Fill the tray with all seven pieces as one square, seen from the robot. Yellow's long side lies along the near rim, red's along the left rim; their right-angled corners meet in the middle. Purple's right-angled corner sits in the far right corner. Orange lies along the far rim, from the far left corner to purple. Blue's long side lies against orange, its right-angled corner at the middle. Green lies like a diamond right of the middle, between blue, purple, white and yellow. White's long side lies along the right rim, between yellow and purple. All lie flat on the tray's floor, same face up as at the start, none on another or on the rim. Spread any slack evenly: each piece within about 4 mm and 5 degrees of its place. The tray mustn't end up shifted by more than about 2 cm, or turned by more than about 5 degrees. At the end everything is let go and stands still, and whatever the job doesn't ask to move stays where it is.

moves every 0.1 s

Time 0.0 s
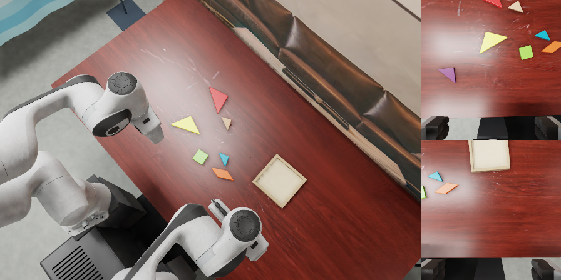C573 R517752254499600499567500425078e431664179 L444751339498600498564500423079e358664264

R497503504500499500489 L497500505500498500500
R494507507500499500489 L494500510500496500500
R487512516500497500500 L487501520500492500500
R480518524500495500500 L481501530500488500500
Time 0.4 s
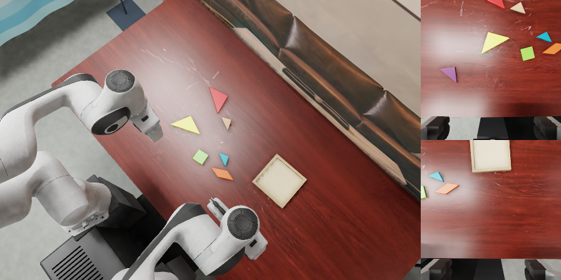C573 R516753255500600499568499427066e431664179 L442751341499600498567499426078e358664264

R473524532500494501500 L474502537501485501500
R469527538500494502500 L471503542501483501500
R471527537500494503500 L472504540501484502500
R472526537500494503500 L471505539501484502500
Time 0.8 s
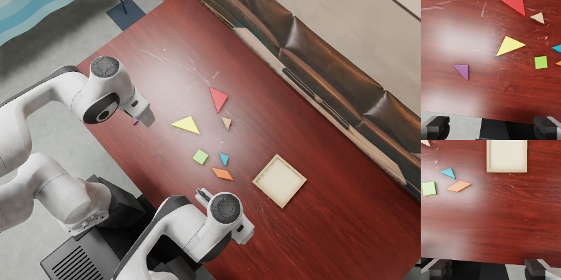C573 R509757263502600499573498431066e433663180 L435750350501600498576498435078e360664263

R472526538500494503500 L470506539500483503500
R470526539500494503500 L468507539500483503500
R476522531500496503500 L475507532500487503500
R476521532499496503500 L473507530500487503500
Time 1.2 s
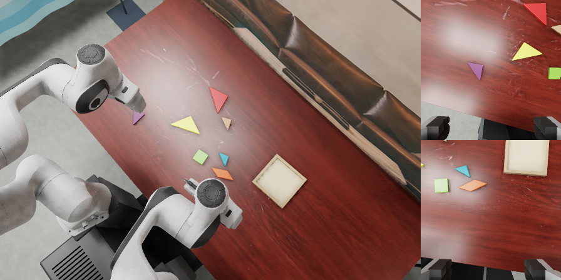C573 R501763274502600499578498438066e439661185 L425750360501600499585498448078e363663263

R475520535500495503500 L470506530500486503500
R472520540500495503500 L465506533500484503500
R476518534500496503500 L471506527500487503500
R475519535499496504500 L468506527500487503500
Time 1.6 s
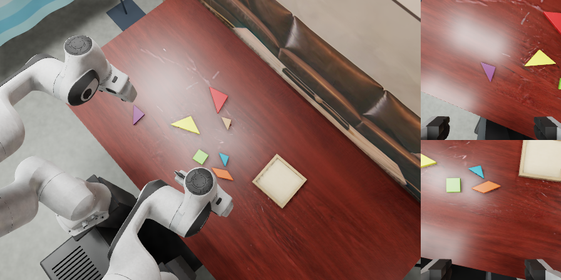C573 R495766281502600500581498442066e442660189 L416750366501600499591498458078e364663264

R474520537499495504500 L466506526500486503500
R471521541499494504500 L461506528500484503500
R476519534499496503500 L468506523500487503500
R474520536499496503500 L465507522500487503500
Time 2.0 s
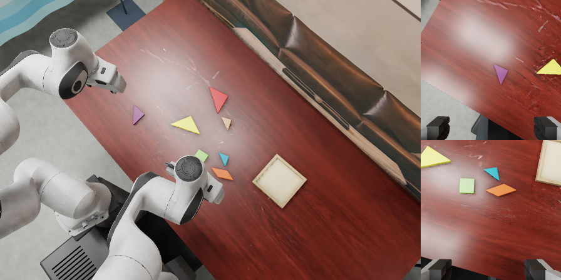C573 R487770291502600500585498448066e446658197 L405750373502600500596498472078e366662265

R474521537499496503500 L463507521499487503500
R471522540499494503500 L457507523499485503500
R476519533499496503500 L465506519499488503500
R475521535499495503500 L463506518500487503500
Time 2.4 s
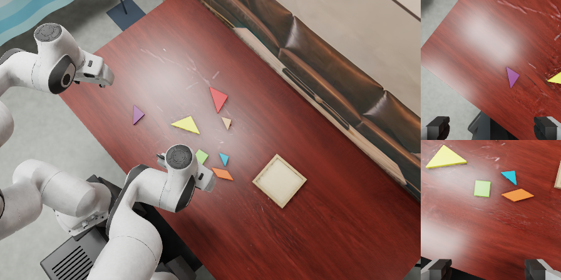C573 R480774300501600501588499453066e450658205 L395751377502600499599498484078e367661266

R475521536499495502500 L461506517500487503500
R472522540499494502500 L455507517500485503500
R477520533498495501500 L463507514499488503500
R477521534498494501500 L462507512499488503500
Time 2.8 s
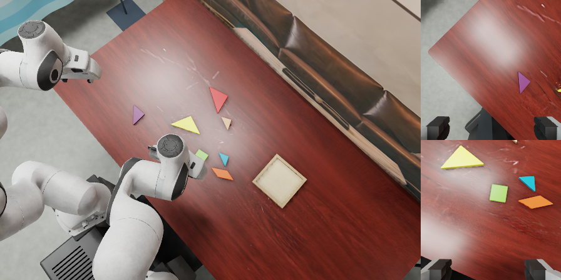C573 R473777308500600501590501457066e453659212 L385751380502600500600498495078e368661267

R476522536498494500500 L461506511499488503500
R473523540499493500500 L457506511499487503500
R477521533499495501500 L464506510499489503500
R476522535499494501500 L465506509499489503500
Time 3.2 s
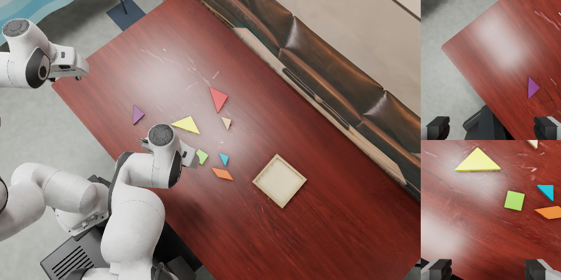C573 R466781317500600501593500464066e458661222 L373751381502600500600498507078e369661267

R476523536499494501500 L466507507499490503500
R473524540499493500500 L464507507499489503500
R477521533499495501500 L470507506499491503500
R475523535498494501500 L472506505499492503500
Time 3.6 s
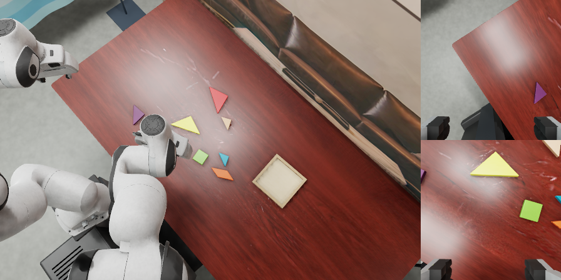C573 R460784325500600501595500469066e461663230 L365751382503600501599497514078e369661268

R475524536499494500500 L473506504499492503500
R472525540499493500500 L471506504499491503500
R476522533499495500500 L475506504499493503500
R476523534498495500500 L477506503498493503500
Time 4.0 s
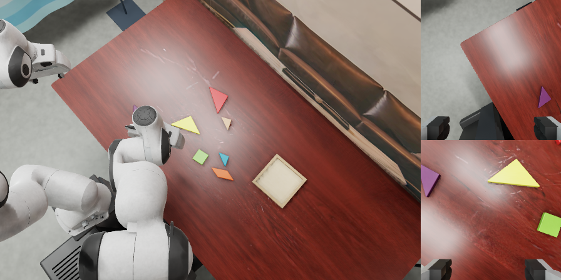C573 R451789335499600501597501476066e463668240 L358751382503600501598497522078e369661268

R476524535498494500500 L479506503498494503500
R474525539498493499500 L478506503498494503500
R480522532498495499500 L481506503498495503500
R479524533498495499500 L483506503498495503500
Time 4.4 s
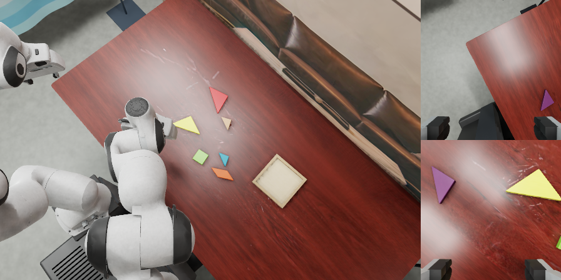C573 R444793344499600502598502483066e463674248 L354751381503600501597497526078e369661269

R479526535498494499500 L485506503498496503500
R476527538498493498500 L485506502498496503500
R480524532498495498500 L487506503498496503500
R479526533498495498500 L489506503498497503500
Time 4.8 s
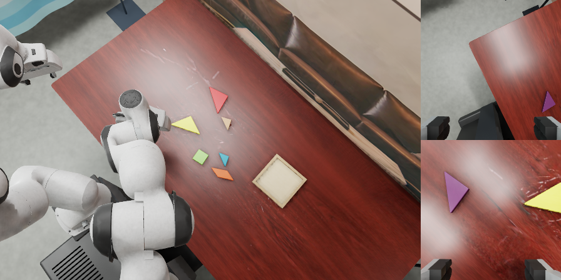C573 R437797352498600501599502489066e463681256 L352751381503600501596497528078e369660269

R478528535498494498500 L491506503498498504500
R477529537499493498500 L493506503498498504500
R475532540499493498500 L493506503498498503500
R475535540499493498500 L494506503499498503500
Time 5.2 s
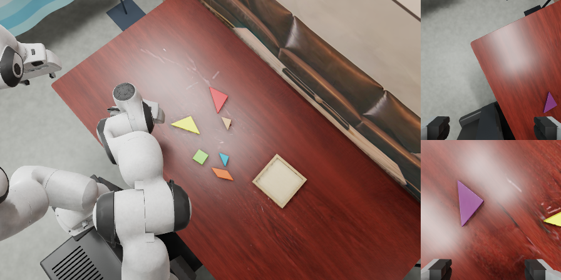C573 R430802361498600501600502494066e461688264 L351752381502600501596498529078e369660269

R480532534499494498500 L494505503499499503500
R484533531499494498500 L496504503
R488531527499494498500 L498502502
R491529524499494498500
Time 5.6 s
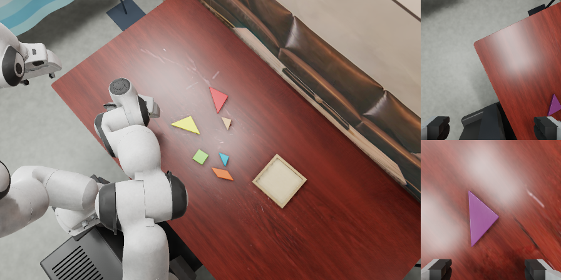C573 R425808367498600501600502498066e459697270 L350753382500600500596500529078e370660271

R493527521499495497500
R495525517499496497500 L501498499
R496522515499497497500 L501498499
R497520512499497498500 L501498499
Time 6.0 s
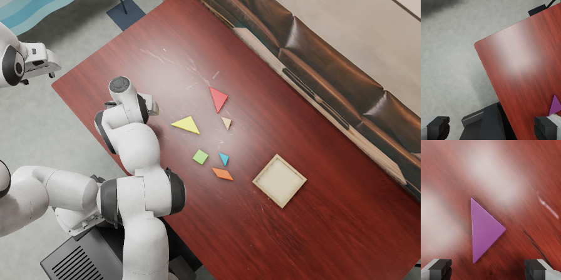C573 R423814372498600500600502500066e457704274 L350753382500600500596501529078e370660272

R498516510500497498500 L501499499
R499515509500497497500 L501499499
R499516508500497497500 L501499499
R499516508500497497500 L501499499
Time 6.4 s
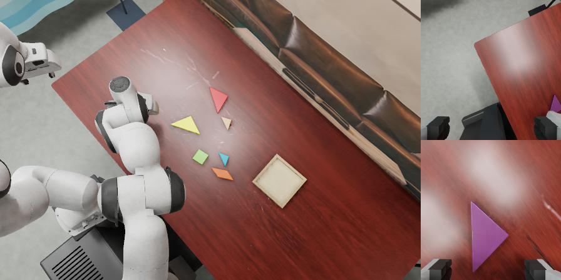C573 R423816373498600500600502500066e456706275 L350753382499600500596501529078e370660272

R499515507500497498500 L501499498
R500513506500497498500 L501499498
R500512506500497498500 L501499498
R500511506500498498500 L501499498
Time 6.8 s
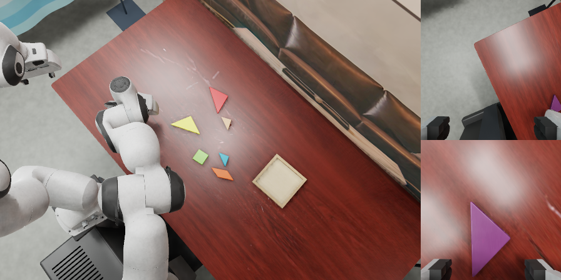C573 R423817373498600500600502500066e456707275 L350753382499600500596501529078e370660272

R500510506500498497500 L501499498
R500510506500498497500 L501499498
R500510506500498497500 L501499498
R499510505499498498500 L501499498
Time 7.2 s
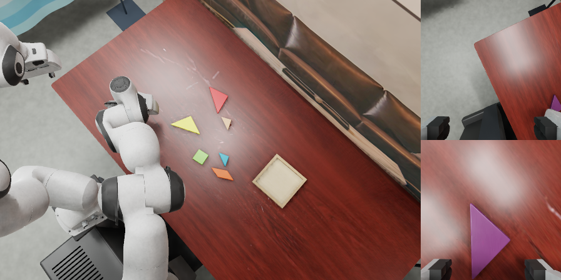C573 R423818374498600500600502500066e456708276 L350753382499600500596501529078e370660272

R500510505499498498500 L501499498
R499509504500498498500
R500507504
R500504502 L501501498
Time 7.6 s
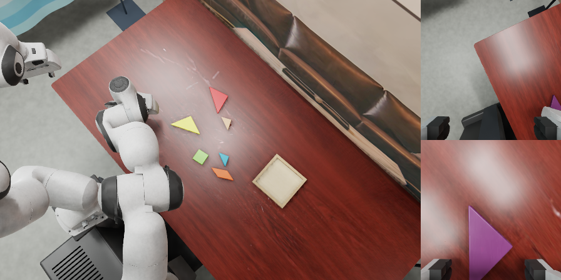C573 R422820375500600500600500502066e455710277 L350752382500600500596500529078e370660271

L501501498
R501498500 L501502498
R501497499 L501501499
R501497499
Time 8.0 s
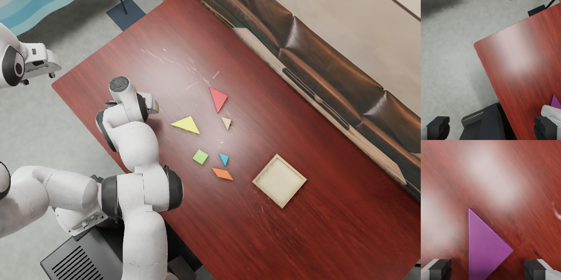C573 R422820375500600500600500502066e455711277 L350753382500600500596500529078e370660271

R501498498
R501498498
R501498498
R501498498
R501498498
R501498498
R501498498
R501498498
R501498498
R501498498
R500499497
R500500497
R500500497
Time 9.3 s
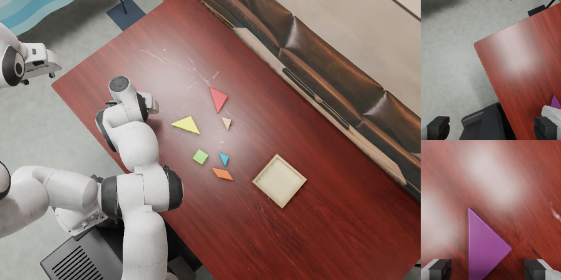C573 R423820375500600500600500502066e455710277 L350753382500600500596500529078e370660271

hold
hold
hold
hold
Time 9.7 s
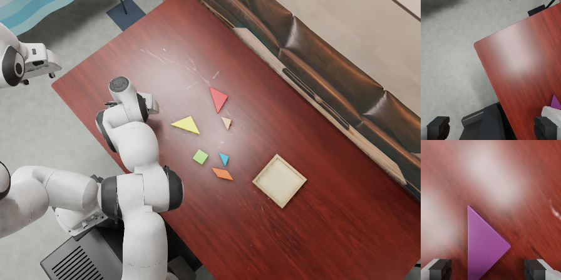C573 R423820375500600500600500502066e455710276 L350753382500600500596500529078e370660271

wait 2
R499505503
R499508505
R499508505
R499511506
R499514507
R499516508
R499518507
R499518507
R499515508
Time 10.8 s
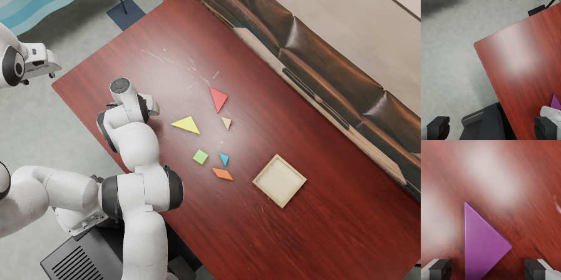C573 R423822374500600499600500502066e455711277 L350753382500600500596500529078e370660271

R499513509
R498511510
R498510510
R498510510
R498510510
R498510510
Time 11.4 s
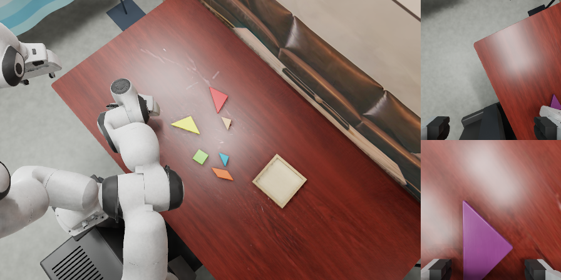C573 R423823374500600499600500502066e455712277 L350753382500600500596500529078e370660271

R498510511
R498509510
R498507509
R498503506
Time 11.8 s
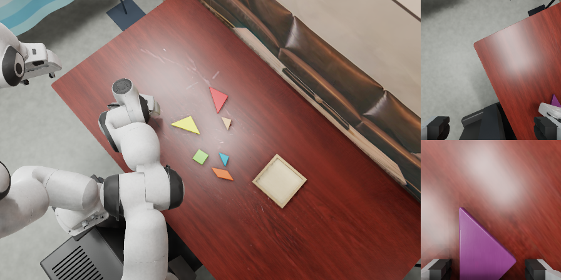C573 R423826376499600500600501502066e455715278 L350753382500600500596500529078e370660271

R499500504
R499497501
R500498499
R501499498
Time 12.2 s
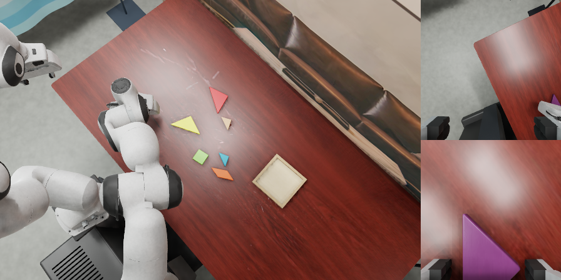C573 R422826377500600500600500502066e454716278 L350753382500600500596500529078e370660271

R502499498
R502499498
R501499498
R501499498
R500498498
R500499498
R500499498
R500499498
R500499498
R500499498
R500499498
R500498498
R500498498
R500498498
R500498498
R500498498
R500498499
R500498499
hold
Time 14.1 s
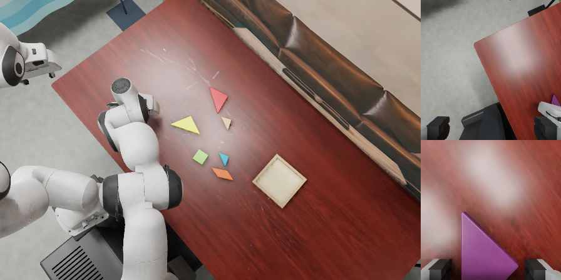C573 R423826376500600500600500502066e454715278 L350753382500600500596500529078e370660271

hold
hold
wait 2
R501501501499500501495
R501501501499500501495
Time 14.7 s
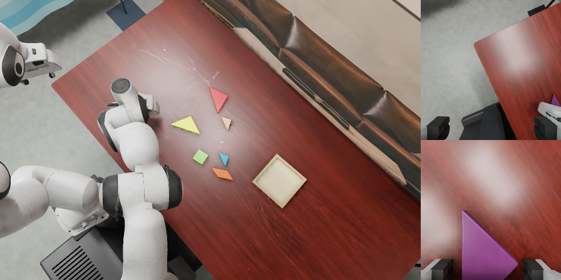C573 R423826376500600500600500502063e454715278 L350753382500600500596500529078e370660271

R500500501500500501492
R499500501500500501492
R499500501500500501492
R499501501500499501492
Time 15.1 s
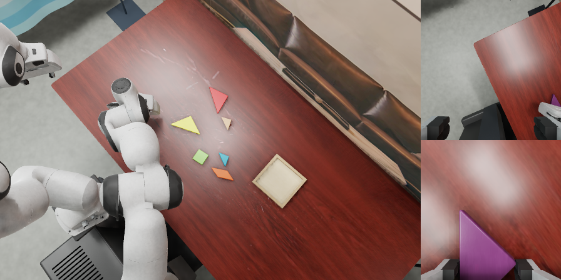C573 R423826376500600500600500502047e454715278 L350753382500600500596500529078e370660271

R499501501500499500495
R499501501500500500492
R499501501500500500495
R499501501500500500495
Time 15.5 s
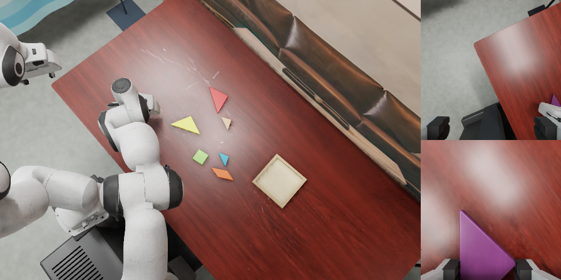C573 R423825376500600500600500503047e454715278 L350753382500600500596500529078e370660271

R499501501500500500506
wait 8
R501496500
R503491500
R513486495
R524481489
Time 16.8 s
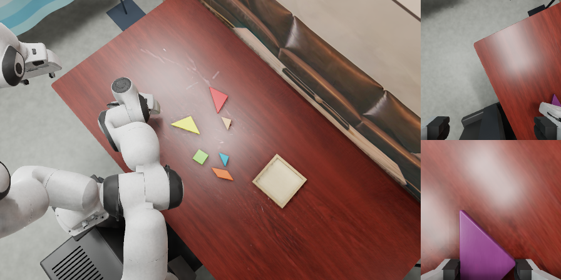C573 R424825377500600500600500503047e455714278 L350753382500600500596500529078e370660271

R537480482
R545480475
R544482471
R543485469
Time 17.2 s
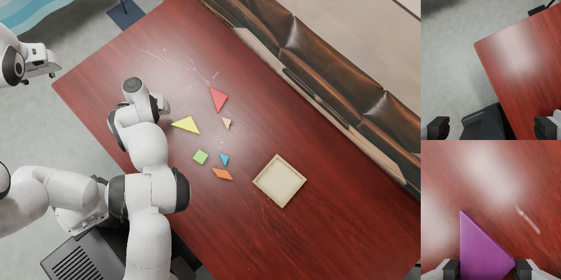C573 R436821374501600499600499503047e460709276 L350753382500600500596500529078e370660271

R542487467
R543488466
R532489471
R533489471
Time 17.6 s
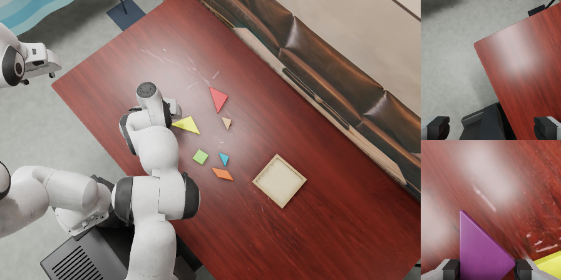C573 R448820368501600499600499503047e467703272 L350753382500600500596500529078e370660271

R534490470
R539490468
R532491472
R534491471
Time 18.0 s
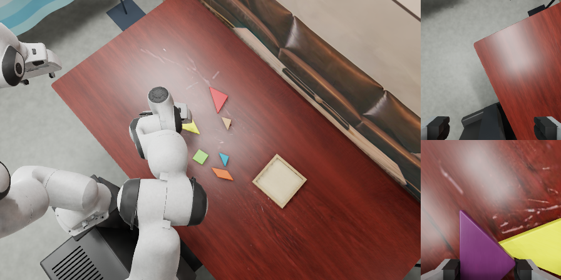C573 R458819363501600499600499503047e471698269 L350753382500600500596500529078e370660271

R535490471
R539490469
R532491473
R534491472
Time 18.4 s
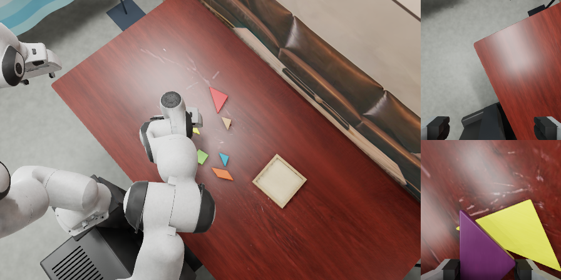C573 R469818358501600499600499504047e476695266 L350753382500600500596500529078e370660271

R535492470
R539492468
R531492472
R533492471
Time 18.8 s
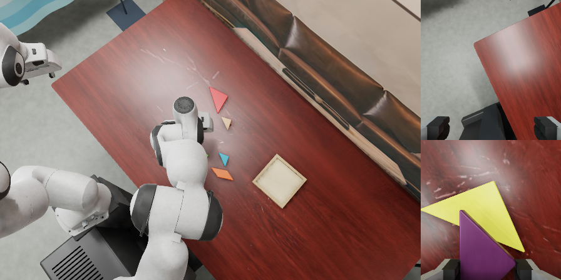C573 R480818353500600499600500504047e480693262 L350753382500600500596500529078e370660271

R534492471
R538492469
R531492473
R533492472
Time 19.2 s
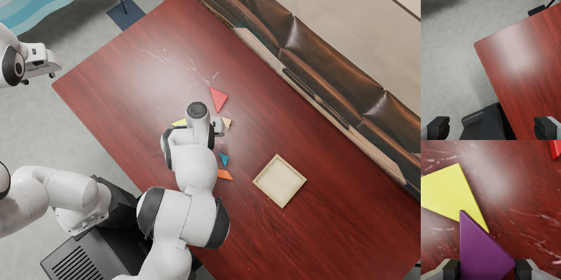C573 R490818348500600499600500504047e484691260 L350753382500600500596500529078e370660271

R534492471
R538492469
R530493472
R531493472
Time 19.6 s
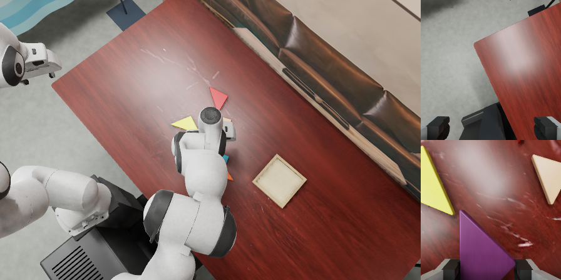C573 R501817343500600499600500504047e488690256 L350753382500600500596500529078e370660271

R532493471
R536493469501502501500
R529493473
R531493472
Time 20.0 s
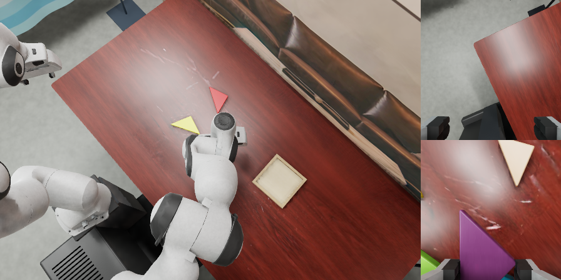C573 R513817337500600499600500503047e492689253 L350753382500600500596500529078e370660271

R532493472
R536493470
R528493474
R529494473
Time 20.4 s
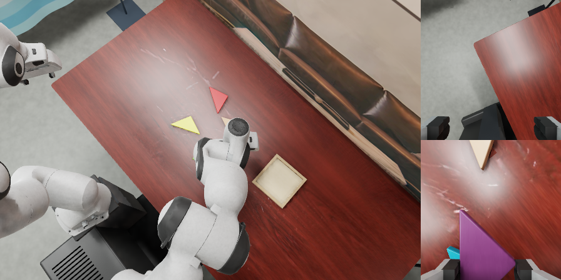C573 R524817332499600499600501503047e496689249 L350753382500600500596500529078e370660271

R530494472
R535494471
R528493474
R530493475
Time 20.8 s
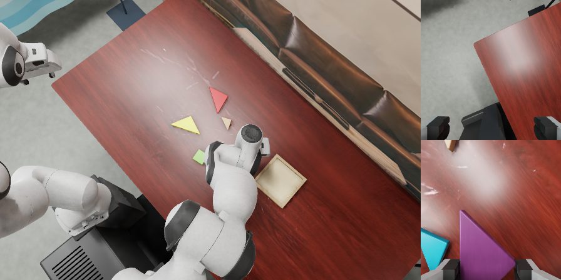C573 R533817327499600499600501503047e499689247 L350753382500600500596500529078e370660271

R532493475
R536494474
R529494478
R531495478
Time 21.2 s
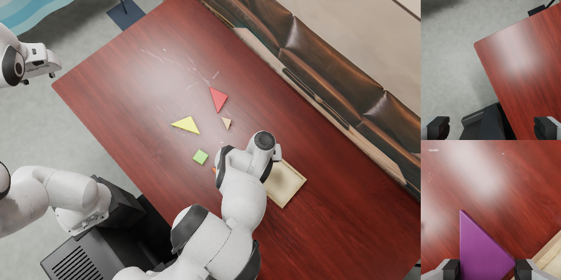C573 R543816321500600499600500503047e502688243 L350753382500600500596500529078e370660271

R533496478
R538496477
R530498481
R532499480
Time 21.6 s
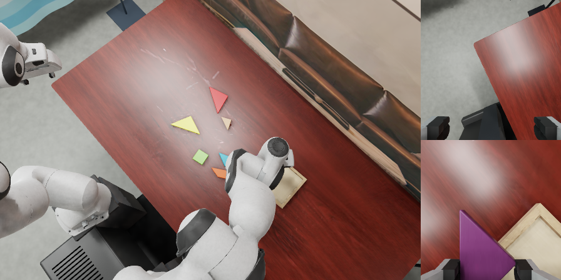C573 R555814315501600500600499503047e505689240 L350753382500600500596500529078e370660271

R533502480
R537503480
R541505479
R543506478
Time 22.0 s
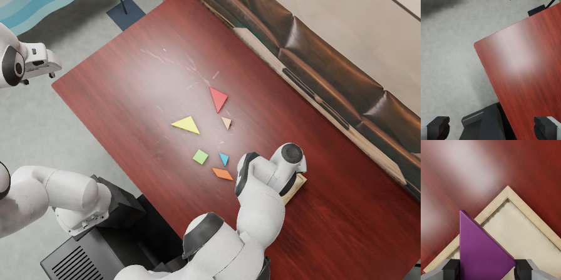C573 R566814309501600499600499503047e509690237 L350753382500600500596500529078e370660271

R535506483
R531507485
R526506487
R523506489
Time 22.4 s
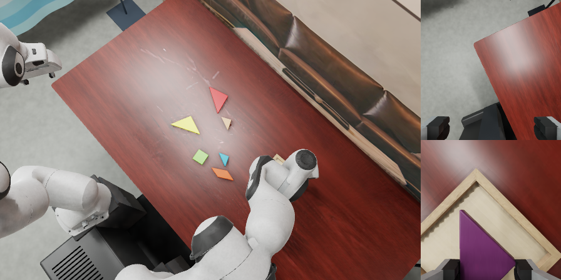C573 R576814305500600499600500503047e512693235 L350753382500600500596500529078e370660271

R521506490
R518506491
R515506492
R512505493
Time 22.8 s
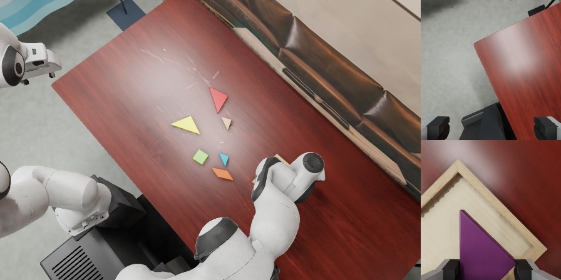C573 R581815303500600499600500503047e514695234 L350753382500600500596500529078e370660271

R509505494
R508506495
R507507496
R507508496
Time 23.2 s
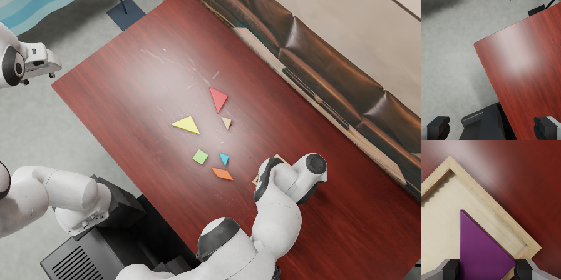C573 R583816302500600499600500503047e515696234 L350753382500600500596500529078e370660271

R506507496
R505506496
R504504496
R503503497
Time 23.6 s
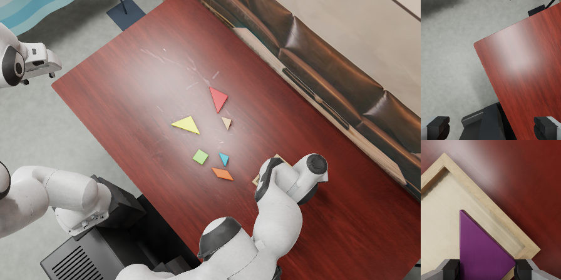C573 R584817302500600499600500503047e516697234 L350753382500600500596500529078e370660271

R502503497
R502503497
R502503497
R502503498
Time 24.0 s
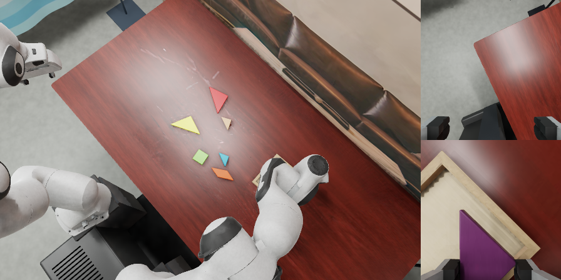C573 R584818301499600500600501502047e516697234 L350753382500600500596500529078e370660271

R501502499
hold
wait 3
R502503503
R504505504
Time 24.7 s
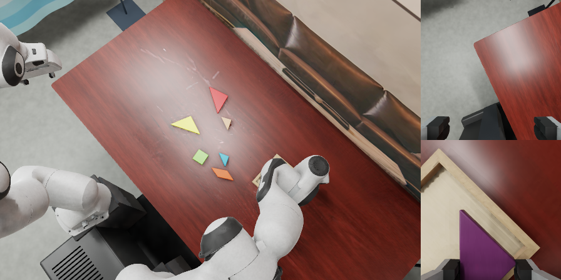C573 R584818301499600500600501502047e517698234 L350753382500600500596500529078e370660271

R506507505
R506508506
R506509506
R506509506
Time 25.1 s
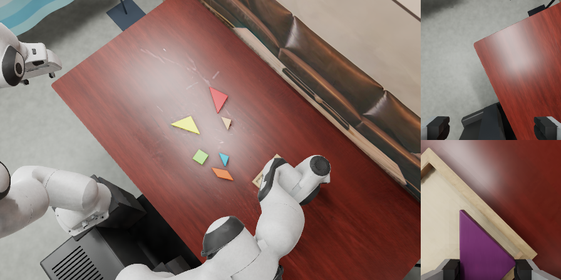C573 R586820302499600500600501502047e518701235 L350753382500600500596500529078e370660271

R504507505
R502504505
R501502504
R500501503
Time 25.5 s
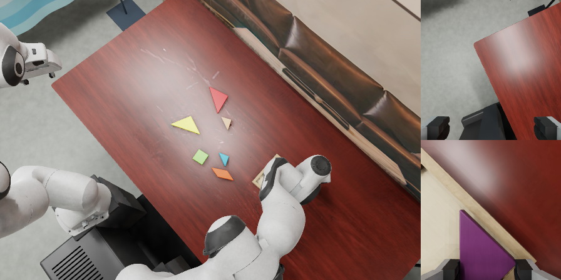C573 R587822303499600501600501502047e519702236 L350753382500600500596500529078e370660271

R500500503
R500500503
R500501502
hold
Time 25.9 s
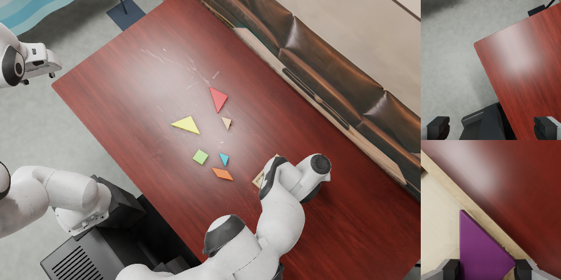C573 R587822304499600500600501502047e519703236 L350753382500600500596500529078e370660271

R501502500
hold
hold
hold
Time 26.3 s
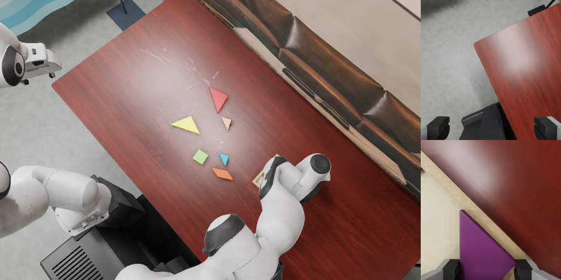C573 R587822304499600500600501502047e519703236 L350753382500600500596500529078e370660271

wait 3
R500500499
R500501498500501499500
R500502498
R499502499
R499502499
R499502500
R499502500
hold
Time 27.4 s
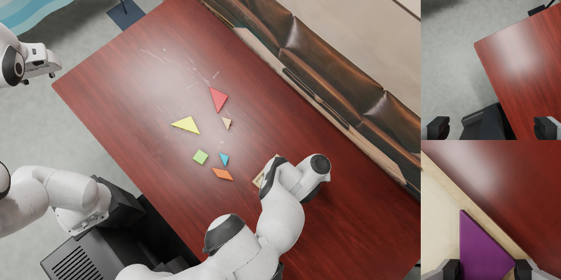C573 R588823303499600499600501502047e519703237 L350753382500600500596500529078e370660271

hold
R500502500
R501502500
R501502499
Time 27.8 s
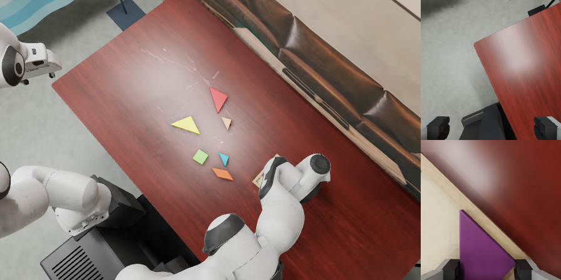C573 R588823304500600500600500501047e519703237 L350753382500600500596500529078e370660271

R502502499
R502501499
R503501499
R503501499
R504501499
R504501499
R504501499
R503501499
R503501499
R503501499
R503501499
R502501500
hold
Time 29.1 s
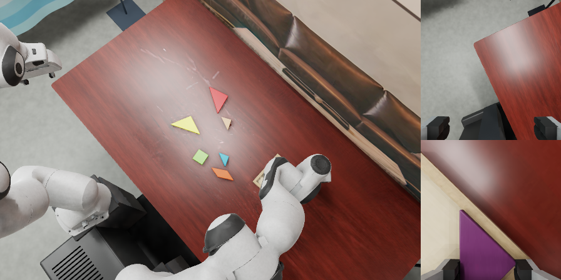C573 R589823303500600500600500501047e519704237 L350753382500600500596500529078e370660271

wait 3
R499498499
R498495499
R496495500
R495496501
R495496501
R495496501
R495496501
R495496501
R495496501
R495496500
R497496499
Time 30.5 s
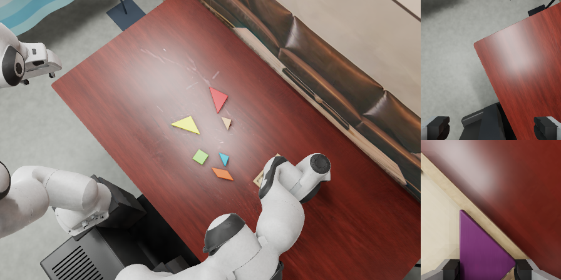C573 R588823304500600500600500502047e519704237 L350753382500600500596500529078e370660271

R498496497
R498496497
R498496497
R499496497
R499496497
R500497497
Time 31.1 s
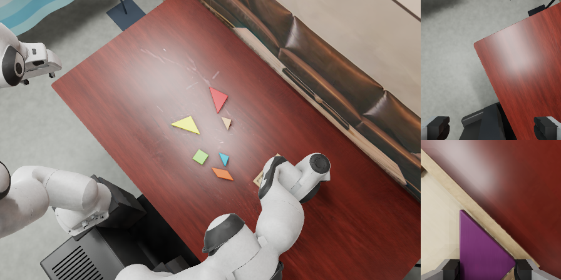C573 R587822304500600500600500502047e519703237 L350753382500600500596500529078e370660271

R500498498
hold
hold
hold
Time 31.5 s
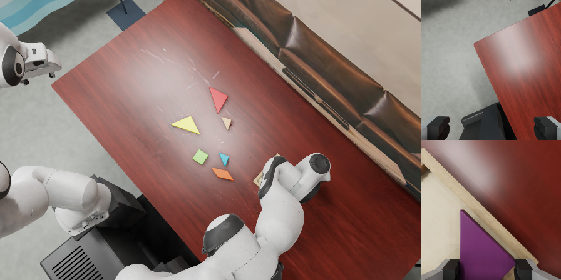C573 R587821304500600500600500502047e518702236 L350753382500600500596500529078e370660271

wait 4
R502502502
R503503502
R503504502
R503505502
R503506502
R503507503
R503507503
R502507503
R502507503
R502507503
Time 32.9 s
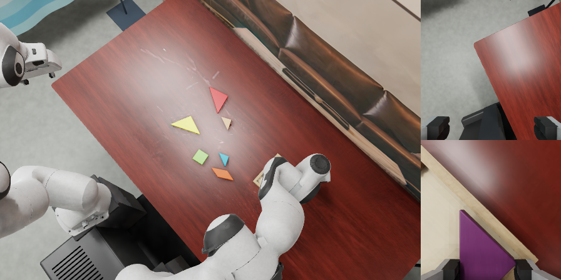C573 R587822303500600499600500501047e518702236 L350753382500600500596500529078e370660271

R502507503
R503505504
R504503504
R504502504
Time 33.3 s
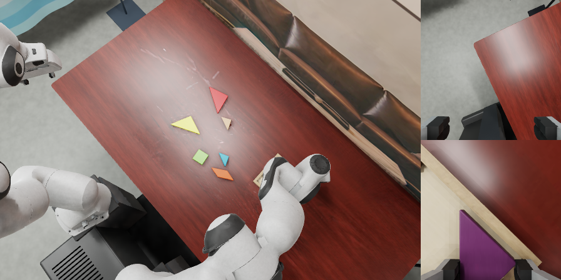C573 R588823303500600499600500501047e519703237 L350753382500600500596500529078e370660271

R503502503
R501502503
R500502502
R499502501
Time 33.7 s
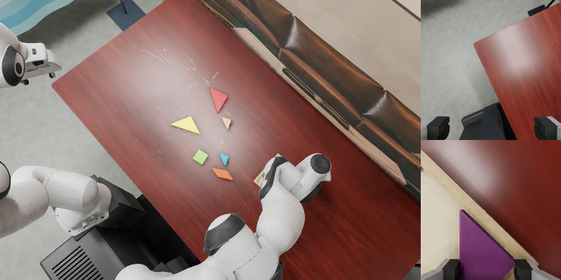C573 R588823304500600500600500501047e519704237 L350753382500600500596500529078e370660271

R499502500
R499502500
R499499500
R499495499
R497496500
R496496501
R496496501
R496496501
R497496500
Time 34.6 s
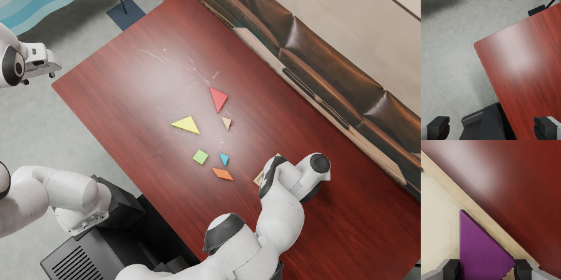C573 R588823304500600500600500502047e519704237 L350753382500600500596500529078e370660271

R497496499
R498496498
R498496498
R498496498
R498496498
R498496498
R498496498
R498496498
R498496498
R498497498
R499497499
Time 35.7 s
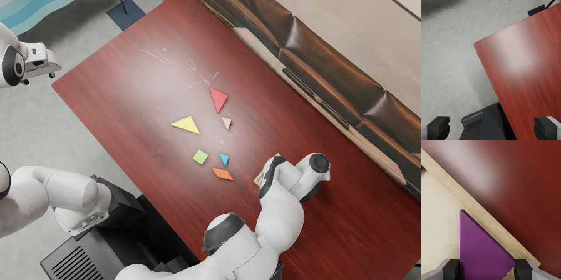C573 R588822304500600500600500502047e519703237 L350753382500600500596500529078e370660271

R499498499
hold
hold
hold
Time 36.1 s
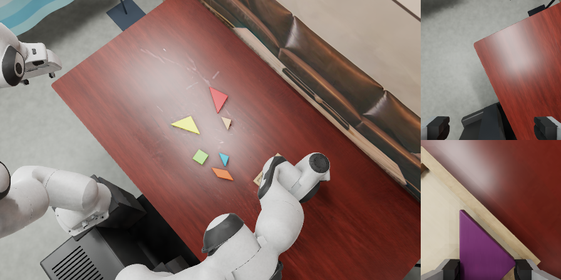C573 R587822304500600500600500502047e518703237 L350753382500600500596500529078e370660271

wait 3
R501502500
R502502500
R502503500
R503503500
R504503500
R505503500
R506503501
R507503501
R508503502
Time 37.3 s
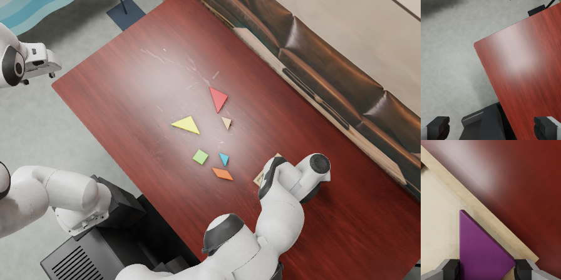C573 R588822303500600499600500501047e518703237 L350753382500600500596500529078e370660271

R508503502
R509503503
R509504503
R509504504
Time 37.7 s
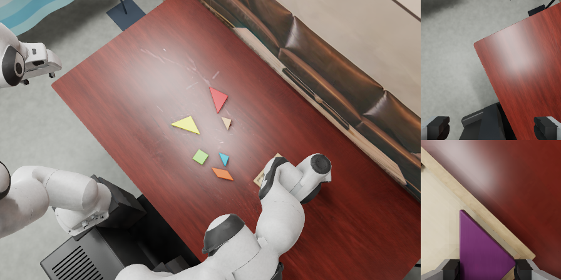C573 R588821303500600499600500501047e519703236 L350753382500600500596500529078e370660271

R508505504
R507505504
R507505504
R507505504
R507506504
R505506503
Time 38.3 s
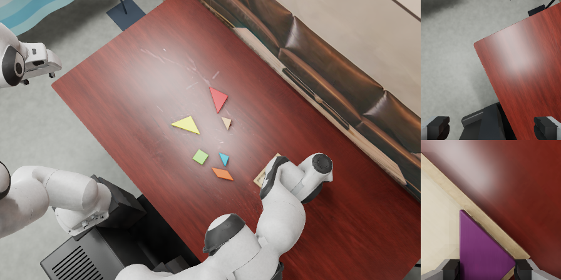C573 R590821303501600499600499500047e519703237 L350753382500600500596500529078e370660271

R503505503
R501503502
R499503501
R499503500
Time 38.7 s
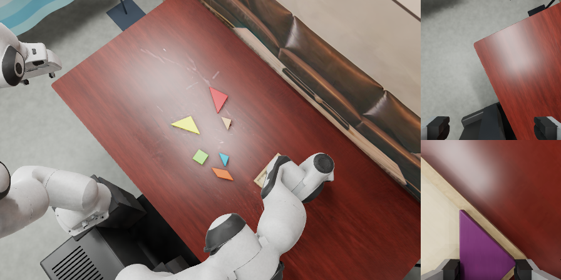C573 R591822304500600500600500501047e519705237 L350753382500600500596500529078e370660271

R498503500
R498501500
R497499500
R496498500
R495498499
R494498499
R493498499500499501500
R492499498
R492500498
R492500498
R492501498
R492502498
R492502498
R492502498
R492503498
R492503498
R492503499
R493503498
R493503498
R493503498
R493503498
R493503498
R493503499
R493503498
R493503498
R495499499
R498495499
R497493498
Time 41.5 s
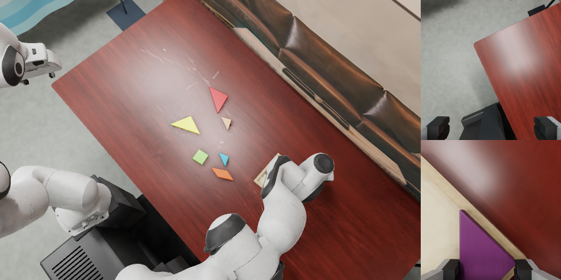C573 R591822304500600500600500502047e519705237 L350753382500600500596500529078e370660271

R496492497
R494491497
R493491497
R491492496
R488492496
R489494496
R489496496
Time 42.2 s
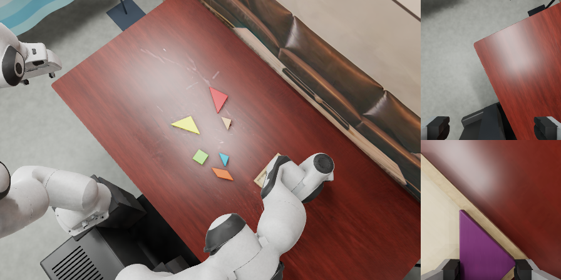C573 R590822304500600500600500502047e519705237 L350753382500600500596500529078e370660271

R490497496
R491498496
R491499496
R492499497
R492500497
R492500497
R492501497
R493501497
R493501497
R493502497
R493502498
R493502498
R493502498
R493502498
R493502498
R493502498
R493502498
R493502498
R493502498
R493502498
R493499497
R493495497
R493495497
R492495496
R492496496
R493497497
R493497497
R494498497
R494498497
R494498497
R494498497
R494498497
R494498497
R494498497
R494498497
R494498497
R493495497
R493491497
R493489496
R492487496
R492488496
R493488496
R493489496
R494490496
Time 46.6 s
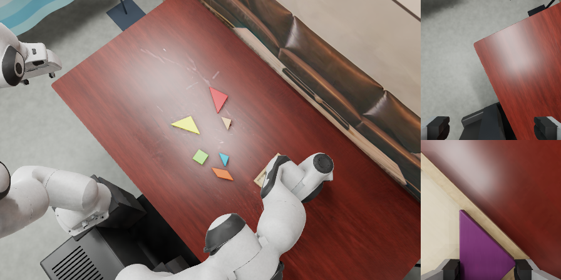C573 R590822304499600500600501502047e519704237 L350753382500600500596500529078e370660271

R495489496
R497488497
R498487497
R498487497
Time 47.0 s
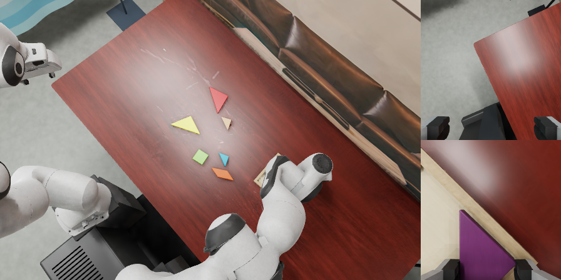C573 R589822304499600500600501502047e519704237 L350753382500600500596500529078e370660271

R498487497
R498488496
R498491497
R499496497
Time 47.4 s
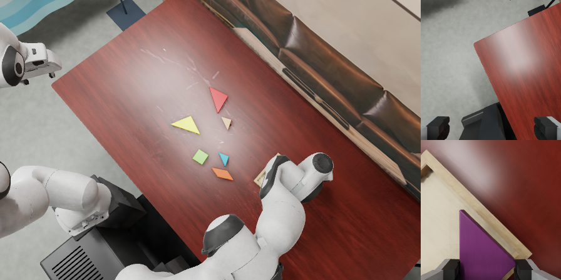C573 R589819303500600500600500503047e518702236 L350753382500600500596500529078e370660271

hold
R500503500
R500503501
R501503502
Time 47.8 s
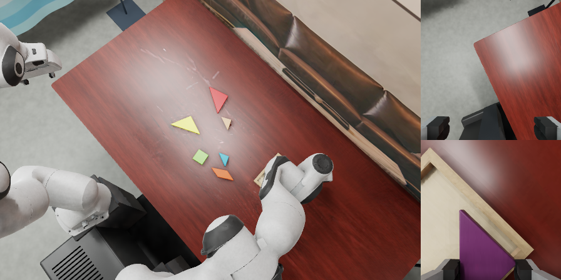C573 R588819303499600499600501503047e518701236 L350753382500600500596500529078e370660271

R502502502
R502502502
R502502502
R502502502
R502502502
R502502502
R502502502
R502502502
R502502502
R502502502
R502501502
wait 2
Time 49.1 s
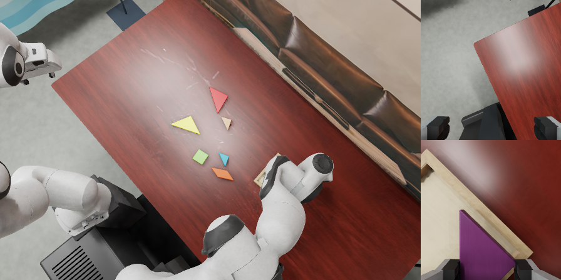C573 R588819303499600500600501502047e518702236 L350753382500600500596500529078e370660271

hold
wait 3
R500503499
R500506499
R500509499500499499500
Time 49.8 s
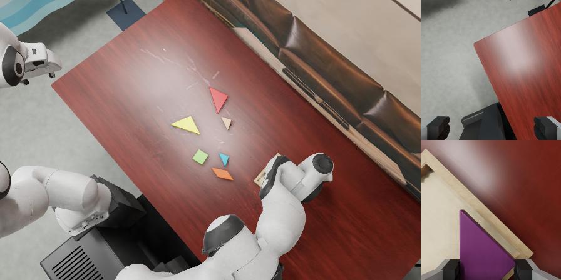C573 R588820303499600500600501502047e518702236 L350753382500600500596500529078e370660271

R501510500
R502507500
R503505501
R503503501
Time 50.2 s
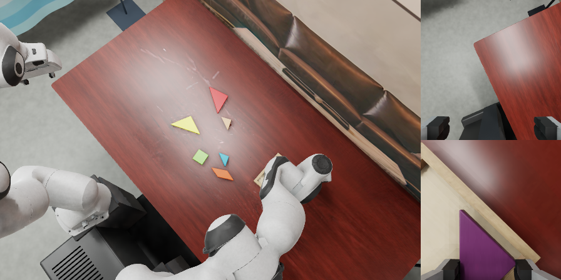C573 R588822303499600500600501502047e519703236 L350753382500600500596500529078e370660271

R504502501
R503502501
R503502501
R503502501
R503502501
R503502500
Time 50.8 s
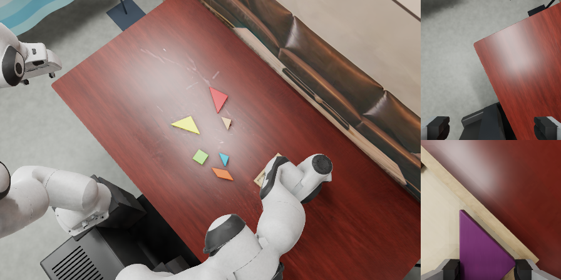C573 R588822304499600500600501502047e519704236 L350753382500600500596500529078e370660271

R502502500
R502501499
hold
hold
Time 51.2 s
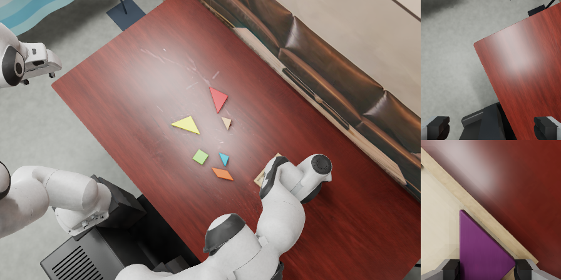C573 R589823304500600500600500502047e519704237 L350753382500600500596500529078e370660271

hold
hold
hold
hold
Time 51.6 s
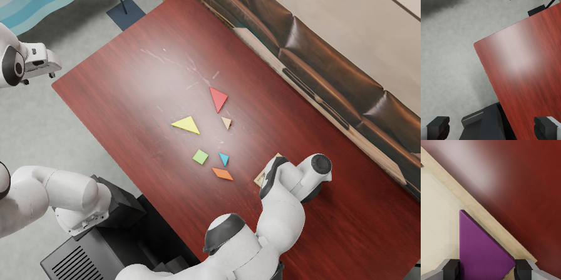C573 R589823304500600500600500503047e519704237 L350753382500600500596500529078e370660271

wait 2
R501500500
R502500500
R503500499
R503500499
R504500499
R503501499
R503501499
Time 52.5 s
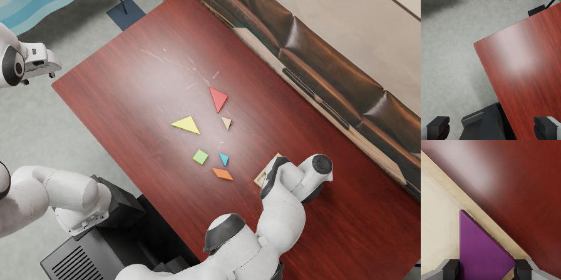C573 R590822303501600500600499503047e519704237 L350753382500600500596500529078e370660271

R502501499
hold
hold
hold
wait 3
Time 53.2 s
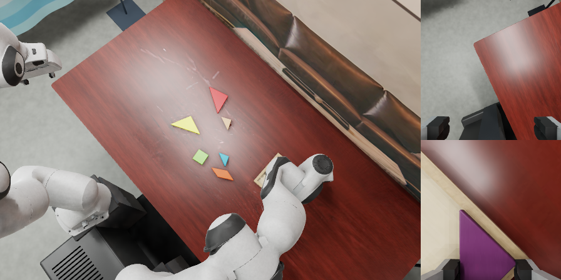C573 R591823303501600500600499503047e519705237 L350753382500600500596500529078e370660271

hold
hold
hold
hold
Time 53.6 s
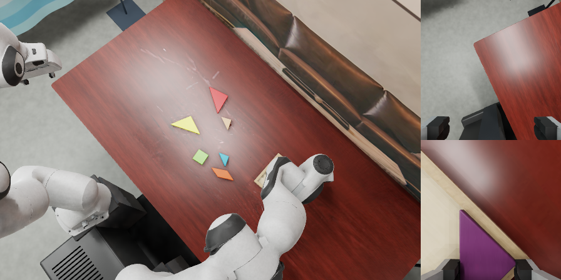C573 R591823303501600499600499503047e519705237 L350753382500600500596500529078e370660271

hold
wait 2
R499500501500500501514
R499500501500500500509
R500500501500500500505
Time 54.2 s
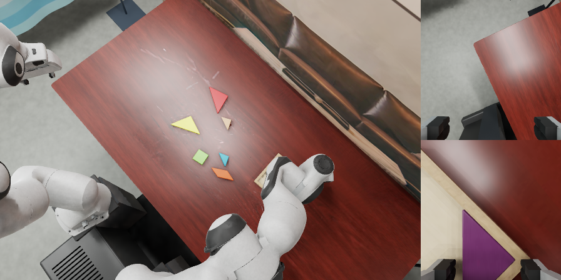C573 R591823303500600499600500503059e520705237 L350753382500600500596500529078e370660271

hold
hold
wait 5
R499495500
R497489501500501500500
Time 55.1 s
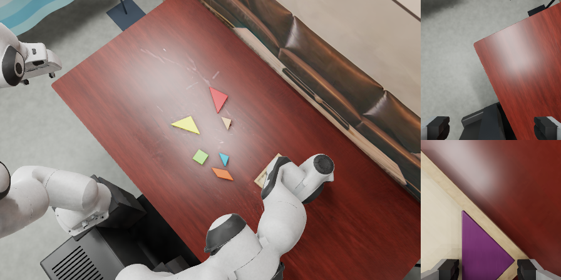C573 R591822303500600500600500503053e519705237 L350753382500600500596500529078e370660271

R491485501500505500500
R484482500500510500500
R473480499500516500500
R464480498499521501500
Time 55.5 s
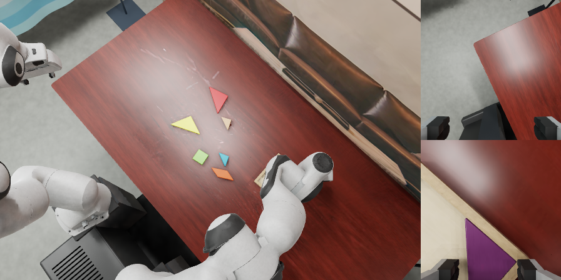C573 R589821305500600500600500495053e518703237 L350753382500600500596500529078e370660271

R454482497499524501500
R450483496500527500500
R449485494500528499500
R449486491499529499500
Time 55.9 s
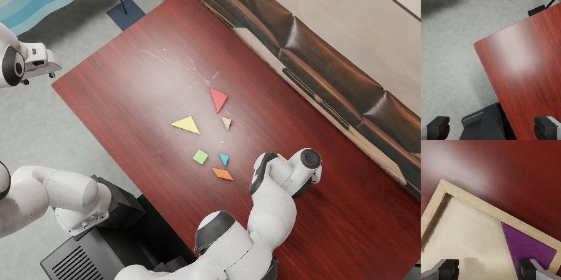C573 R577819308499600500596501471053e513697239 L350753382500600500596500529078e370660271

R450487490499529499500
R451487489499530499500
R452488490500530498500
R452488489500530498500
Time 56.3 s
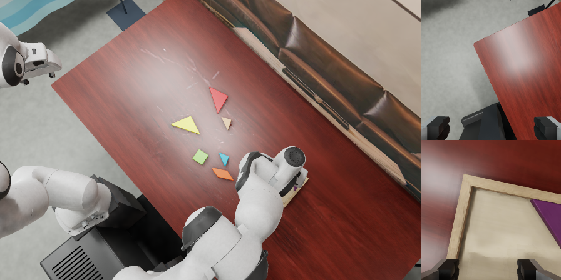C573 R564818309499600500584501446053e507691241 L350753382500600500596500529078e370660271

R452489489500530499500
R452489489500530499500
R452489489500530499500
R453489489500530499500
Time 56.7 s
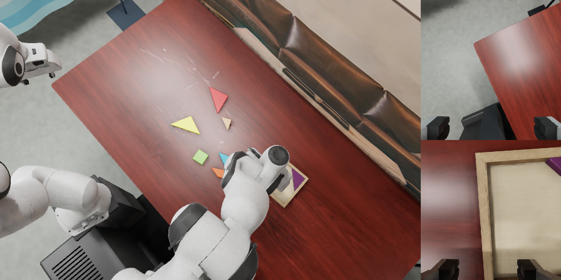C573 R553818310499600499568500427053e501687244 L350753382500600500596500529078e370660271

R453490489500530499500
R453490489500530498500
R454490489501530498500
R454491488501530498500
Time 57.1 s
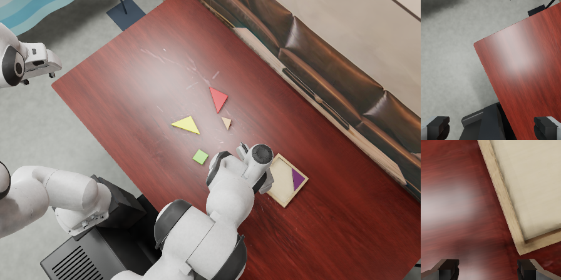C573 R539818311499600499543500410053e493684246 L350753382500600500596500529078e370660271

R454491488501530499500
R454492487500530499500
R456492488500529499500
R458492488501529499500
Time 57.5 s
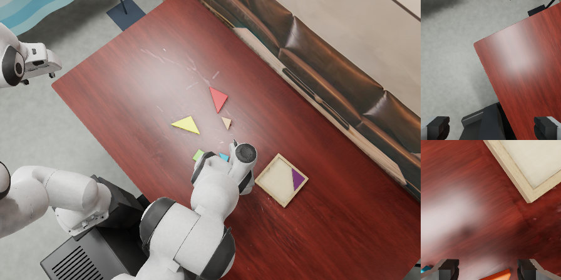C573 R528819311499600499520499402053e487681248 L350753382500600500596500529078e370660271

R462493488501527499500
R465493487501525499500
R476493487501518499500
R480493487501516498500
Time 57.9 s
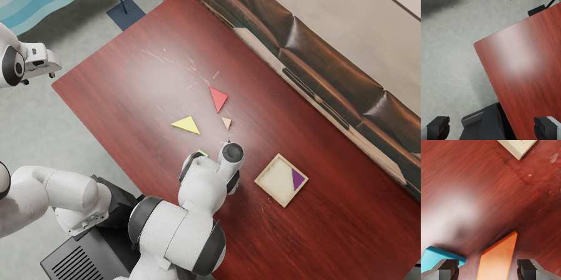C573 R517820312499600499498499400053e481680250 L350753382500600500596500529078e370660271

R482494487501515499500
R485493487501514499500
R485494488501512499500
R487495488501511499500
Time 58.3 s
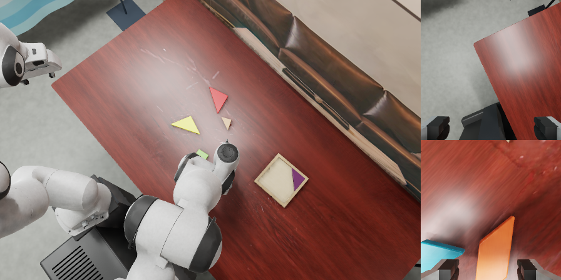C573 R513820312499600499489498401053e479680251 L350753382500600500596500529078e370660271

R488495488501511499500
R490497489501510499500
R492499490501509499500
R494500490501507499500
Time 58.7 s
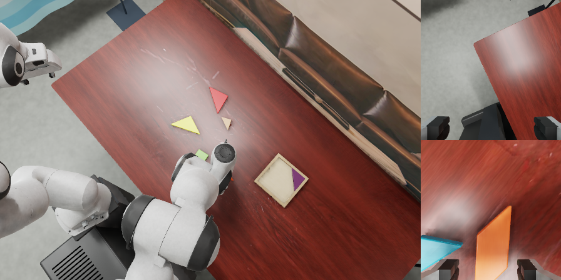C573 R511821312499600499483498401053e478680251 L350753382500600500596500529078e370660271

R496500490501506499500
R497500490501505499500
R498500491501505499500
R498500491501505499500
R498501491501505499500
R498501491501505499500
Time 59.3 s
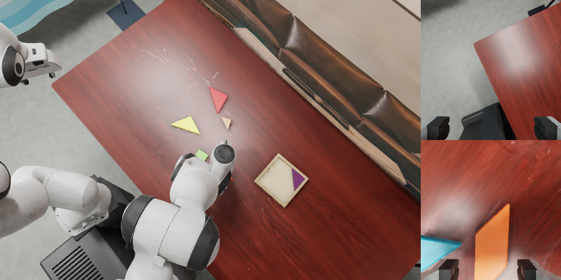C573 R510821312499600499481499402053e478680252 L350753382500600500596500529078e370660271

R498501492501504499500
R498500494
R499498497
R500497499
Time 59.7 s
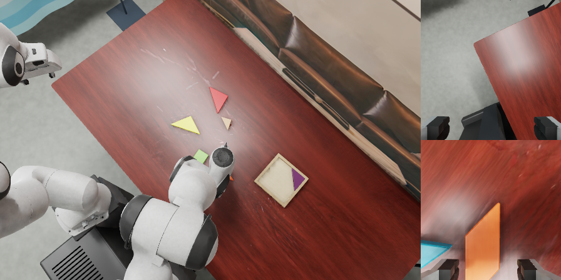C573 R510822310500600500478500402053e477680252 L350753382500600500596500529078e370660271

R500497501
R500497501
R500497501
R500497501
R500497500
R500498500
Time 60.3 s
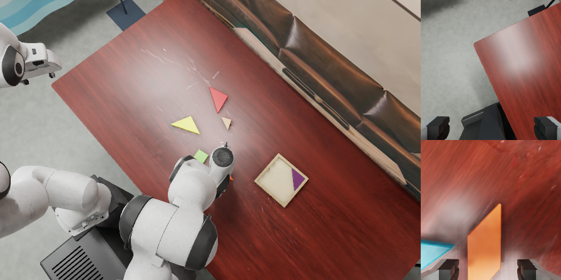C573 R510822310500600500478500403053e477680252 L350753382500600500596500529078e370660271

hold
hold
hold
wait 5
R499501500499500500496
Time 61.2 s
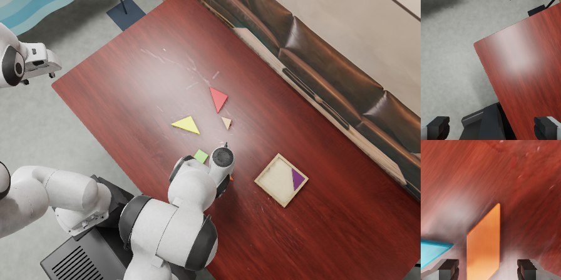C573 R510822310499600500478500403053e477680251 L350753382500600500596500529078e370660271

R498503501
R499503501
R499503502500500499505
R500503502
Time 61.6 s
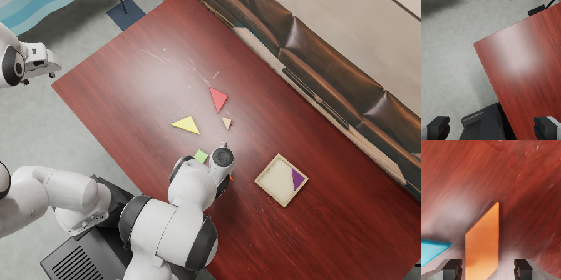C573 R510822310499600500478499403047e477680252 L350753382500600500596500529078e370660271

R500503502
R500503502
R500504503
R501504503
R501504503
R502504502
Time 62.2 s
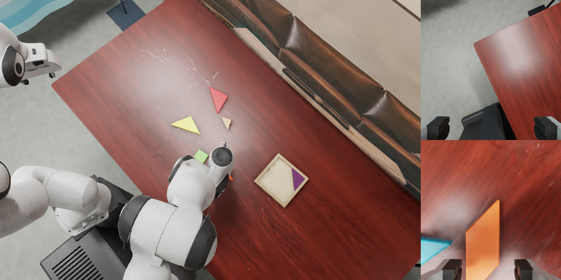C573 R509822310499600500478499403048e476680252 L350753382500600500596500529078e370660271

R502504502
R503504502
R502504502
R502504502
R502504502
R502504503
R502504502
R501504502
R501503502
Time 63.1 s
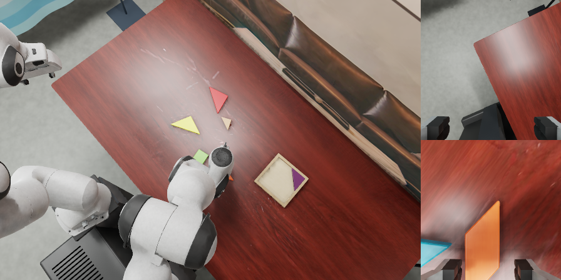C573 R509822310500600500477500403048e476680252 L350753382500600500596500529078e370660271

R501501502
R501500502
hold
hold
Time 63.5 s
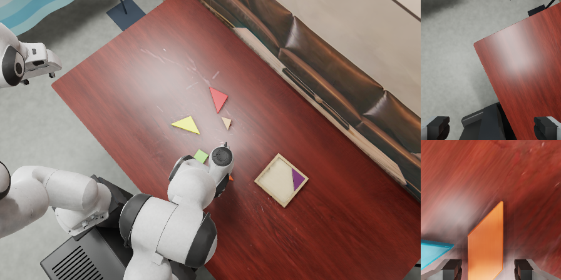C573 R510823311500600500477500403048e476681253 L350753382500600500596500529078e370660271

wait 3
R500502499
R499504499
R500504499
R500504499
R500503500
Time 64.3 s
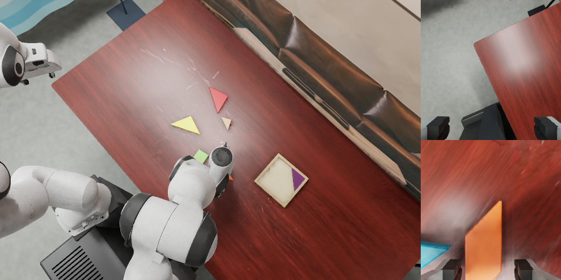C573 R510824310500600499477499403048e477681253 L350753382500600500596500529078e370660271

R500502501
hold
R501501501
R500502501
R500502501
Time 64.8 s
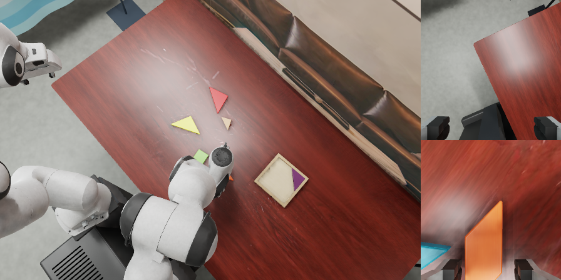C573 R510824310500600499477500403048e477681253 L350753382500600500596500529078e370660271

hold
hold
hold
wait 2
R500500500500501501495
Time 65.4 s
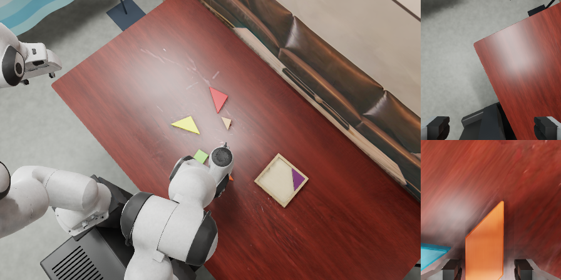C573 R510825311500600500478500403047e477682254 L350753382500600500596500529078e370660271

R500500500500501501495
R500500500500501501492
R500500499500500501492
R500500499500500501492
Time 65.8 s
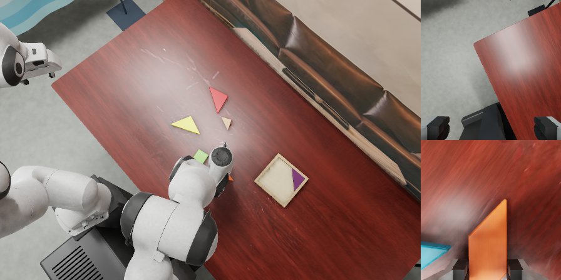C573 R509825311500600500477500403033e477682254 L350753382500600500596500529078e370660271

R501500499500500500493
R501500499500500500495
R501500499500500500495
R500500499500500500506
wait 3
R500497499
R500495499
R500491499
R500487499
R501483499500498500500
R502479499
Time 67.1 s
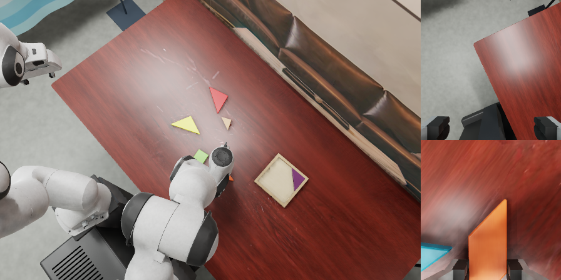C573 R510824311500600500477500403033e477681253 L350753382500600500596500529078e370660271

R506477499499493500500
R510476498499489500500
R515478497499484500500
R519480497500480500500
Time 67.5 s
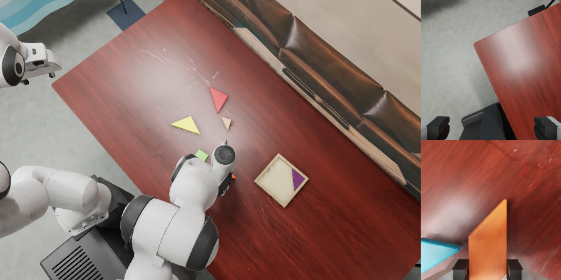C573 R513821311500600500487500401033e478680251 L350753382500600500596500529078e370660271

R521483497500477500500
R522485498500475501500
R521486499499473501500
R522487500499473501500
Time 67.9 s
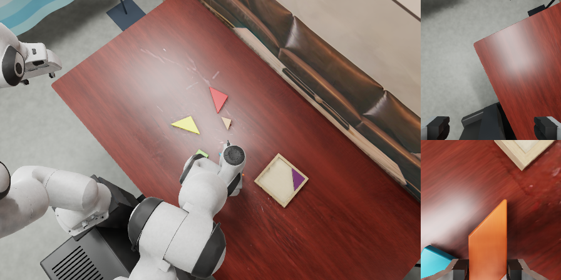C573 R520819311500600500512500401033e482679249 L350753382500600500596500529078e370660271

R522488501499472500500
R522489502500472500500
R522491502500472500500
R522493502499473500500
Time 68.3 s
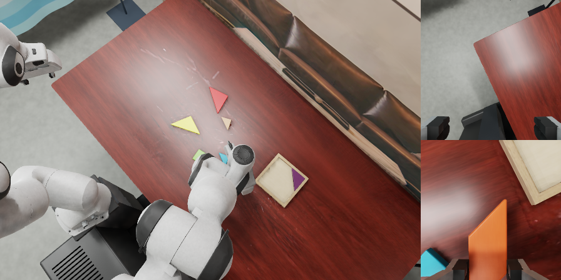C573 R526817311500600500535500406033e485679247 L350753382500600500596500529078e370660271

R522495502499473500500
R523497503499473500500
R523499504499472500500
R524500504499472500500
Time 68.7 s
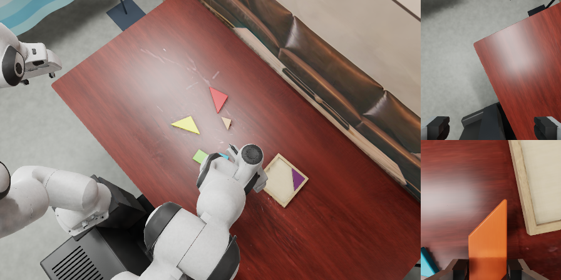C573 R533815311500600500559500419033e489680245 L350753382500600500596500529078e370660271

R524500504499472500500
R524500504499472501500
R524500504499472501500
R524499504499472500500
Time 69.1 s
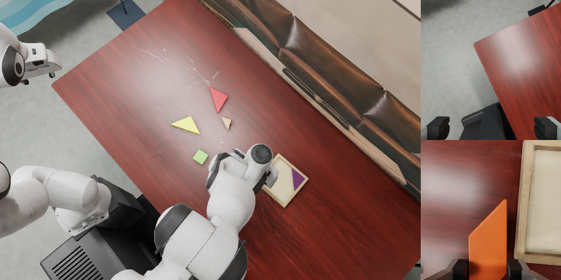C573 R540815311500600500579500438033e494682243 L350753382500600500596500529078e370660271

R525499504500473500500
R524500505499473500500
R524500505499472500500
R524500505499472500500
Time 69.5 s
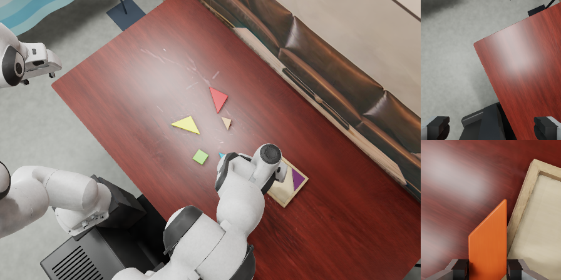C573 R548815311500600500593500465033e499684242 L350753382500600500596500529078e370660271

R525500505499472500500
R525500504499472500500
R525500504499472500500
R525501505500472500500
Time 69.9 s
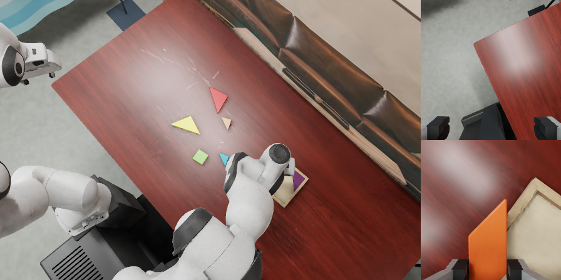C573 R555815311500600500600500491033e504687240 L350753382500600500596500529078e370660271

R525501505500472500500
R525501505499472500500
R525501505499472500500
R525501506499472500500
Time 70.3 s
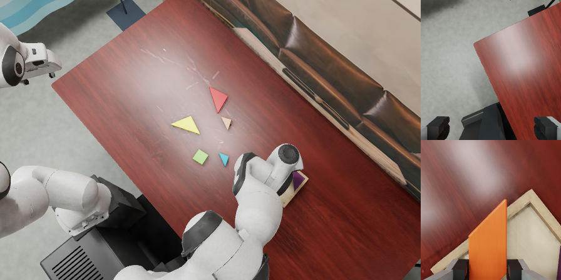C573 R562816311500600500598500519033e508690238 L350753382500600500596500529078e370660271

R525501506499472500500
R525501506499472500500
R524502505499473500500
R524502506500474500500
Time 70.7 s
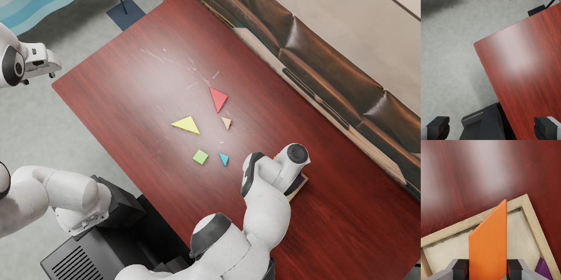C573 R569817311500600500590500544033e512694237 L350753382500600500596500529078e370660271

R522503506500476500500
R520503506499478500500
R518503506499480500500
R516503506499482500500
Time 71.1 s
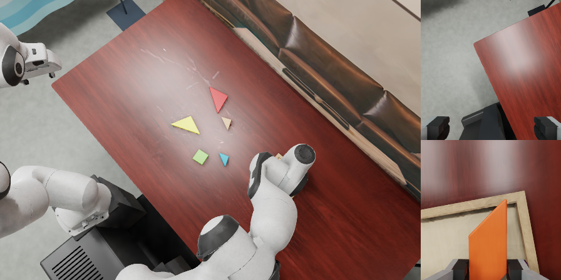C573 R574818311500600500580500560033e516698236 L350753382500600500596500529078e370660271

R511501506499487500500
R510501505499489500500
R509502505499490500500
R507501505500491500500
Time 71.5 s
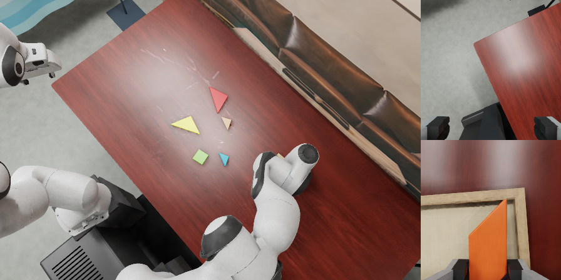C573 R578819312499600500573501569033e518701236 L350753382500600500596500529078e370660271

R506502505500493499500
R506504505499494499500
R505503505499495499500
R504501506499495499500
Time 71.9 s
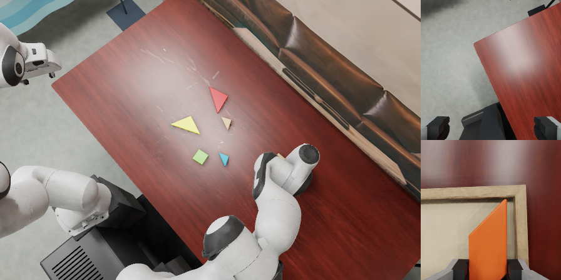C573 R579821312499600500571500571033e519702236 L350753382500600500596500529078e370660271

R504500506500496500500
R503498505500496500500
R503498505499497500500
R502498505
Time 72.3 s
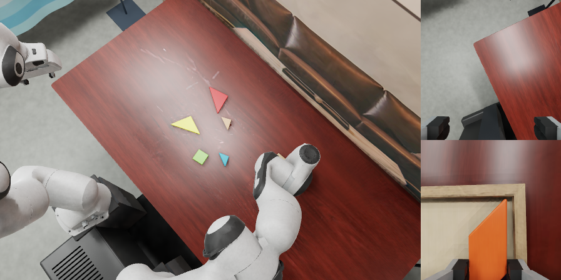C573 R579821312499600500570500571033e519703236 L350753382500600500596500529078e370660271

R502498505
R502498505
R502498505
R501498505499497499500
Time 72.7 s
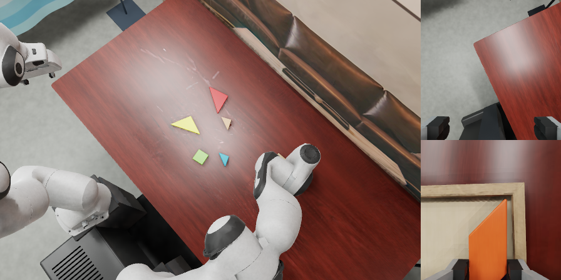C573 R579822312499600500570501571033e519703236 L350753382500600500596500529078e370660271

R501497505499497499500
R501497504
R501498503
R500499502
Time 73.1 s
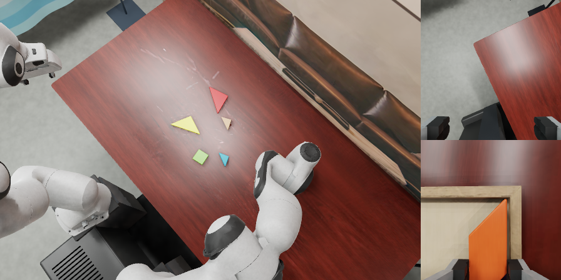C573 R580821313499600500568501573033e519704236 L350753382500600500596500529078e370660271

hold
hold
hold
hold
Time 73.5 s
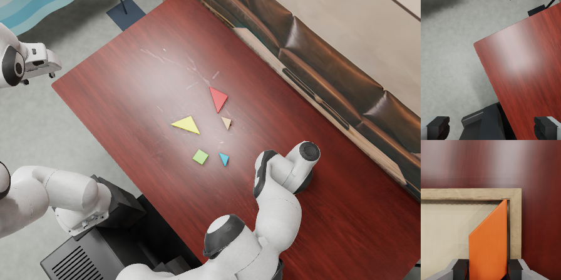C573 R579821314500600499568501573033e519704237 L350753382500600500596500529078e370660271

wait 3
R502500499
R502500499
R502500499
hold
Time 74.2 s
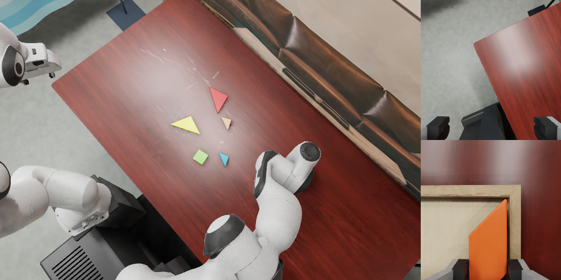C573 R580821313500600499568501573033e519704237 L350753382500600500596500529078e370660271

R501501500
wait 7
R500501500
R500502500
R500502500
R500503500
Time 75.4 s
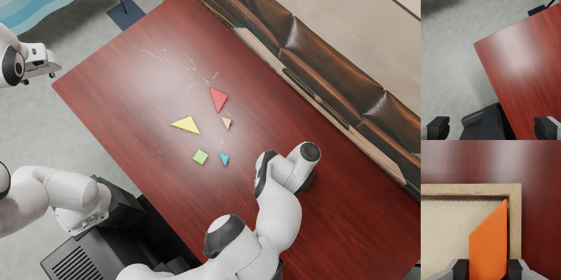C573 R580822313500600499568501573033e519704237 L350753382500600500596500529078e370660271

R500502500
R500502500
R501502501
hold
hold
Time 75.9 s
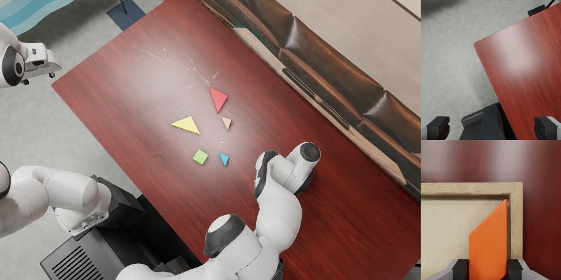C573 R580822313500600499568501573033e519705237 L350753382500600500596500529078e370660271

hold
R501500501
R501500502
R501500502
R501500502
R501500502
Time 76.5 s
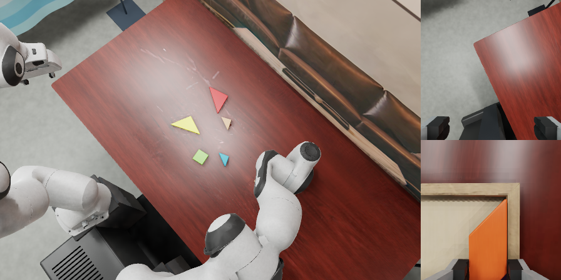C573 R581822314500600499568501573033e519705237 L350753382500600500596500529078e370660271

R501500502
hold
hold
hold
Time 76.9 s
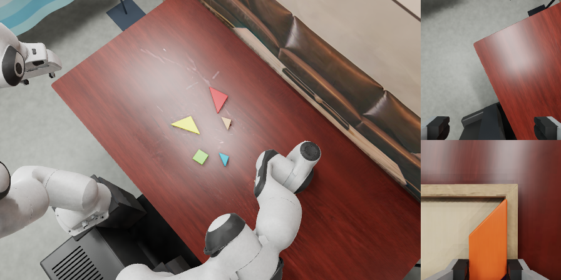C573 R581822314500600500568500573033e520706238 L350753382500600500596500529078e370660271

hold
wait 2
R500500500500500500514
R500500500500500500509
R500500500500500500505
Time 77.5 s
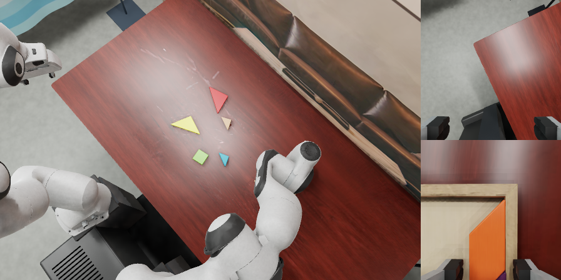C573 R581822314500600500568500573045e520706238 L350753382500600500596500529078e370660271

hold
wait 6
R499495500
R498490501
R490484507500502500500
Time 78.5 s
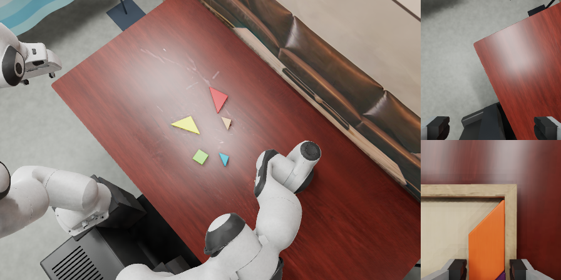C573 R581822314500600500568500573039e520706238 L350753382500600500596500529078e370660271

R482479513500504501500
R470478521500506501500
R462478526500508501500
R462481523500509501500
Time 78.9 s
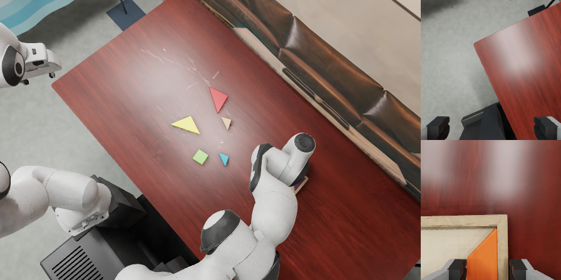C573 R577819320501600500570500572039e517704240 L350753382500600500596500529078e370660271

R459484522500510501500
R458487520500510501500
R456489520500511502500
R465490512500509502500
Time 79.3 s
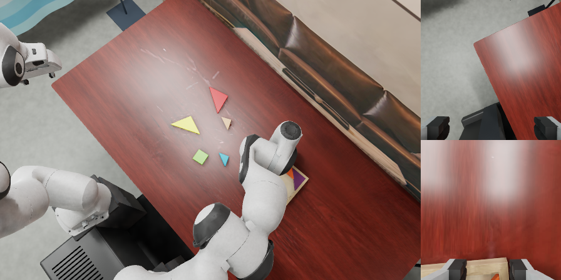C573 R565817331501600499575499566039e513703245 L350753382500600500596500529078e370660271

R465490512500509502500
R464490513501510502500
R460490516500511502500
R467490511500509501500
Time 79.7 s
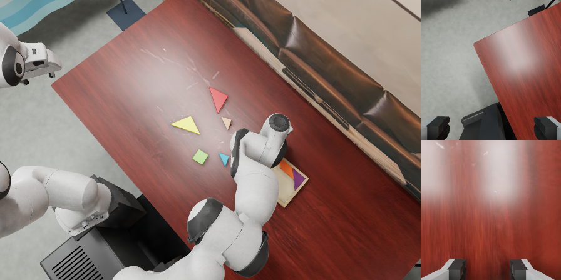C573 R556817338501600500579500562039e510703249 L350753382500600500596500529078e370660271

R465490513500509501500
R465491514500510501500
R462491518500511501500
R470491512500509501500
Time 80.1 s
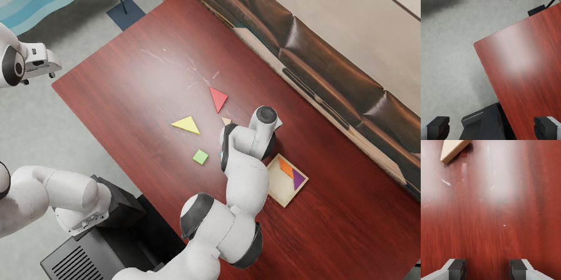C573 R547817344501600500582499557039e506703252 L350753382500600500596500529078e370660271

R469492515500509501500
R468492517501510502500
R468493519501511502500
R465494523501511502500
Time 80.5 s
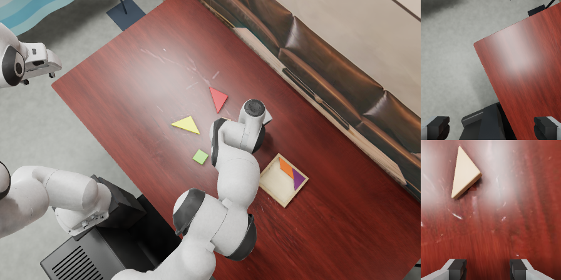C573 R536817351501600500586499551039e502703257 L350753382500600500596500529078e370660271

R464497524500511502500
R471498520500509502500
R474501519500509502500
R479504517500509502500
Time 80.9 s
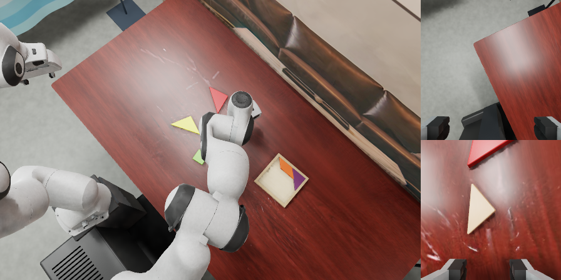C573 R528816357502600499588499547039e497703260 L350753382500600500596500529078e370660271

R482505515500509502500
R485507514501508502500
R487507512501507503500
R489506510501506503500
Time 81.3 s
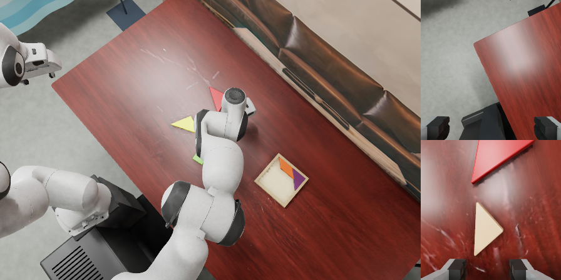C573 R522818362502600499590498543039e495706263 L350753382500600500596500529078e370660271

R491505509501506503500
R494503506501506502500
R496504506500505502500
R496505505500505502500
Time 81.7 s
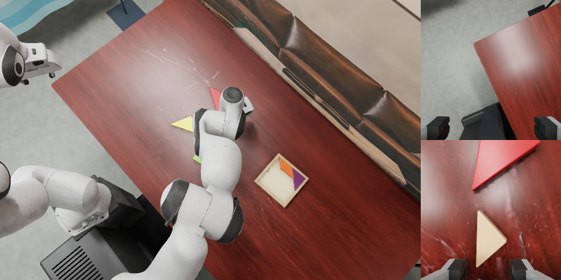C573 R521819363502600499591498542039e494708264 L350753382500600500596500529078e370660271

R497506505501505503500
R497505504501505503500
R498503503501504503500
R498501503501504502500
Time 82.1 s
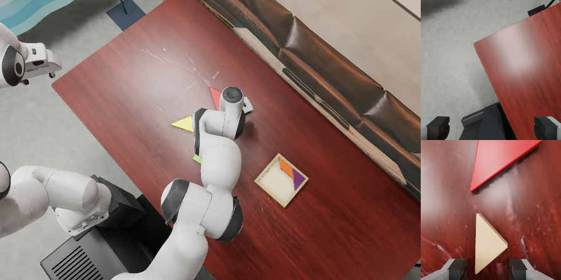C573 R521821364502600499591499542039e494709265 L350753382500600500596500529078e370660271

R498500503501504502500
R498500503501504502500
R498500503501504502500
R498500502501504502500
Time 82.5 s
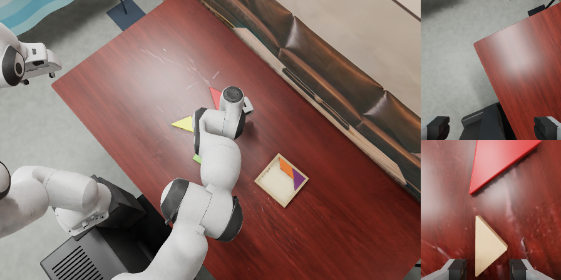C573 R520821364501600500592499540039e494709265 L350753382500600500596500529078e370660271

R499501502
hold
hold
hold
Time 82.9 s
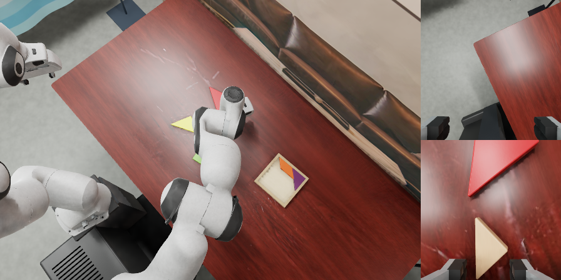C573 R520821365500600500593500538039e494710266 L350753382500600500596500529078e370660271

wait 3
R500500502502499496509
R500501503505499492509
R499501503506499489506
R497502500506498487500
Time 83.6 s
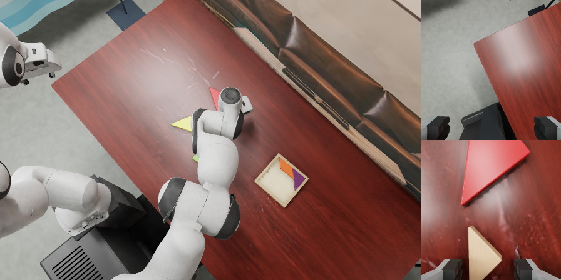C573 R520822368505600505593493537047e492710267 L350753382500600500596500529078e370660271

R497501496505498487500
R498499494504498488500
R499496492502498492500
R501494490500498494500
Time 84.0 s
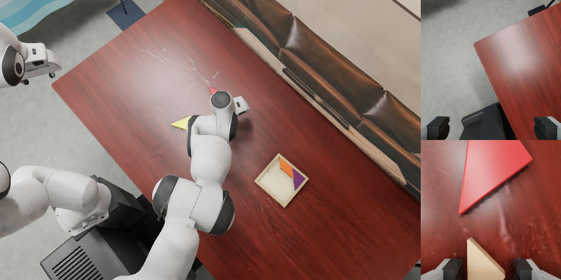C573 R519824369514598510591483537047e489710269 L350753382500600500596500529078e370660271

R501492490499498496500
R502492489499498497500
R502493490499498497500
R501493490499498497500
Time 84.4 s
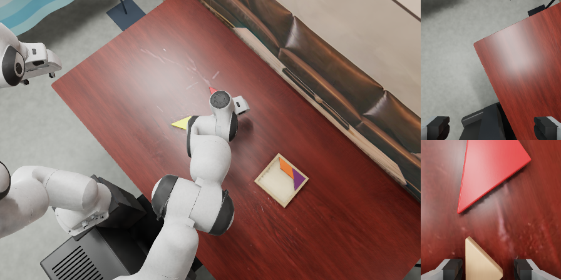C573 R520823369516598510591482537047e488710269 L350753382500600500596500529078e370660271

R500495490
R499496491
R499497491
R499498491
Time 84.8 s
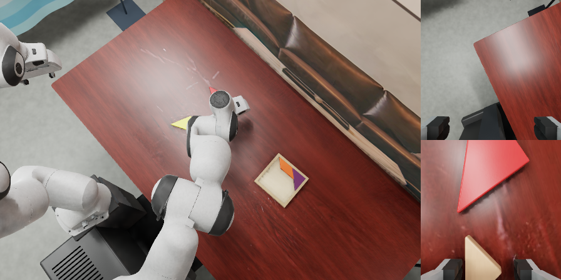C573 R520823369516598510591481538047e488709269 L350753382500600500596500529078e370660271

R499498491
R499497492
R500497494
R501498496
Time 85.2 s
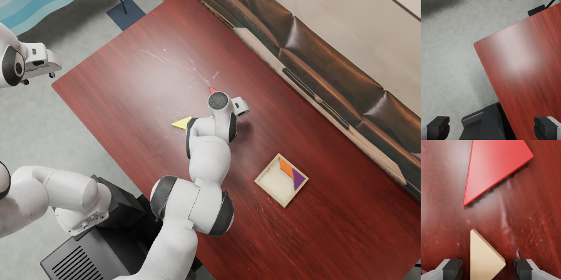C573 R520822367517598510590480539047e488708268 L350753382500600500596500529078e370660271

R501499498
hold
hold
R500502502
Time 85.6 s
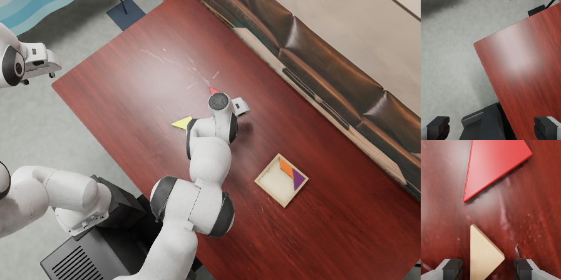C573 R520822366517598510590480539047e488707268 L350753382500600500596500529078e370660271

R499501502
R499501502
R499501502
R499501502
R500501502
R500501502
R501501502
R501502501
R501502501
R501502501
R500502502
R500502502
R500502502
R501502502
R501501502
R501501502
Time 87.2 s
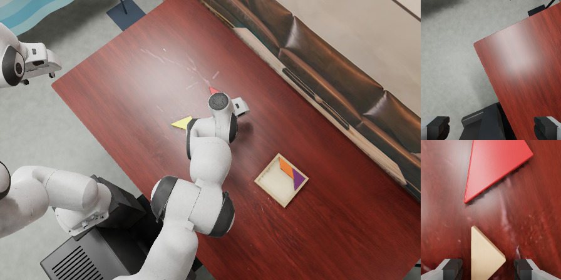C573 R520822367517598510590481539047e488707268 L350753382500600500596500529078e370660271

hold
hold
R501502500
R501504500
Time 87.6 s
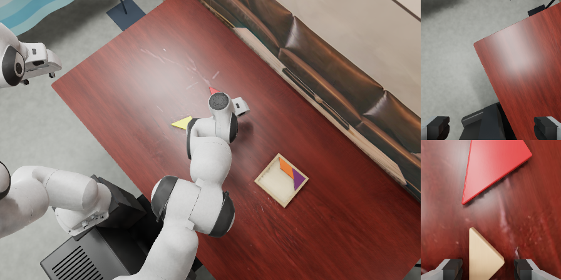C573 R520822367517598510590480538047e488708268 L350753382500600500596500529078e370660271

R501504500
R501503500
hold
hold
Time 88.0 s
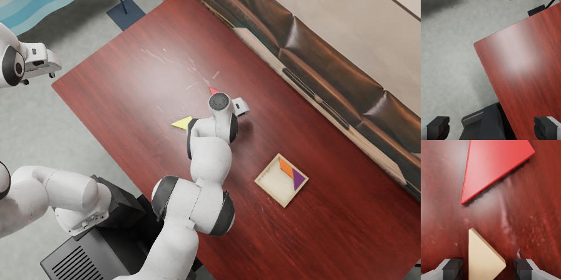C573 R520824367517598510590481538047e489709268 L350753382500600500596500529078e370660271

R501500500
hold
R500501499
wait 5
R500500500501500500495
R500500500501500500495
R500500500501500500492
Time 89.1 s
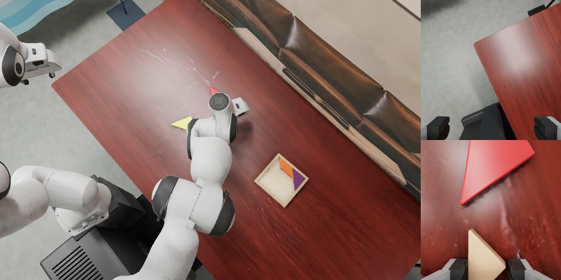C573 R520824367517598510590481538038e489709268 L350753382500600500596500529078e370660271

R501500499500500500492
R501500499500500500492
R500500499500500500492
R500500499500500500495
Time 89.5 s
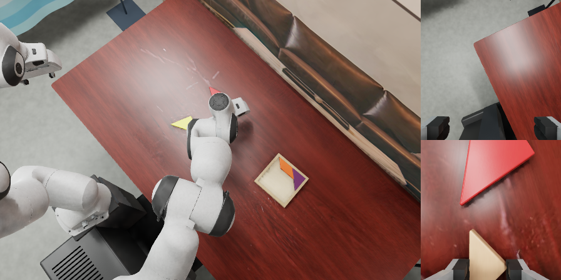C573 R520824367517598510590480538033e489709268 L350753382500600500596500529078e370660271

R500500499500500500495
R500500499500500500506
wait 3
R500498499
R500495499
R500491499
R500488499
R501483497500499500500
R502479495499497500500
R505478489498493500500
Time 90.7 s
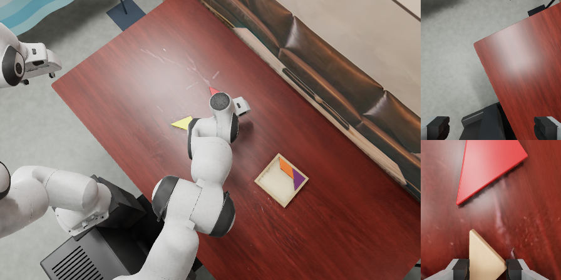C573 R521823368517598511590480538032e489708268 L350753382500600500596500529078e370660271

R508479482497489500500
R511481473495484500500
R514483467495480501500
R517484463494477501500
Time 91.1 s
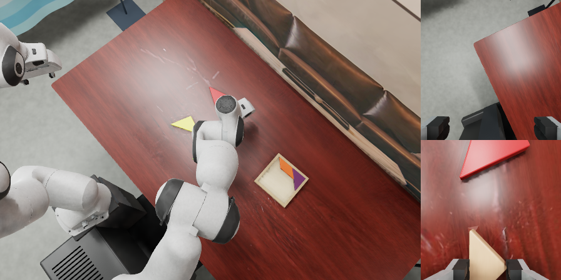C573 R527819362516598510582481553032e492704264 L350753382500600500596500529078e370660271

R518485460494475501500
R519486459494474501500
R517487460495473501500
R517487460495472500500
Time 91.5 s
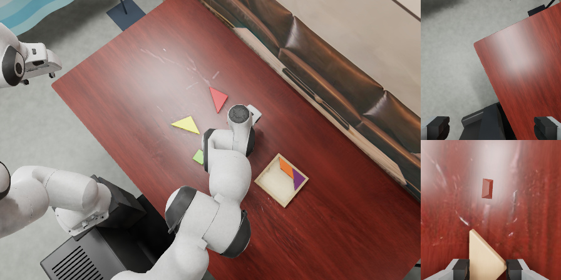C573 R534818352514599508569484571032e498700258 L350753382500600500596500529078e370660271

R516488461495472500500
R516488460495472500500
R516488461495472501500
R517489461495472501500
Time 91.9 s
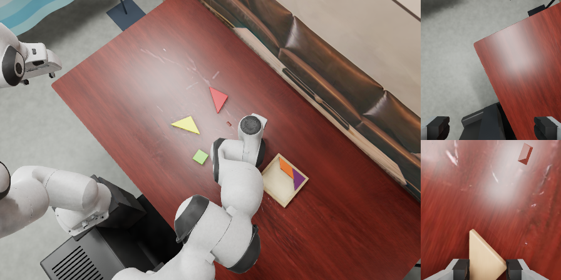C573 R542818341512599507546488588032e504697251 L350753382500600500596500529078e370660271

R518489461496472501500
R518490461496473501500
R517490461496473501500
R517490462496472501500
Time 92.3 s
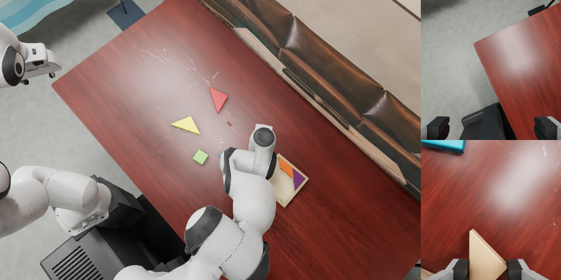C573 R550818328508599506517493598032e510695242 L350753382500600500596500529078e370660271

R517490462496472501500
R517491462496472501500
R517491462495472501500
R517491462495472501500
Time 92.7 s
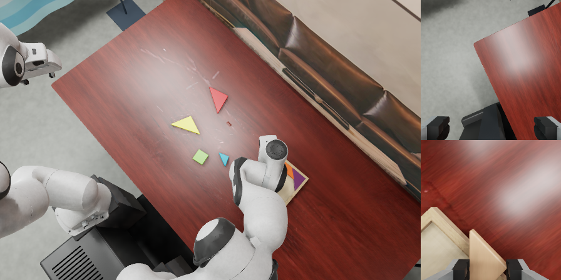C573 R558818317506600506490495599032e514694234 L350753382500600500596500529078e370660271

R518491462495472501500
R518492462495472501500
R518493461496472501500
R517494463496472501500
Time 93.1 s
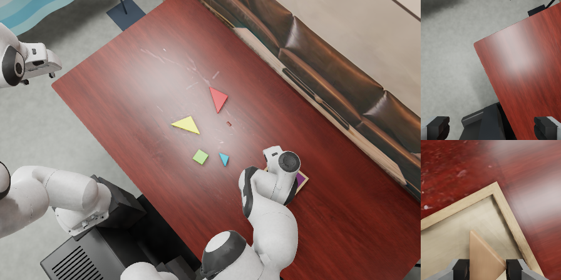C573 R565818308504600504466497594032e518694227 L350753382500600500596500529078e370660271

R516495464496473502500
R514496468496475502500
R513497472496477502500
R507497483497484502500
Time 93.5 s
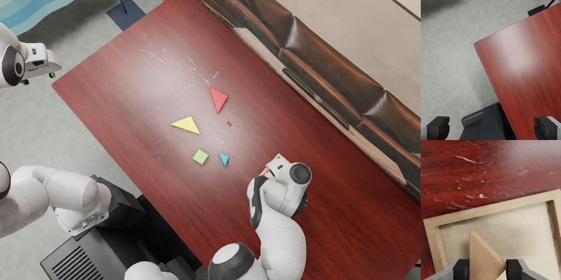C573 R572818296502600502442500581032e520694219 L350753382500600500596500529078e370660271

R505499486498486502500
R503501489498487502500
R502501491498489502500
R502503492499490502500
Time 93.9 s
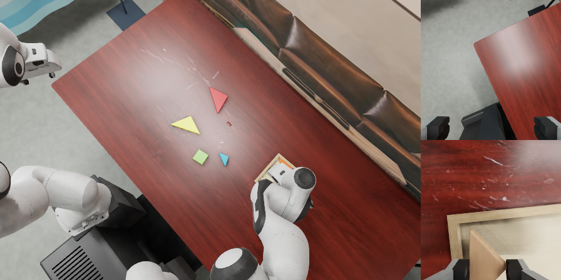C573 R575818292502600501433500575032e521694217 L350753382500600500596500529078e370660271

R503504493499491502500
R503504494499492502500
R501503496499494502500
R501504499499495502500
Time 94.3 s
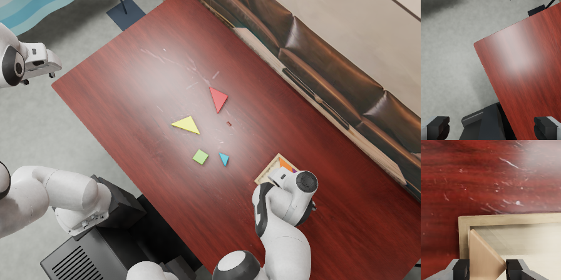C573 R576819289501600501429500571032e522695215 L350753382500600500596500529078e370660271

R502505500499495502500
R502505501499495502500
R502504502499496502500
R503503503499497501500
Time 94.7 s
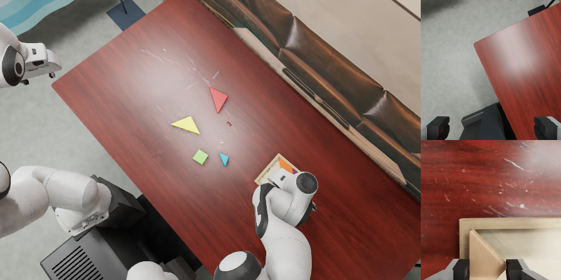C573 R576820289501600501427500569032e522695215 L350753382500600500596500529078e370660271

R503502504
R503501504
R503501504
R503501504
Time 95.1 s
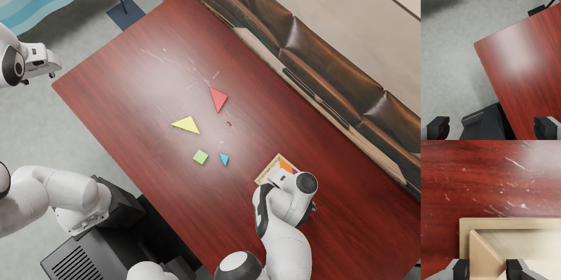C573 R576821289501600501427500568032e523696215 L350753382500600500596500529078e370660271

R503501504
R503501504
R502501504
R501501502
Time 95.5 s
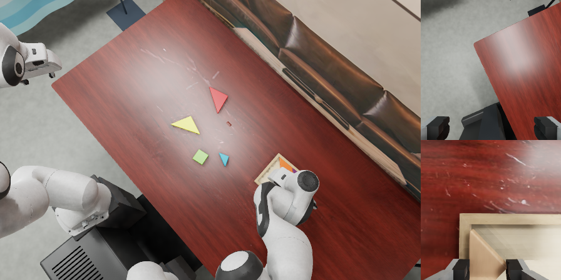C573 R577821290500600500426500567032e523697215 L350753382500600500596500529078e370660271

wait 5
R499500499
R499502500
R499503500
R499503500
R499504500
R499504500
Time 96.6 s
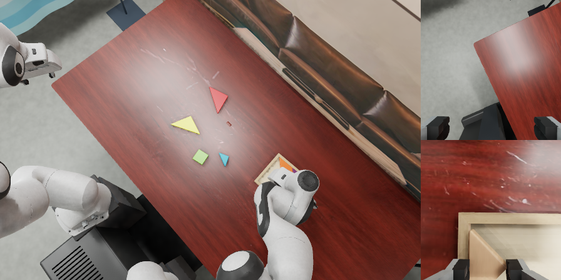C573 R577822290500600500426500567032e524698215 L350753382500600500596500529078e370660271

R499504500
R500503500
R500503500
R501502499
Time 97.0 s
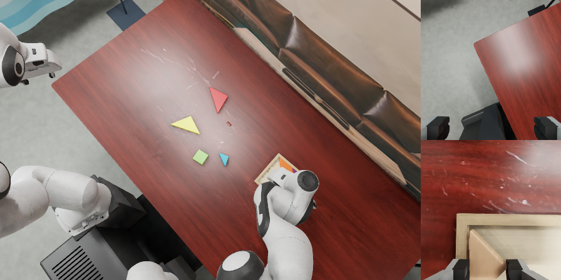C573 R576822290500600500426500567032e524698215 L350753382500600500596500529078e370660271

R501501499
R502501498
R502500499
R502500499
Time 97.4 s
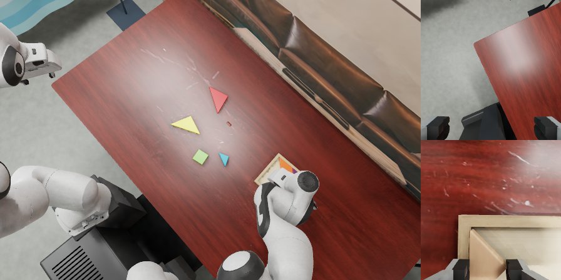C573 R576823289500600500426500567032e524698215 L350753382500600500596500529078e370660271

hold
R501500499
hold
hold
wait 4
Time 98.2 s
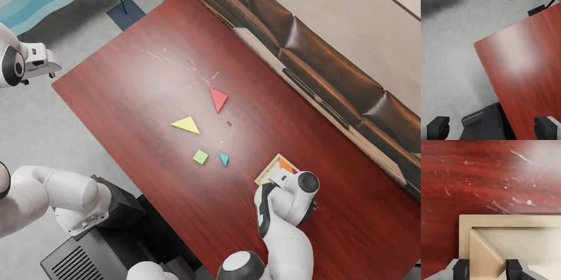C573 R577823289500600500426500567032e524698215 L350753382500600500596500529078e370660271

hold
hold
R499499499500501500514
R499499499500501500509
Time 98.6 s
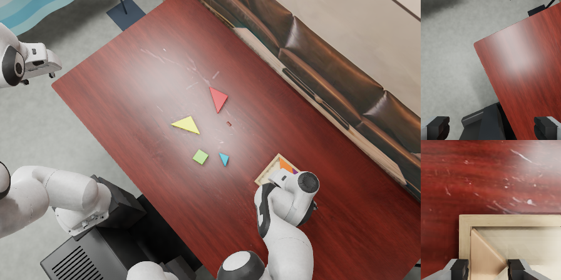C573 R577823289500600500426500567040e524698215 L350753382500600500596500529078e370660271

R499499499500501500505
hold
hold
hold
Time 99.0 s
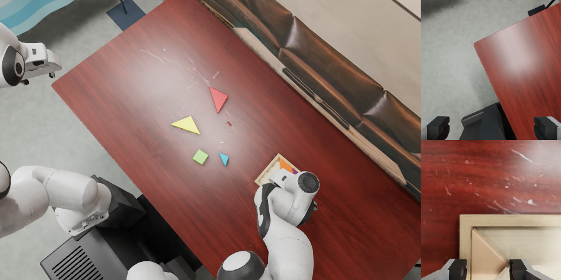C573 R577823289500600500426500567039e524698215 L350753382500600500596500529078e370660271

hold
hold
hold
hold
R498493500
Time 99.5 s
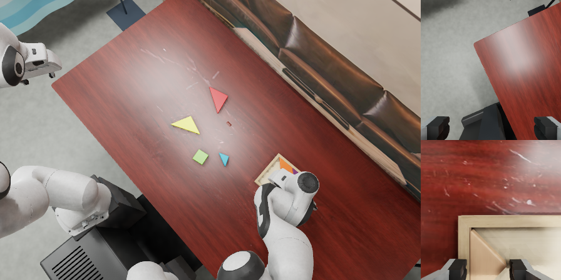C573 R577823289500600500427500568039e524698215 L350753382500600500596500529078e370660271

R497488501500501500500
R488483505500505500500
R479479508500509501500
R466479512500515501500
R458481515500518501500
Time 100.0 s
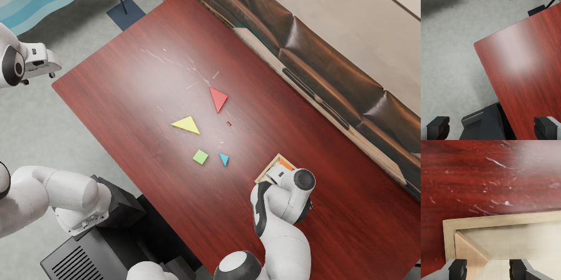C573 R572819292500600501434499575039e522695216 L350753382500600500596500529078e370660271

R464485511499515501500
R462488512499515501500
R461489513499517501500
R464491512499517501500
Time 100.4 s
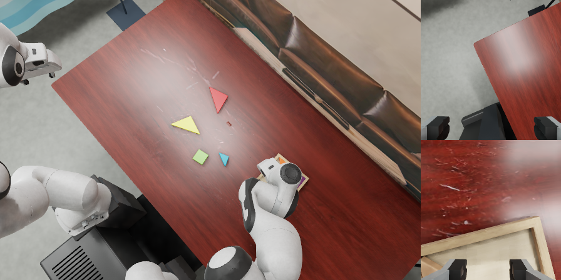C573 R562817296500600502445499584039e518691218 L350753382500600500596500529078e370660271

R461492513499518500500
R460492514498519500500
R464492512498517500500
R462492513498518500500
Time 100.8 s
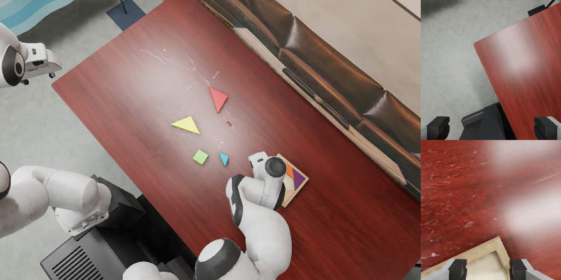C573 R549817302499600501463499593039e514687224 L350753382500600500596500529078e370660271

R461492514499520500500
R466493512499518500500
R463494513499518500500
R462494514499519500500
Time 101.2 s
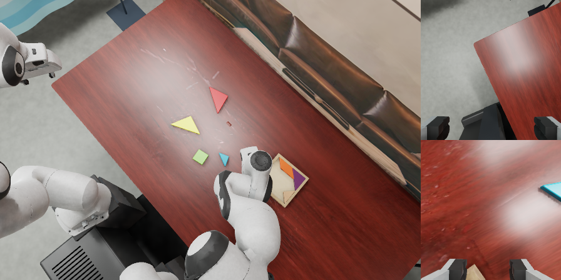C573 R538817307499600501482499598039e509685228 L350753382500600500596500529078e370660271

R466494512499518500500
R463494513499518500500
R461494514499520500500
R466495512499518499500
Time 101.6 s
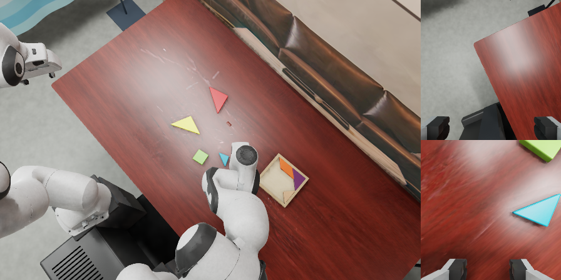C573 R528817311499600501498499600039e505684233 L350753382500600500596500529078e370660271

R463495513499518499500
R462495514499519500500
R466495513499517500500
R464496514499518500500
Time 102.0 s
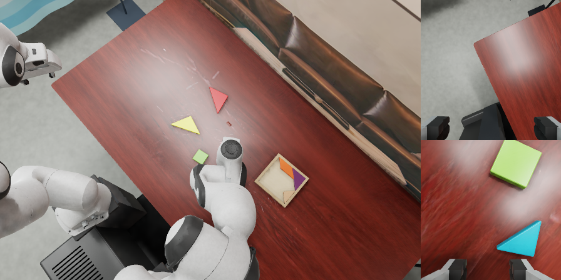C573 R515817316499600501519499598039e500683238 L350753382500600500596500529078e370660271

R462497514499520500500
R469497511499517500500
R468498512499516500500
R469498512499516499500
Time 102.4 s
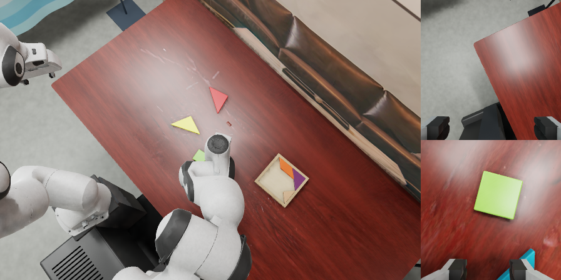C573 R504818321499600501536499593039e495682243 L350753382500600500596500529078e370660271

R477497509499513499500
R477498509499512500500
R480498509499511500500
R483498508500510500500
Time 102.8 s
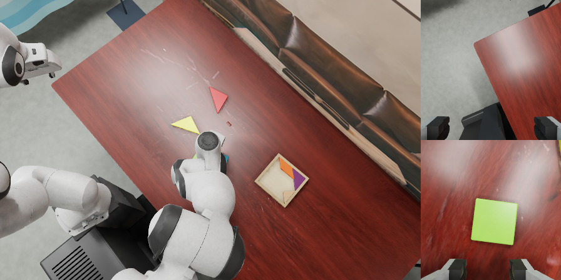C573 R498818323500600501546500589039e492683246 L350753382500600500596500529078e370660271

R485500508500509500500
R487501508499508500500
R488502507499507500500
R490502507499506500500
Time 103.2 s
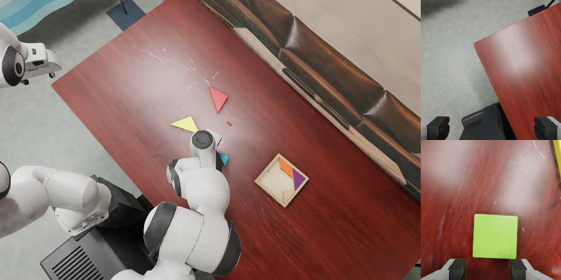C573 R493819325500600501553499585039e490683248 L350753382500600500596500529078e370660271

R493504508499504500500
R495506508500504501500
R496507509500503501500
R497507509
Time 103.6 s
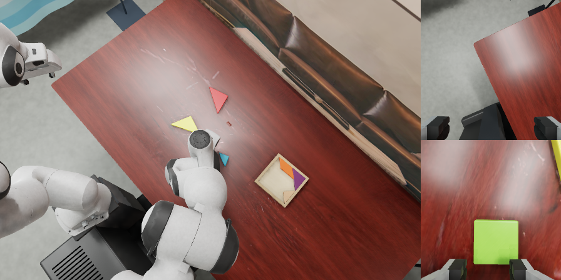C573 R492819325501600501555499583039e488683249 L350753382500600500596500529078e370660271

R497507508
R498507508
R498507509
R498507509
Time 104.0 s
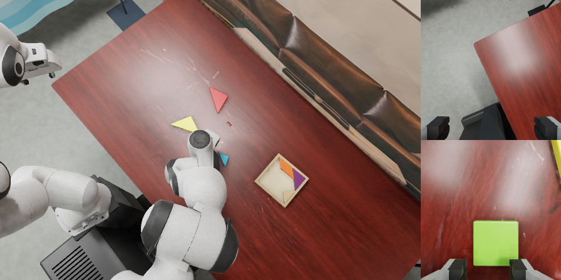C573 R492820325501600501556499583039e488683249 L350753382500600500596500529078e370660271

R498507509
R499505507
R500503504
R502501502
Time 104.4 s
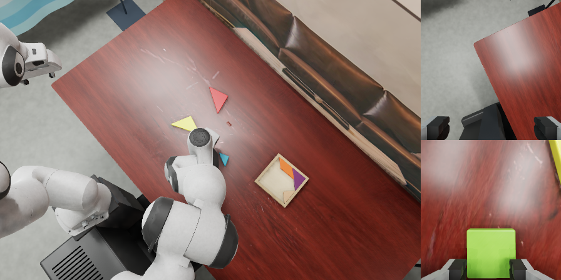C573 R491822327500600501557500582039e488685251 L350753382500600500596500529078e370660271

R502500500
hold
hold
hold
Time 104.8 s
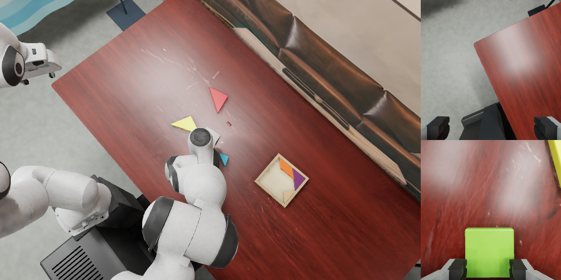C573 R491822328500600501557500582039e488685251 L350753382500600500596500529078e370660271

hold
R499501502499499500531
R498503504499499500531
R497504506499500500517
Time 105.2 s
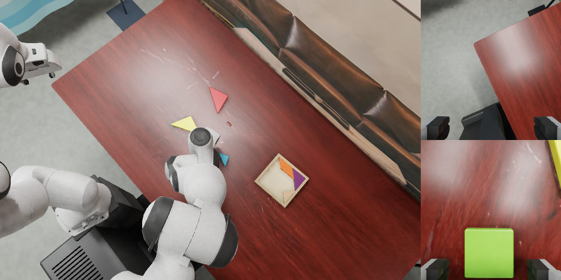C573 R491822328500600501556500583071e488685251 L350753382500600500596500529078e370660271

R497504505
R498504504
R499505501
R500506499
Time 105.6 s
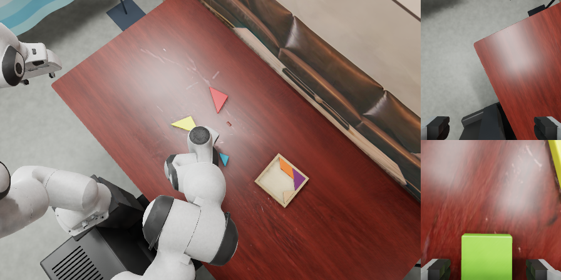C573 R491823329499600500556500583069e488686252 L350753382500600500596500529078e370660271

R500506499
R500504500
R499503501
R499502501
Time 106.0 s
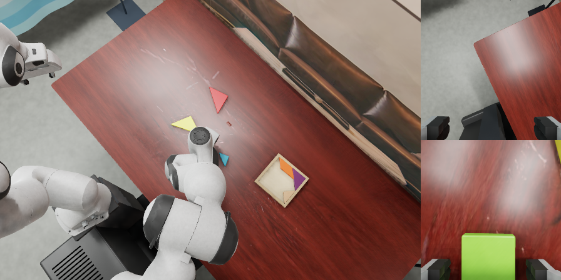C573 R491824328499600499556501583069e489687253 L350753382500600500596500529078e370660271

R500502501
R500502501
R500502501
R500502501
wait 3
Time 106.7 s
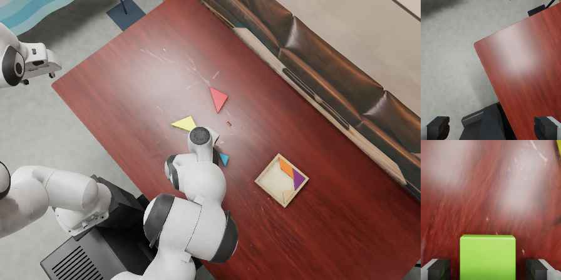C573 R491824329499600499556501583069e489687253 L350753382500600500596500529078e370660271

hold
hold
hold
R500500500500499499495
R500500500500499499495
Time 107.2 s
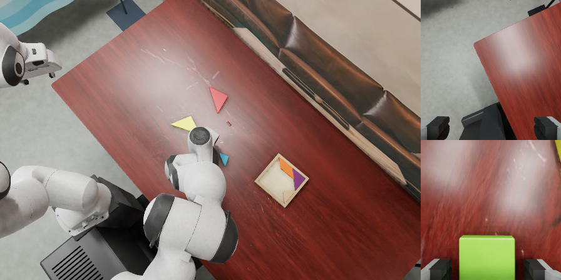C573 R491825329499600500556501583063e489687253 L350753382500600500596500529078e370660271

R500500500500499499492
R500500500500500500492
R500500500500500500492
R501500500500500500492
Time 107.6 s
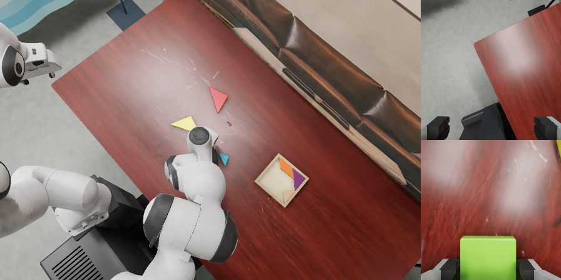C573 R491825329500600500556500583049e488687254 L350753382500600500596500529078e370660271

R501500500500500500492
R500500500500500500493
R500500500500500500495
R500500500500500500495
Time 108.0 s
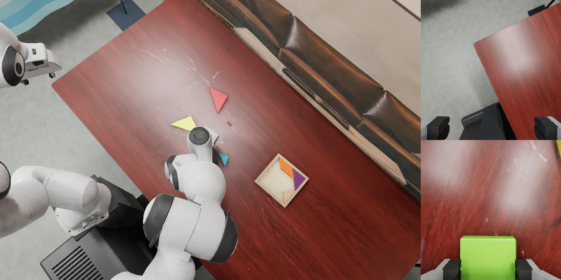C573 R491824329500600500556500583047e489687253 L350753382500600500596500529078e370660271

R500500500500500500506
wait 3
R501494499
R502489499
R512482495500504500500
R521476491500507500500
R533475485500510500500
R540475480499513501500
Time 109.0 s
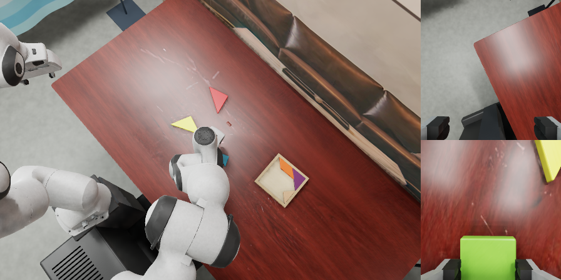C573 R498822329501600501561498579047e490686251 L350753382500600500596500529078e370660271

R537478478499513501500
R536481476498514502500
R535484474498514502500
R536485473498515502500
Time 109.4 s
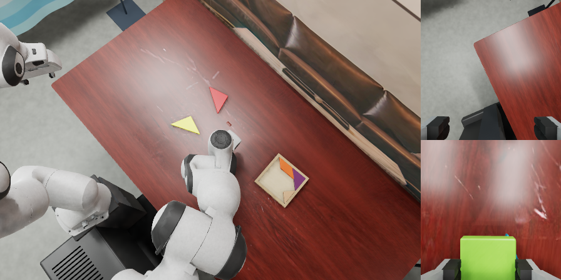C573 R510819325501600502570498572047e493684247 L350753382500600500596500529078e370660271

R526487477498511502500
R527487478498511502500
R529487478499512502500
R535487477499514502500
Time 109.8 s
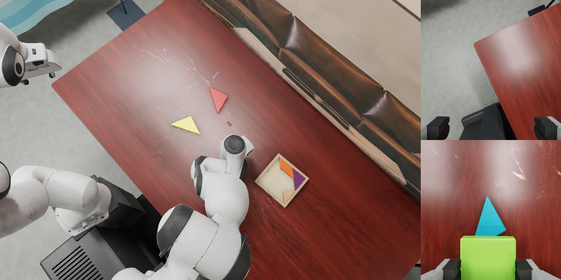C573 R522818320501600501579498562047e496684244 L350753382500600500596500529078e370660271

R528487481499512502500
R530488482499512502500
R532489482499513502500
R536489481499514502500
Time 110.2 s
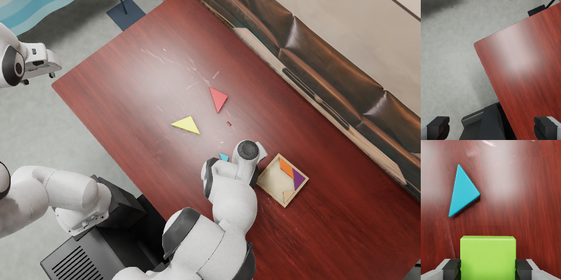C573 R531818316502600501584498554047e499684241 L350753382500600500596500529078e370660271

R528490484499512502500
R530492484499512502500
R531493485499513503500
R536494484499515503500
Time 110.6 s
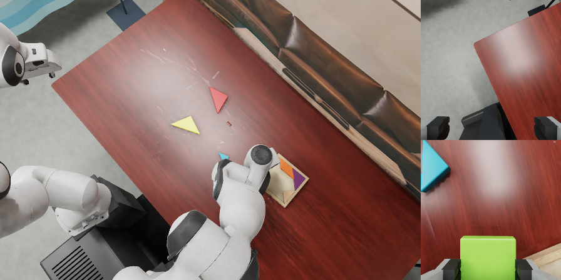C573 R544816310503600501591497542047e501684239 L350753382500600500596500529078e370660271

R528496488499512503500
R530498488500512503500
R532501488500513504500
R535502487500514504500
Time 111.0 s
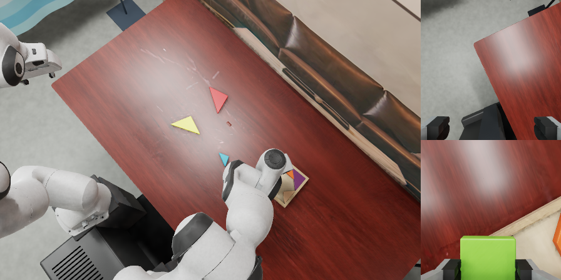C573 R554815306503600500595497531047e503685237 L350753382500600500596500529078e370660271

R539503486500515504500
R541504486501516504500
R532504490501513504500
R528504492501512504500
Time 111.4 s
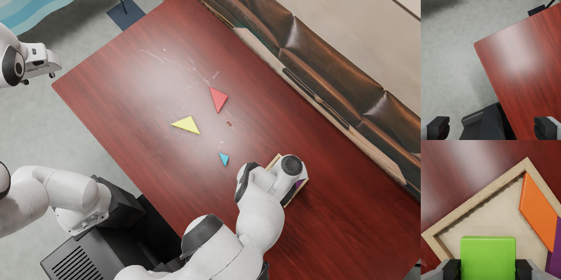C573 R567816301503600499598497518047e507688236 L350753382500600500596500529078e370660271

R524504494501511504500
R520503496501510504500
R518503496501509504500
R515503497501507504500
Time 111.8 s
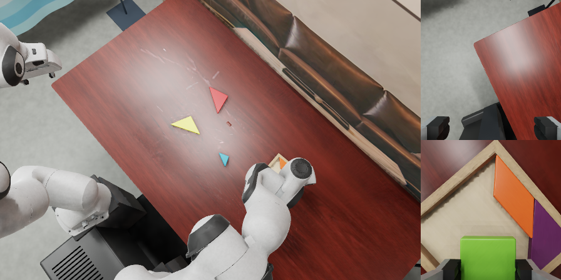C573 R574818298503600499599497510047e510691236 L350753382500600500596500529078e370660271

R512503498501506504500
R509503499501506504500
R505502500502505504500
R503503501502504504500
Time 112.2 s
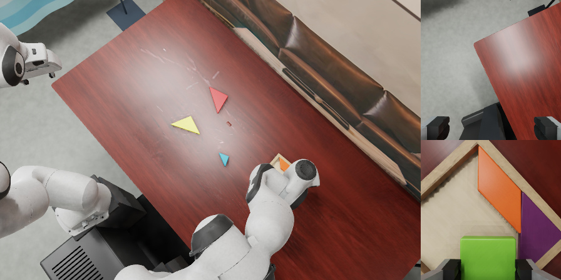C573 R577819298503600499600497507047e512692236 L350753382500600500596500529078e370660271

R503504501502503503500
R503504501501503503500
R502503502501503503500
R501501502502503503500
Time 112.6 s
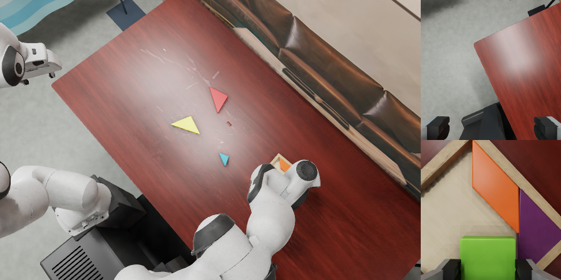C573 R578821297503600499600497506047e513694236 L350753382500600500596500529078e370660271

R500500503502502503500
R500499503502502503500
R500499503502502503500
R500499503502502503500
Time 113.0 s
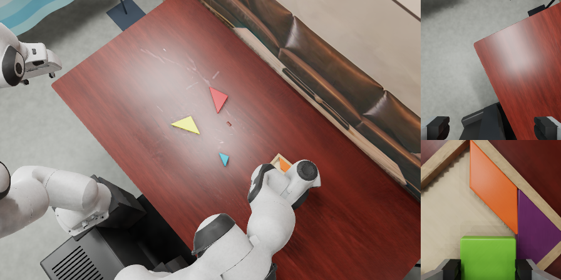C573 R578821297503600499600497506047e513694236 L350753382500600500596500529078e370660271

R499499502501502503500
R499500502501502503500
R499500502501502503500
R499499502501501503500
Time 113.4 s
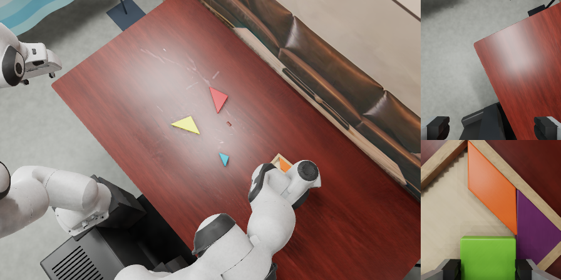C573 R579821298502600499600498504047e513695236 L350753382500600500596500529078e370660271

R499499502
R499499501
hold
hold
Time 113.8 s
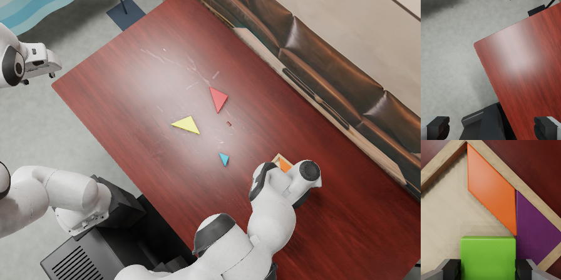C573 R578821298500600500600500504047e513695236 L350753382500600500596500529078e370660271

hold
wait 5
R500502499
R500502499
R500503499
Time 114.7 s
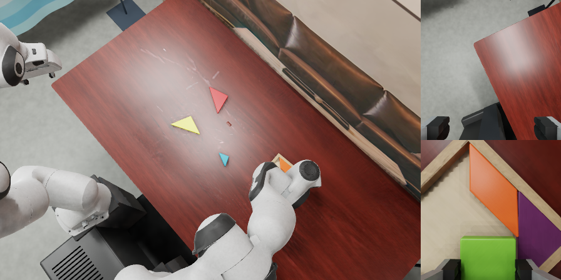C573 R578821298500600500600500504047e513695236 L350753382500600500596500529078e370660271

R500503499
R501503499
R501502500
R502502500
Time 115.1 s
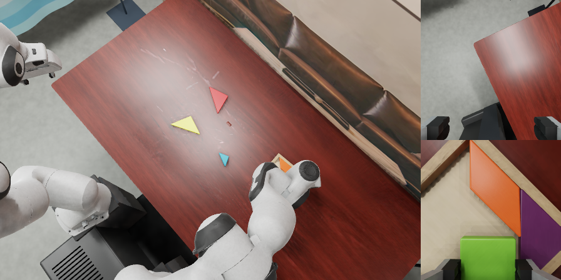C573 R578822298499600499600501504047e513695237 L350753382500600500596500529078e370660271

R502501500
R503501500
R504501500
R504501500
R505501500
R505501500
R505501500
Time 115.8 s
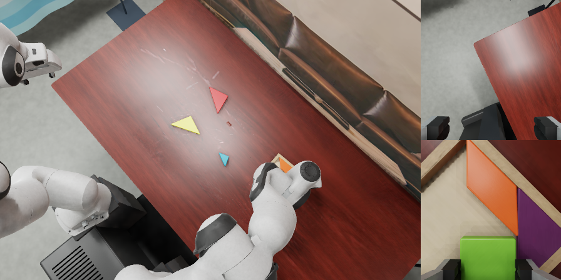C573 R579822298500600500600500504047e514696236 L350753382500600500596500529078e370660271

R504500500
R504500500
R503500500
R502500500
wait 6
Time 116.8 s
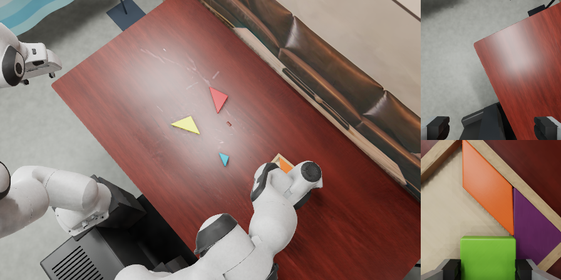C573 R580822297500600500600500504047e514696236 L350753382500600500596500529078e370660271

R501500500500500500514
R501500500500500500509
R500500500500500500505
hold
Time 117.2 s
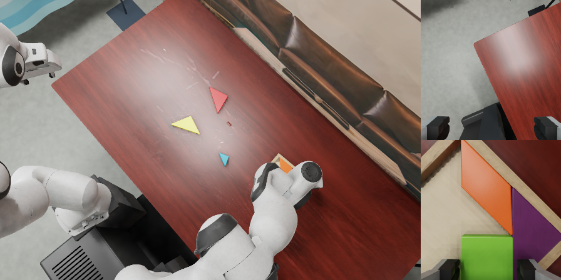C573 R580822297500600500600500504052e514696236 L350753382500600500596500529078e370660271

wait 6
R499495500
R498489500
R488483504500498500500
R479478508500497500500
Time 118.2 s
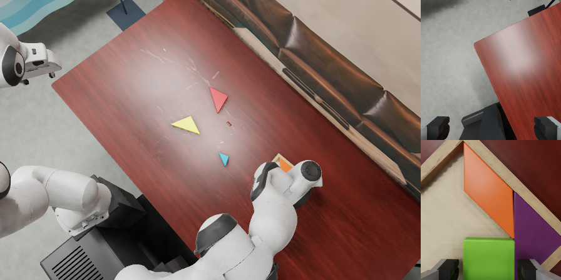C573 R580822298500600500600500505053e514696236 L350753382500600500596500529078e370660271

R466477511500495500500
R456478512499494499500
R454481509498494499500
R451484508498493498500
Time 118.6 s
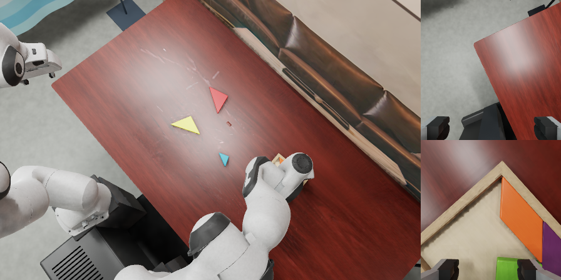C573 R569818305498600501599502512053e510692237 L350753382500600500596500529078e370660271

R451486508499494498500
R450488508499494497500
R462489504499496497500
R462490504499496497500
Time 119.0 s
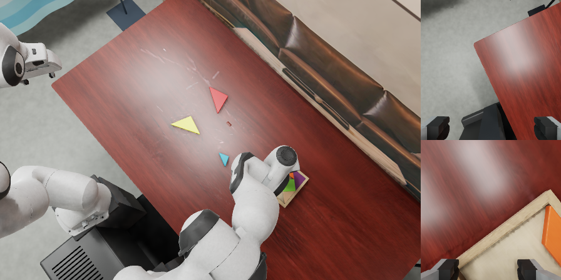C573 R556817310497600501598503519053e506689240 L350753382500600500596500529078e370660271

R461491505499496496500
R456492508499495496500
R464492504499496496500
R462492505499495496500
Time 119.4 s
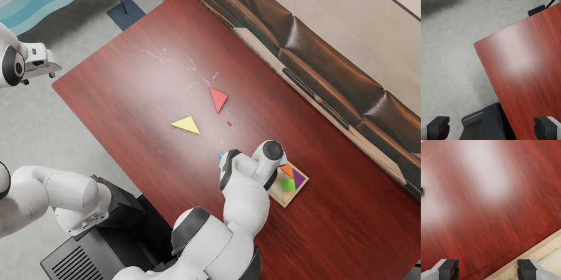C573 R547817315496600501597504523053e503687241 L350753382500600500596500529078e370660271

R462492505499495495500
R460492506500495495500
R455494508500494495500
R454495508500494496500
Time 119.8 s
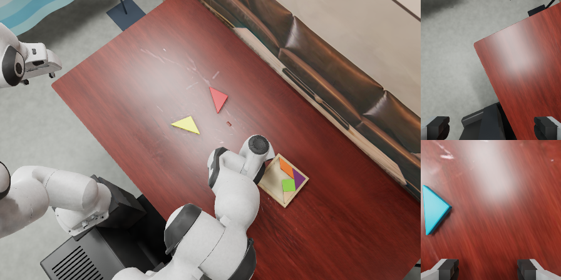C573 R536817319496600501596503529053e499686244 L350753382500600500596500529078e370660271

R462494504499495496500
R467495503499496496500
R473495501500496495500
R476496500500497495500
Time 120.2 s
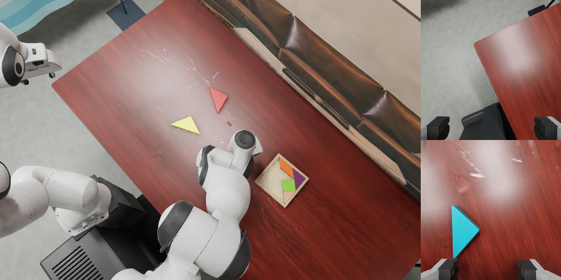C573 R524818324496600500594504535053e496686247 L350753382500600500596500529078e370660271

R479498500500497496500
R482499499500498496500
R485499498500498496500
R488500498500499496500
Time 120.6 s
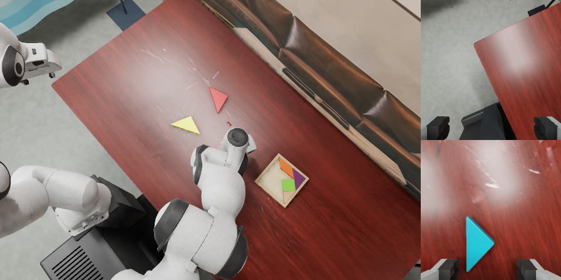C573 R519819326496600500593503538053e494686248 L350753382500600500596500529078e370660271

R491500496500499496500
R494502497501500496500
R495505497501500496500
R496506497501500496500
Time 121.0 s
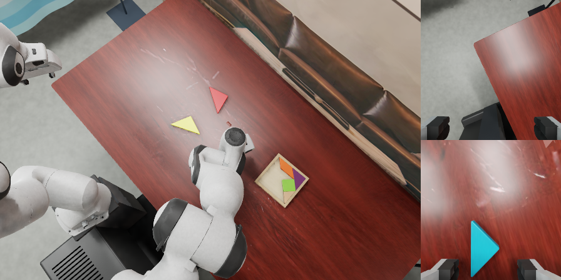C573 R518819326497600500592503539053e494686249 L350753382500600500596500529078e370660271

R497506497500500496500
R498505497500500496500
R499504497500500496500
R500504498500501496500
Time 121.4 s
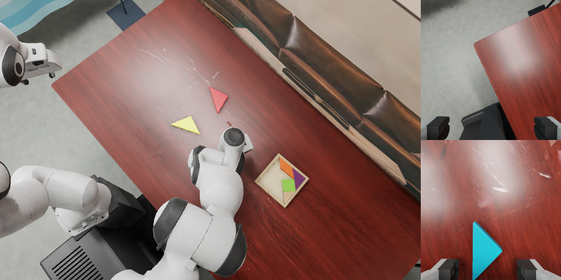C573 R517820326497600500592503539053e494686249 L350753382500600500596500529078e370660271

R500503498500501496500
R500503498500501496500
R500504499501500496500
R501504499501500496500
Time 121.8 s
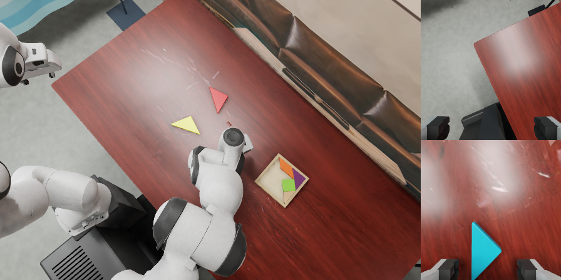C573 R517820326498600500592502539053e493686249 L350753382500600500596500529078e370660271

R500503498
R499502498
R499501497
R499500497
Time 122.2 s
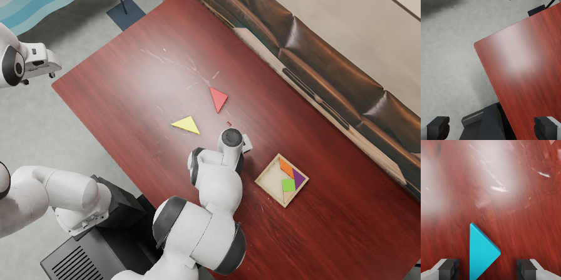C573 R517821326500600500592500539053e493687250 L350753382500600500596500529078e370660271

R499500497
R499499498
R500498499
R500498499
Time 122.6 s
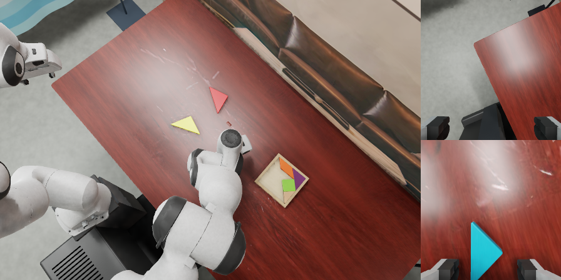C573 R517821326500600501592500539053e493687250 L350753382500600500596500529078e370660271

R500498499
R500498499
R500498499
R500498499
R500498499
R500498499
R500498499
R500498499
R500498499
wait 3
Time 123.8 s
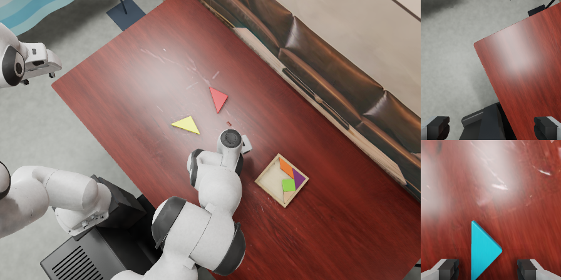C573 R517821326500600501592499539053e493686250 L350753382500600500596500529078e370660271

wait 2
R499503503
R499505504
R498508506499501501500
R499508506
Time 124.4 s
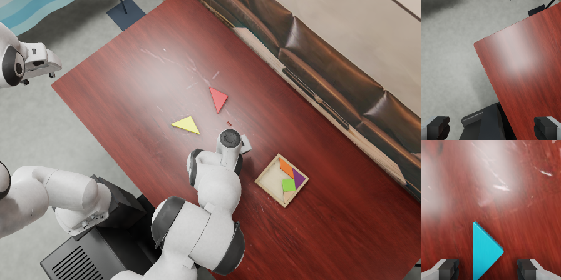C573 R517821326501600500592499538053e492686250 L350753382500600500596500529078e370660271

R499510505
R500512504
R501513504
R501513504
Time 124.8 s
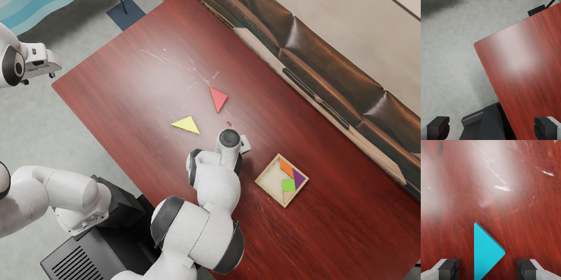C573 R516821326501600500592499538053e492686250 L350753382500600500596500529078e370660271

R501512504
R501512505
R501511506
R501510506
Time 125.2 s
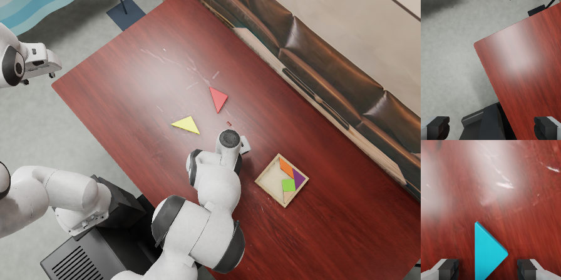C573 R516823325500600499593500538053e493687251 L350753382500600500596500529078e370660271

R502508507
R502505506
R501502504
hold
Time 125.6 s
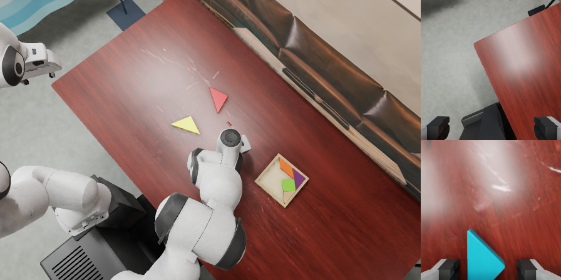C573 R517825327499600500593501538053e494690252 L350753382500600500596500529078e370660271

R500498500
R499498499
R499498498
R499498498
R499498498
R500498498
R500498498
R500498498
R500498498
R500498498
R499498498
R499498498
R500498498
R500498498
R499498498
R499498498
R499499498
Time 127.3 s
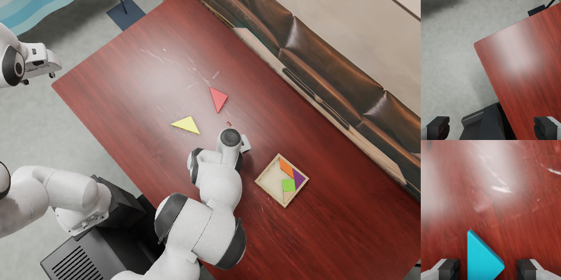C573 R516825327500600500593500538053e494689252 L350753382500600500596500529078e370660271

R500499499
hold
hold
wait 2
R500501500500500500495
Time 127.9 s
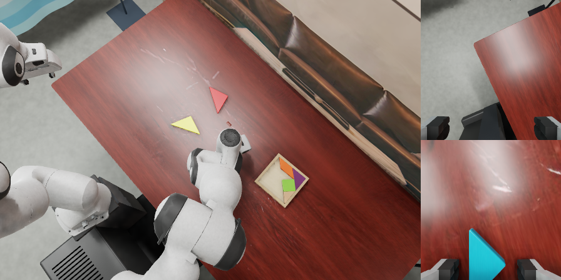C573 R516824327500600500593500538053e494689252 L350753382500600500596500529078e370660271

R500501500500500500495
R500501500500500500492
R500500500500500500492
R500500500500500500492
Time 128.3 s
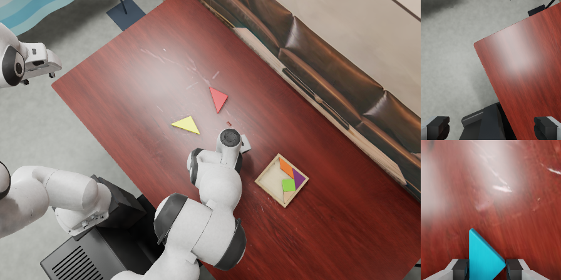C573 R516824327500600500593500538033e494689252 L350753382500600500596500529078e370660271

R500500500500500500492
R500500500500500500492
R500500500500500500493
R500500500500500500495
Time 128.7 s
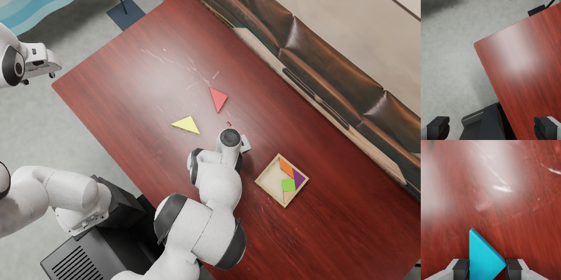C573 R516824327500600500593500538032e494689252 L350753382500600500596500529078e370660271

R500500500500500500495
R500500500500500500506
hold
hold
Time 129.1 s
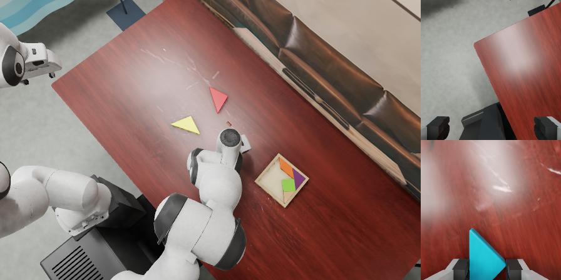C573 R516824327500600500593500538032e494689252 L350753382500600500596500529078e370660271

hold
R501495500500501500500 L504503500
R502490500 L509507500
R505485499500506500500 L520512501
R508482497500510500500 L530517502
R510483496500514500500 L540521504
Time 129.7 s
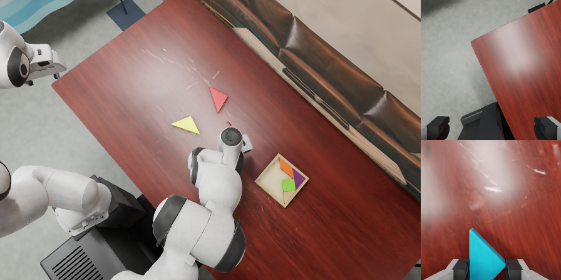C573 R518821327501600500595499533032e493688251 L355755382499600499596501529078e370660272

R510486494500516501500 L546523505
R509490494500516502500 L542522505
R508493494501517502500 L542523505
R509495495501517502500 L542523506
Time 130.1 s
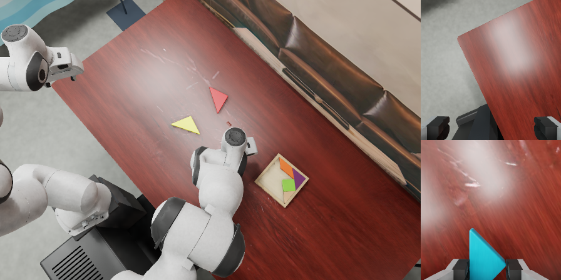C573 R522818326502600500598498520032e493686249 L366758382499600500596501529078e371660273

R509495495501518502500 L544524507
R506496497501514502500 L534521507
R506496497501514502500 L535521507
R507496497501515502500 L537522508
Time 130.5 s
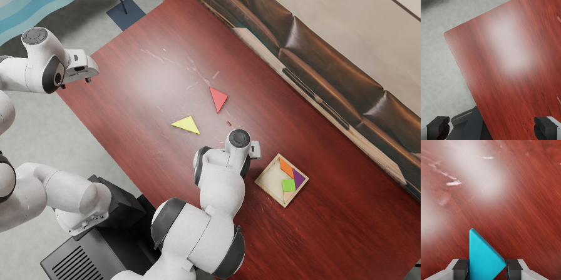C573 R525818324502600500600498505032e493685249 L378763383499600500596501529078e372659276

R508495497500517502500 L542523508
R506496498500514502500 L534521507
R506496499500514502500 L536521507
R506496500501515502500 L538522507
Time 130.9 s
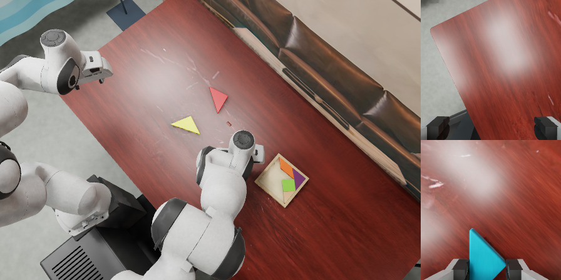C573 R528817323501600499600499491032e493685248 L389766383499600500596501529078e374658280

R508496499501517502500 L543523507500500499500
R506497500501513502500 L534520506
R507497501500514501500 L536521507
R507497501500515501500 L538521508
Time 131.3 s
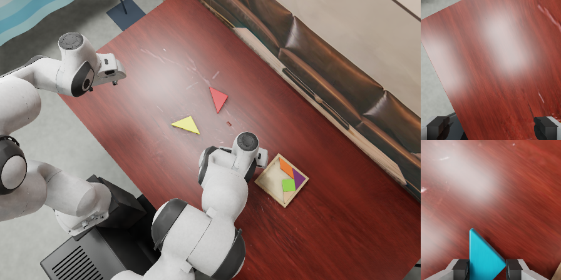C573 R531817321501600500597499475032e493684247 L401771384499600500596501528078e377658285

R508497501500517501500 L543522509
R506497503501513502500 L535518509
R507497503501514502500 L537519511
R508497503501515502500 L539519513
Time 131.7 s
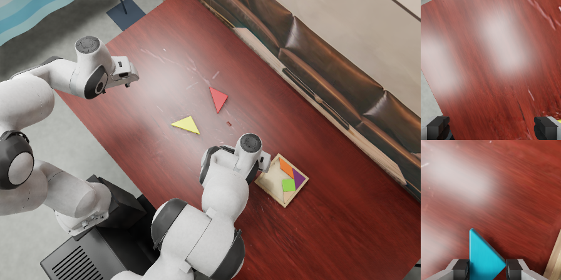C573 R534816320501600500593499462032e492684247 L412774383500600500596500528078e381658290

R510497502500517502500 L545521514499500499500
R508498504500513502500 L537519512
R508498504500514501500 L539520512
R508498504501515501500 L540521513
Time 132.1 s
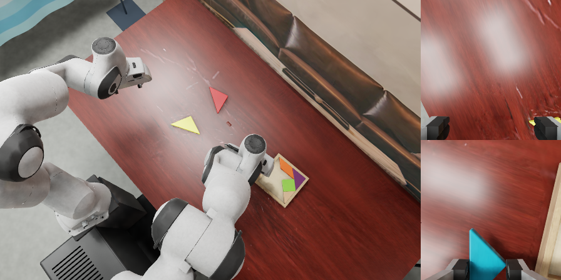C573 R536816319501600499587499451032e493684247 L421777384500600500596500528078e385658295

R509499504501517501500 L545522513
R507499504501513502500 L537519512
R508499504501514502500 L539521512
R509499504501515502500 L542521512
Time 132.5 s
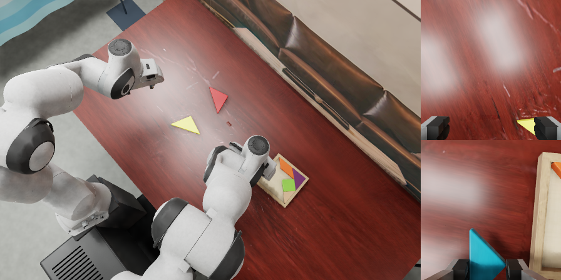C573 R539815317501600499578499438032e492684247 L433781385500600500596500528078e391660301

R511499504501517502500 L547523512500500500500
R508500505501513502500 L539520511
R508500505501513502500 L540522511
R509501505500515502500 L542523512
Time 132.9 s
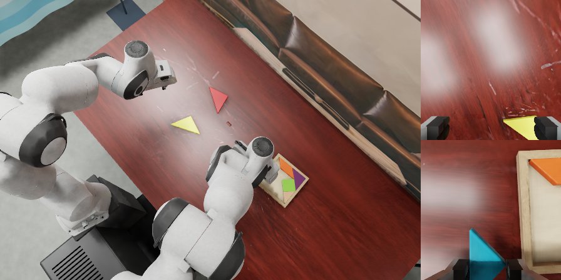C573 R542815316501600500569499428032e493684247 L445784386499600500596501527078e396662306

R510501504500517501500 L546524512
R508502506501513501500 L538521511
R508503506501513502500 L541522511
R509503506501515502500 L543523512
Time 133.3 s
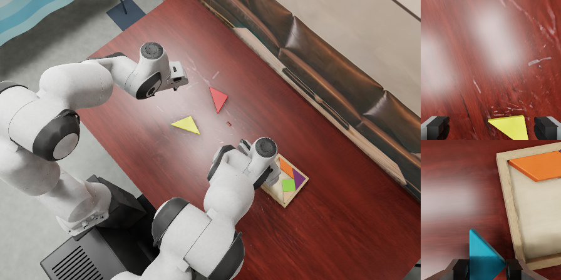C573 R545814315501600499560499420032e492684247 L454787386499600500596501527078e401664310

R512504505501517502500 L548524512
R510504506501513502500 L539522511
R510505506501513502500 L541524510500500499500
R510506506501515502500 L542525511
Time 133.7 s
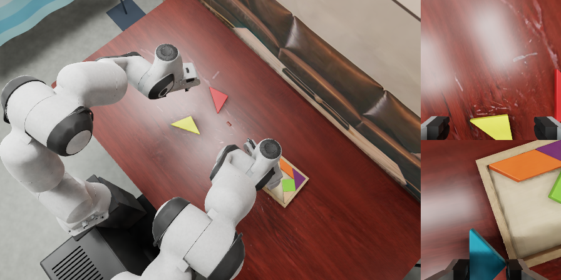C573 R548813314501600499546499411032e493684247 L466791387499600500596501527078e408668315

R511506506501517501500 L547526511
R509507507501513501500 L539523510
R510508507501514501500 L541525510
R511508507501515502500 L542526511
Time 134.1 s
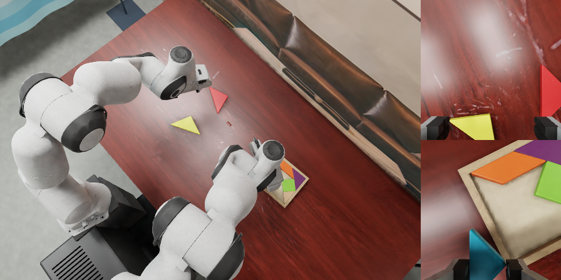C573 R551813312501600499533499406032e493684248 L477795388499600500596501527078e415673319

R513509507501517502500 L547527511500501499500
R511509508501513502500 L538524510
R512510508501514502500 L540526510
R512510508501516502500 L541528510
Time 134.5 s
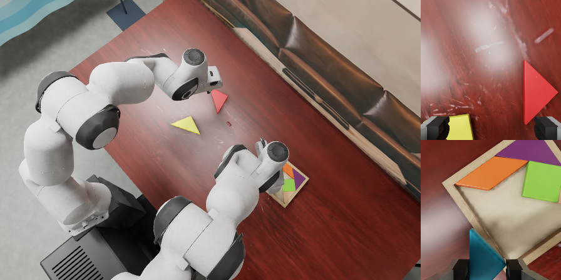C573 R554813311501600500519499402032e493685248 L488800389500600501597499526078e421678323

R513510507501517501500 L542528510
R516510506501519501500 L545532510
R518510506501522501500 L546535510
R515510507501518501500 L538531509
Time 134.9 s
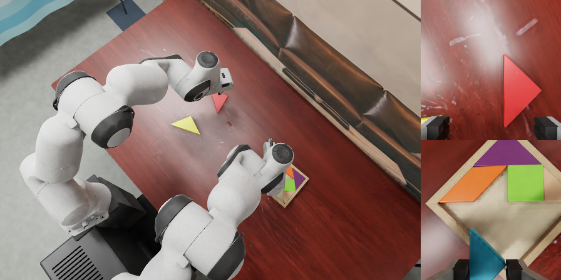C573 R558813310501600499500499400032e493686249 L500806389501600501597499526078e428685326

R516510506501519501500 L534533510
R518510506501522502500 L532534510
R520511505501525502500 L527535511
R522511505501526501500 L523535511
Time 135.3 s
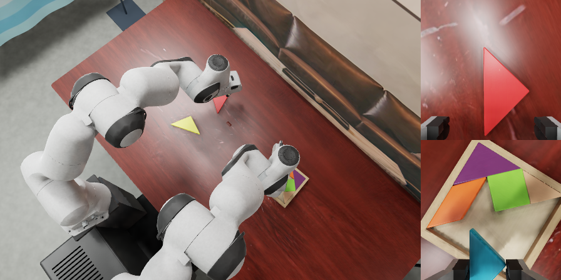C573 R562813308501600499478500403032e494687249 L508813391501600501597499526078e434693328

R522512505501526501500 L517532510
R521513506501526501500 L513528509
R519513506501524501500 L509521508
R518513507501522501500 L507515507
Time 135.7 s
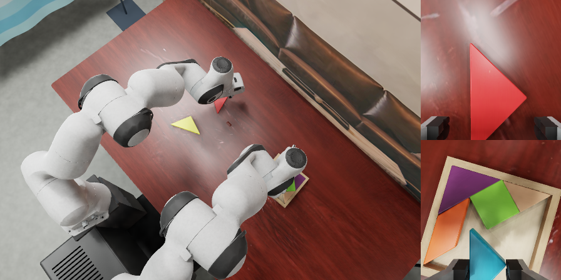C573 R567814306501600499456500410032e495689251 L510818392501600500597499526078e437698330

R517513507501519501500 L506511506
R515514508501517501500 L505510505
R514514509501514501500 L504510504
R512515509501512501500 L504511504
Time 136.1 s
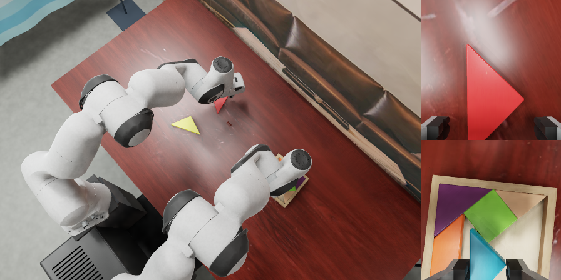C573 R571815305500600499439499421032e496691252 L511818392501600501597499526078e437699331

R509513510501508501500 L503511504
R508514511501506501500 L503511504
R507515511501505501500 L503511504
R506514511501504501500 L503511504
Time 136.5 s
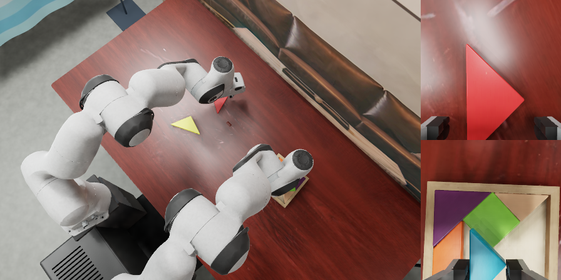C573 R573817305500600499435499424032e497693253 L511819392501600500597499526078e437699331

R505513511501503501500 L503510504
R505512511 L503508503
R504511511 L502504502
R504510510
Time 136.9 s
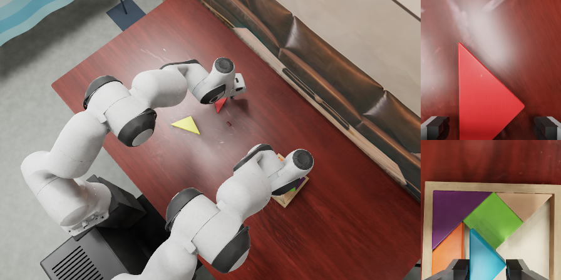C573 R573818305500600498434499425032e498694253 L512822393500600500597500526078e438702332

R504510510 L499498500
R504510510 L499497500
R504509509 L498497499
R503508507 L498498499
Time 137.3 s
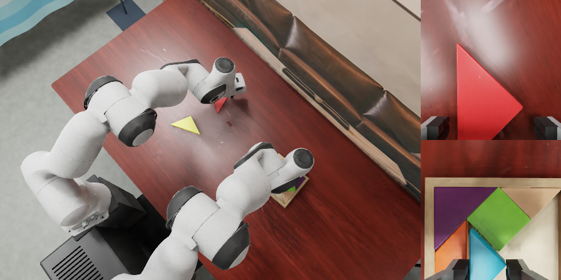C573 R574820307500600499432499426032e498696255 L513822394500600500597500526078e438703332

R502505503 L498498499
R502501500 L498498499
R501498499 L498498499
R500496498 L499498498
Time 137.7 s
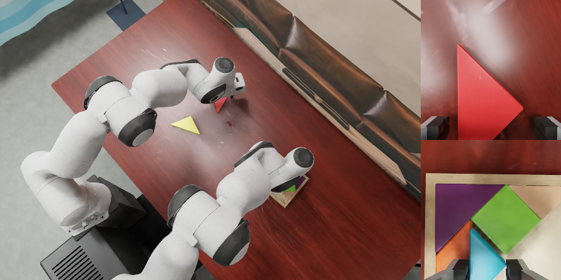C573 R575821308500600499433499426032e498698256 L512822394500600500597500526078e438703332

R499497499 L499498498
R498497499 L499498498
R498497499 L499498498
R498497499 L498498499
R498497499 L498498499
R498497499 L498498499
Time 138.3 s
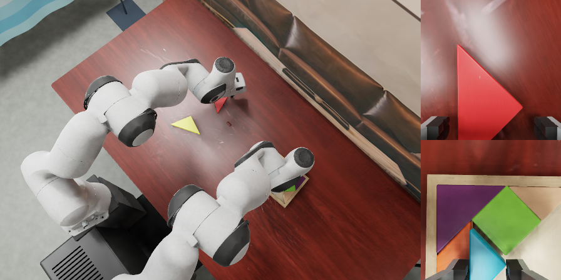C573 R575821308500600499433499426032e498698256 L512821394500600500597500526078e438702332

R498497499 L498499498
R498498499 L498500498
R498498498 L498500498
R498499498
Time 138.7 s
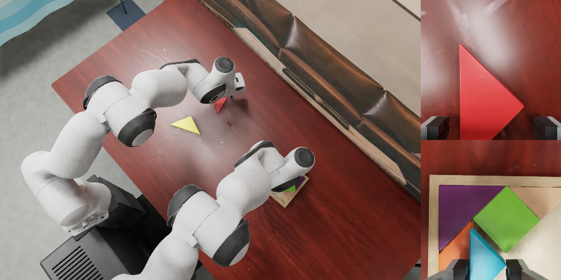C573 R575821308500600499433499426032e498698256 L512821393500600500597500526078e438702332

R498500498
R498500498
hold
hold
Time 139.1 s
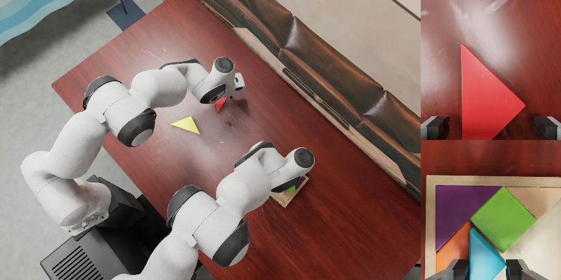C573 R574820308499600499433499426032e498697256 L512821393500600500597500526078e438702332

hold
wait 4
R501502501 L500503504
R501502501 L500505507
R501503502 L500507510
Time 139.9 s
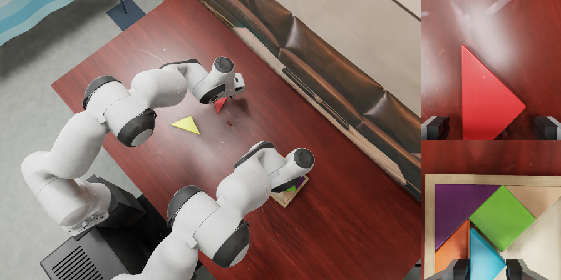C573 R574820308499600500433499426032e498697256 L511821394500600500597500526078e438702332

R501504501 L501507509
R501505501 L502507508
R502506501 L503507506
R502506501 L504508506
R502506501 L504508506
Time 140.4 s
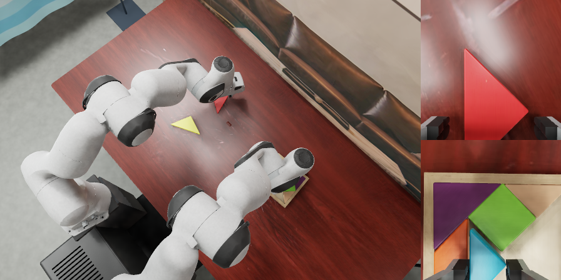C573 R574821308499600500433499426032e498697256 L511821394499600500596501527078e438702332

R502506501 L505508506
R503506501 L505506506
R504506500 L505504504
R505506500 L504501502
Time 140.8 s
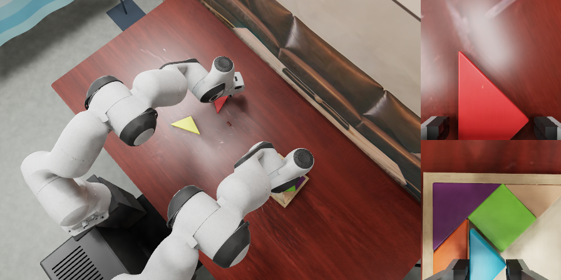C573 R574821308499600500433499426032e498697256 L511823396499600500596500527078e439704333

R505505500 L503500501
R506504500 L502499500
R506503501
R506503501
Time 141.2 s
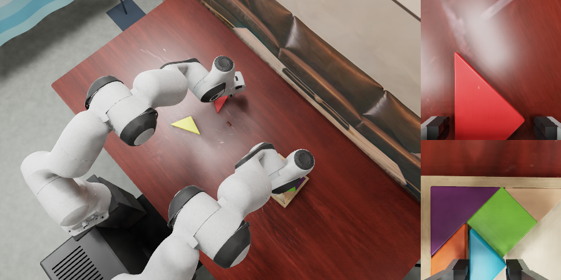C573 R574821307499600500433499426032e499698256 L512823396500600500597500526078e439704333

R506503502
R506503502
R506503503
R506503503
R505503503
R505503503
R505503503
R505503504
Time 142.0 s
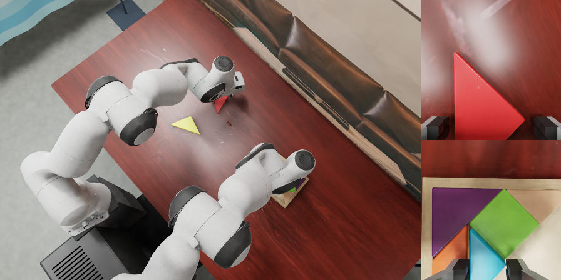C573 R575822307499600500433499426032e499698255 L512823396500600500597500526078e439704333

R504503503
R502502502
hold
hold
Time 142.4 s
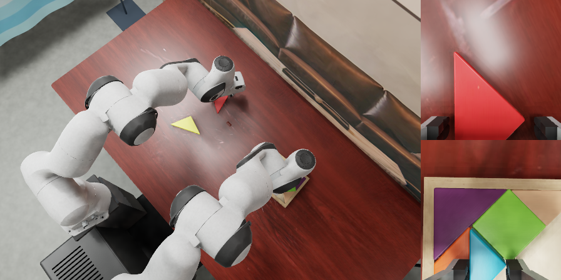C573 R576822307500600500433500426032e499699256 L512823396500600500597500526078e439704333

hold
hold
R499499500500500500514 L500502500
R499499500500500500509 L499504499499499500500
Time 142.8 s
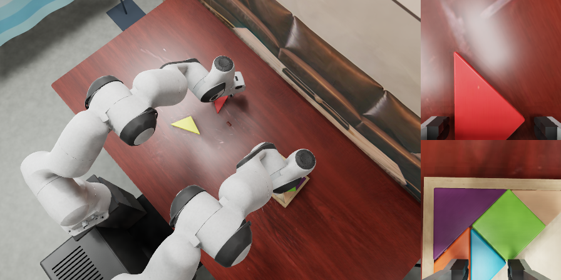C573 R576822308500600500433500426040e499699256 L512823396500600500597500526078e439704333

R499499500500500500505 L499504499
R499499499 L500504500
R499498499 L500502501
R499497499 L501501501
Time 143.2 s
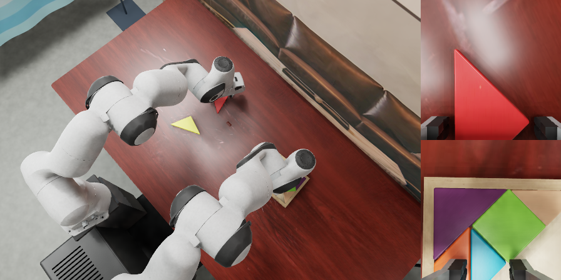C573 R576822308500600500433500426038e499699256 L512824396500600499596500527078e439705333

R499496499
R499495499 L501501501
R499494499 L501501501
R499494499 L501502501
R499494499
R499494499
R499495499
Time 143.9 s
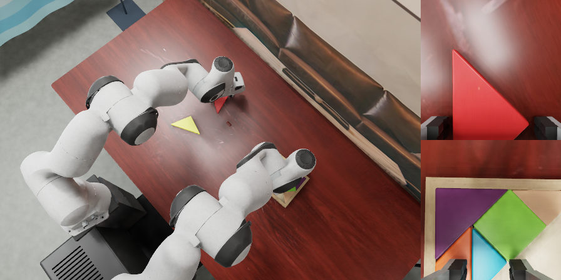C573 R576822308500600500433500426038e499699256 L512825396500600499596500527078e439705334

R499495499
R499495499
R498496499
R498497499
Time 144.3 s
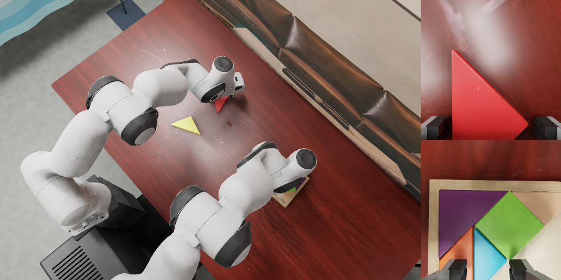C573 R577821308500600500433500426038e499699256 L512825396500600499596500527078e439706334

R498499499
R498500498
R498501498
R498501498
R498501498
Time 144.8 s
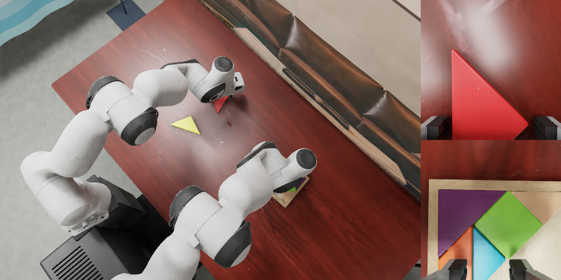C573 R576821308499600500433500426038e499698256 L512825396500600499596500527078e439706334

hold
hold
hold
hold
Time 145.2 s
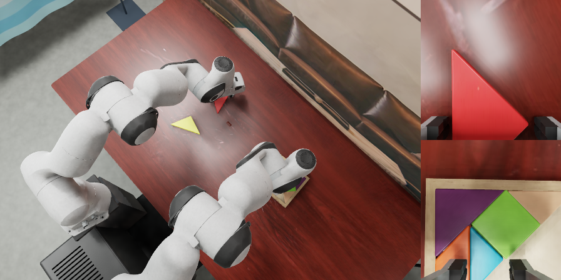C573 R576821307499600500433499426038e499698256 L512825396500600499596500527078e439706334

hold
hold
L500500500500500500495
L500500500500500500495
L500500500500500500492
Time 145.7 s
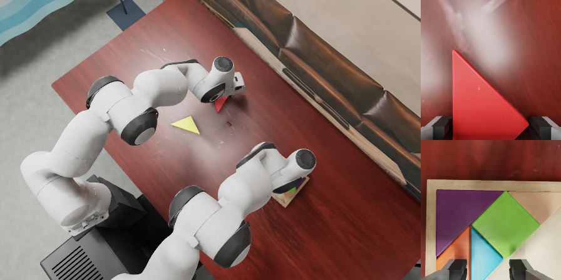C573 R576821307500600500433500426038e499698256 L512825396500600499596500527070e439706334

L500500500500500500492
L500500500500500500495
L500500500500500500492
L500500500500500500495
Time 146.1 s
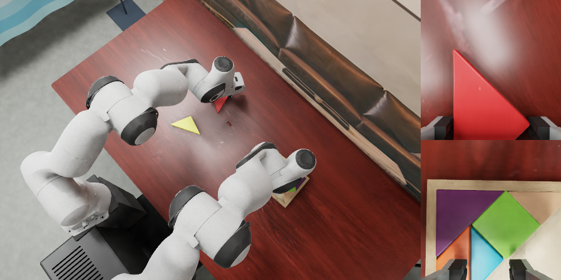C573 R576821307500600500433500426038e499698256 L512825396500600499596500527067e439706334

L500500500500500500495
L500500500500500500506
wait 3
R501495500 L500494499
R501489499 L501489498
R503481490500502500500 L506482489500504501500
R504473480500504500500 L510475480500507501500
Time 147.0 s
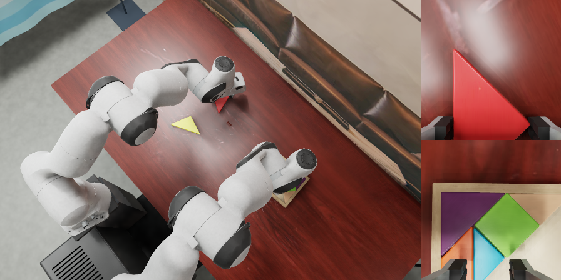C573 R577820307500600500433500426038e499697255 L513824396501600499596499526067e439706334

R505473466500506501500 L515474468499510502500
R505474457499508501500 L517473460500513503500
R504479456500508502500 L515477459500513503500
R504484454500509502500 L513480457501514503500
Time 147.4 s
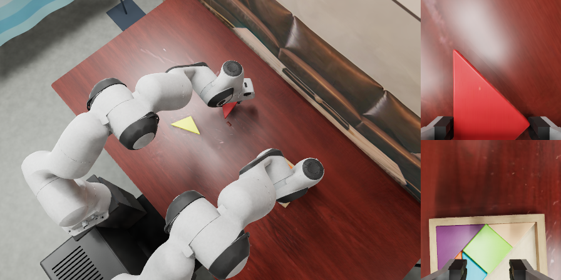C573 R580813297501600500429501430038e497691251 L521820387502600497599498517067e440703330

R504487454501509502500 L510484456501514504500
R506489452501510501500 L508485455501515504500
R504491464501508501500 L502487465501512504500
R504492464502508501500 L503486465501513504500
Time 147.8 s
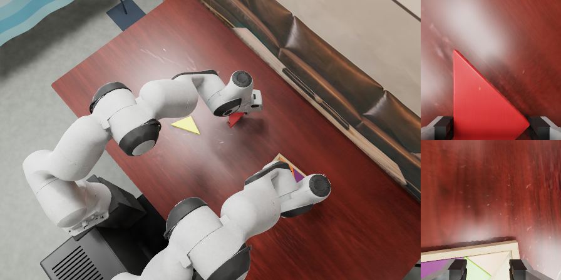C573 R582810282501600498422500437038e498686245 L529818374502600496600498504067e443702326

R505493464502508501500 L504486464501513504500
R506493459502509501500 L507486459502515504500
R505494466502508501500 L503487466502512504500
R506494464502508501500 L505488464502513504500
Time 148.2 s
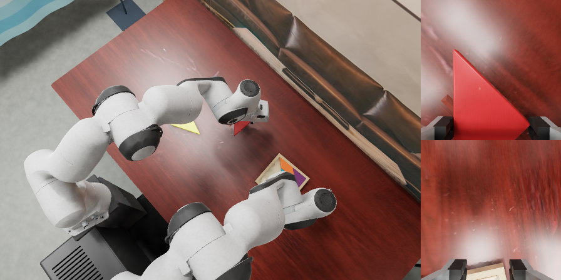C573 R584808271501600498418499443038e498684241 L534816364501600495600499493067e444701322

R506493463502508501500 L506488463502513504500
R507494459502509501500 L508488460502515504500
R505494467503507501500 L505488469502512503500
R506495467503507500500 L507488468502513503500
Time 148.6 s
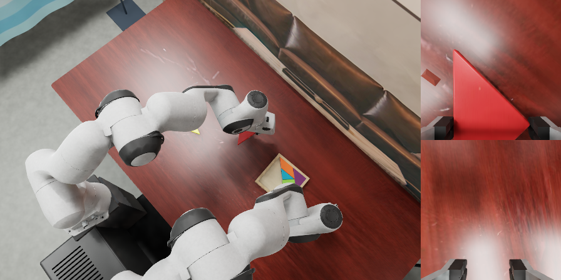C573 R587807259500600498414499449038e499682238 L539816353500600494598499481067e446701319

R506495466503508500500 L509488468502514503500
R507495462502509500500 L513488464502515503500
R505496470502507501500 L510489471503512503500
R505496471502506501500 L512491470503512503500
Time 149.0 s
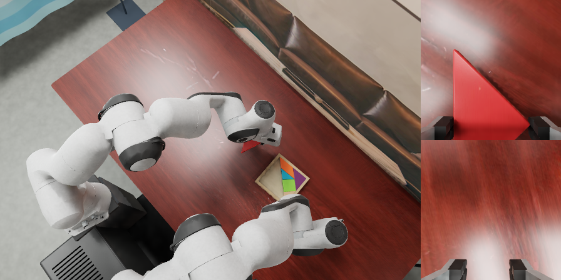C573 R589807248500600498410499456038e500681234 L544814342499600493595499470067e448701316

R505496473503506500500 L513492468503513503500
R506496470503507500500 L516494464502515503500
R504496477502506500500 L513495472502512503500
R504496477502506501500 L516498471502513503500
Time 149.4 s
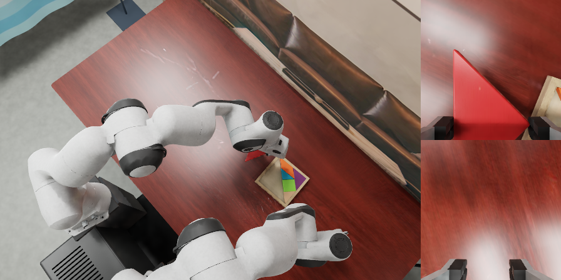C573 R591806240500600498408500461038e502680232 L549812331498600492592499460067e450701312

R504496478502506501500 L518500471502514502500
R504497477503506501500 L520501468502515502500
R505497476503506501500 L522501464502515502500
R505497476503505501500 L523501462502515502500
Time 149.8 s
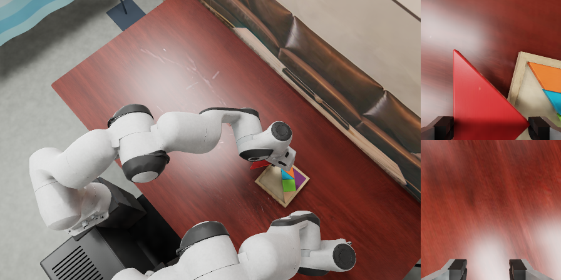C573 R592806232500600498406500466038e503680230 L554811321497600491586498448067e452704309

R503497482502504501500 L519501470503513502500
R502497486502504501500 L518501474503512502500
R501498491502503501500 L516502478503511502500
R500498493502503501500 L514502481503510501500
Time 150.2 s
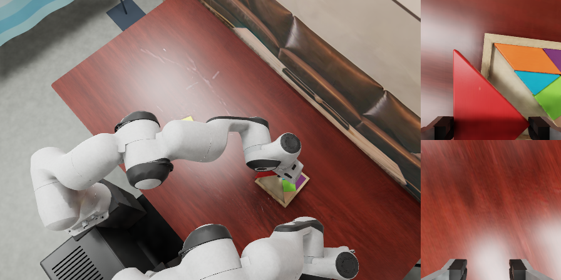C573 R593806228501600498405500469038e503680229 L560811311496600491580498440067e455707306

R500498496503502501500 L513503484503509501500
R500498498503502501500 L510503487503508501500
R500498499 L509503489503507502500
R500498500 L507502491503506502500
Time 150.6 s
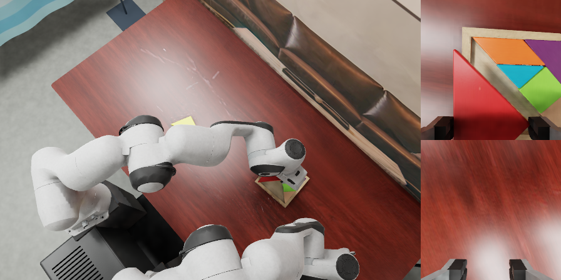C573 R593806227500600498405500469038e504680228 L563812307496599491577497436067e457710304

R500498501 L505501494503505502500
R499498501 L505503496504505501500
R499498501 L505504496504504501500
R499498501 L504505496504504501500
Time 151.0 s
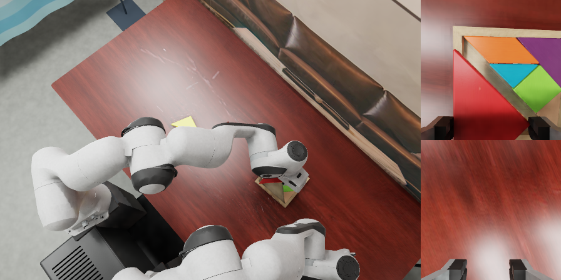C573 R593806226500600500405500470038e504680228 L564813306496599490575497434067e458712303

R499498501 L503504497504504501500
L503503498504504502500
L502502499504503502500
L502501500504503501500
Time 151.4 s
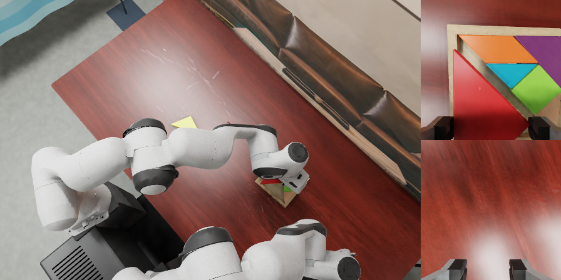C573 R593805227500600501404500470038e503679227 L565814305495599490575497434067e458714303

L501501500504503501500
L501500500504503501500
L501500500504503501500
L501500499504503501500
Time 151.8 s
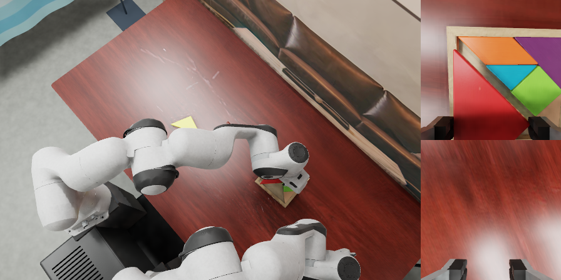C573 R593805227500600501405500470038e503679227 L565814305495599491575498433067e458714303

L501501499503502501500
hold
hold
hold
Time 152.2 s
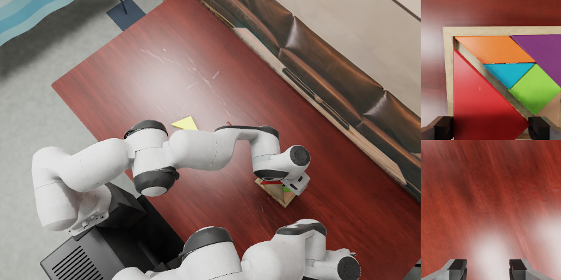C573 R593805227500600501405500470038e503679227 L565814305494600493573500432067e459715302

L500500502
hold
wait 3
L499504503
L500508506
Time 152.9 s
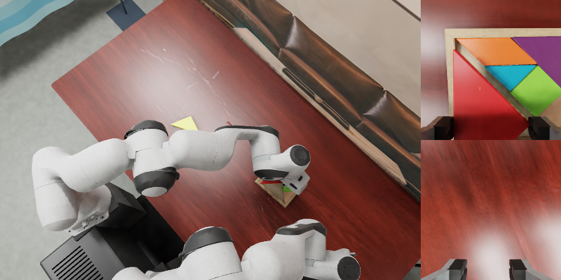C573 R593805227500600501405500470038e503679227 L565815305494600494573500432067e459715302

L500510508
L501511507
L502510506
L502509506
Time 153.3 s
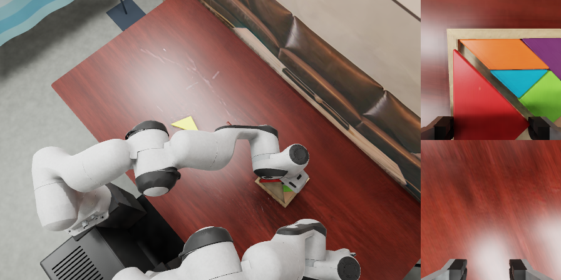C573 R593805227500600501405500470038e503679227 L565818307493600494574501432067e459717302

L502509506
L502506505
L502504504
L503502503
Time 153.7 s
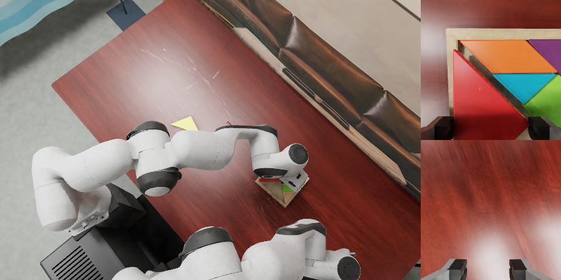C573 R593805227500600501405500470038e503679227 L565819308493600494574501433067e460719303

L503501502
L503501502
L502502501
L501502501
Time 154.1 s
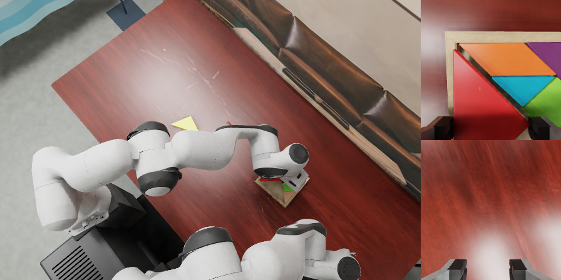C573 R593805227500600501404500470038e503679227 L566820309494600494574501432067e460719303

L501502501
L501502501
L501501501
L501501500
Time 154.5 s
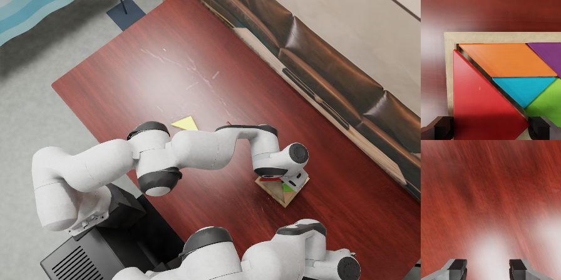C573 R593805227500600501404500470038e503679227 L566820309494600494574501432067e460720303

hold
hold
hold
hold
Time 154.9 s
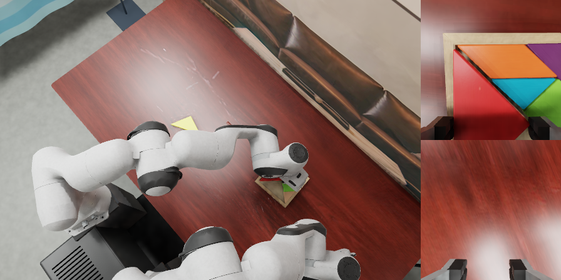C573 R593805227500600501404500470038e503679227 L566820309494600494573500432067e460720303

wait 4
L500501500
L500503500
L500503500
L500504500
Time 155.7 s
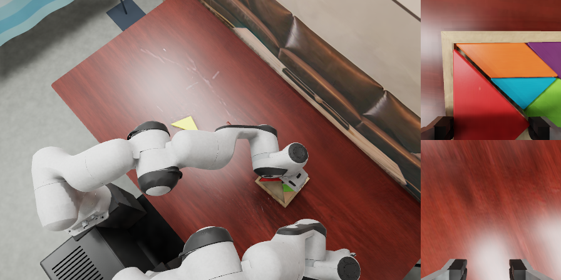C573 R593805227499600501404500470038e503679227 L566821309494600494573500432067e460720303

L500503500
L501503500
L501502500
hold
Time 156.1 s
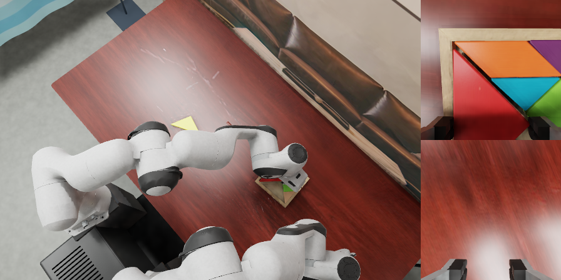C573 R593805227500600501404500470038e503679227 L566822308494600494573500432067e460721303

hold
hold
hold
hold
hold
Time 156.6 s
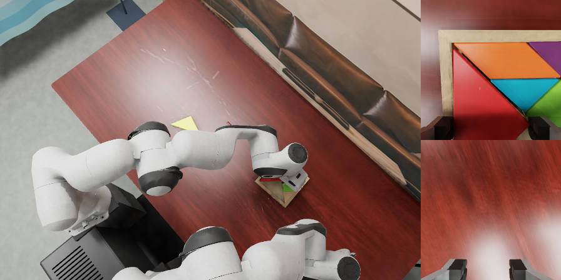C573 R593805227500600501404500470038e503679227 L566822309494600494573500432067e460721303

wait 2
L500501500
L500501501
L500501502
L500501503
L500501504
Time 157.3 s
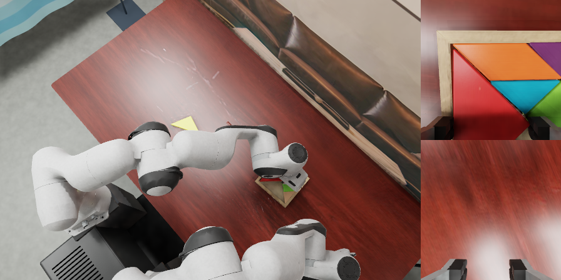C573 R593805227500600501405500470038e503679227 L566822309495600494573500432067e460721303

L500501505
L500501505
L499501506
L499500505
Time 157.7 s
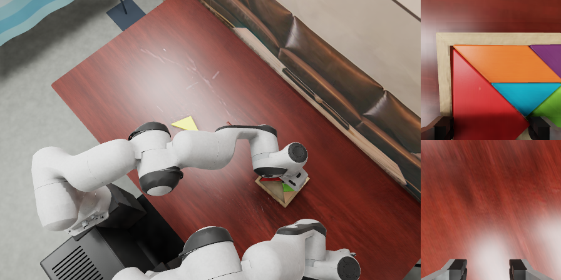C573 R593805227500600501405500470038e503679227 L567823309495600493573499432067e460722303

L499500505
L499500504
L499500504
L498500503
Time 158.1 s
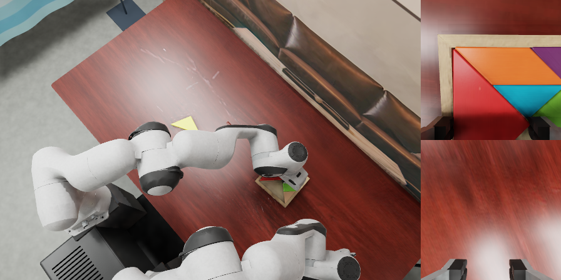C573 R593805227500600501405500470038e504679227 L567823310495600493573499432067e460722304

L498500503
L498500501
hold
hold
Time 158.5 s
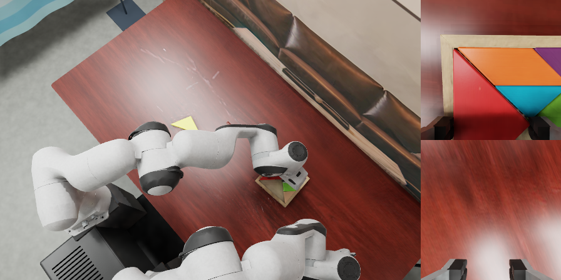C573 R593805227500600501405500470038e504679227 L567823311495600494573500432067e460722304

hold
hold
L499500500500500501514
L500500500500500501508
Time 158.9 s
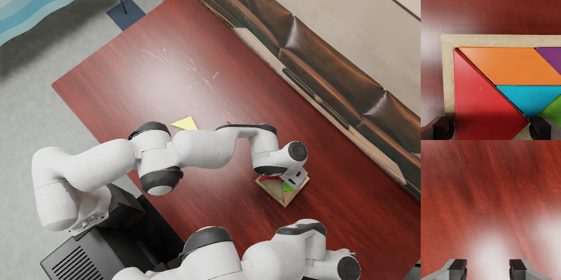C573 R593805227500600501405500470038e504679227 L566823311494600494573500432072e460722304

L500500500500500500506
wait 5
L500495500
L499490501
L490485506500504499500
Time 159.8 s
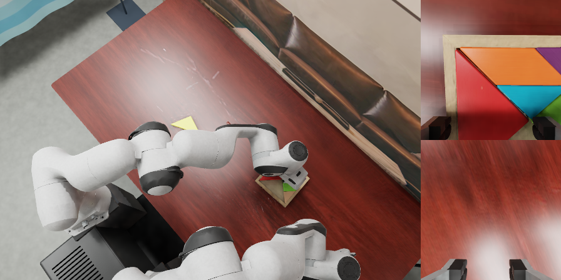C573 R593805227500600501405500470038e504679227 L566822311494600494573500432075e460722304

L481481511500507499500
L468480518500511499500
L455481523500513499500
L453484520500512499500
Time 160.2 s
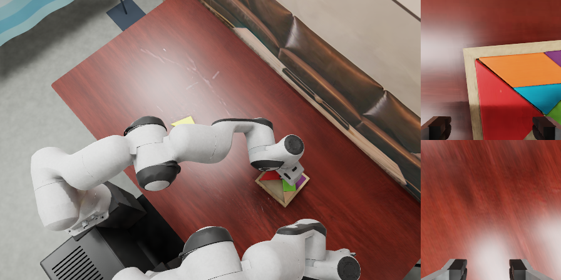C573 R593805227500600501405500470038e504679227 L564820316495600494567499425075e459717306

L448485518500512500500
L445487516500513500500
L443487516500514499500
L441488517500515499500
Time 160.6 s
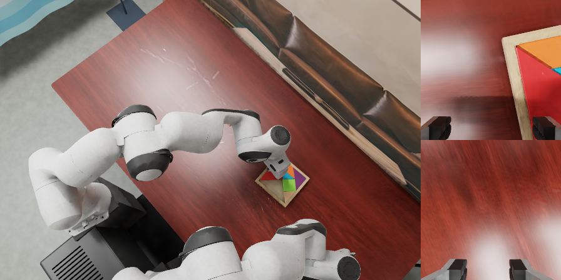C573 R593805227500600501405500470038e504679227 L551818325495600495555498416075e452707312

L440488518500515499500
L439488518500516499500
L439489517500516499500
L440489517500516499500
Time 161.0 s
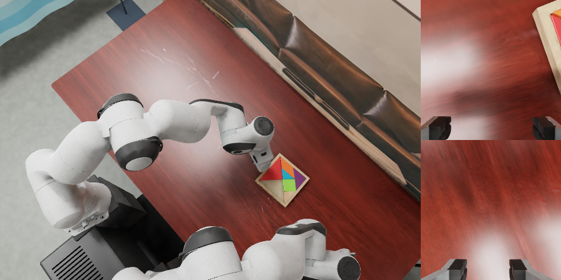C573 R593805227500600501405500470038e504679227 L539818333496600495541497409075e446698317

L440490516501515499500
L441490516501515499500
L441490516501515499500
L441490516501515499500
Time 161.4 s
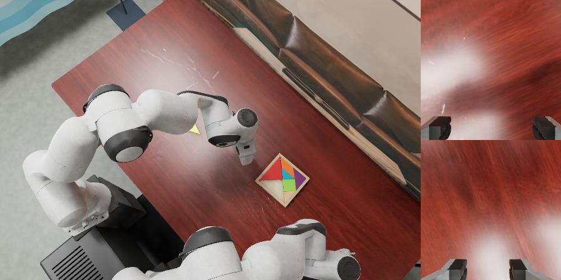C573 R593805227500600501405500470038e504679227 L527818340496600496528498404075e440693320

L441491516501515498500
L441491516501515498500
L441492515500515498500
L442492515500515499500
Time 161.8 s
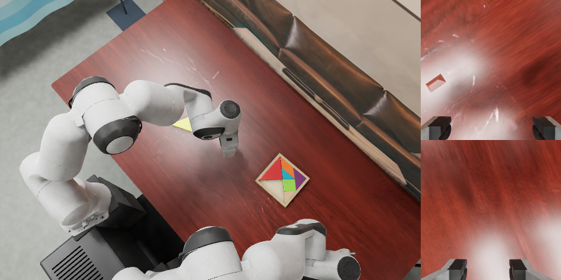C573 R593805227500600501405500470038e504679227 L513818349497600497510497401075e432688324

L442492515501515499500
L443492514501515499500
L444493513501515499500
L444493513501515499500
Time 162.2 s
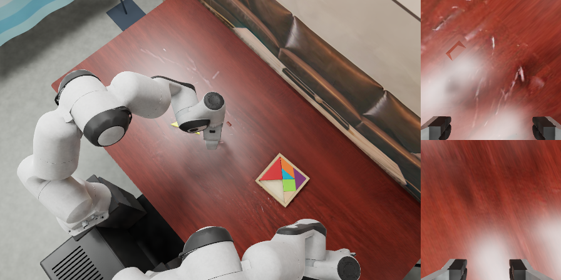C573 R593805227500600501405500470038e504679227 L500818357498600498494498400075e426684327

L449493510501514499500
L449494511501514499500
L450494510501513499500
L459494505501510499500
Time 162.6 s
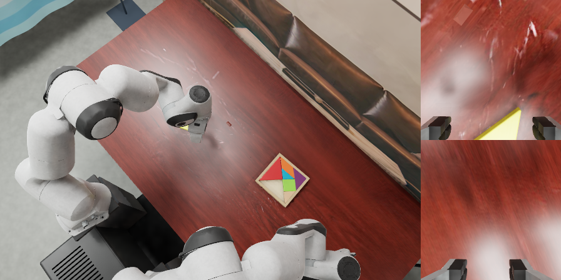C573 R593805227500600501405500470038e504679227 L489819363498600498482498402075e420682330

L462495503501509499500
L466495500501509499500
L468495499501508499500
L470496498501507499500
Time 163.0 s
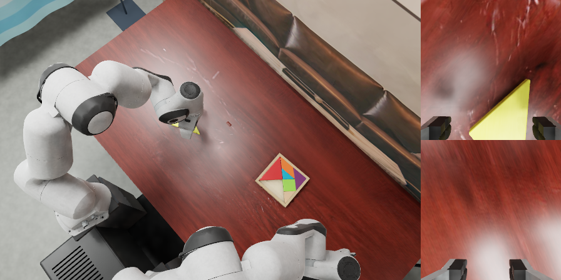C573 R593805227500600501405500470038e504679227 L481820368499600499472499404075e416682332

L473496498501505500500
L476496496501504500500
L479496496501504500500
L481498495501503500500
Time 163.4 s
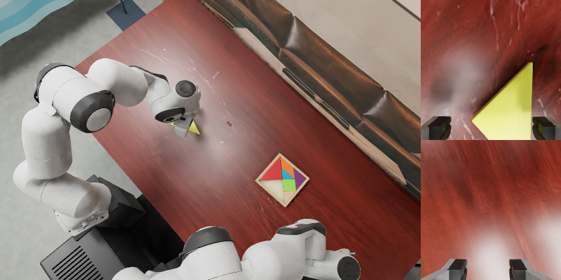C573 R593805227500600501405500470038e504679227 L478821370499600499468499405075e415682333

L483501495
L484501494
L486501494
L488501493
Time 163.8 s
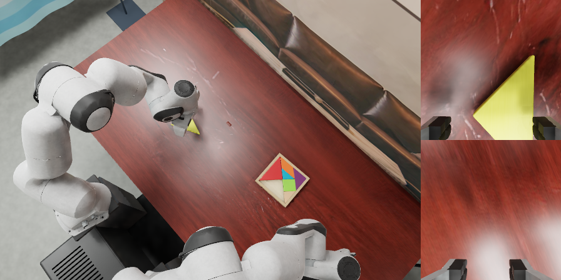C573 R593805227500600501405500470038e504679227 L477821371499600500467499406075e415682333

L489501493
L489501492
L489501493
L490502493
L490502493
L491501493
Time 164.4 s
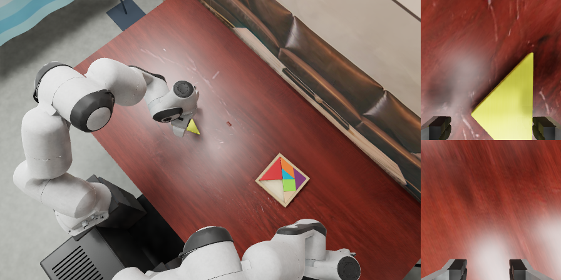C573 R593805227500600501405500470038e504679227 L476821370499600500466499406075e414682333

L492500494
L493500495
L494499496
L495498497
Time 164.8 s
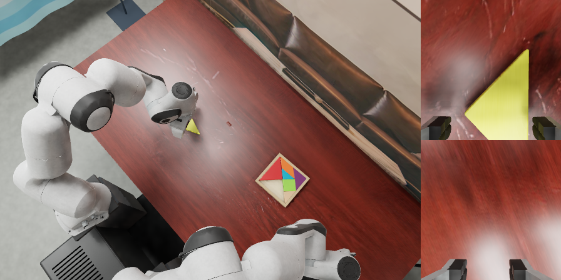C573 R593805227500600501405500470038e504679227 L475822369499600499466499406075e414682333

L497497499
L498496500
L499496500
L499496500
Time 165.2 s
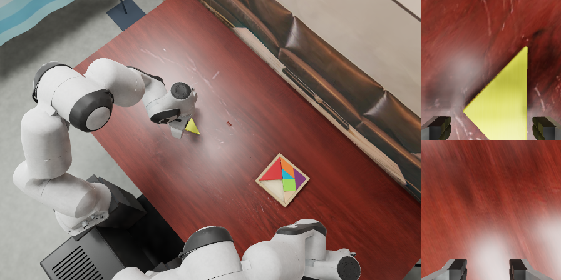C573 R593805227500600501405500470038e504679227 L474822369499600500466499406075e414682333

L500497499
hold
hold
hold
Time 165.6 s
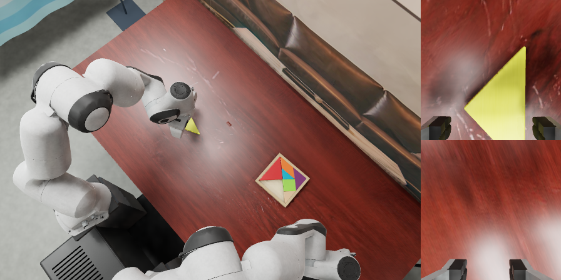C573 R593805227500600501405500470038e504679227 L474821369499600500466500406075e414681333

hold
hold
L502503498500501500500
L504505497
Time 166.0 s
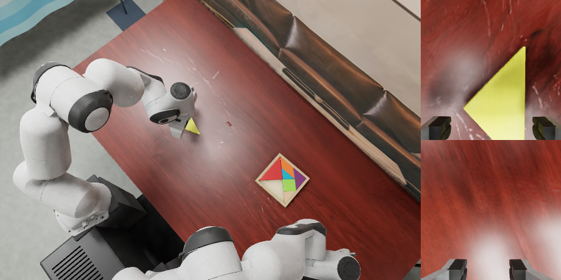C573 R593805227500600501405500470038e504679227 L474821369499600500466500406075e414681333

L505506496
L505506497
L505506498
L505506499
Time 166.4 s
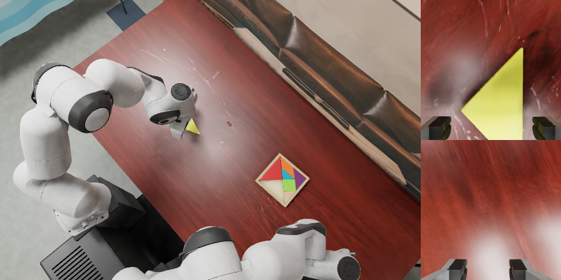C573 R593805227500600501405500470038e504679227 L474821368499600500466500406075e414681333

L504506500
L504506500
L504507501
L503507502
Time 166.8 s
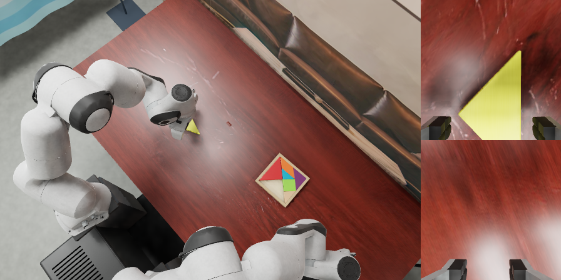C573 R593805227500600501405500470038e504679227 L475822367499600500465500406075e414681333

L503506503
L503504504
L503502504
L503500504
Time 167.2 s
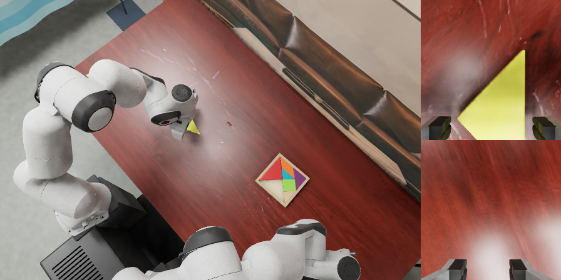C573 R593805227500600501405500470038e504679227 L475823368499600500466500406075e415682333

L502499502
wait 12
L498501500
L498503500
L499504500
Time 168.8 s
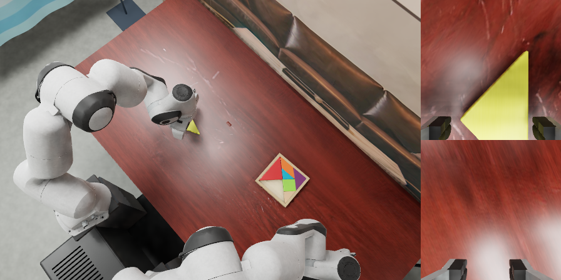C573 R593805227500600501405500470038e504679227 L475824368499600500466500406075e415683334

L499504499
L500504499
L500504499
L500503499
L500503500
L501503500
L501503500
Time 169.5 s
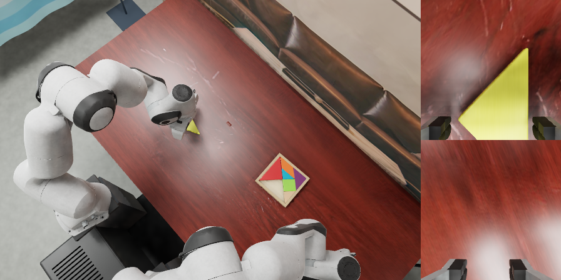C573 R593805227500600501405500470038e504679227 L475824368499600500465500406075e416683334

L501503500
L502502500
L502501501
L502500501
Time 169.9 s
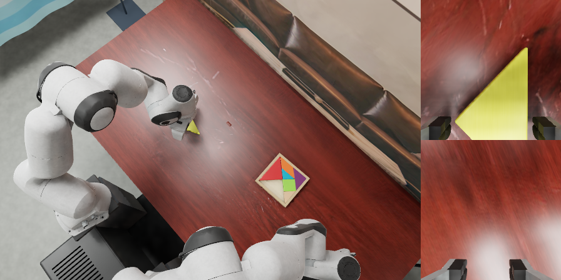C573 R593805227500600501405500470038e504679227 L475825368499600500466499406075e416683334

L502500501
hold
hold
hold
L500500501500500500495
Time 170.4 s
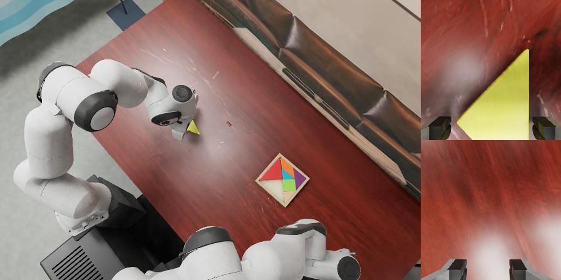C573 R593805227500600501404500470038e504679227 L475825368499600500466500406074e416683334

L500500501500500500495
L500500501500500500492
L500500500499500500492
L500500500499500500495
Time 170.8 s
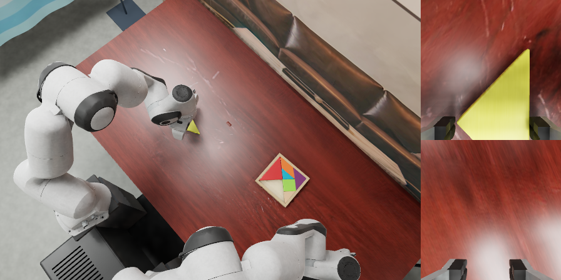C573 R593805227500600501404500470038e504679227 L475825368499600500466500406067e416683334

L500500500499500500492
L500500500499500500495
L500500500499500500495
L500500500499500500506
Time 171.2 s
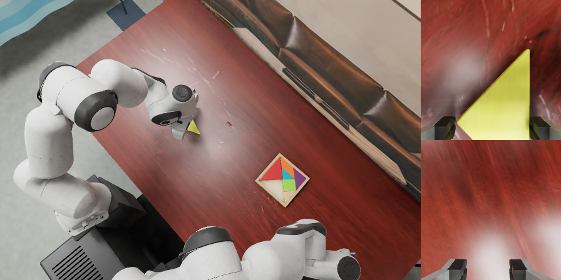C573 R593805227500600501404500470038e504679227 L475825368499600500466500406067e416683334

hold
hold
hold
hold
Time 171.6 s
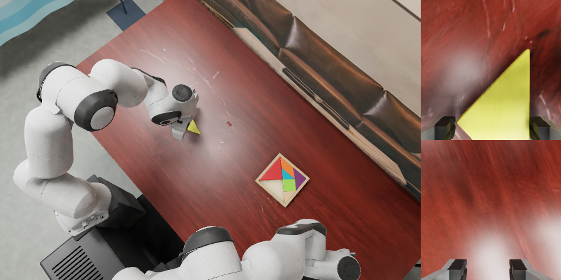C573 R593805227500600501404500470038e504679227 L475825369500600500466500406067e416683334

hold
hold
hold
hold
L500495498
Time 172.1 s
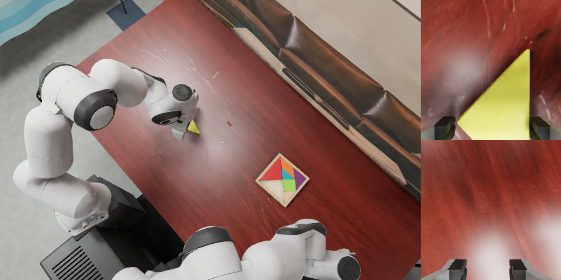C573 R593805227500600501404500470038e504679227 L475825369499600500466499406067e416684335

L501490498
L509484492500502500500
L517478487501503500500
L525476480502504501500
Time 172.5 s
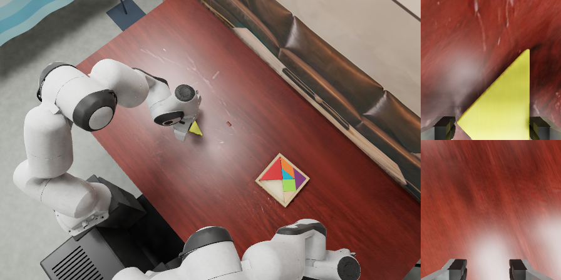C573 R593805227500600501404500470038e504679227 L479823366500600498464498407067e416683334

L531475475503504501500
L528477476503504502500
L530480475504503502500
L531482474504502502500
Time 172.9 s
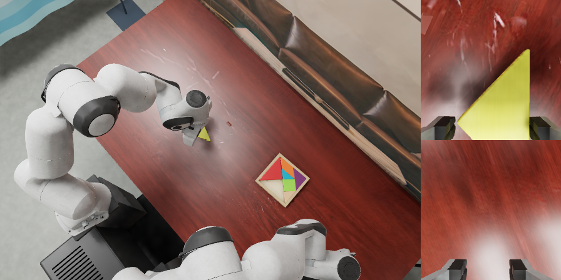C573 R593805227500600501404500470038e504679227 L488820359500600498458498409067e419683331

L534484473504502502500
L525486480503501502500
L526488480503501502500
L528490480503501502500
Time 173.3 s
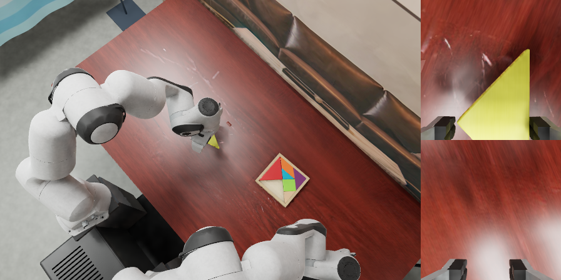C573 R593805227500600501404500470038e504679227 L497818352499600499454499411067e423683328

L533491476503501501500
L527494481
L529496479502501501500
L531498478502501501500
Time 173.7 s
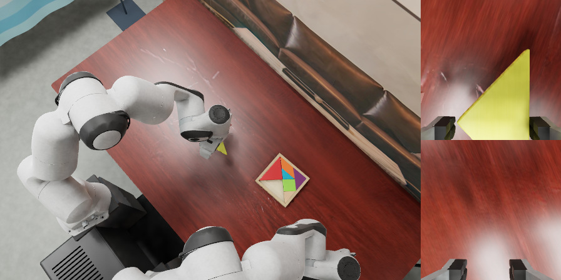C573 R593805227500600501404500470038e504679227 L506816345498600500451499413067e426683325

L536498475502502501500
L530499481
L532499479503501501500
L533499479503501501500
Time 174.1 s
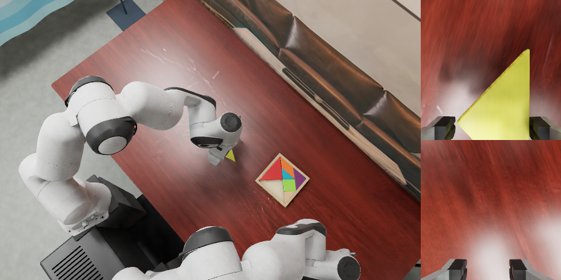C573 R593805227500600501404500470038e504679227 L515815337497600501447499415067e432686322

L537498476503502501500
L530498481503501501500
L532499480503501501500
L534499479503501501500
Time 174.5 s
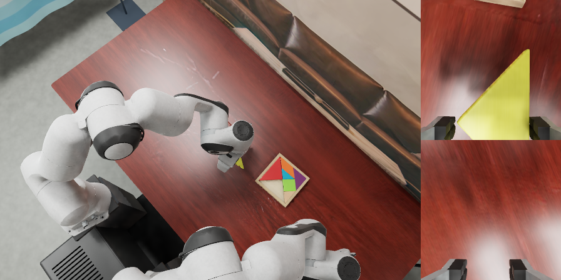C573 R593805227500600501404500470038e504679227 L524815330496600501444499417067e436689320

L538499476503502501500
L531499481503501501500
L533500480503501501500
L535500479504502501500
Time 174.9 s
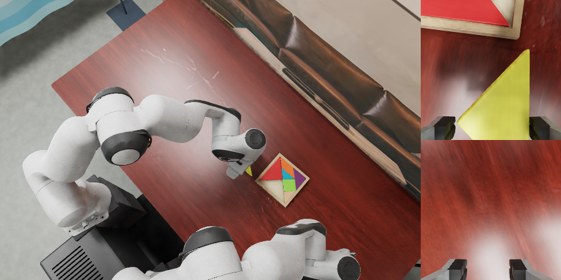C573 R593805227500600501404500470038e504679227 L533815324495600501441498420067e441693318

L540499476504502501500
L532499481504501500500
L535499479504501500500
L536500479504502500500
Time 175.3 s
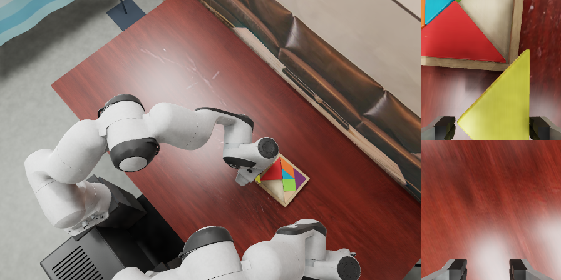C573 R593805227500600501404500470038e504679227 L542815317494600502438498422067e447698315

L537499479504502500500
L541500476504503500500
L543500474504503500500
L537500479504503500500
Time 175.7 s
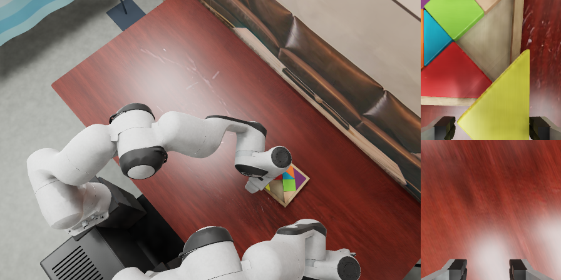C573 R593805227500600501404500470038e504679227 L552816309493600502435497424067e452705311

L535501482504503500500
L531501485504503500500
L528500488504503499500
L526500489504503499500
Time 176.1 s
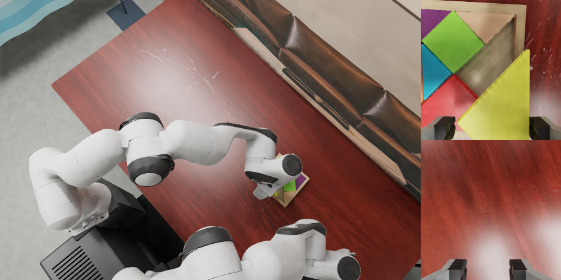C573 R593805227500600501404500470038e504679227 L558817304492600503434497425067e456711308

L523500491504503499500
L520499493504503499500
L518498494504503499500
L515497496504502499500
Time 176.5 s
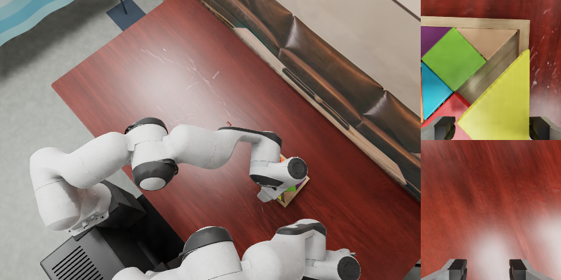C573 R593805227500600501404500470038e504679227 L562818302492600502433496426067e458716306

L513498497504502499500
L513499497504502499500
L512500497504502499500
L511499497504502498500
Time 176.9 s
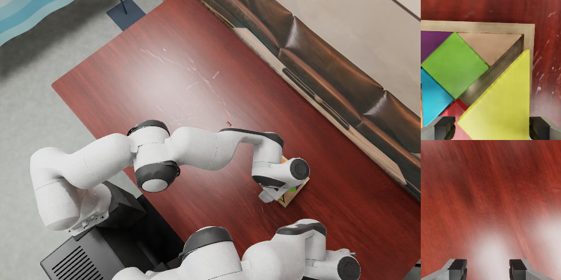C573 R593805227500600501404500470038e504679227 L564820301491600502433496426067e459719305

L510497497504502498500
L509495498504502498500
L508494498505502498500
L508494498505502498500
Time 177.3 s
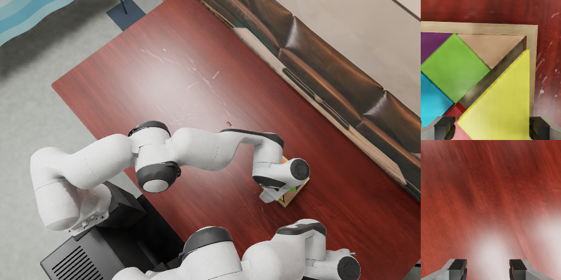C573 R593805227500600501404500470038e504679227 L565821301492600502433496426067e460720304

L508494498505502498500
L507495499504502499500
L505497500504501499500
L502499502
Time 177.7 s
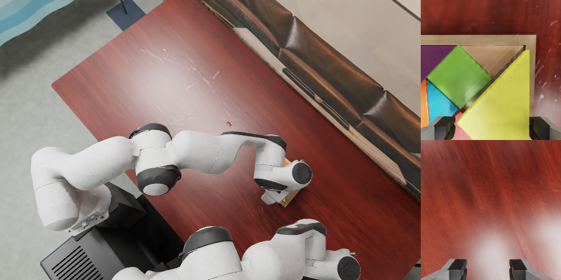C573 R593805227500600501404500470038e504679227 L567819300493600505431499428067e460720303

L500501502
L499501502
L499501501
hold
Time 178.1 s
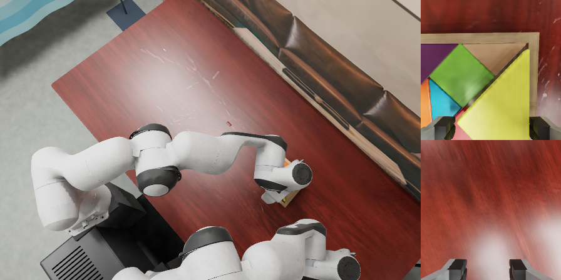C573 R593805227500600501404500470038e504679227 L567819301493600507431500428067e460720302

hold
hold
L500501500
L500502500
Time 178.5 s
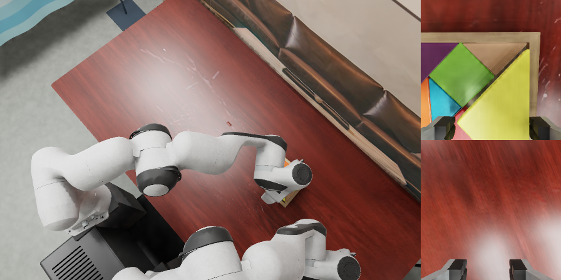C573 R593805227500600501404500470038e504679227 L567819301493600507431500427067e460720302

L500503500
L500504500
L501503500
L501503500
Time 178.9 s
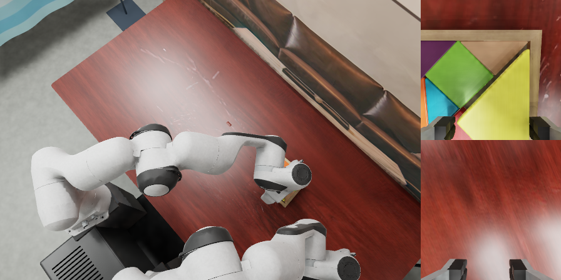C573 R593805227500600501404500470038e504679227 L566820301493600507431500427067e460721302

L501502500
L501502499
hold
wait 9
L502500498
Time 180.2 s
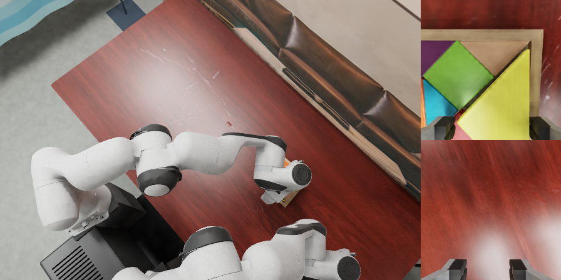C573 R593805227500600501404500470038e504679227 L566821301493600507432500427067e460721302

L502500498
L502500497
L501500497
L501500496
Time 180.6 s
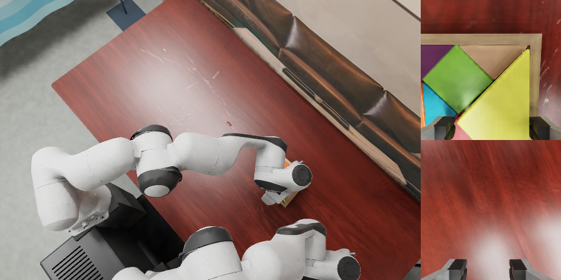C573 R593805227500600501404500470038e504679227 L567821300493600506431500427067e461722302

L501500497
L501500497
L501500498
L500501499
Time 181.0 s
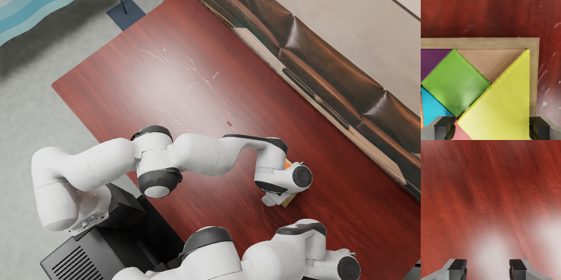C573 R593805227500600501404500470038e504679227 L567821299493600506431500427067e461722301

hold
L500501500
L500502500
hold
hold
L500501500
L500501500
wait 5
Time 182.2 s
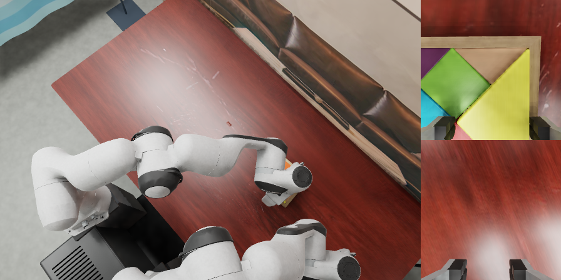C573 R593805227500600501404500470038e504679227 L567822299493600506431500427067e461723301

L500500500500500500514
L500500500500500500508
L500500500500500500506
hold
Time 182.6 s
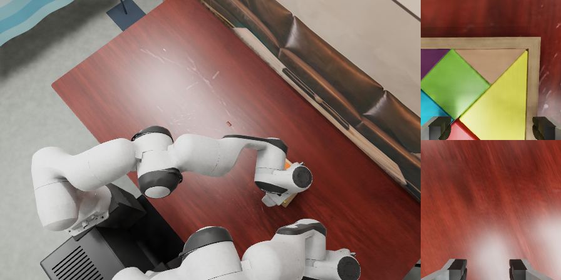C573 R593805227500600501404500470038e504679227 L567822299493600506431500427075e461723301

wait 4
L499495501
L499490501
L496481503500500498500
L492472505500500495500
L484468510500501490500
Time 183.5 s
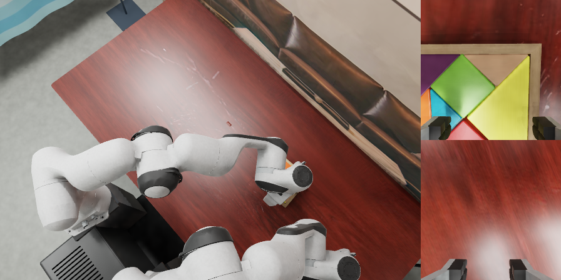C573 R593805227500600501404500470038e504679227 L570819299498600506432503427075e460720302

L474467514500501486500
L461471519500501482500
L452475521500501481500
L446479520500501481500
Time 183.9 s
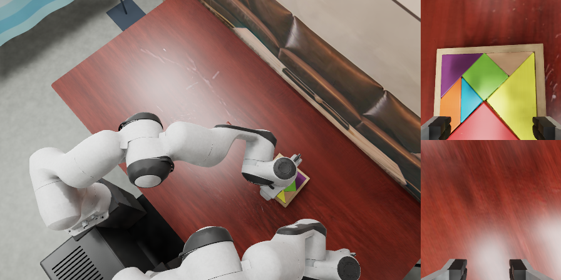C573 R593805227500600501404500470038e504679227 L568813304519598506433517428075e455708307

L444481519500501482500
L447482516500501483500
L451483514500500485500
L460485509500500491500
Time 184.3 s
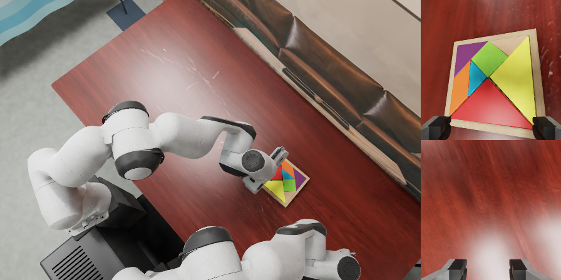C573 R593805227500600501404500470038e504679227 L560810309537593505437529428075e449699310

L465485508500500493500
L470485506500500493500
L474486506501499494500
L473486506501499494500
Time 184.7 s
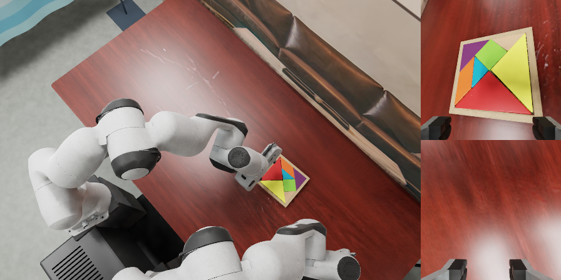C573 R593805227500600501404500470038e504679227 L555808312546588504439535429075e447695310

L474484506501499494500
L476482505500499495500
L477481505500499497500
L479483503
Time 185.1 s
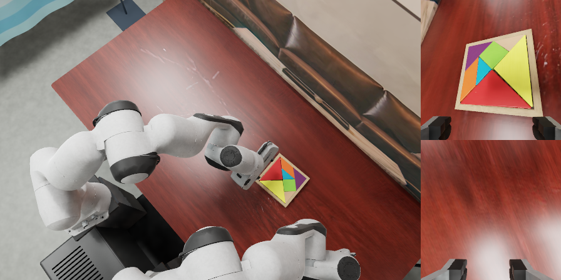C573 R593805227500600501404500470038e504679227 L553806313552586504441539429075e446693307

L480486503
L482489502
L482491501
L483492501
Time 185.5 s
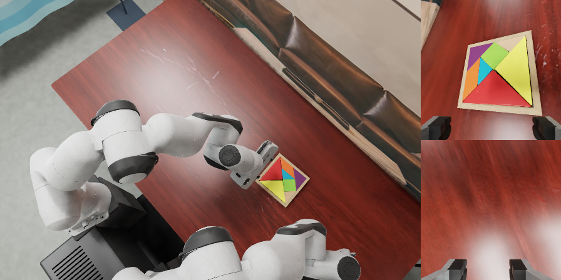C573 R593805227500600501404500470038e504679227 L553805313552585505442539429075e445692307

L483493502
L484493501
L486496500
L490499499
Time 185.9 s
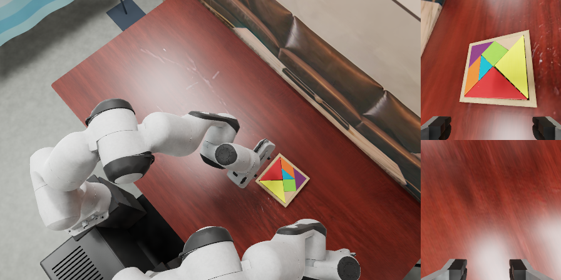C573 R593805227500600501404500470038e504679227 L549802314552585505442539428075e443689306

L495502498
L499503499
L502504499
L503503500
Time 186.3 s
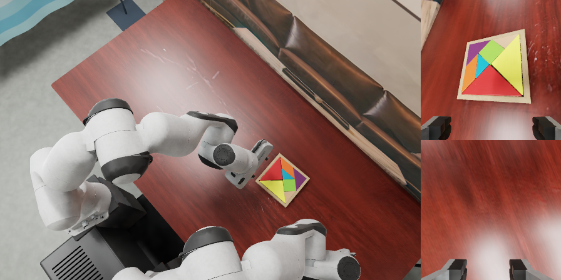C573 R593805227500600501404500470038e504679227 L548802314551586505442539428075e443688306

L504502501
L504502501
L504502501
L504502501
L504502501
L504502501
L504502501
L504502501
L503502501
L502502500
L501502500
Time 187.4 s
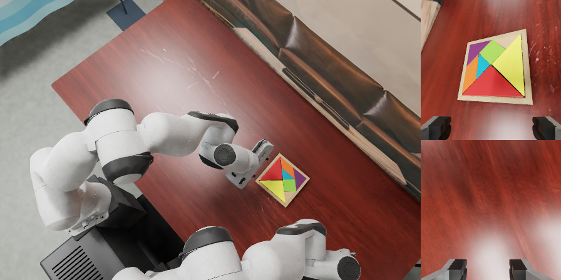C573 R593805227500600501404500470038e504679227 L548803314551586505442539428075e443689306

hold
hold
hold
hold
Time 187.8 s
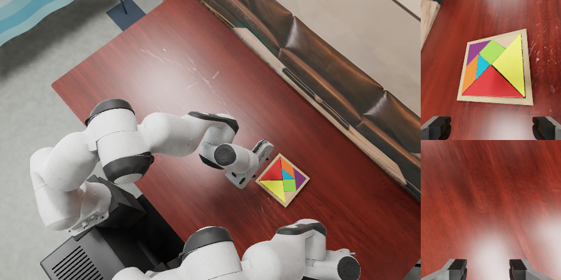C573 R593805227500600501404500470038e504679227 L548803314551586505442539428075e443689306

hold
hold
hold
hold
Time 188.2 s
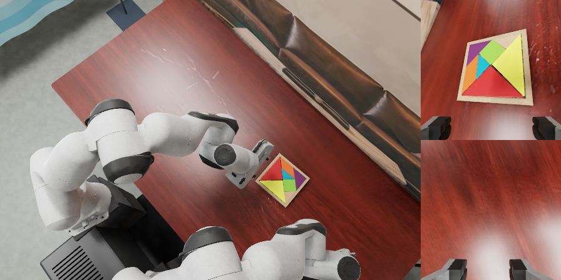C573 R593805227500600501404500470038e504679227 L548803314551586505442539428075e443689306

hold
hold
hold
hold
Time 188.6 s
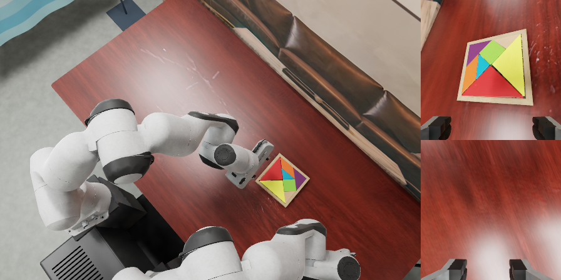C573 R593805227500600501404500470038e504679227 L548803314551586505442539428075e443689306

hold
hold
hold
hold
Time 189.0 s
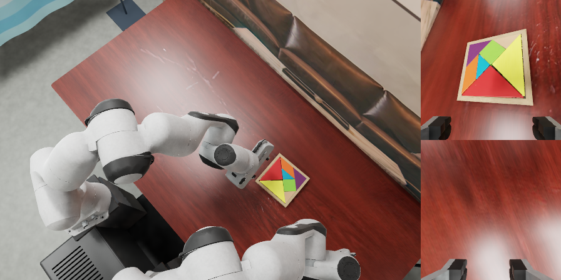C573 R593805227500600501404500470038e504679227 L548803314551586505442539428075e443689306

done
